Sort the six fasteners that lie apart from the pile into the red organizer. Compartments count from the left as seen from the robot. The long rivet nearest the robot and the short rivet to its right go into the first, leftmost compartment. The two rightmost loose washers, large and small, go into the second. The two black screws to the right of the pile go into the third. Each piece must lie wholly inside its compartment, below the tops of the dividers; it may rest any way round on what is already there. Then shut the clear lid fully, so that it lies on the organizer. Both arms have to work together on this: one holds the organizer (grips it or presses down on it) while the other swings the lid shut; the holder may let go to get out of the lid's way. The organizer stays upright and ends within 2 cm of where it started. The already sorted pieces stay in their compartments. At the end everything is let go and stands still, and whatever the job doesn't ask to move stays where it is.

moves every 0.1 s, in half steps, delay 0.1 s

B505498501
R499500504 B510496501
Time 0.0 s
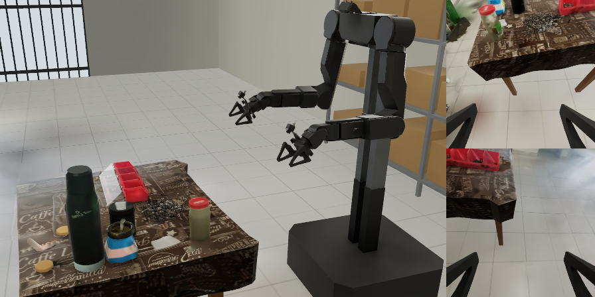C520 R510660786417552481470485594099e620638829 L557663655426555462465517592099e669637689

R498498506 B514495501
R498498506 L501496496 B518493502
R498500506 L501496496 B519493502
R499500504 L501498498 B519492502
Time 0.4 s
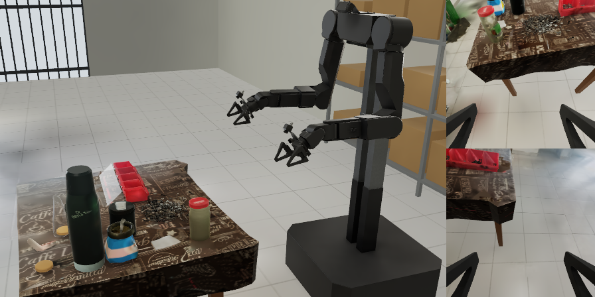C520 R507660786417552481469485594099e617638829 L554663655426555462465517592099e666637689

R499500504 B519492502
B519492502
B519492502
B519493503
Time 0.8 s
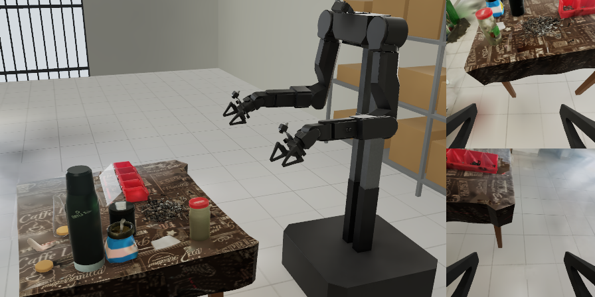C520 R502660786417552481469485594099e612638828 L550663655426555462465517592099e661637689

B519493503
B519493502
B519492502
B520492502
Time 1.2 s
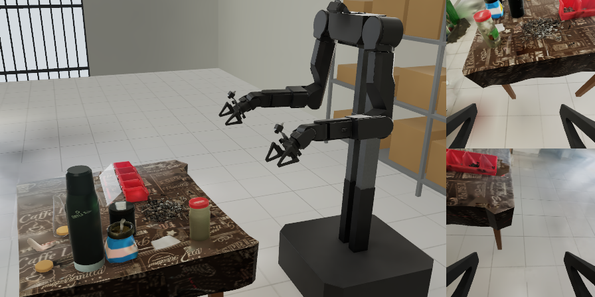C520 R497660785417552480469485594099e607638828 L545663654426555461465517592099e657637689

B520492502
B520492502
B519492503
B519492503
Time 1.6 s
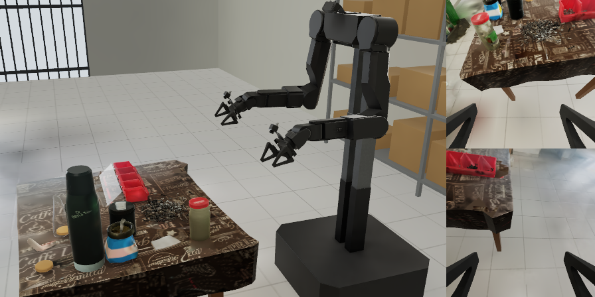C520 R492660785417552480468485594099e602638828 L541663654426555461464517592099e652637690

B519493502
B519493502
B519493502
B519492502
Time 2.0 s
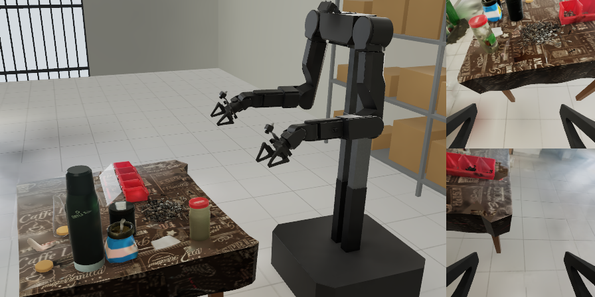C520 R487660784417552480468485594099e597638828 L536663653426555461464517592099e648637690

B519492502
B519492503
B519492503
B519492502
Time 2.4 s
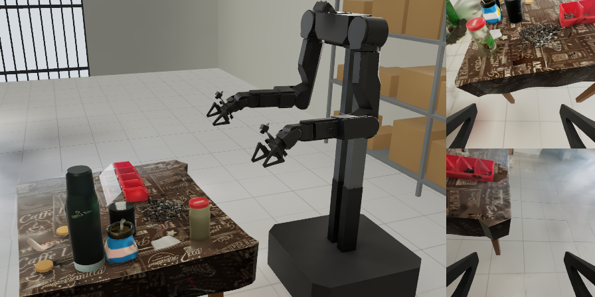C520 R482660783417552479468485593099e592638828 L532663653427555460463517591099e643637690

B519493502
B519493502
B519493502
B520492503
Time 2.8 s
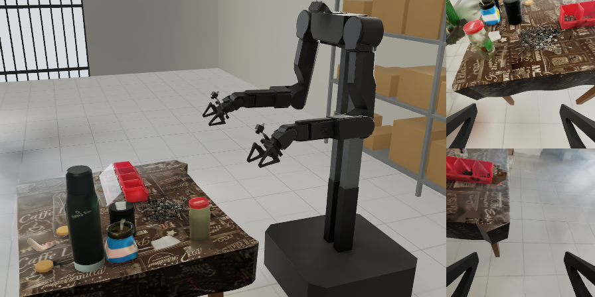C520 R477660783417552479467485593099e587638828 L528663652427555460463517591099e639637690

B520492503
B520492502
B519492502
B519492502
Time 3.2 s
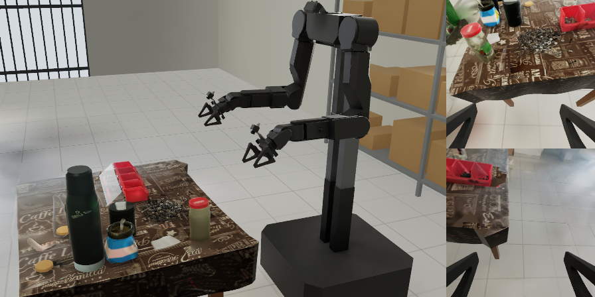C520 R472660782417552479467485593099e581638828 L523663652427555460463517591099e634637690

B519492502
B519492503
B519493503
B519493502
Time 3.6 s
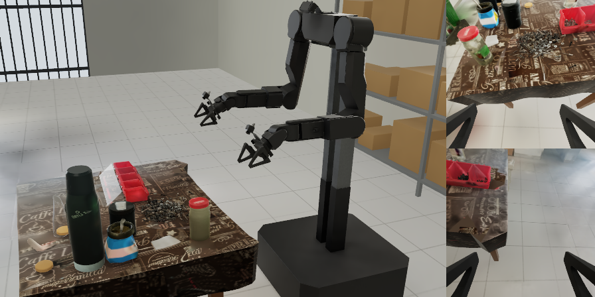C520 R467660781417552478466485593099e576638827 L519663652427555459462517591099e630637690

B519493502
B519492502
B519492503
B519492502
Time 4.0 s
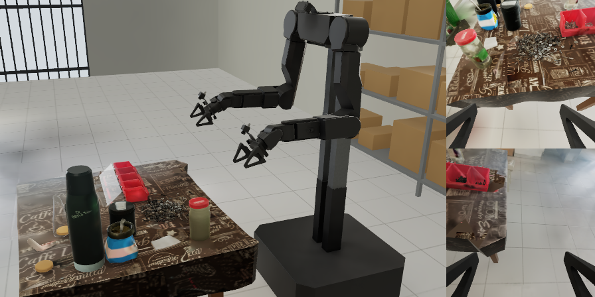C520 R462660781417552478466485593099e571638827 L515663651427555459462517591099e625637690

B519492502
B519492503
B519492503
B519492502
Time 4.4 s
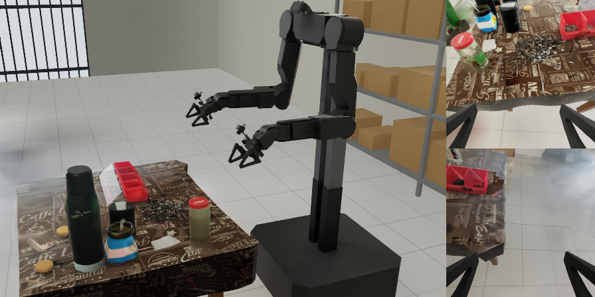C520 R457660780418552478466485593099e566638827 L510663651427555459461517591099e620637690

B519493502
B520493502
B520493502
B520492502
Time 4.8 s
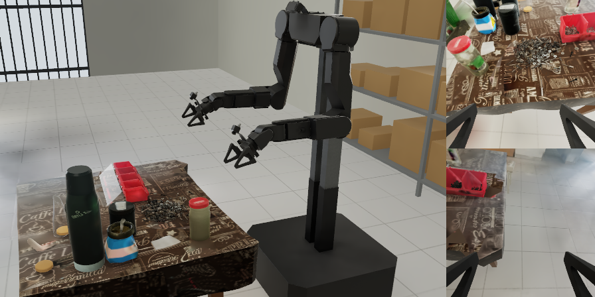C520 R452660779418552477465485593099e561638827 L506663650428555459461517591099e616637690

B519492502
B519492503
B519492503
B519492503
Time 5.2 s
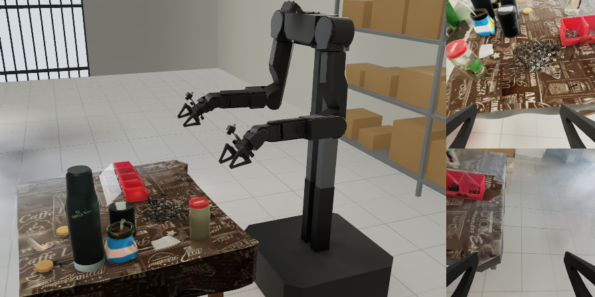C520 R447660778418552477465485592099e556638826 L501663649428555458461517590099e611637690

B519492502
B519492502
B519493502
B519493502
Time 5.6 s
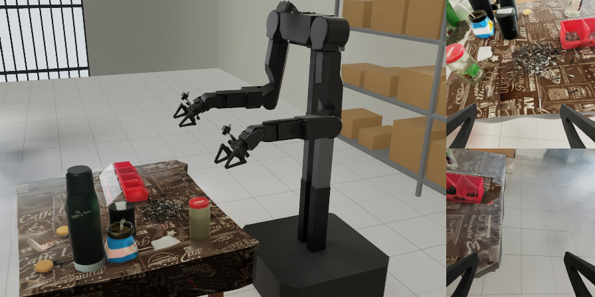C520 R442660778418552477464485592099e551638826 L497663649428555458460517590099e607637689

B519493502
B519492502
B519492503
B519492503
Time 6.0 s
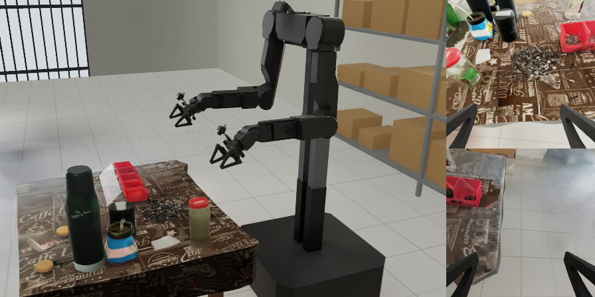C520 R438660777418552476464485592099e546638825 L493663648428555458460517590099e602637689

B519492502
B519492502
B519492502
B519492502
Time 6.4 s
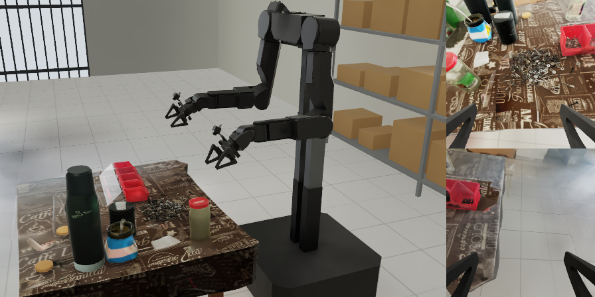C520 R433660776418552476464485592099e540638825 L488663648428555457460517590099e598637689

B519493502
B519493503
B519493503
B519492502
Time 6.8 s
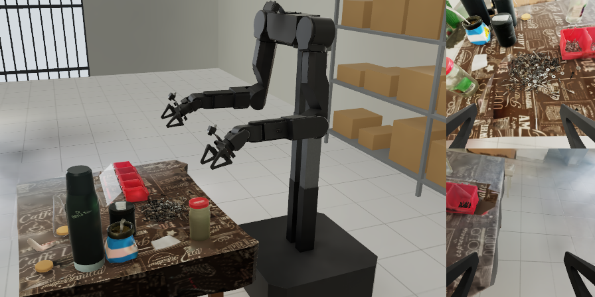C520 R428660775418552476463485592099e535638825 L484663647428555457459517590099e593637689

B520492502
B520492502
B520492502
B519492503
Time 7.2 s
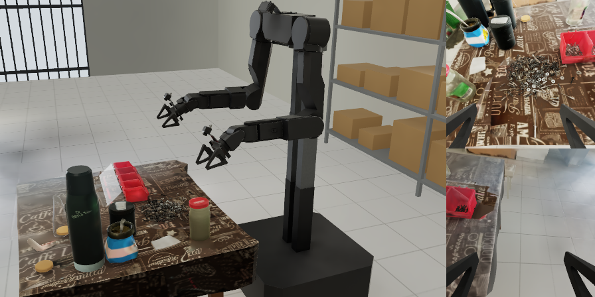C520 R423660774418552475463485592099e530638824 L479663647429555457459517590099e589637689

B519492503
B519492502
B519493502
B519493502
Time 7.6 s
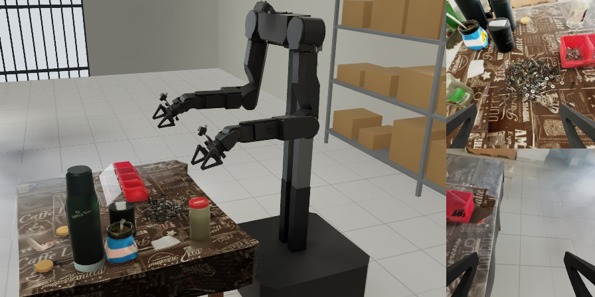C520 R418660773418552475463485592099e525638824 L475663646429555456458517589099e584637689

B519493502
B519492502
B519492503
B519492503
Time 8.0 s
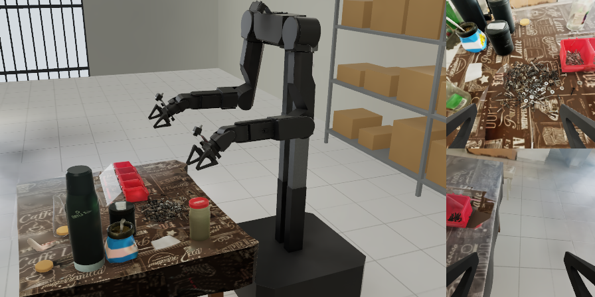C520 R413660772418552475462485591099e520638823 L471663645429555456458517589099e580637688

B519492502
B519492502
B519492502
B519492502
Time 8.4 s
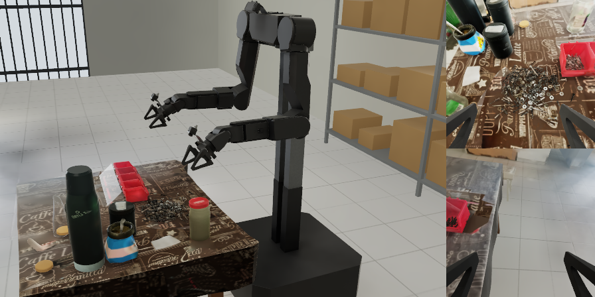C520 R408660772419552474462485591099e515638823 L466663645429555456458517589099e575637688

B519492502
B519493503
B519493503
B519493502
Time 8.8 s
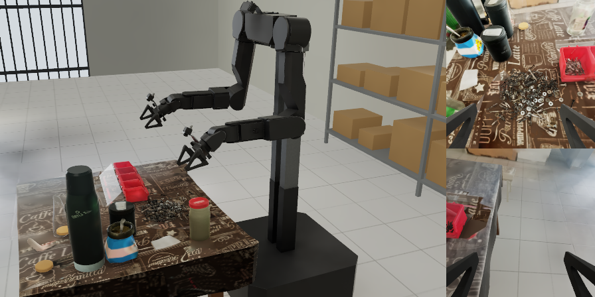C520 R403660771419552474461485591099e510638823 L462663644429555456457517589099e570637688

B519492502
B519492502
B519492502
B519492502
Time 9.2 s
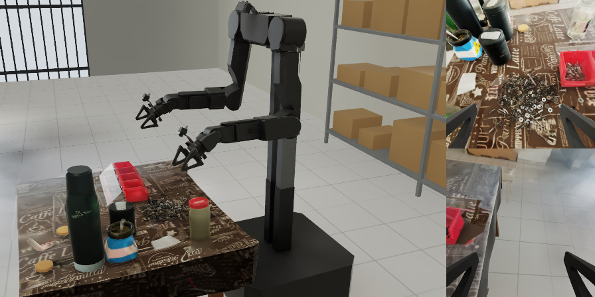C520 R398660770419552474461485591099e505638822 L458663643429555455457517589099e566637688

B519492502
B519492503
B519492503
B520492503
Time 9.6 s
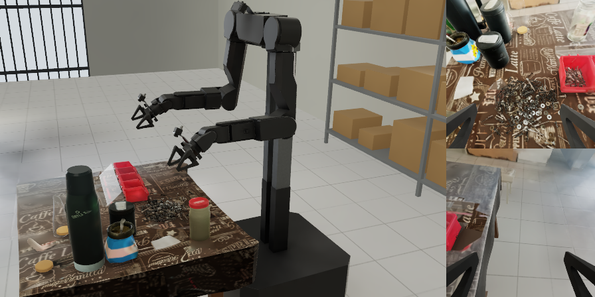C520 R394660769419552473461485591099e500638821 L453663642430555455457517588099e561637687

B520493502
B520493502
B519493502
B519492502
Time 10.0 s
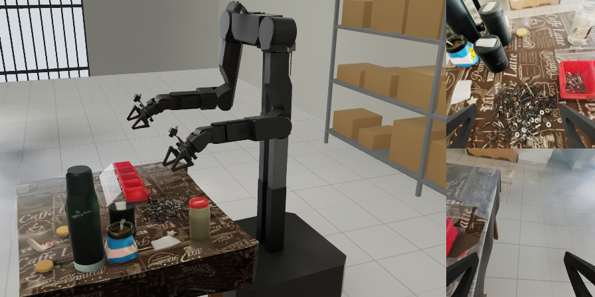C520 R389660768419552473460485591099e494638821 L449663641430555455456517588099e557637687

B519492503
B519492502
B519492502
B519492502
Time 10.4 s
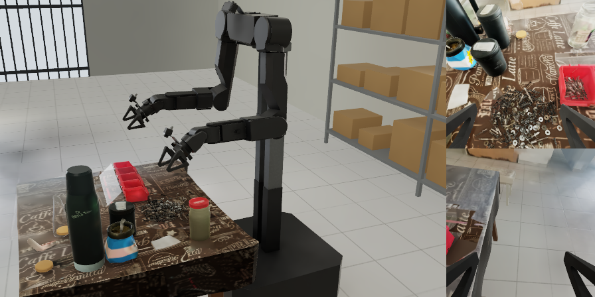C520 R384660767419552473460485590099e489638820 L445663641430555454456517588099e552637687

B519492502
B519492503
B519492503
B519492502
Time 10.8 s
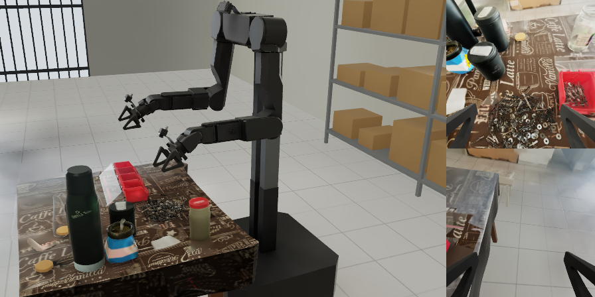C520 R379660766419552472459485590099e484638820 L440663640430555454455517588099e548637686

B519493502
B519493502
B519493502
B519492503
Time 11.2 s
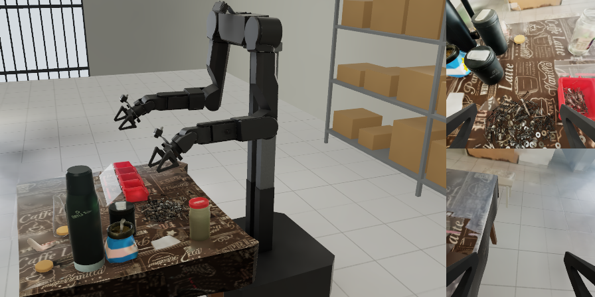C520 R374660764419552472459485590099e479638819 L436663639430555454455517588099e543637686

B519492503
B519492502
B519492502
B519492502
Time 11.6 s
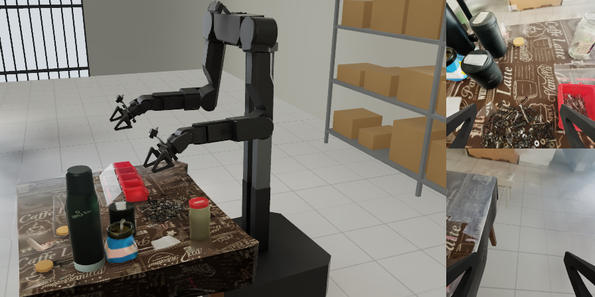C520 R369660763419552472459485590099e474638818 L432663638431555454455517588099e539637686

B519492502
B519492502
B519492503
B519492503
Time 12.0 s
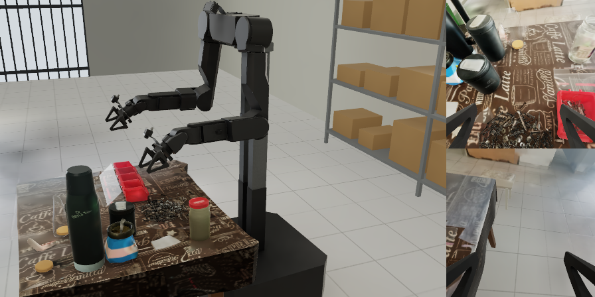C520 R364660762420552471458485590099e469638818 L427663638431555453454517587099e534637685

B519493502
B519493502
B519493502
B519492502
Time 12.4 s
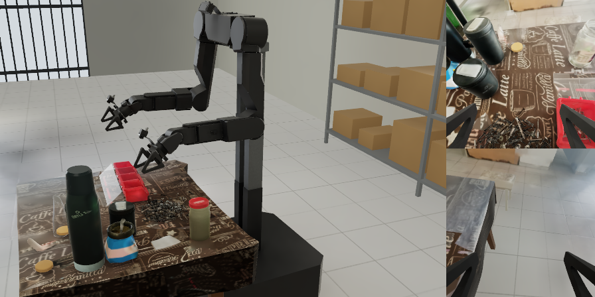C520 R360660761420552471458485590099e464638817 L423663637431555453454517587099e530637685

B519492502
B519492503
B515494502
B510496501
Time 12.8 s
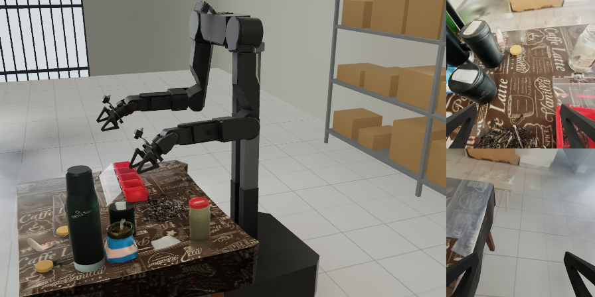C520 R355660760420552471458485589099e460638816 L419663636431555453454517587099e526637685

B506497501
hold
hold
hold
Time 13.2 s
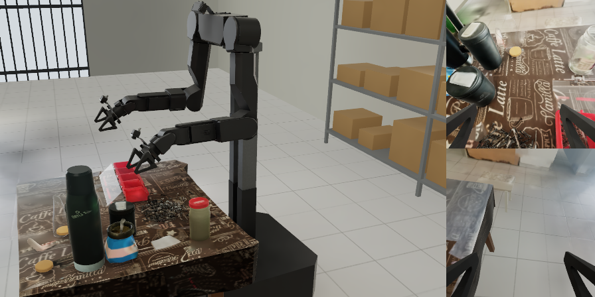C520 R353660760420552470458485589099e458638816 L418663636431555453454517587099e524637684

hold
L505506509503504493460
L511516519505508485460
L521526539509516473460
L533536556512522461460
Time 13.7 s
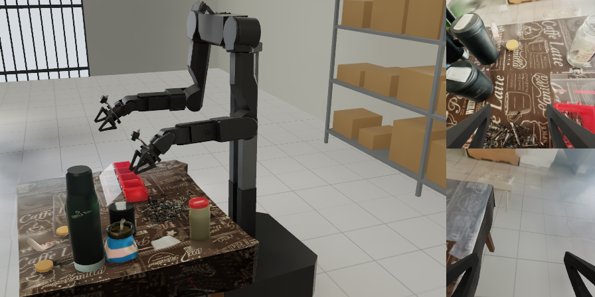C520 R353660760420552470458485589099e458638816 L419667640436565459460518590050e524637683

L542544565516526454472
L542548569516526452487
L540548568515528452500
L537548571517528451500
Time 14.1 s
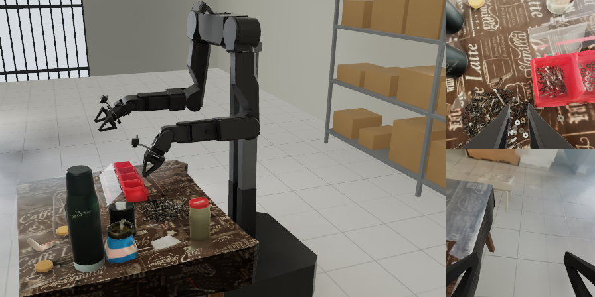C520 R353660760420552470457485589099e458638816 L428677654458588479483515597021e525636680

L536546564517528451500
L531546560516526452500
L530552548513524455500
L530562543515522456500
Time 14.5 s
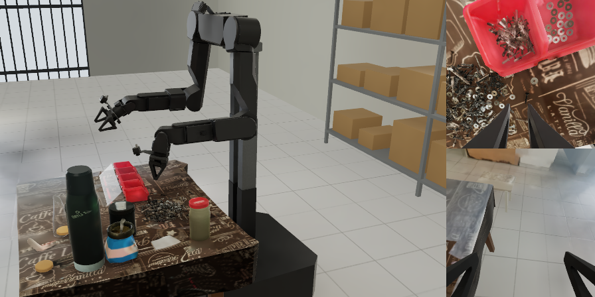C520 R353660760420552470457485589099e457638816 L437687667488599495505506600021e521635678

L520562523510512474500
L510556503503504493500
L509544500
L511534496
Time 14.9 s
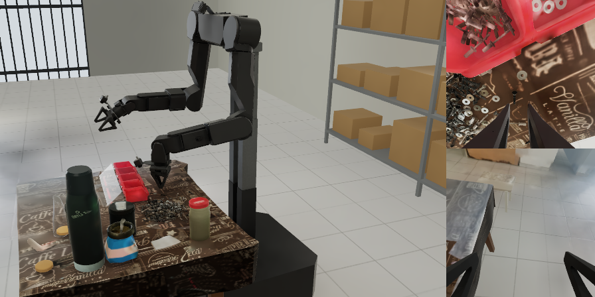C520 R353660760420552470457485589099e457638816 L440697669498600500511500599021e518634677

L505518498e494492484
L501506498e495494487
L498498495
L497496488
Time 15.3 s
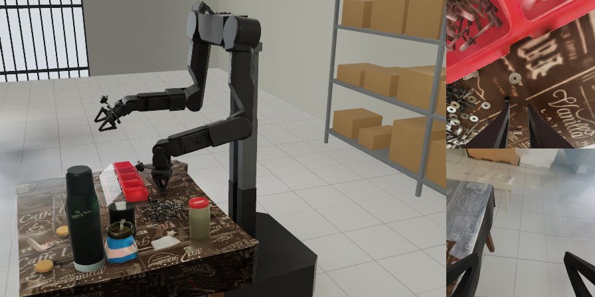C520 R353660760420552470457485589099e457638816 L440700671499600501511499599021e518634676

L497496488
L497496488
L498498490
L502500496
hold
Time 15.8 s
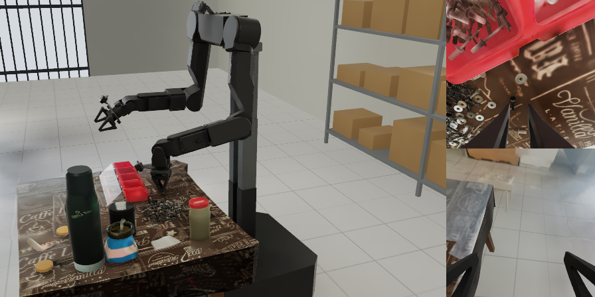C520 R353660760420552470457485589099e457638816 L440700669499600500511500599021e517634675

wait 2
L506506496
L513512491
L514518489
L513520491
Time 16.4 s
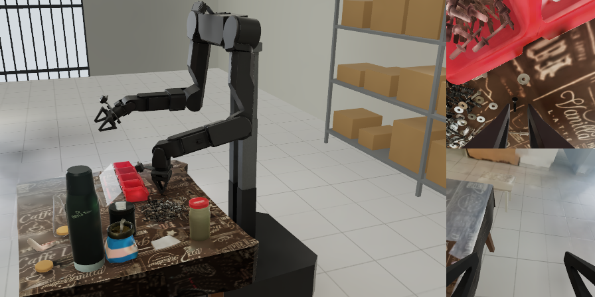C520 R353660760420552470457485589099e457638816 L441701668498600500511500599021e518633675

L510518498
L508514497
L504508497
L502504496
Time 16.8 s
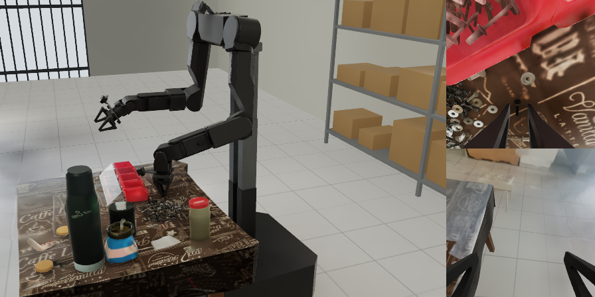C520 R353660760420552470457485589099e457638816 L442704668499600501511499599021e518633674

L504504497
L502504496
L502504496499500497479
L502504496499500497479
L504504502501500498491
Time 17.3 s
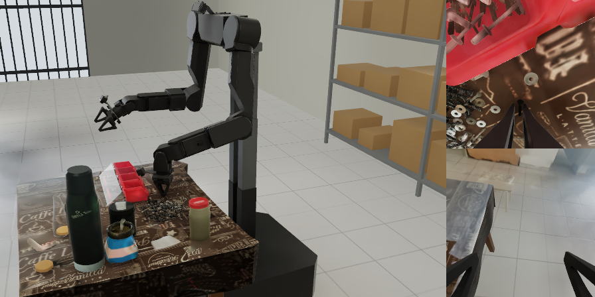C520 R353660760420552470457485589099e457638816 L441704666499600500511500599005e517633674

L505504504
L504502506
L502502505
L502494505
L503488504
L500472504
L498460504
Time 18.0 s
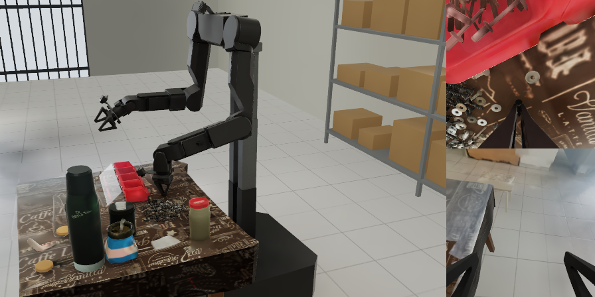C520 R353660760420552470457485589099e457638816 L443703667502600500511500599005e518633673

L493456501e515494487
L494460495e512492484
L501472489
L495482496
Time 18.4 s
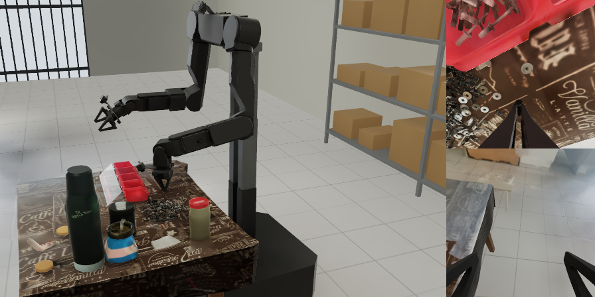C520 R353660760420552470457485589099e457638816 L442698666501600500511500599005e519632672

L496488503
L497490501
L496492503
L497492501
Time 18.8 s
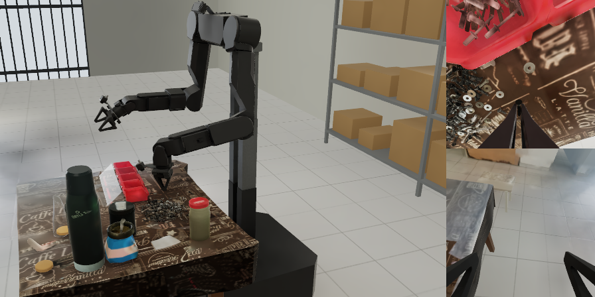C520 R353660760420552470457485589099e457638816 L442697667500600500512500599005e519632672

L500494500
L502496501
hold
hold
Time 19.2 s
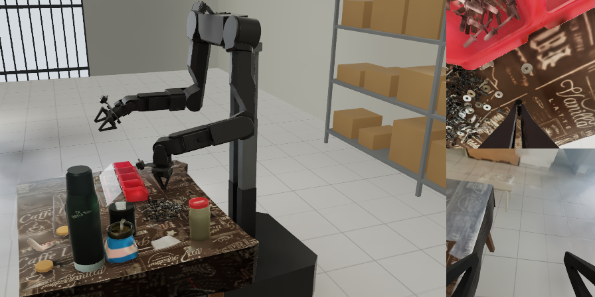C520 R353660760420552470457485589099e457638816 L442697667500600500512500599005e519632672

L500498496
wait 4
L489492514
L476488526499502502496
L446476561501508507496
L425468590502510510496
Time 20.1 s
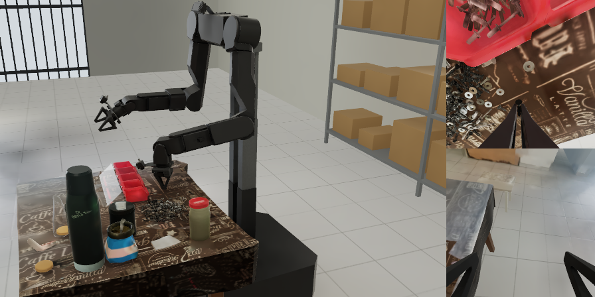C520 R353660760420552470457485589099e457638816 L442696668501600499511501599005e517633674

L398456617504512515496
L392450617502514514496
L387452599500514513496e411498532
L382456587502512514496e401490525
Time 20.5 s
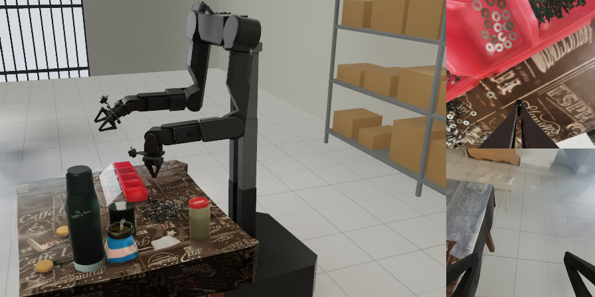C520 R353660759420552470457485589099e457638816 L425689688494600500518501598000e506634681

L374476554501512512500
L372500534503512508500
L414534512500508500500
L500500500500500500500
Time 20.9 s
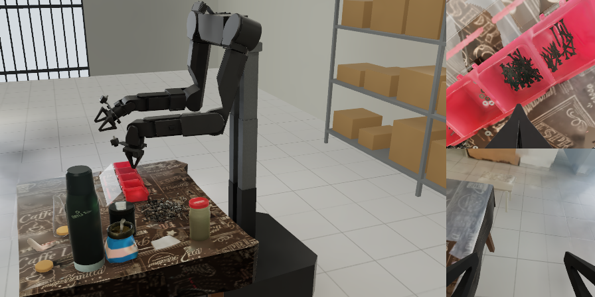C520 R353660760420552470457485589099e457638816 L402686694484599502524502597000e491632683

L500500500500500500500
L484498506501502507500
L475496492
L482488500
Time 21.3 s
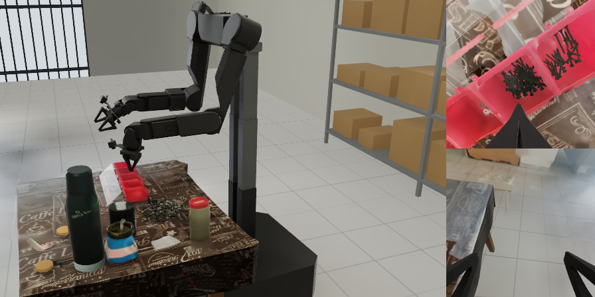C520 R353660760420552470457485589099e457638816 L403688694486599502524501597000e488631682

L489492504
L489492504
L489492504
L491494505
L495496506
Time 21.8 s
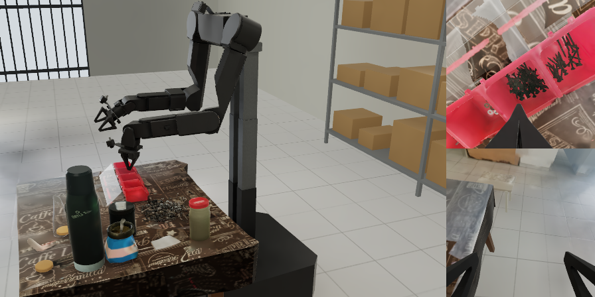C520 R353660760420552470457485589099e457638816 L402687693485599502524502597000e487630682

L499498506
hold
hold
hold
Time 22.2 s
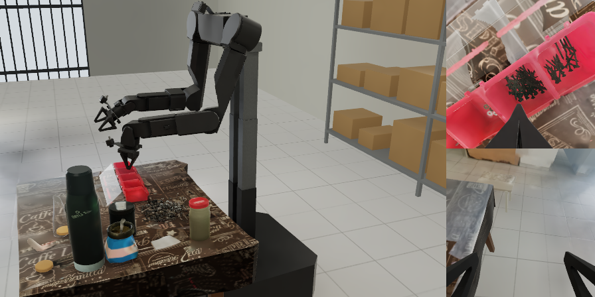C520 R353660760420552470457485589099e457638816 L402687694485599502524502597000e487630683

L509490504499494497500
L519478507500488496500
L547490505502478492522
L573514500503468486522
L586550488502470483518
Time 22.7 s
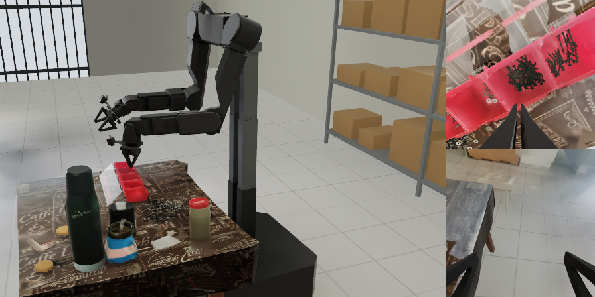C520 R353660760420552470457485589099e457638816 L409685693492600499510502600019e491632685

L577564484503474486500e548514501
L550558480500484491500e529504490
L533552478498496495500
L530546479498500495500
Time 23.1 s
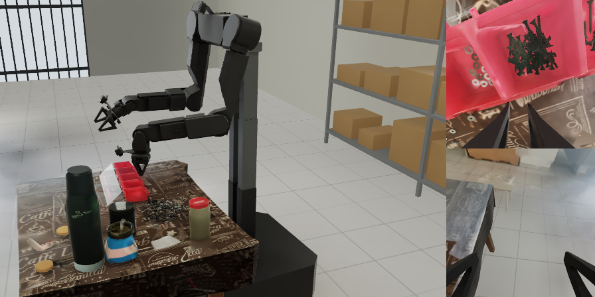C520 R353660760420552470457485589099e457638816 L416694692496600500499500600021e496635687

L527540482499500493500
L523526485
L520516487
L520512487
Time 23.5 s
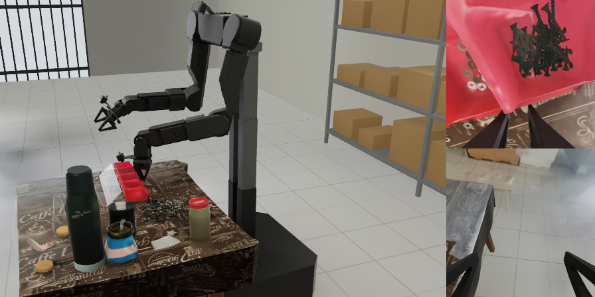C520 R353660760420552470457485589099e457638816 L417698691497600500499500600021e496634686

L518512486
L518512486
L517512488
L519512489
L520512487
L518512486
L515510487
L515510487
L515510487
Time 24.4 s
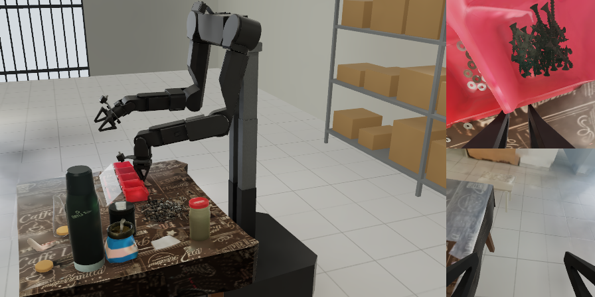C520 R353660760420552470457485589099e457638816 L417698691497600500500500600021e497634686

L515510487
L515510487
L515510487
L515510487
L515510487
L515510487
L515510487
L526512488
L536514486
L539522483
L538528485500496496500
L535528488499496493500
L537528489500496491500
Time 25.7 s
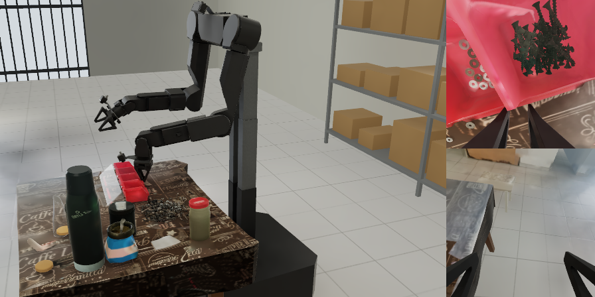C520 R353660760420552470457485589099e457638816 L418698690495600499500501600021e498635685

L537528489500496491500
L537528489500496491500
L537528489500496491500
L537528489499496493500
L537528489500496491500
L537528489500496491500
L537528489500496491500
L537528489500498491500
L537528489500498491500
L537528489500496491500
L537528489500496491500
L500500500500500500500 B500500500
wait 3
L512492499500498496500
L522482500501496494500
L522492500
L516506503502498501500
L507514503
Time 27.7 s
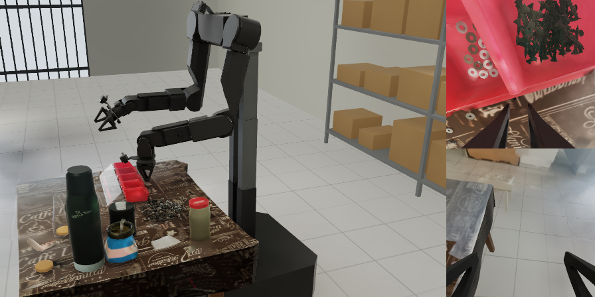C520 R353660760420552470457485589099e457638816 L422698690500600499499501600021e500635685

L497516501
L497510501
L494500504
L488490506
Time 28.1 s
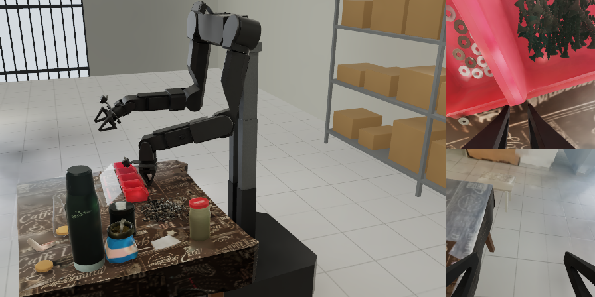C520 R353660760420552470457485589099e457638816 L424702689501600499498501600021e500635685

L487488505
L487488505
L487488505
L487488505
L490490502
L491492500
L493492501
L496494500
L498496499
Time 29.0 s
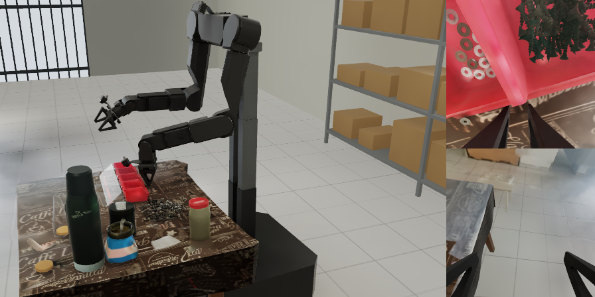C520 R353660760420552470457485589099e457638816 L423701689500600499498501600021e500635685

hold
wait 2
L495504502
L489510504
L491512500
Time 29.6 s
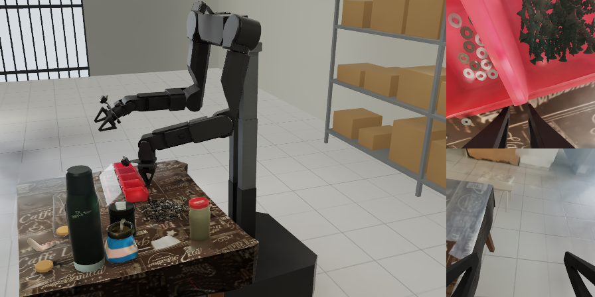C520 R353660760420552470457485589099e457638816 L422701689499600499498501600021e500635685

L500516504
L506518505
L506518505
L506512505
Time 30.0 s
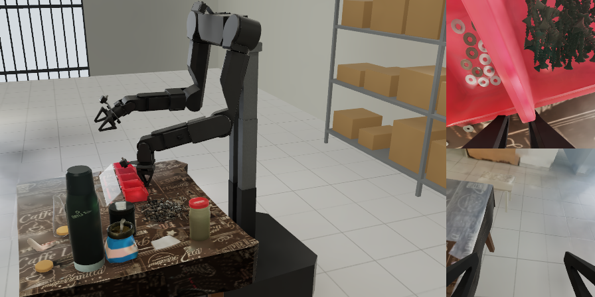C520 R353660760420552470457485589099e457638816 L421703688499600499498501600021e498634684

L502508505
L501504507
L501504507
L501504507501500498478
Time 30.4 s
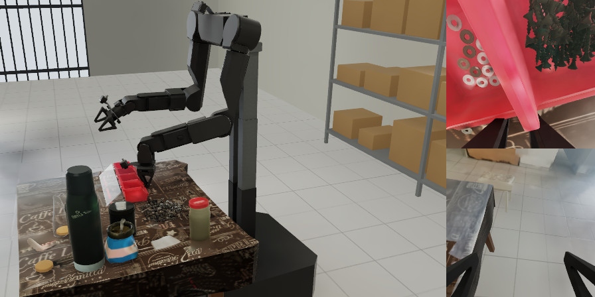C520 R353660760420552470457485589099e457638816 L422703688499600499498501600021e498634684

L501504507501500498478
L501502507500500500490
L501502507
L503502504
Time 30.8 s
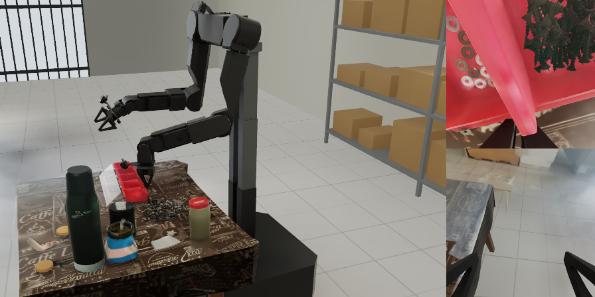C520 R353660760420552470457485589099e457638816 L421704689499600499498501600004e498634684

L504502502
L504496502
L504488502
L502474501
L500462500
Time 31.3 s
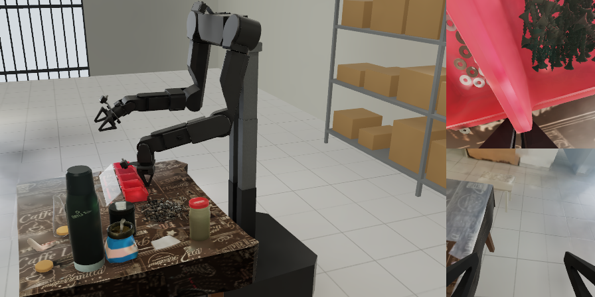C520 R353660760420552470457485589099e457638816 L421702689500600499498501600004e498634685

L501464498e511498486
L503470495e511496483
L507482490
L508492484
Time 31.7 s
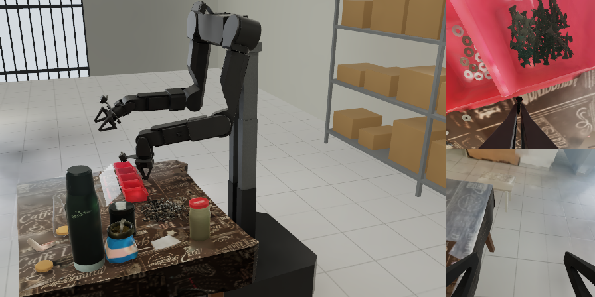C520 R353660760420552470457485589099e457638816 L420696691499600501497499600004e498634684

L511500487
L510502489
L510502489
L509500491
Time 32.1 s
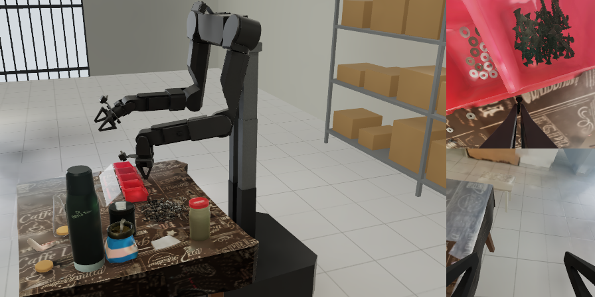C520 R353660760420552470457485589099e457638816 L420696690499600500498500600004e499634684

L506500496
L504500500
hold
hold
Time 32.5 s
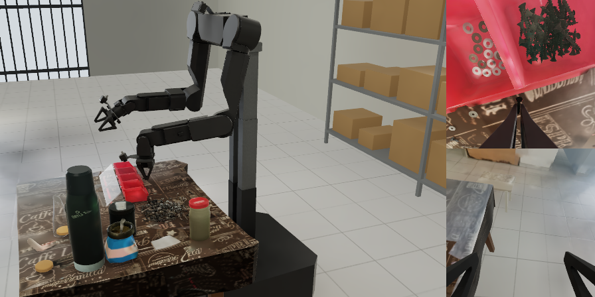C520 R353660760420552470457485589099e457638816 L421696689499600500498500600004e500634683

hold
L497486510500504500497
L494474522501510503497
L466450539501522512497
L448434548499530515497
L410454530500532518497
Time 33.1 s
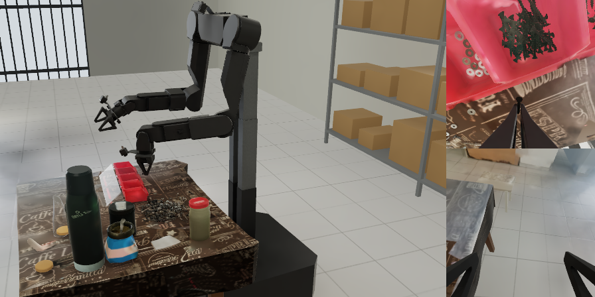C520 R353660760420552470457485589099e457638816 L419690695497600500510500599004e496633682

L374476503501532521497
L401512485497516510497
L451544496
L494562513501502494497
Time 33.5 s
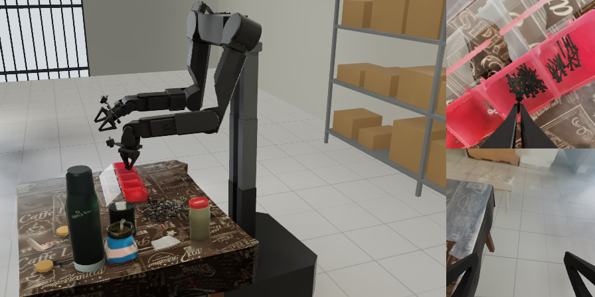C520 R353660760420552470457485589099e457638816 L401689693485599501523502597004e486629679

L499552511501502494497
L488518506
L481496506
L478486509
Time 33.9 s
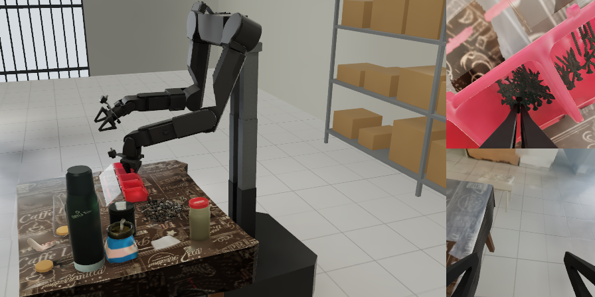C520 R353660760420552470457485589099e457638816 L404698693489599502523501597004e484628680

L479488512
L484490510
L496496503
hold
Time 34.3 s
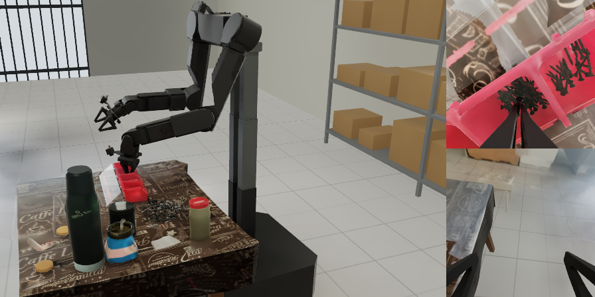C520 R353660760420552470457485589099e457638816 L401696695487599502524501597004e482628681

Le497494492
Le497494492
L500498496
L498498490
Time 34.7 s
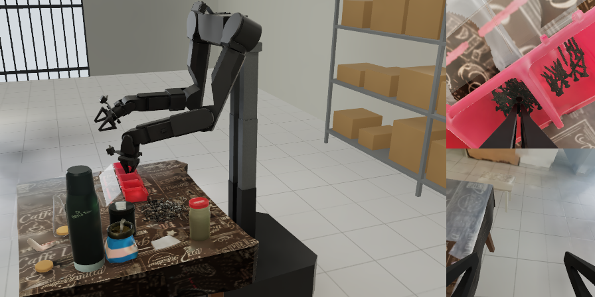C520 R353660760420552470457485589099e457638816 L401696697488599502525501597004e482627681

L499498493
L501500494
L503500493500500500514
L503500495500500500510
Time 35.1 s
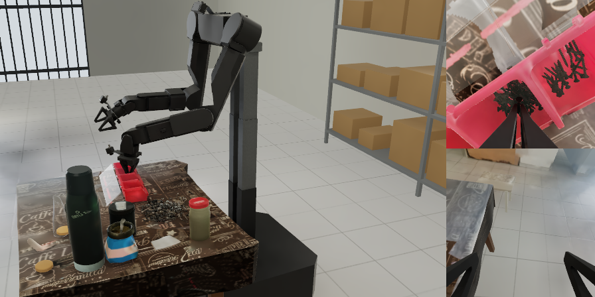C520 R353660760420552470457485589099e457638816 L401696696487599502525501597005e482627681

L503500495500498500507
hold
L498498504
L498498504
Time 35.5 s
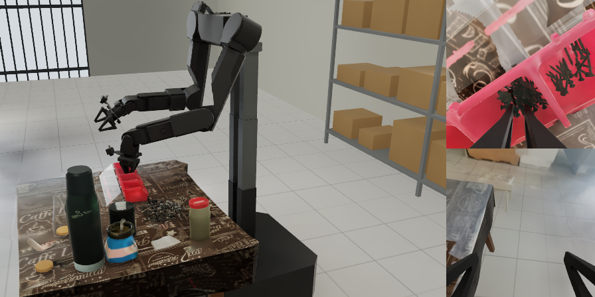C520 R353660760420552470457485589099e457638816 L401696695487599502524501597013e482627680

L505482507501504498500
L512466508499508497500
L533440505497518501509
L562430506498526499509
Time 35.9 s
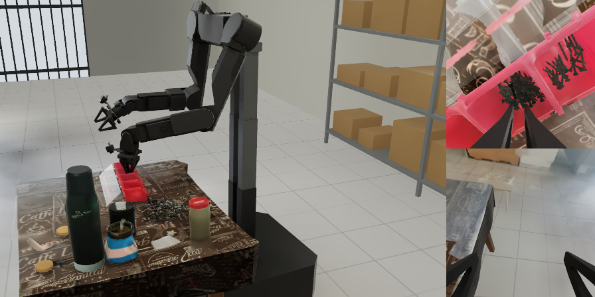C520 R353660760420552470457485589099e457638816 L403689695490599502530501595015e486628678

L602464492497530496506
L619496480496528498500
L631516473497526496500
L636518472498528495500e607486436
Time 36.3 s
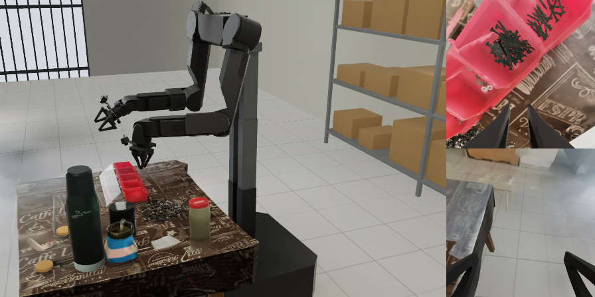C520 R353660760420552470457485589099e457638816 L423686691493600502548502588021e502628669

L630514474496528494500e599474434
L628512471494530495500
L629514478498528495500
L634516481499528493500
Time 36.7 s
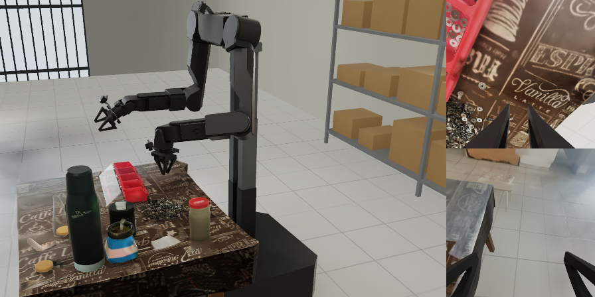C520 R353660760420552470457485589099e457638816 L447689685496600501564502577021e520623657

L625524472499526493500
L613534464496524494500
L574544467496514494500
L543546476500504496500
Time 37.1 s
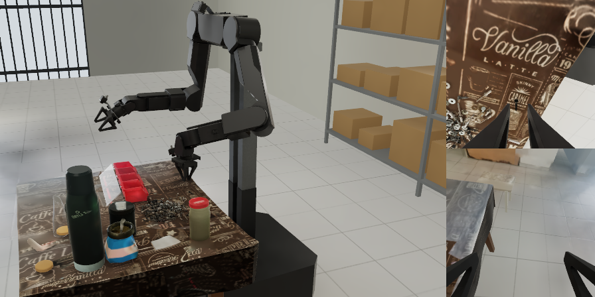C520 R353660760420552470457485589099e457638816 L466694678498600501575501566021e532617650

L519542480
L516536486
L512522495
L507510499
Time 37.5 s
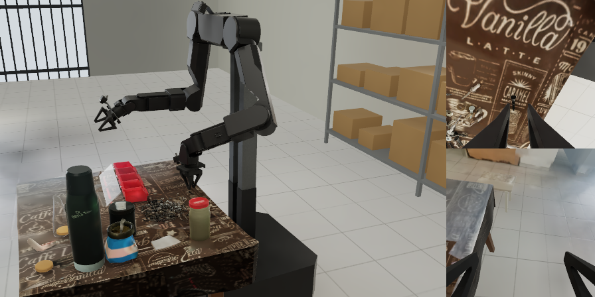C520 R353660760420552470457485589099e457638816 L469700674499600500574500567021e533616649

L501502503
L500502504
L500502504
L500502504
L500502504
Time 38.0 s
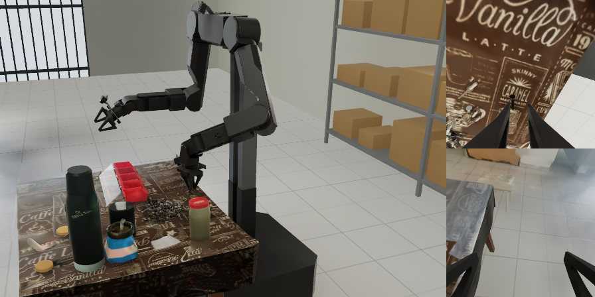C520 R353660760420552470457485589099e457638816 L469700674499600500574500567021e533616649

L500502504
L500500504
L500500504
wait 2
L495504502
L491510500
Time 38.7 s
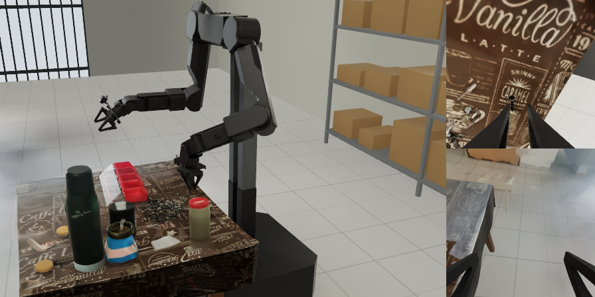C520 R353660760420552470457485589099e457638816 L469701674500600500575500567021e533616650

L492512494
L494510486
L500510482
L501510485
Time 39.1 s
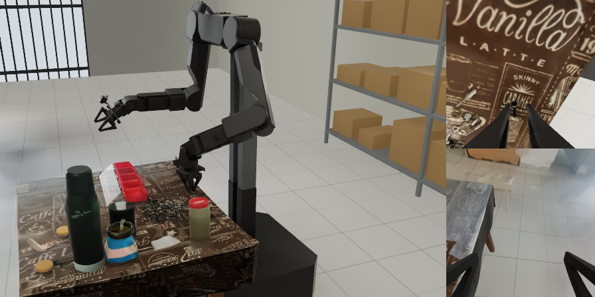C520 R353660760420552470457485589099e457638816 L469703674500600501575500567021e532617650

L498504490
L498504490
L498504490
L498504490
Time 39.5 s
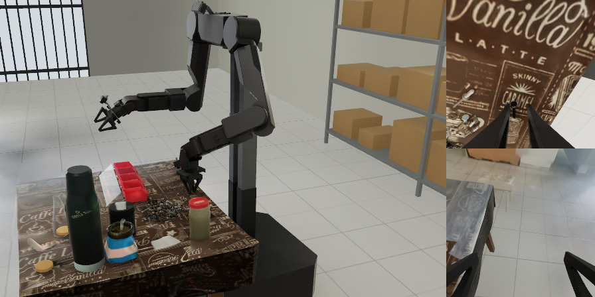C520 R353660759420552470457485589099e457638816 L469704673499600501575500566021e531617650

L498504490498498499479
L501504489498498499479
L504504495499500497491
L505502498499500497495
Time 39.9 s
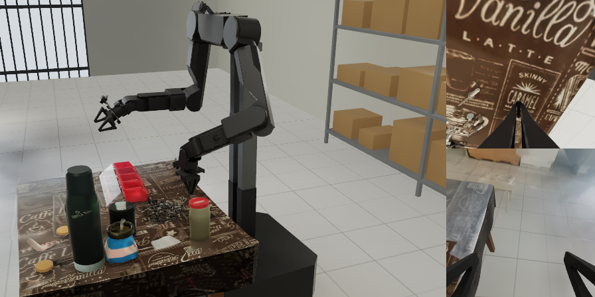C520 R353660759420552470457485589099e457638816 L468704672499600500575501567005e531617650

L505502498499500497495
L504502500501500498495
L504496500
L505488498
L504474497
L499460497
L494454499
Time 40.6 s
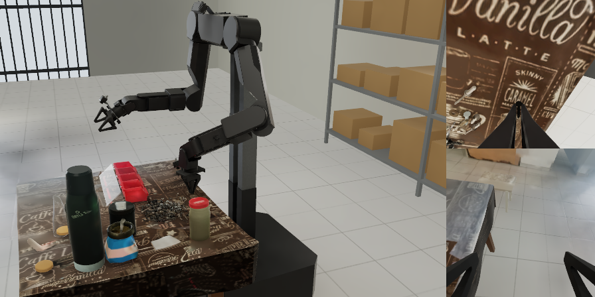C520 R353660759420552470457485589099e457638816 L468702674502600501575498566005e531616650

L497456492
L500470487
L501480489
L502486492
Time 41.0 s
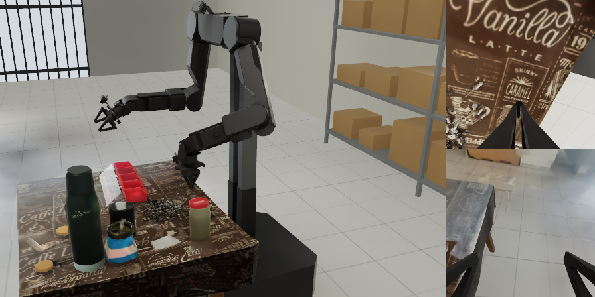C520 R353660759420552470457485589099e457638816 L468698674501600501575499566005e532615649

L502486492
L501486489
L501486489
L500490491
L502494496
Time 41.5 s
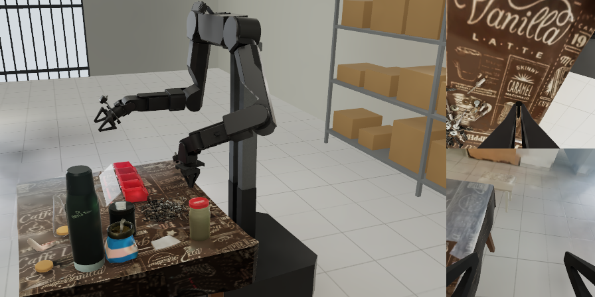C520 R353660759420552470457485589099e457638816 L468697672500600500575500566005e533615648

hold
hold
hold
hold
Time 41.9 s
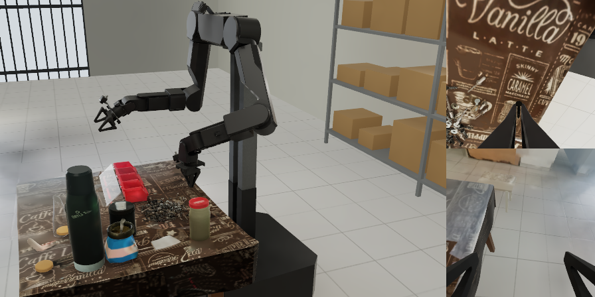C520 R353660759420552470457485589099e457638816 L468697673500600501575500566005e533615648

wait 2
L485496508499494502495
L471492515499488502495
L438484541505478504495
L408480564507470508495
L383474581508466511495
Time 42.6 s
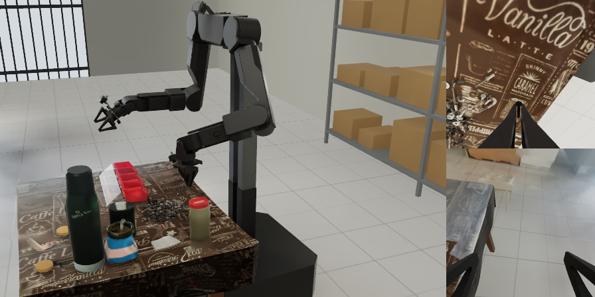C520 R353660759420552470457485589099e457638816 L462695676501600499564500577005e530619653

L374468574507462512495
L371466568505460512495
L378468567505462509495
L375472564505462509495
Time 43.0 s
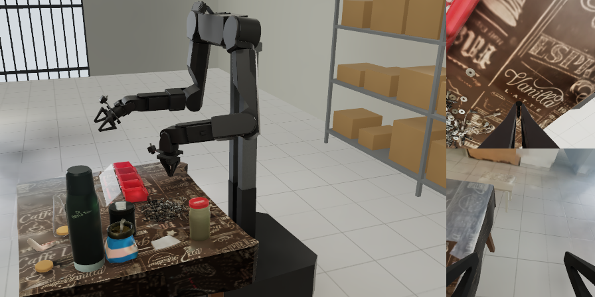C520 R353660759420552470457485589099e457638816 L441689689496600502540500592005e518628665

L374472556505460509495e399520560
L370478534505460507495e390506546
L369484514504464506495
L375506505503464504495
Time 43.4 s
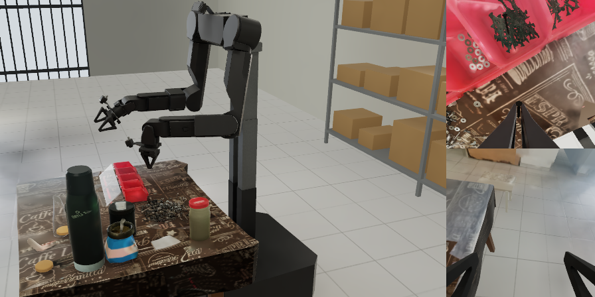C520 R353660759420552470457485589099e457638816 L418685694490599502512499599005e501631675

L384520501503464504495
L425540499501478498495
L462552499500494496495
L489552499
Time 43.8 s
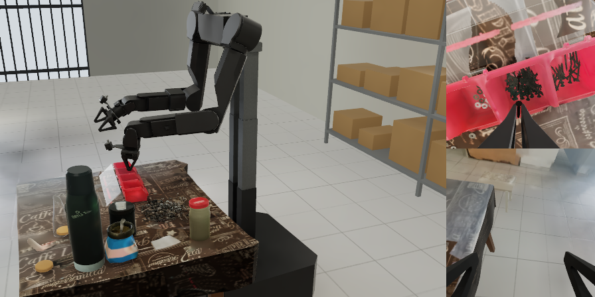C520 R353660759420552470457485589099e457638816 L401690693486599502496498600005e486629681

L495544502
L485516508
L480496514
L480490513
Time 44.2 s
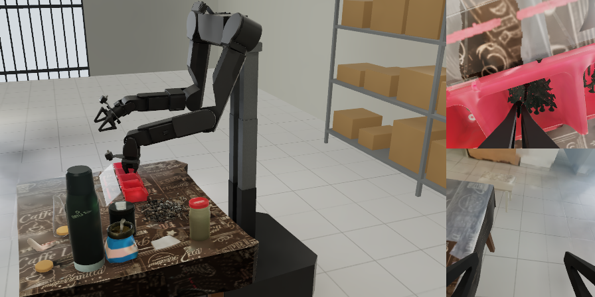C520 R353660759420552470457485589099e457638816 L403697692489599501495498600005e484628682

L482490514
L483490512
L482490514
L486490511
L493496505
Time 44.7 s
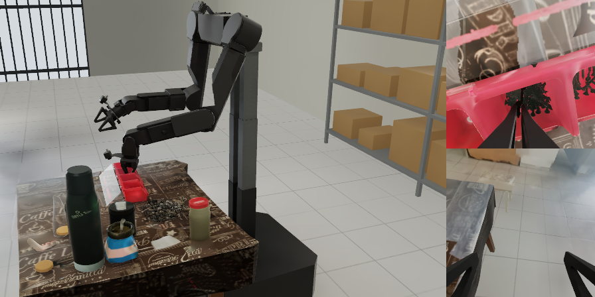C520 R353660759420552470457485589099e457638816 L401696694488599502496497600005e483628682

hold
hold
hold
hold
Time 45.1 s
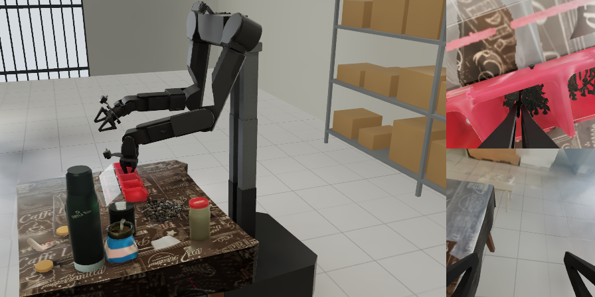C520 R353660759420552470457485589099e457638816 L401696693488599502496498600005e482628682

L498498499499500502514
L500498500499500502509
L502498501500500500507
hold
hold
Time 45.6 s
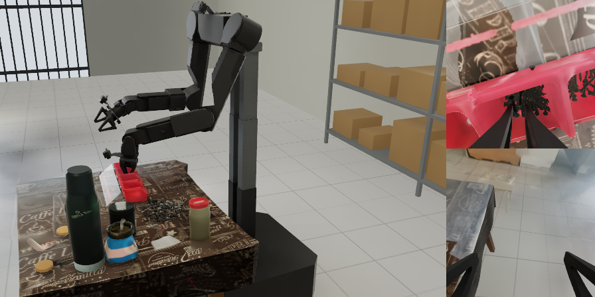C520 R353660759420552470457485589099e457638816 L401696693488599501496498600014e482628682

hold
L507486504501490498500
L513470504501482498500
L524446510503468499511
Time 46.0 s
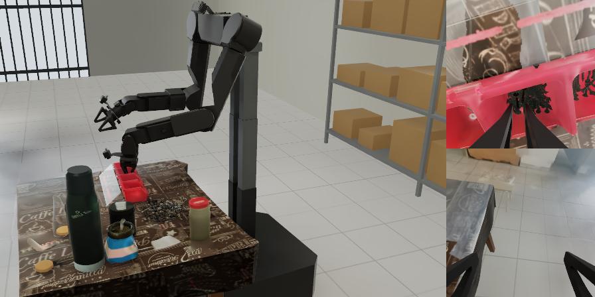C520 R353660759420552470457485589099e457638816 L402693693490599499489500599014e484629683

L540436509504454495511
L555462487507446499507
L563490466506442501500
L586518438505440494500e565518494
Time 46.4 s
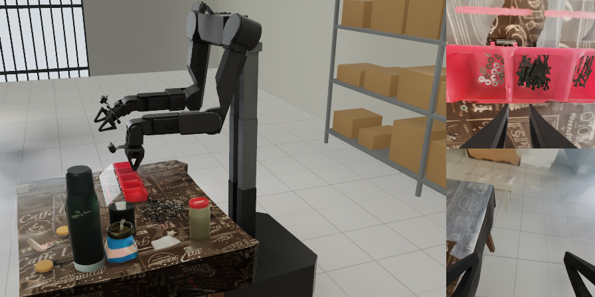C520 R353660759420552470457485589099e457638816 L411686689493600498453499588024e492633686

L595532429504440491500e565512485
L590538417502444492500
L584546419502446492500
L559552449503468495500
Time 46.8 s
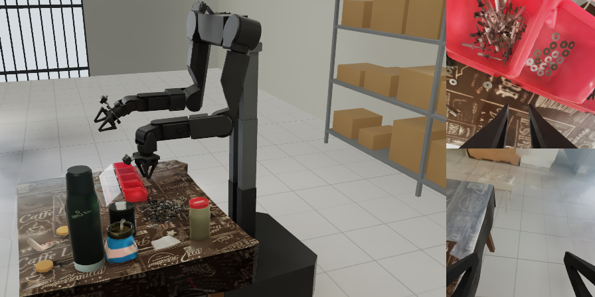C520 R353660759420552470457485589099e457638816 L426692677497600498423499564024e500635686

L541556467503490495500
L533550478503498495500
L530542479501496494500
L526528484501496494500
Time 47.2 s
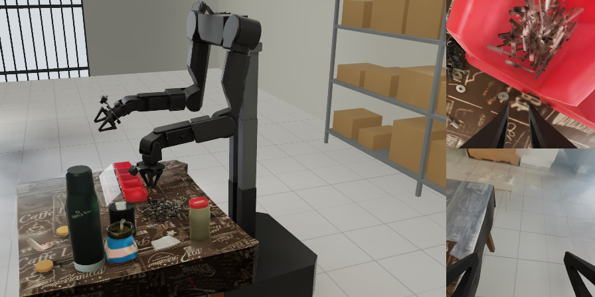C520 R353660759420552470457485589099e457638816 L429699673497600499421499561024e502636687

L521516488503496495500
L514508489
L512506488
L512506488
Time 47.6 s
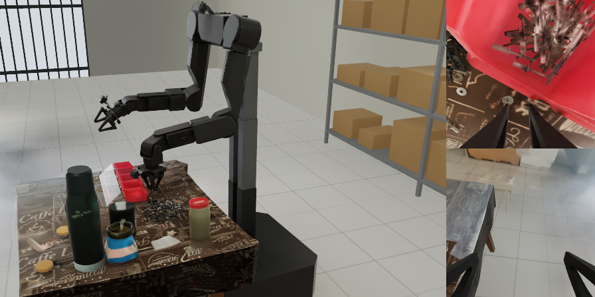C520 R353660759420552470457485589099e457638816 L430701673499600499420500560024e503636687

L512504488
L512504488
L508502493
L505502498
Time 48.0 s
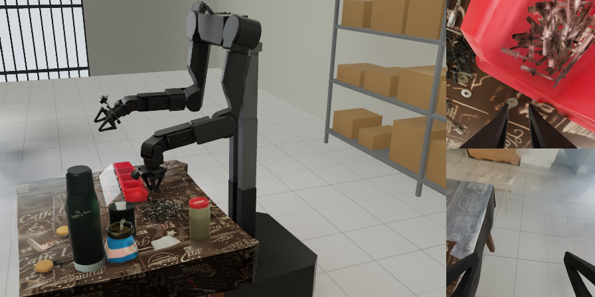C520 R353660759420552470457485589099e457638816 L431701672499600499420500560024e503636686

L504502502
L504502502
hold
hold
hold
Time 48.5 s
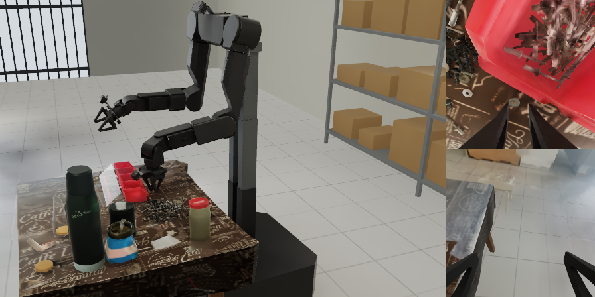C520 R353660759420552470457485589099e457638816 L431701672500600500420500560024e503636686

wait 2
L501502498
L504506495
L505510494
L506512492
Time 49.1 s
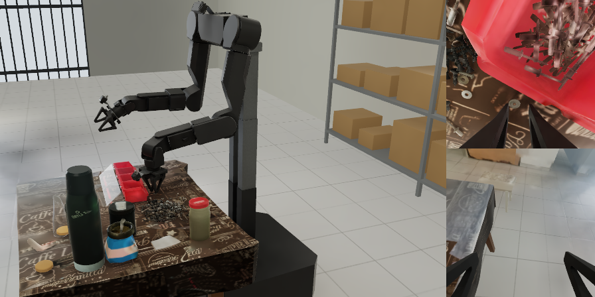C520 R353660759420552470457485589099e457638816 L431702672499600500420500560024e503636686

L504510495
L502508496
L499504497
L502504496
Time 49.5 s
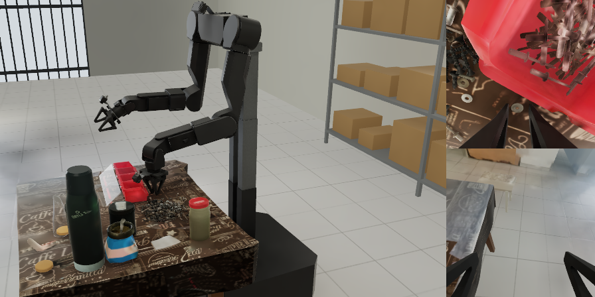C520 R353660759420552470457485589099e457638816 L432704671500600500420500559024e504636686

L502504496498502499476
L502504496498502499476
L498504504498502499487
L497502505498500499488
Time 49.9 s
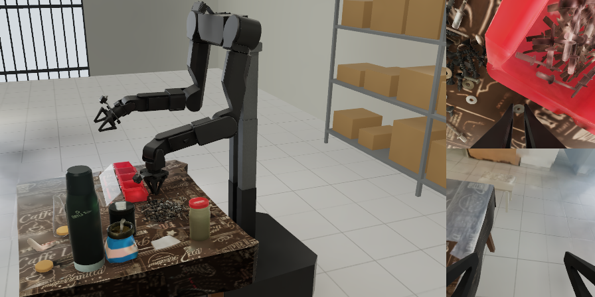C520 R353660759420552470457485589099e457638816 L432704670500600500420500560012e504636686

L497502505498502499488
L497502505500502500488
L497496505
L498488504
L497474505
L496462503
L492456498496502505490
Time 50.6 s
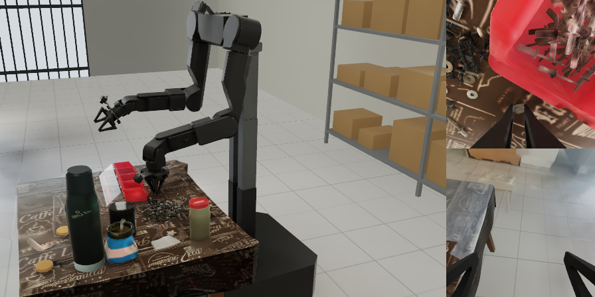C520 R353660759420552470457485589099e457638816 L434701672502600502419500559012e505636685

L489460495496502505490
L492474498e503494479
L494486499e503494481
L493488496496504503490
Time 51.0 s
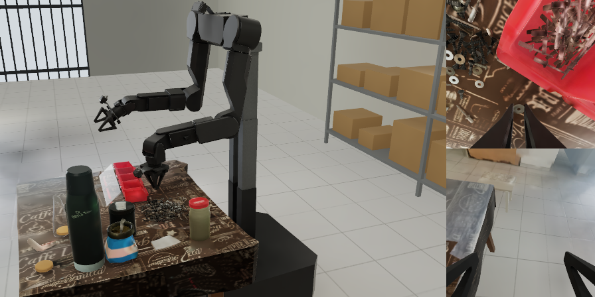C520 R353660759420552470457485589099e457638816 L434698671501600502419500559012e506636684

L490486497
L488486501
L489488499
L494492499
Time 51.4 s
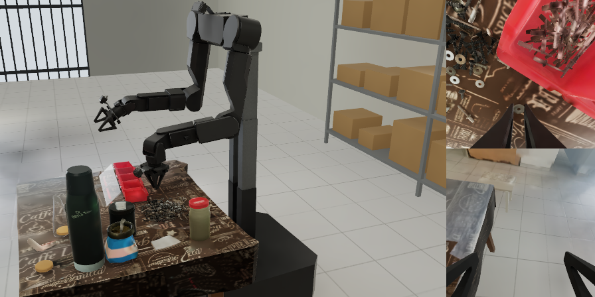C520 R353660759420552470457485589099e457638816 L433697671500600501419500559012e506636683

L495494497
L496494498
L499496497
L499498497
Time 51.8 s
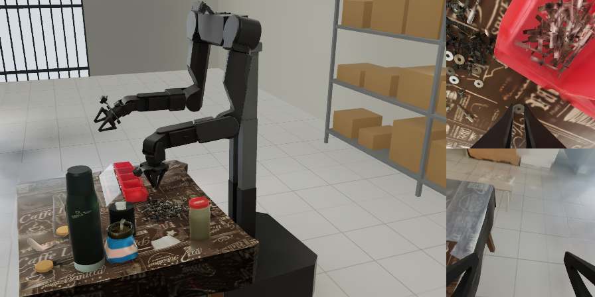C520 R353660759420552470457485589099e457638816 L433697671500600500420500559012e506636683

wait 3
L490486511
L480472523498500504490
L444446546496502512490
L418426562497502516490
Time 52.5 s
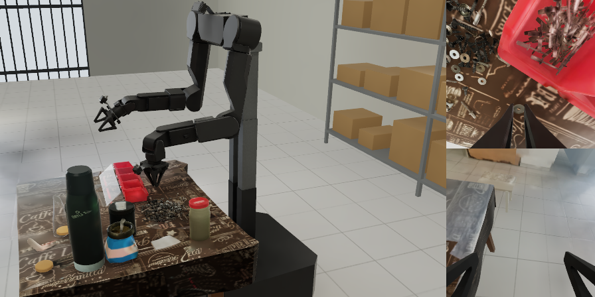C520 R353660759420552470457485589099e457638816 L432693671500600496419502558012e502635684

L373446558499504520490
L351472536499504520490e385472517
L398526512503500508490e405470507
L455564500
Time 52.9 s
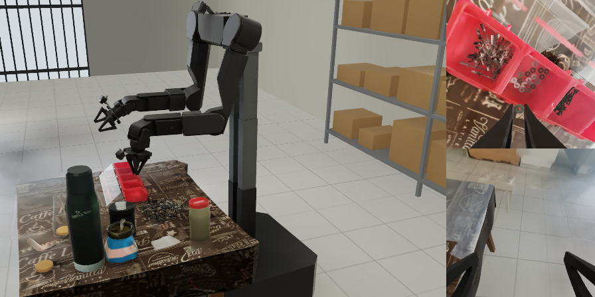C520 R353660759420552470457485589099e457638816 L406685676484598492421492560012e491633687

L503582513507498490490
L509566518509498491490
L495526515505498498490
L488502514
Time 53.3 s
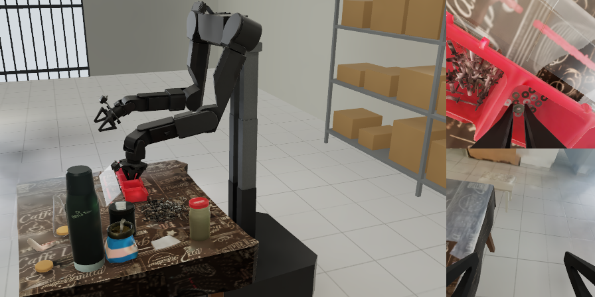C520 R353660759420552470457485589099e457638816 L408698676489599492421496561012e485631687

L487496518
L489496517
L490496515
L490498515
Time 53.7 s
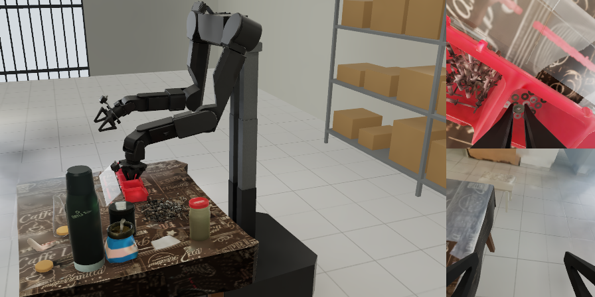C520 R353660759420552470457485589099e457638816 L408697676489599493421496561012e484631687

L491498513
L494498508
hold
hold
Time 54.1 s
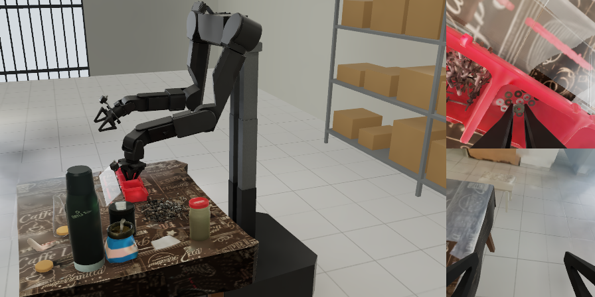C520 R353660759420552470457485589099e457638816 L406697678489599494420494560012e484630688

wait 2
L500500500500500500514
L500500500500500500509
L500498500500500500508
hold
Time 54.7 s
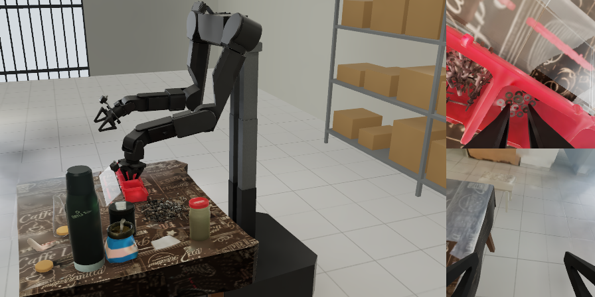C520 R353660759420552470457485589099e457638816 L407697678489599494420494560021e484630688

hold
hold
L504484502
L511470505501500498500
L528442502501502498500
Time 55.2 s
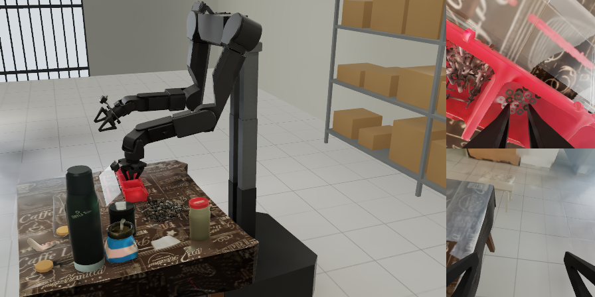C520 R353660759420552470457485589099e457638816 L406694679490599497419494558021e485631687

L549430500499504493500
L584464465496504494500
L601500438496502494500
L621528430498500490500e602504437
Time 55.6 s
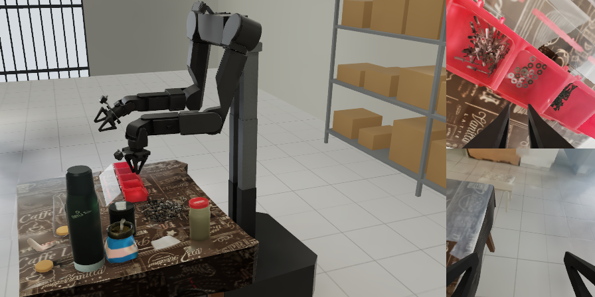C520 R353660759420552470457485589099e457638816 L417685676493600498420496560021e494632682

L619538434501500489500e599498439
L605540431495504491500
L591548442497502492500
L567552464499500493500
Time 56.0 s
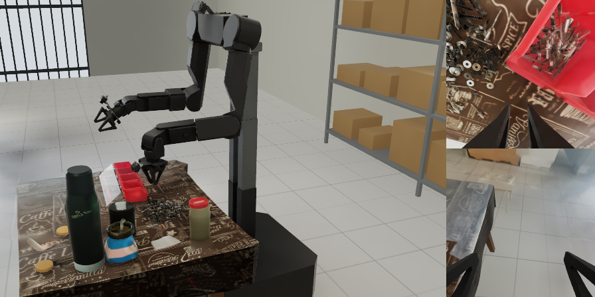C520 R353660759420552470457485589099e457638816 L435693666498600500420498560021e508632674

L547552472499500493500
L533544478498498495500
L528538483498498495500
L524524492e508494488
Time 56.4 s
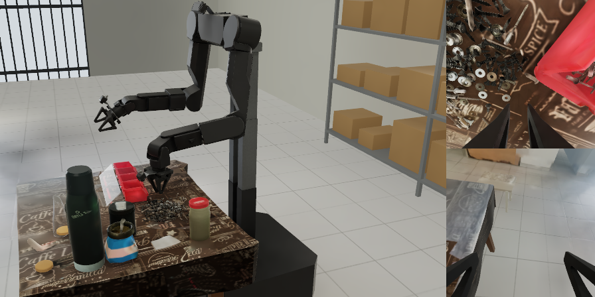C520 R353660759420552470457485589099e457638816 L438700662498600499420499560021e511633674

L522516495e506494487
L519508489498502495500
L520506487
L518504486
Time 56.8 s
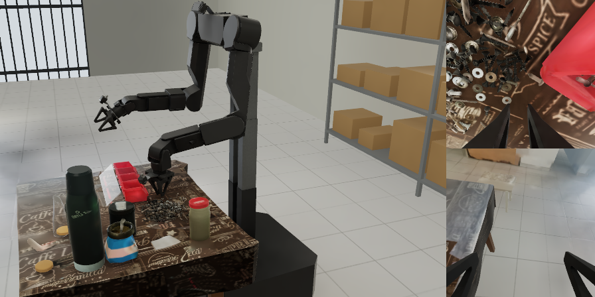C520 R353660759420552470457485589099e457638816 L439701663498600501419498559021e511633673

L515504487
L512504493
L509504500
L504502502
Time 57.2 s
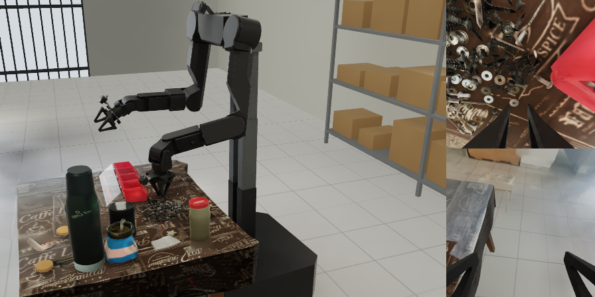C520 R353660759420552470457485589099e457638816 L440701661499600500420500559021e512632673

L504502500
L504500500
hold
hold
hold
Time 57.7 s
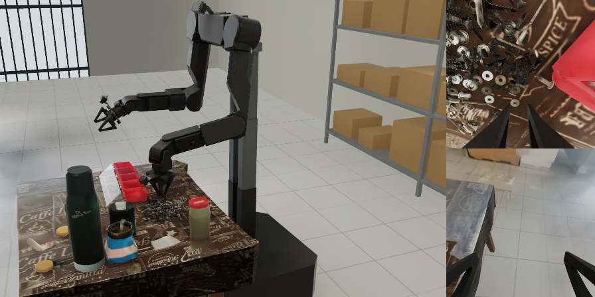C520 R353660759420552470457485589099e457638816 L440702661500600500420500560021e512632672

hold
L502504501
L504508500
L505512498
L506514496
L506512496
L504510497
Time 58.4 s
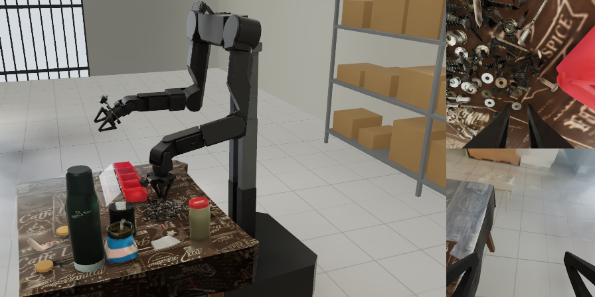C520 R353660759420552470457485589099e457638816 L441704660500600500420500560021e512632672

L500506500
L502506501
L502506501500500500479
L502506501500498500479
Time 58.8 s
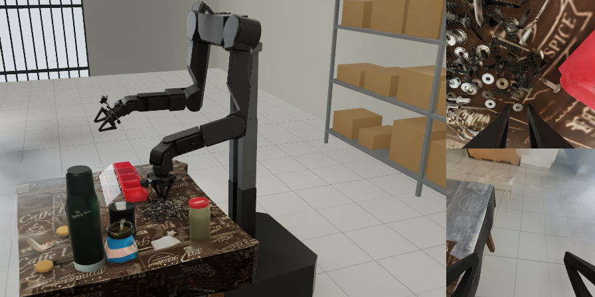C520 R353660759420552470457485589099e457638816 L442704660500600499420501560010e512632672

L500502504502498501490
L500502504502498501491
L499502506502498501491
L499496506
L499488506
L499474506
L497462501
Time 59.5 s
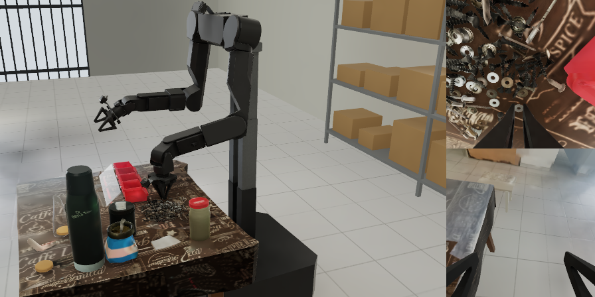C520 R353660759420552470457485589099e457638816 L443703661501600501419500559010e513632672

L491460496
L491464496e503488477
L494478499e500490482
L493484496
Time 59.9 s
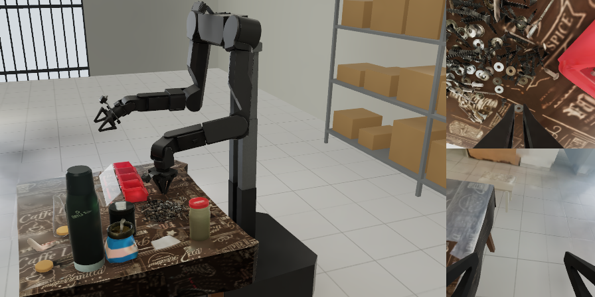C520 R353660759420552470457485589099e457638816 L443698661501600500420501559010e514631670

L488490497
L487490498
L489492499
L489492499
L489492499
L491492500
L491494500
L491494500
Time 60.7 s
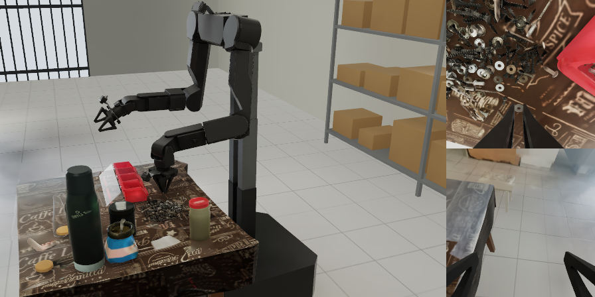C520 R353660759420552470457485589099e457638816 L443697660500600500420500559010e514631669

L496496500
hold
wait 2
L488492514499504502491
L476484526497508501491
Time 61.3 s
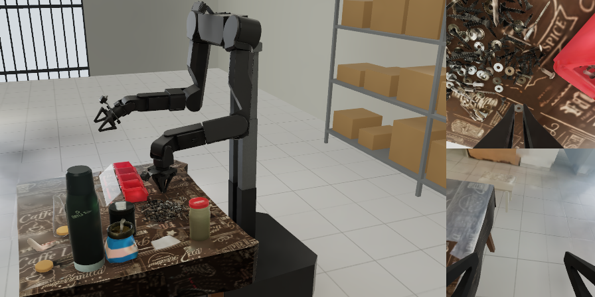C520 R353660759420552470457485589099e457638816 L442696660500600499420500560010e513630669

L451466554497518505491
L425454579497524510491
L398450590498528513491
L387454585498530513491e410486507
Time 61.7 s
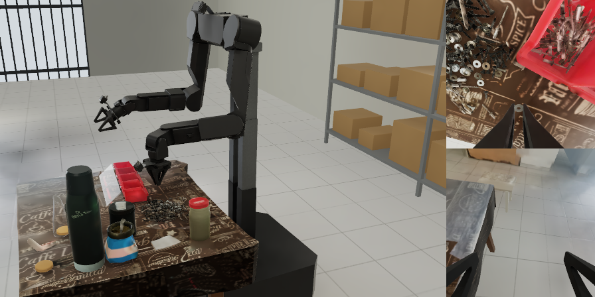C520 R353660759420552470457485589099e457638816 L431689671496600496428500570010e505630670

L380478548497530512491e399476502
L380506517494528508491
L430550501496512498491
L473576505502502492491
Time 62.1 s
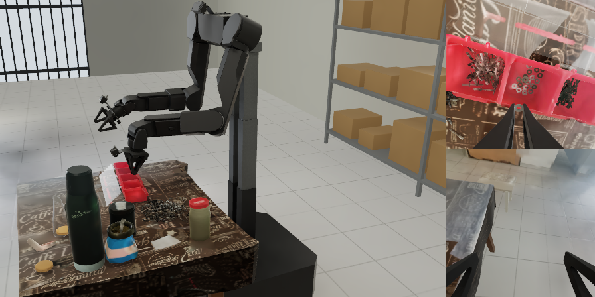C520 R353660759420552470457485589099e457638816 L406685676484598493443496582010e490627671

L509578504503498490491
L516564499503496490491
L507532499504496495491
L502514505
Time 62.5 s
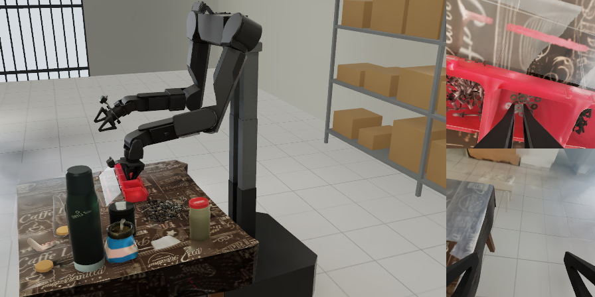C520 R353660759420552470457485589099e457638816 L407697676489599493443499582010e485626674

L498504508
L496502507
L498502508
L499502506
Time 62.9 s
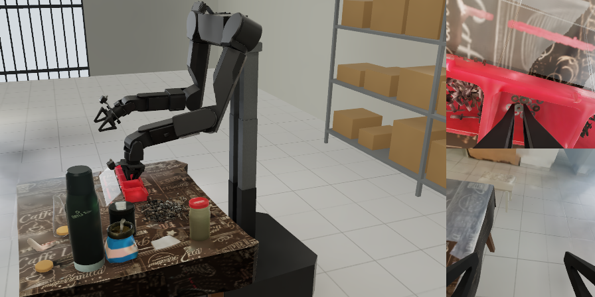C520 R353660759420552470457485589099e457638816 L407697676489599494442498582010e485626675

L498500504
hold
hold
hold
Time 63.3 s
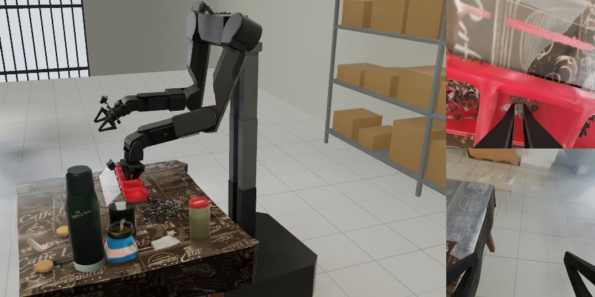C520 R353660759420552470457485589099e457638816 L407697676489599495442498581010e484626675

hold
L499500502500500500514
L499500502500500500509
L500500500500500500507
hold
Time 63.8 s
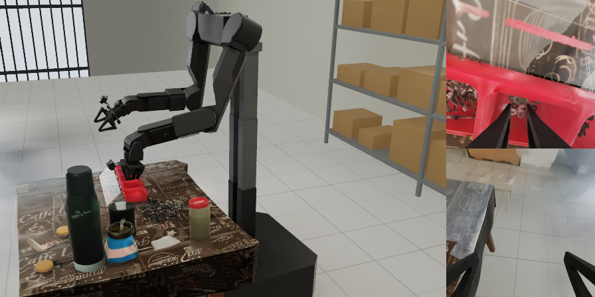C520 R353660759420552470457485589099e457638816 L407698677489599495442498582018e484626675

hold
hold
L506482501498502499500
L514468503499504497500
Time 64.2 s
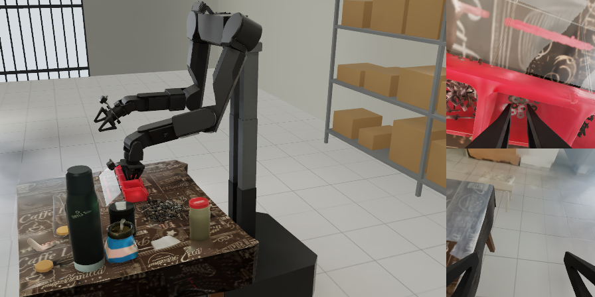C520 R353660759420552470457485589099e457638816 L408697677490599496441498581018e485626674

L530438503500510500500
L555424496496514498500
L596454476495516497500
L619488471496518498500
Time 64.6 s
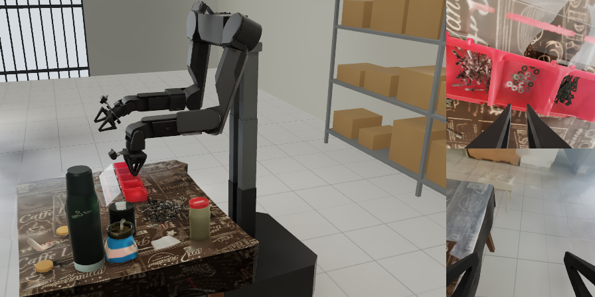C520 R353660759420552470457485589099e457638816 L414684677490599497447497585018e494626669

L637514469498516495500
L641518467499514493500
L632512467501514494500e612472444
L628508462500514496500e608462444
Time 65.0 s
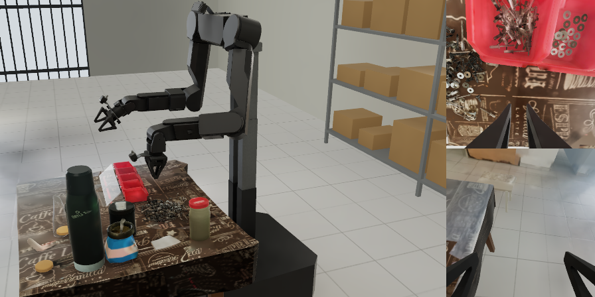C520 R353660759420552470457485589099e457638816 L438687672493600500454497589018e515624659

L630508452495516493500
L637514469500514491500
L637516471502514492500
L633510460499512493500
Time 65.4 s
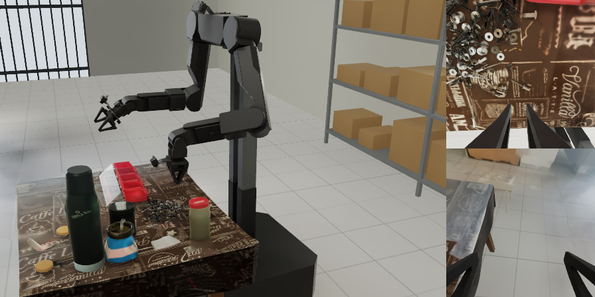C520 R353660759420552470457485589099e457638816 L461690665496600501464498593018e534617651

L625516454497510492500
L617526461499512493500
L581538471499508493500
L555544474499500493500
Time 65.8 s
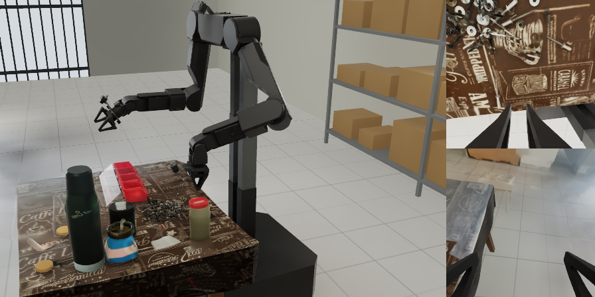C520 R353660759420552470457485589099e457638816 L479694658498600501471499596018e546610647

L532540480
L527532486
L518520495
L513510504
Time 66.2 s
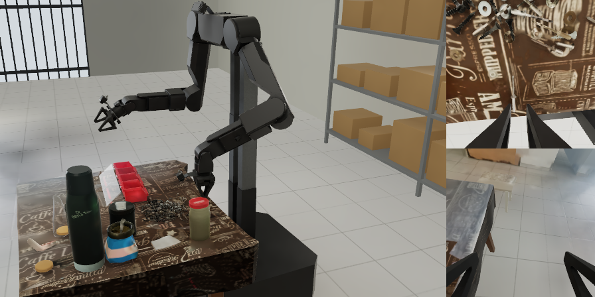C520 R353660759420552470457485589099e457638816 L483700653499600499470501595018e547609647

L508506511
L508504511
L507504508
L509504509
L507504508
L507502508
L506502505
L505502503
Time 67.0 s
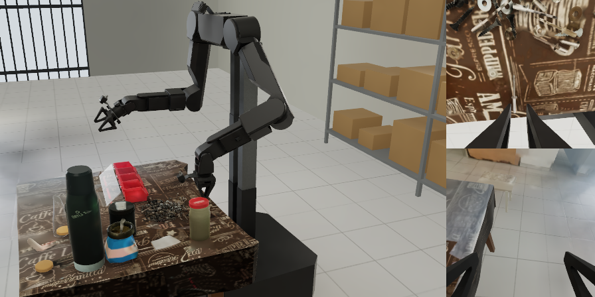C520 R353660759420552470457485589099e457638816 L483700654500600500470500595018e547609647

hold
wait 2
L504504500
L505510498
L508514497
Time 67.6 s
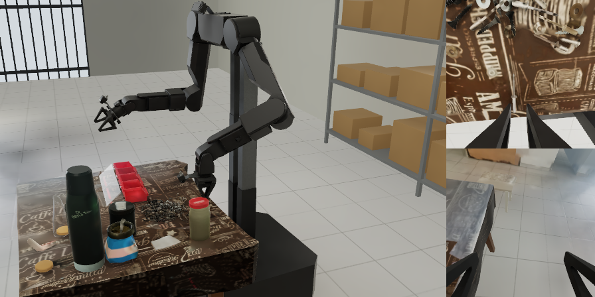C520 R353660759420552470457485589099e457638816 L483701654499600500470500595018e548609647

L507516495
L506514496
L504512495
L501506498
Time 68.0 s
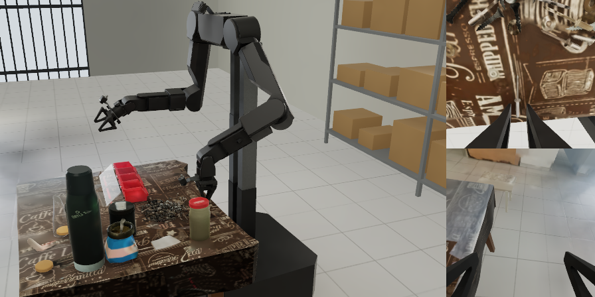C520 R353660759420552470457485589099e457638816 L485703653500600500470500595018e547610648

L500504500
hold
hold
L498502499498502499482
L500502500498502499482
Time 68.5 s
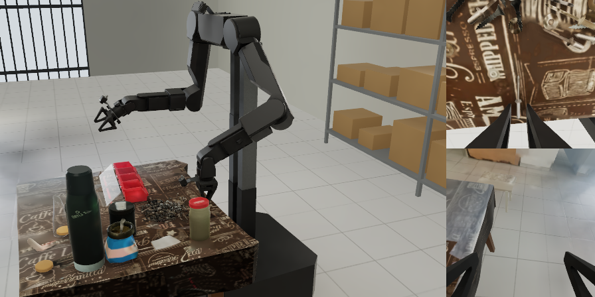C520 R353660759420552470457485589099e457638816 L485704653500600499469501595007e547610648

L498502504500502500493
L498502504
L498502504
L498502504
L498496504
L498488504
L498474504
L498460499
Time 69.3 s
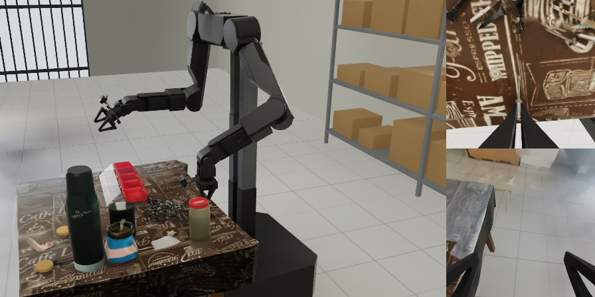C520 R353660759420552470457485589099e457638816 L485703654500600500469500595005e548609648

L498458499
L502458487
L503472486
L498482486
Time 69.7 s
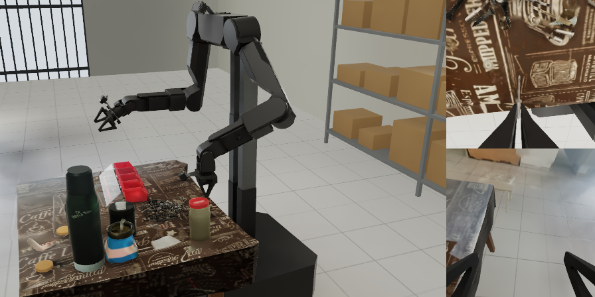C520 R353660759420552470457485589099e457638816 L484698656500600501471499596005e549608647

L499488484
L502488483
L502488483
L501488485
L500490487
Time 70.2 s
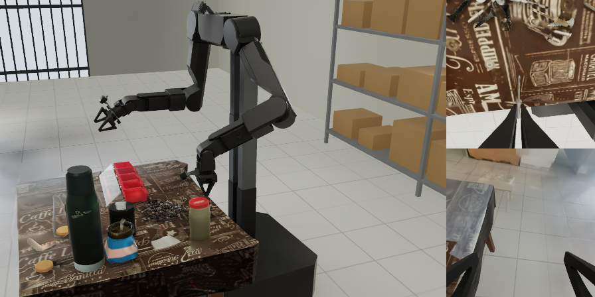C520 R353660759420552470457485589099e457638816 L484697655500600500471500596005e549607646

L501494494
L499496497
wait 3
L483494503500498500496
L466490510499496502496
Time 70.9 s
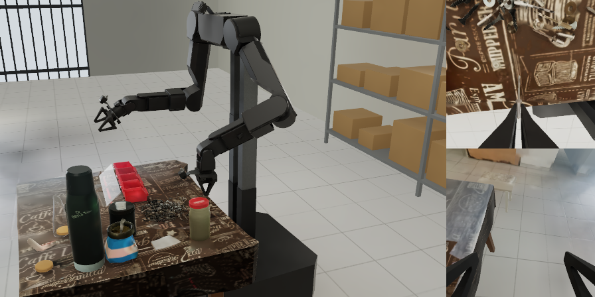C520 R353660759420552470457485589099e457638816 L485697654501600499470501595005e548608646

L419480525499492506496
L377472538499490511496
L345468558503490517496
L352468561502492514496
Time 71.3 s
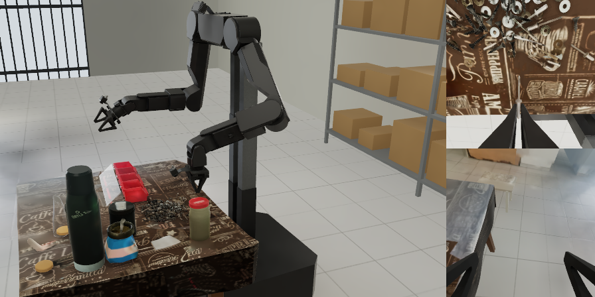C520 R353660759420552470457485589099e457638816 L469692656499600497460502592005e540613649

L359470555501492512496
L358470553502490510496
L356478534500490509496
L356486521498490508496
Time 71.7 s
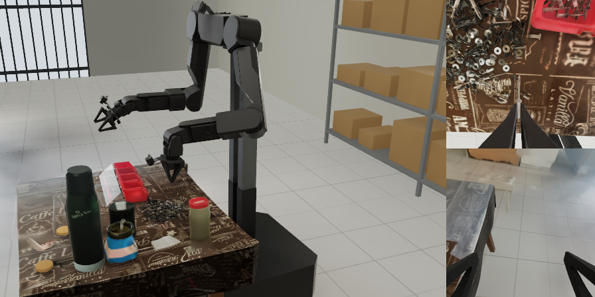C520 R353660759420552470457485589099e457638816 L444685664492600498453498588005e521621654

L360498504497488505496
L362508499497488505496
L402534501499492502496
L441554502
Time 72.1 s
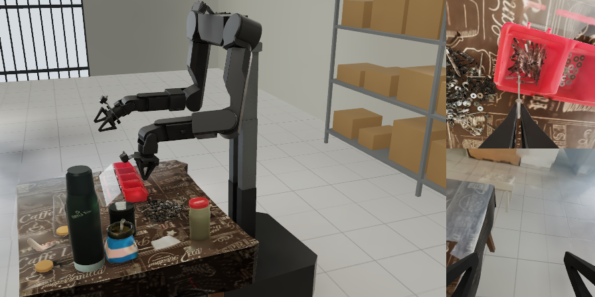C520 R353660759420552470457485589099e457638816 L419686663486599494447498585005e502623659

L480560499
L491552500
L485520504
L480500508
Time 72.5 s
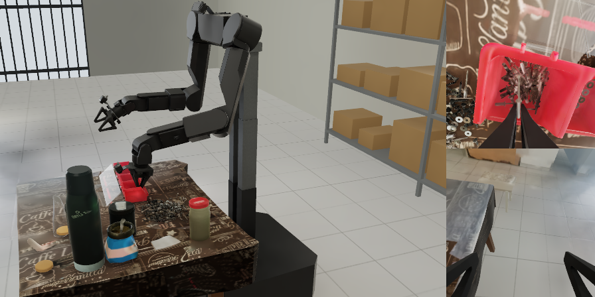C520 R353660759420552470457485589099e457638816 L419696662491599494446500584005e496624663

L477490511
L477490511
L479492512
L484492510
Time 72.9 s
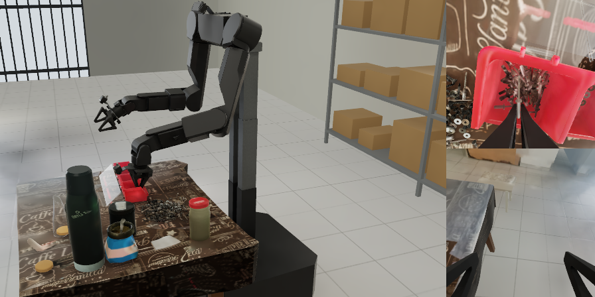C520 R353660759420552470457485589099e457638816 L417696663489599495446499584005e495623663

L494498504
hold
hold
hold
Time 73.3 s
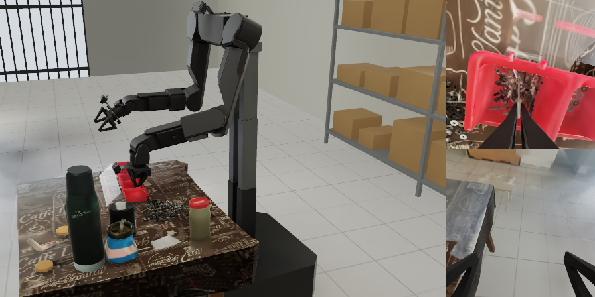C520 R353660759420552470457485589099e457638816 L416696663489599495446499584005e494623663

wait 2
L499498502500500500514
L499498502500500500509
L500498500500500500507
hold
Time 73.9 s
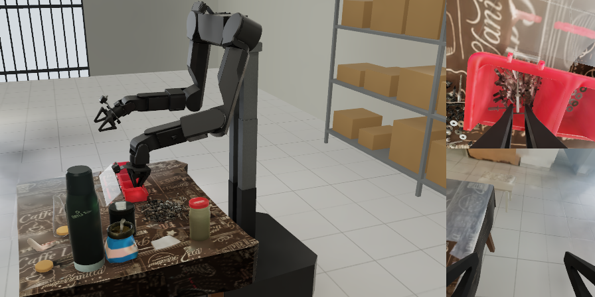C520 R353660759420552470457485589099e457638816 L416695663489599495446499584013e494623664

hold
hold
L505484503500492500500
L511470505501484498500
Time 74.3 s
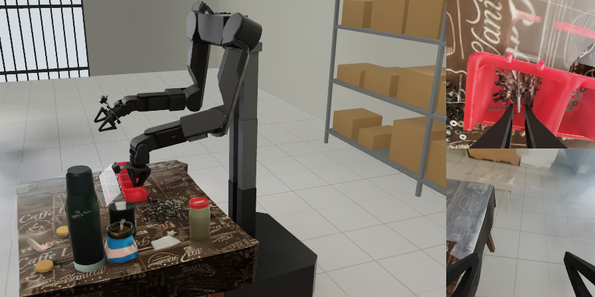C520 R353660759420552470457485589099e457638816 L417695663491599494443499582013e494624664

L528450516504472500509
L549440517504460497509
L583472530505454498506
L606502530505450498500
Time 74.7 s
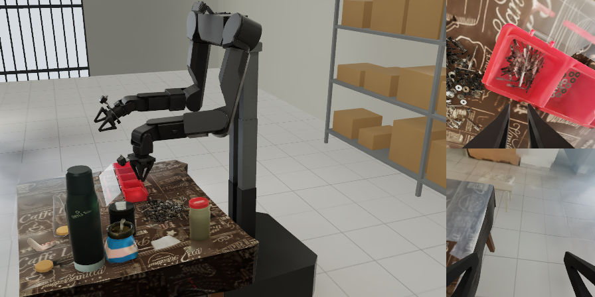C520 R353660759420552470457485589099e457638816 L423685668493600496423497564021e500626666

L629526528506448492500
L628530529506450492500
L606532521504454495500
L593540514504458497500e576526555
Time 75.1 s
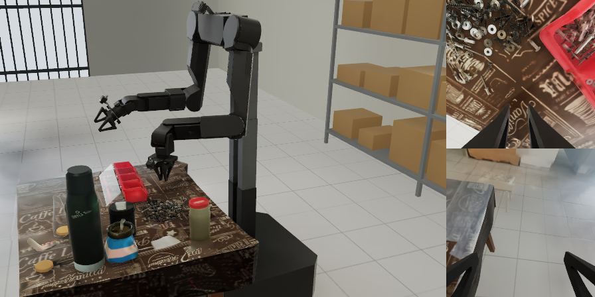C520 R353660759420552470457485589099e457638816 L446691671499600497405500532021e513632673

L561546512505474498500
L537546507505492498500
L521538497
L521534493
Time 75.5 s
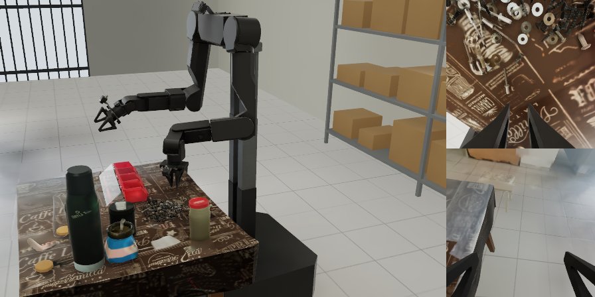C520 R353660759420552470457485589099e457638816 L452697671498600498403499522021e521636680

L522524500
L522516506
L520510505
L518510504
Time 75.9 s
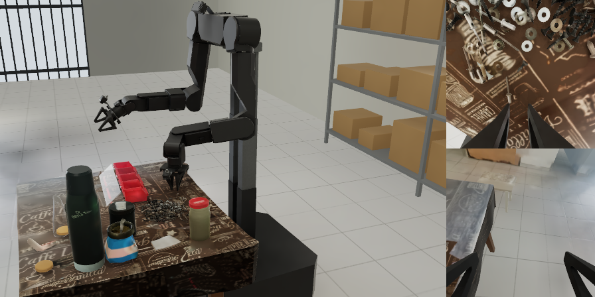C520 R353660759420552470457485589099e457638816 L452699671499600498402499522021e521636681

L518510504
L518510504
L513508504
L505504503
hold
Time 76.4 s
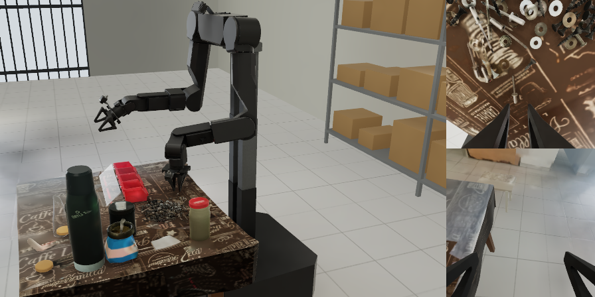C520 R353660759420552470457485589099e457638816 L454701671500600499402501522021e522636681

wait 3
L502504501
L504510500
L507512499
L508514497
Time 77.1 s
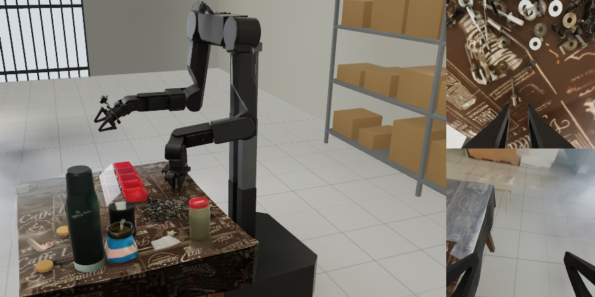C520 R353660759420552470457485589099e457638816 L455702671500600499402500522021e522636682

L504512495
L504510497
L501506498
hold
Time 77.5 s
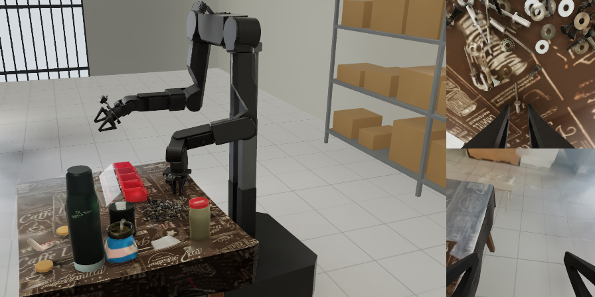C520 R353660759420552470457485589099e457638816 L455704670500600499402500521022e522636682

hold
hold
L502502501500500500478
L502502501500500500478
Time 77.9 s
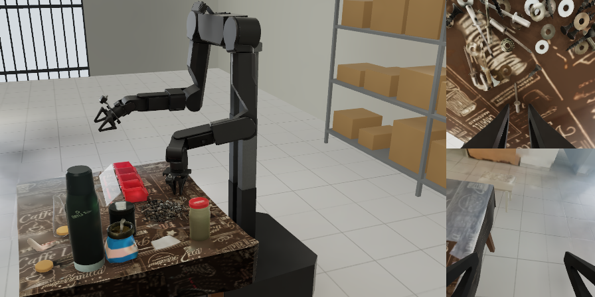C520 R353660759420552470457485589099e457638816 L456704670500600499402500520011e522636683

L499502502500502500489
L500498500498504499495
L499496502500504500495
L500496500500504500495
L500490500
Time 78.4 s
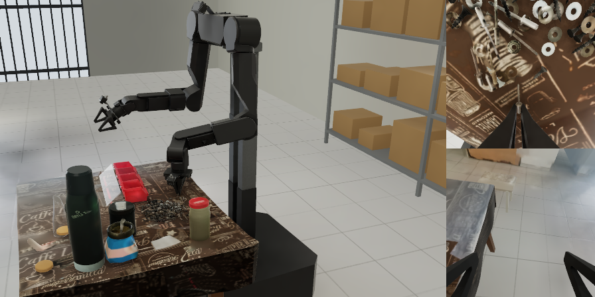C520 R353660759420552470457485589099e457638816 L456704670500600500402500520005e523636683

L501482498
L501470498
L499458493
L499458484493504501495
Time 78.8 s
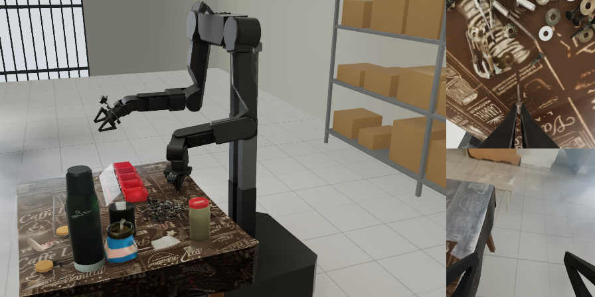C520 R353660759420552470457485589099e457638816 L456700673501600503402500520005e523636682

L500462482493504501495
L495474487495504502495
L492482485494504504495e502498496
L495490487495502502495e500498500
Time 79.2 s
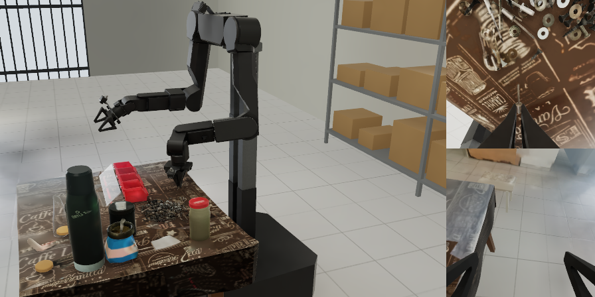C520 R353660759420552470457485589099e457638816 L456697672501600501402501521005e524635679

L497492492
L499492493
L497492492
L496494496
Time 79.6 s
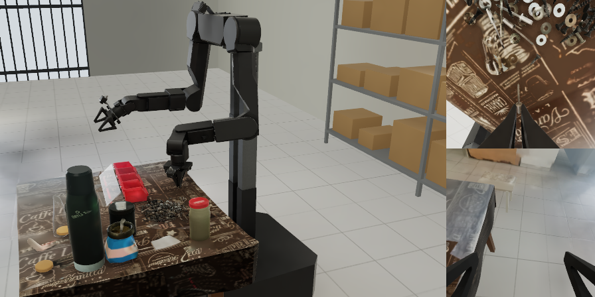C520 R353660759420552470457485589099e457638816 L456696671501600500402500521005e524635679

L497496496
L497496496
L497496496
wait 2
R505502494495502493460 L485492495497506501495
R508506488490502484460 L469484491496512503495
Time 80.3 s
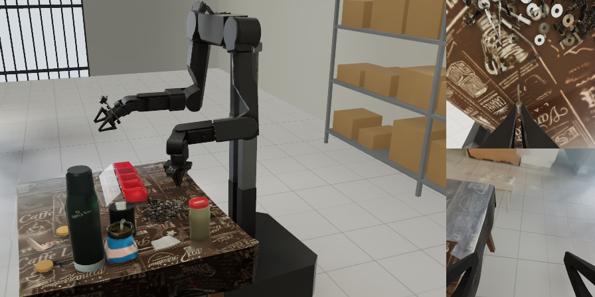C520 R354660759421553470457486589086e457638815 L456696671500600501402500521005e522635678

R517512475477504469460 L431468482495526506495
R521516461469506458476 L407458472492534507495
R520510450465508454492 L388454465489540508495
R519510449464508451500 L388460465490542506495
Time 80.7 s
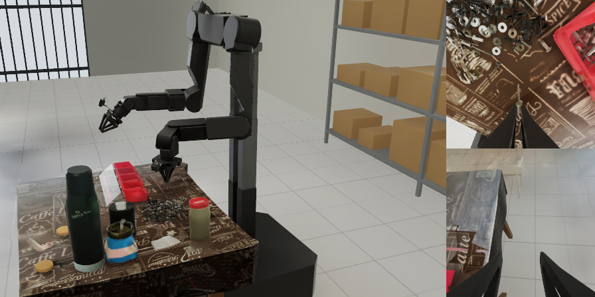C520 R359665754438568462460514590042e457638810 L438688669493600499410494543005e513632672

R521518452465508449500 L392482465491542505495
R523524453466510447500 L394500461490540506495
R523524453466510447500 L432534471494520499495
R525522450464508447500 L467556486498504495495
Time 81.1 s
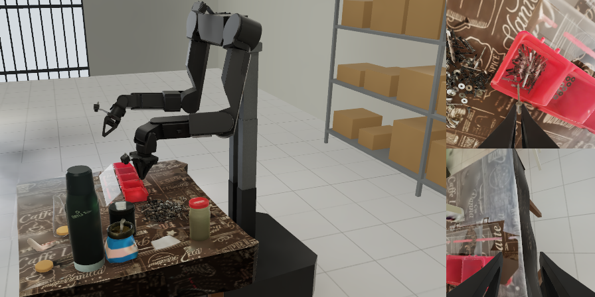C520 R365669745462576447477547585042e455638801 L418685660486599493425494565005e499627666

R524524452464508447500e474492467 L488562507503500495495
R524526452465508445500e472490475 L496552512504498496495
R527528455468504447500 L498526504
R522526455467508446500 L497508501
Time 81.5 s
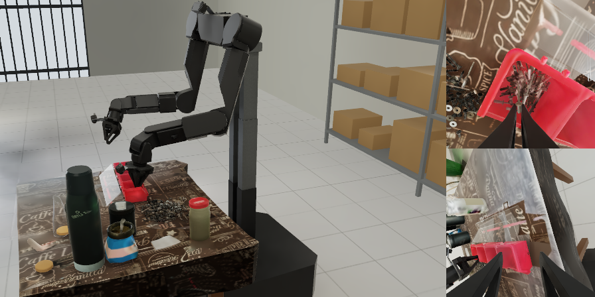C520 R370673738488571431504570571042e451637795 L418695661489599494425496566005e495626668

R524538438471506455500 L491498505
R524550425476504463500e465486476 L489498504
R521564421487502476500e461484483 L490498506
R516578432501496489500 L496498504
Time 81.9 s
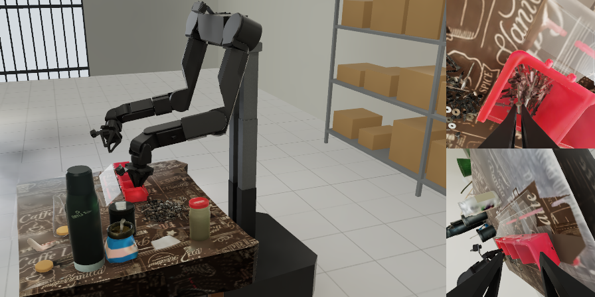C520 R373682725499560420525578558042e446635790 L416695661488599494425495566005e494626668

R508556448501496494500
R509536460499498493500
R504516478
R506506487
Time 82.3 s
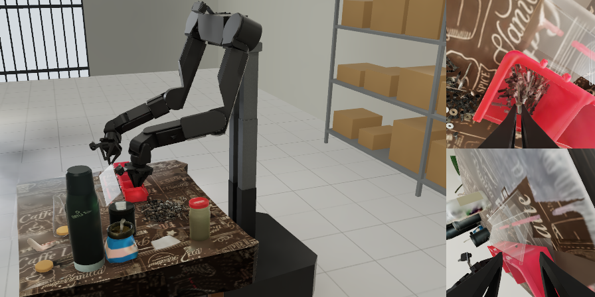C520 R374691720501561421526576559042e441633788 L416695662488599495425495566005e494626669

R501498489
R498494490
R498494490
R499494493
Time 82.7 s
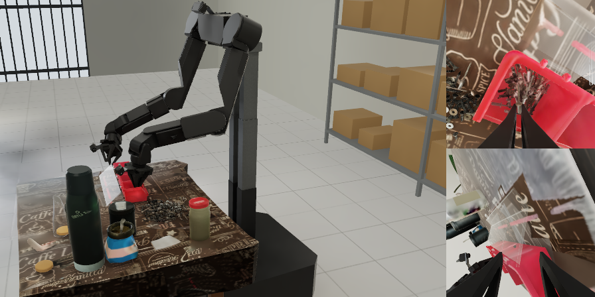C520 R374691719502561421526577559042e440633787 L416695662488599495425495566005e494626669

R501496494
R502498496
R502498496
R502498496
R502498496
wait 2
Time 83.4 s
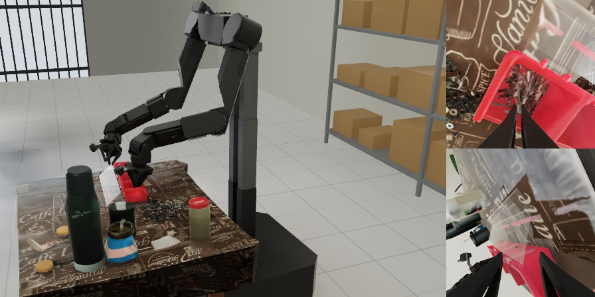C520 R374690718502560420526577559042e440633787 L416695662488599495425495566005e494626669

hold
hold
L500500500500500500514
L500500500500500500509
L500500500500500500507
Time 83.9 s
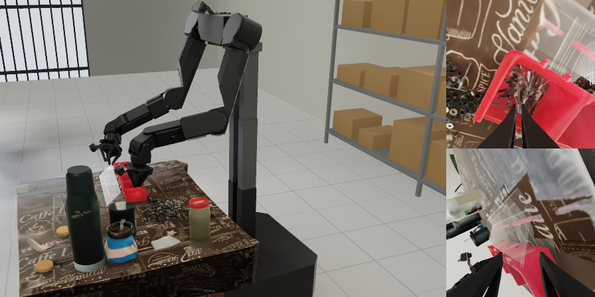C520 R374690718502560420526577559042e440633787 L416695661488599495425495566014e494626669

hold
hold
hold
L502490501496504504500
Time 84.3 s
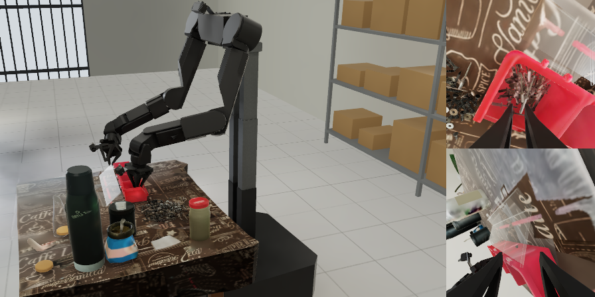C520 R374690718502560420526577559042e440633787 L416695661489599495425495565014e494627669

L502482501490508511500
L505464503480518523500
L519456503473524531500
R496498503 L537460498469530536526
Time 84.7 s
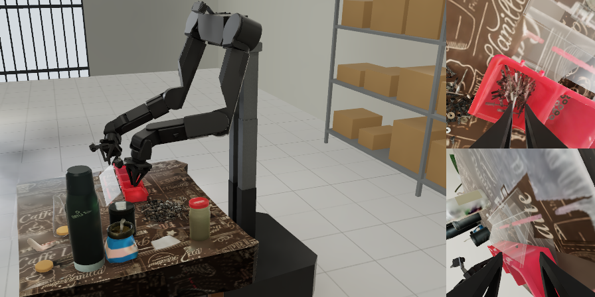C520 R374690718502560420526577559042e440632787 L414689662472595487431490572014e501628668

R494496504 L539462497465532539526
R492500498 L551478496465532539516
R495508493 L561494494465532539500
R500516487 L571514486467530535500
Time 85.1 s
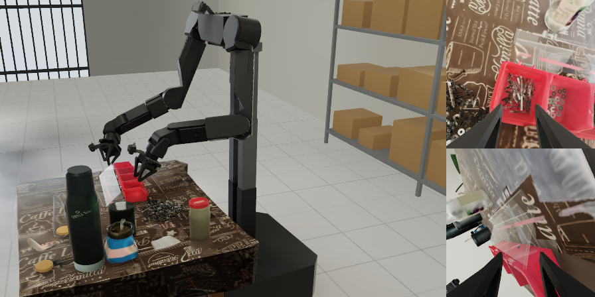C520 R373690717501560420525577558042e438632786 L419683661440576474452491587039e520629666

R503522481e477488502 L572520480466528532500
R506524478e473486500 L544532475476520522500
R504528487 L519548471485512508500
R498526495 L496548471491504500500
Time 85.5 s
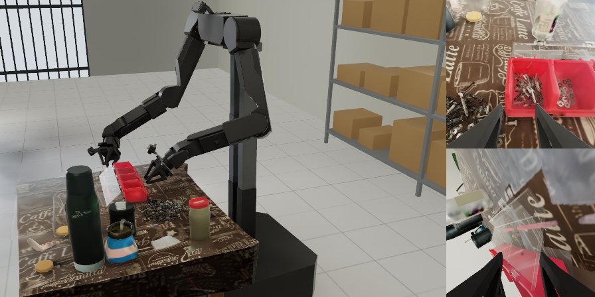C520 R374693710502559419525578558042e434629784 L426687658422557474466498594039e532627664

R499524497 L481536480
R499520502 L471524490
R499518506 L473526505
R498512513 L488522510
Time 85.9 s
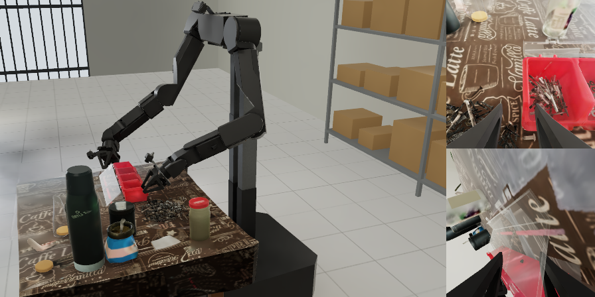C520 R374695707502559419525578558042e430627782 L422692652422556472466500594039e528627664

R498510517 L498512508
R497508519 L501504512
R497510519 L499502511e503504508
R496508518 L499502511
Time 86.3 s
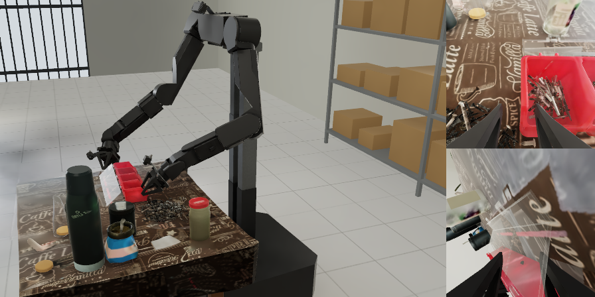C520 R374695707502559419525578558042e429626782 L422693652423557472467501594039e526628664

R497508519 L502504510
R498508517 L504504504
R497506516 L505504503
R496502509 L505504503
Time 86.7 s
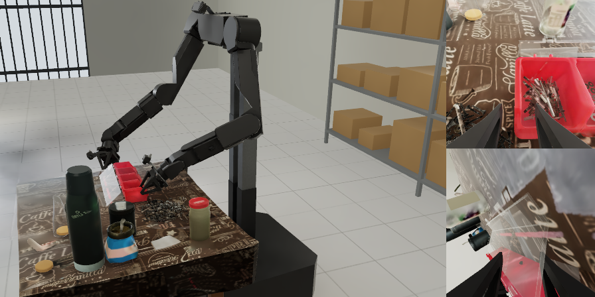C520 R373695708502560420525577558042e429626782 L421693653422557473467500594039e526628665

R498502504 L505504503
L505502503
L504502502
hold
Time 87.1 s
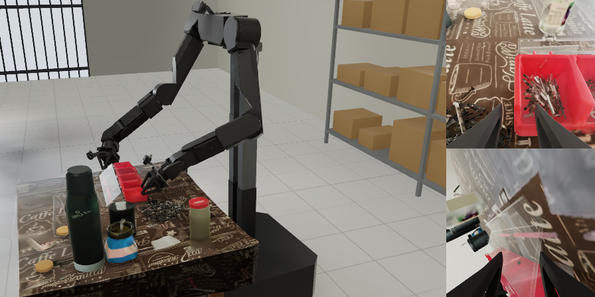C520 R373696709502560420526577558042e429626783 L422693654423557473467501594039e526628665

hold
hold
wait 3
L498498499500500500461
L498498499500500500461
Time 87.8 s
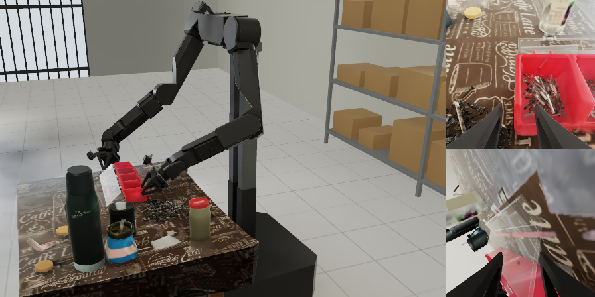C520 R374696709502560420526577558042e429626783 L422693654423557473467500594025e526629665

L498498499500500500475
L499498502500500500495
L499498502500500500495
L499498502500500500495
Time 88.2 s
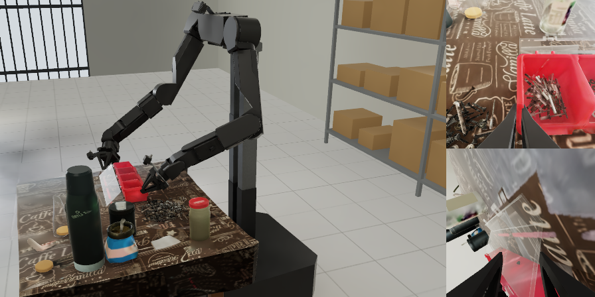C520 R374696709502560420526577558042e429626783 L422693653423557472467500594006e526629665

R494498499500500504500
R487496498499500511500
R485494495501496516500
R481490488503492521500
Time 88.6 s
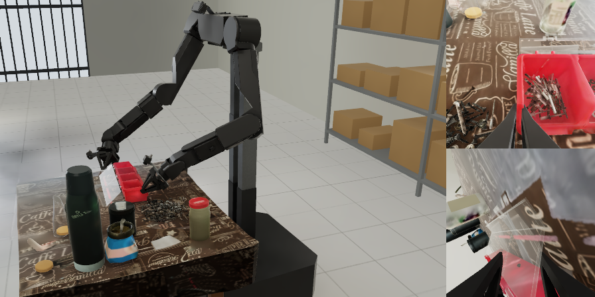C520 R372696708498559419521579557042e428626783 L422693653423557472467500594006e526629665

R481484488504486529500
R479474488503482535500
R481466488505474545500
R485460490505466554500
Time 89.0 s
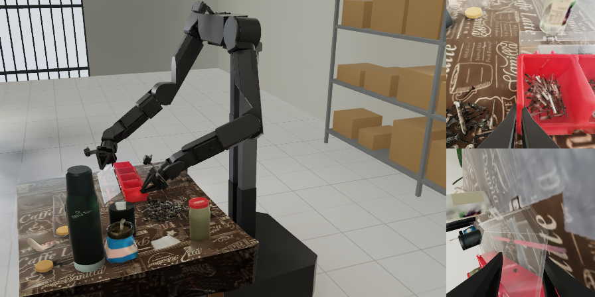C520 R369693707495560420495579561042e427625785 L422693653423557472467501594006e526629665

R495460493502456563500
R510470498503450566500
R517474506505444567500
R521470508503440571500
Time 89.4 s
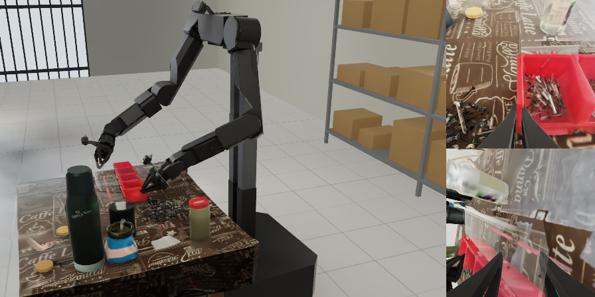C520 R370687706494558419442564550042e424624791 L422693653423557472466501594006e526629665

R523468511500442567500
R530466512499442564500
R538472514498446559500
R542476514496450554500
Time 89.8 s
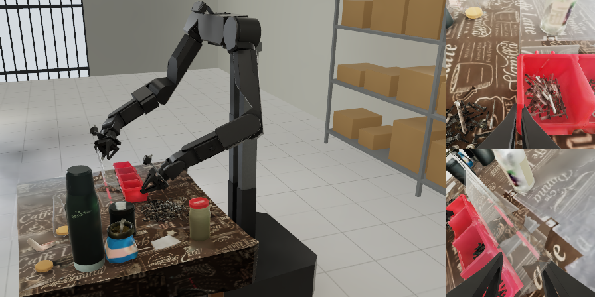C520 R374682710500556417406529519042e420622800 L422693653423557472466501594006e526629665

R547484514495454547500
R551490514494456544500
R548494510493460541500
R545496509490464538500
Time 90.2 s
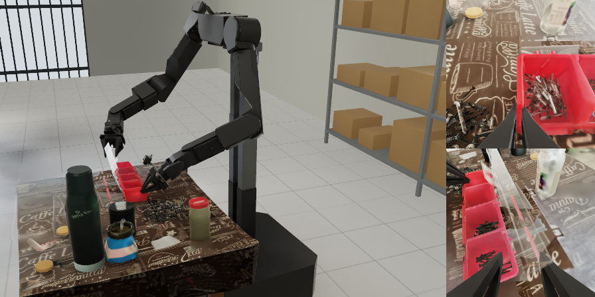C520 R381680714507553415400498491042e417619807 L422693653423557472466501594006e526629665

R536498504489466535500
R529498505489466535500
R523498503488468534500 L500500500500500500527
R518494500486470533500 L500500500500500500527
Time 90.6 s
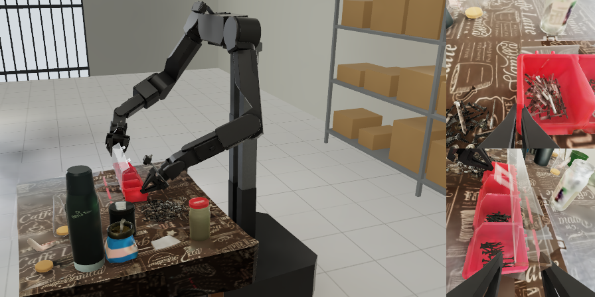C520 R386681717513547413408473471042e415617811 L422693654423557472467500594010e526629665

R511494496484470537500 L508494502500500500522
R505494494481470539500 L514486503
R506494496479470539500 L537472511
R507500504481472539500 L553460515
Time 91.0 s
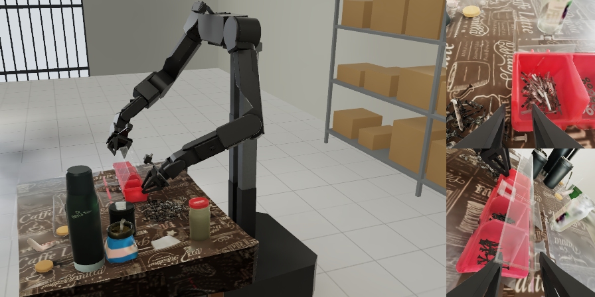C520 R388680716520537409426445461042e414616812 L423692657423558474467499594031e530628666

R508504511485476535500 L560456505
R508504515489480530500 L553454497
R504504520495486524500 L531460495
R505504522498492517500 L520470496
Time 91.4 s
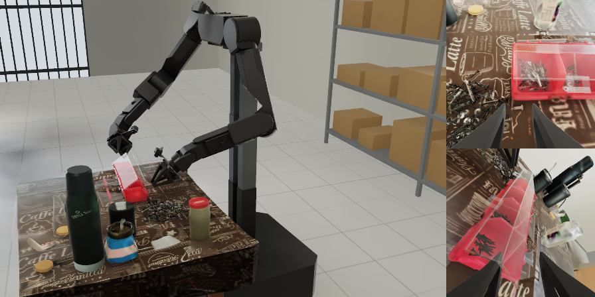C520 R389680718525533409446427459042e413615812 L433686660423558474467499595031e539627666

R504506520498494513500 L512482490
R510510516498494508500 L512490486
R514506518 L509494482
R509502527 L509494482
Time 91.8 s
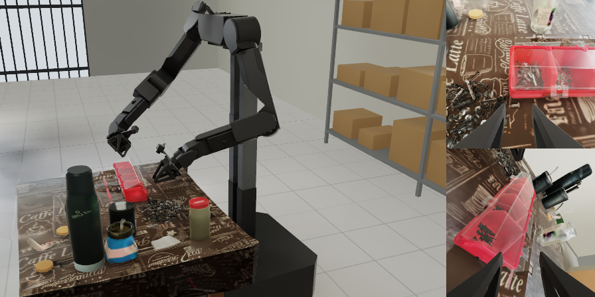C520 R388680722525533409451423459042e413614815 L433684661422558474468498595031e541626666

R500494540 L509496482
R500484540 L509496482
R504482529 L507496486
R507482517 L503498495
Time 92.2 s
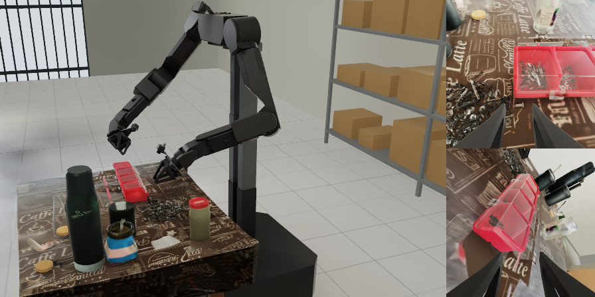C520 R386679731525536410452424457042e413612820 L434684659423558473467500594031e541626665

R510488503
R512492495
R513494491
R513494491
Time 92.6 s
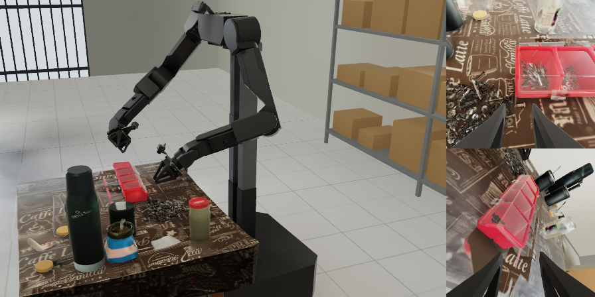C520 R386678732525536410452424457042e412612822 L435684659423558473467500594031e541626665

R513494491
R513496491
R508496493
R504496496
R503494495
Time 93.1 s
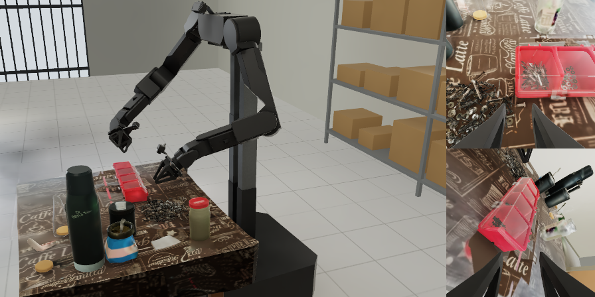C520 R387678732526535410452423457042e413612822 L435684659423558473467500594031e541626665

R502498496
hold
hold
hold
R496492512500500500528 L510488503500500500538
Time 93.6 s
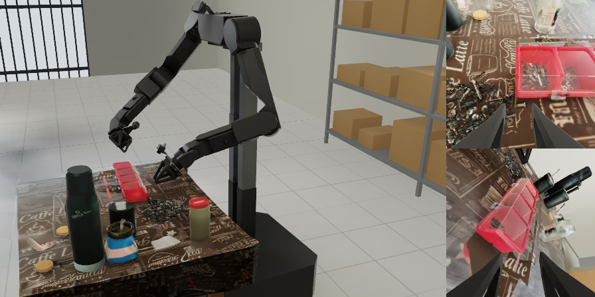C520 R387678731526534410452423457042e413612823 L435684659423558473467500594031e542625665

R493484523500500500528 L519476507500500500538
R488464543500500500518 L536452513499500502525
R480452564 L544434515499500502506
R481456557 L536438518
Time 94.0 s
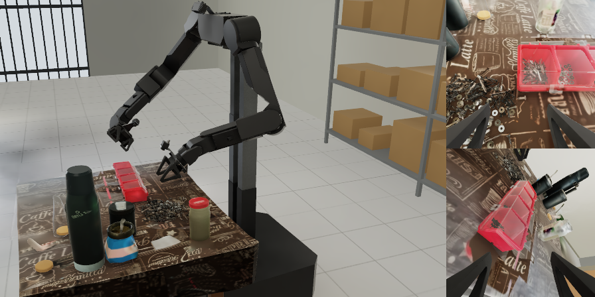C520 R386673738526534410451424457068e413610828 L442678661424559472465500594068e547623665

R487466540 L520448514
R500480513 L505470507
R506490501 L502484501
R503496504 L499496497
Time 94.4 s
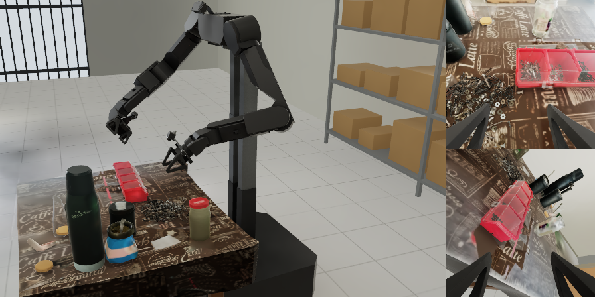C520 R384669742526534410452423458068e412606834 L444672663423558473466499594068e553621664

R500498504 L500496496
R497496505
R498496504 L499496497
R498496504
R498498504
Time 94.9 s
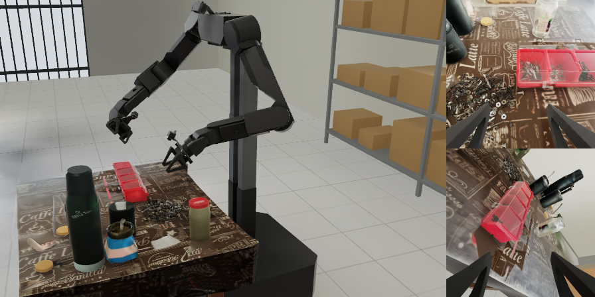C520 R384669742526534410452423457068e412606834 L444672662423558473466500594068e553621664

hold
hold
hold
hold
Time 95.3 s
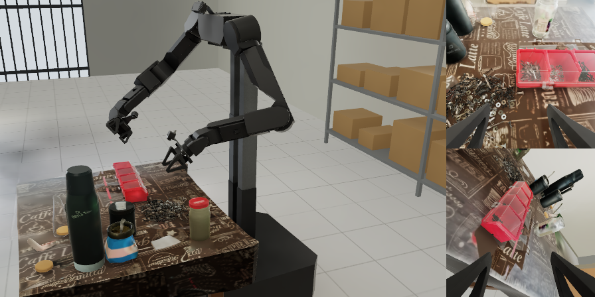C520 R384669742526534410452423457068e412606834 L444672662423558473466500594068e553621664

hold
hold
hold
hold
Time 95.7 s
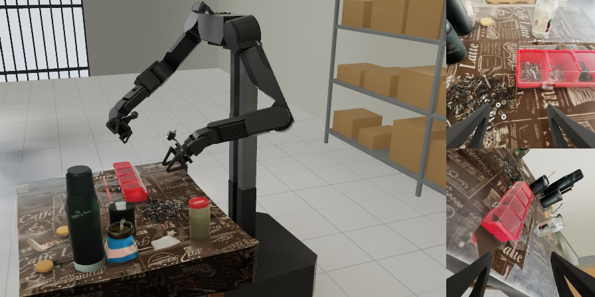C520 R384669743526534410452423457068e412606834 L444672662423558473466500594068e553621664

hold
hold
hold
hold
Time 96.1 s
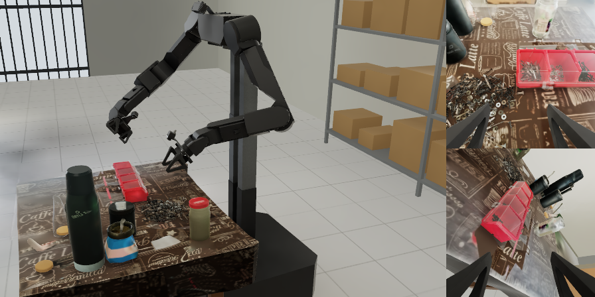C520 R384669743526534410452423457068e412606834 L444672662423558473466500594068e553621664

done
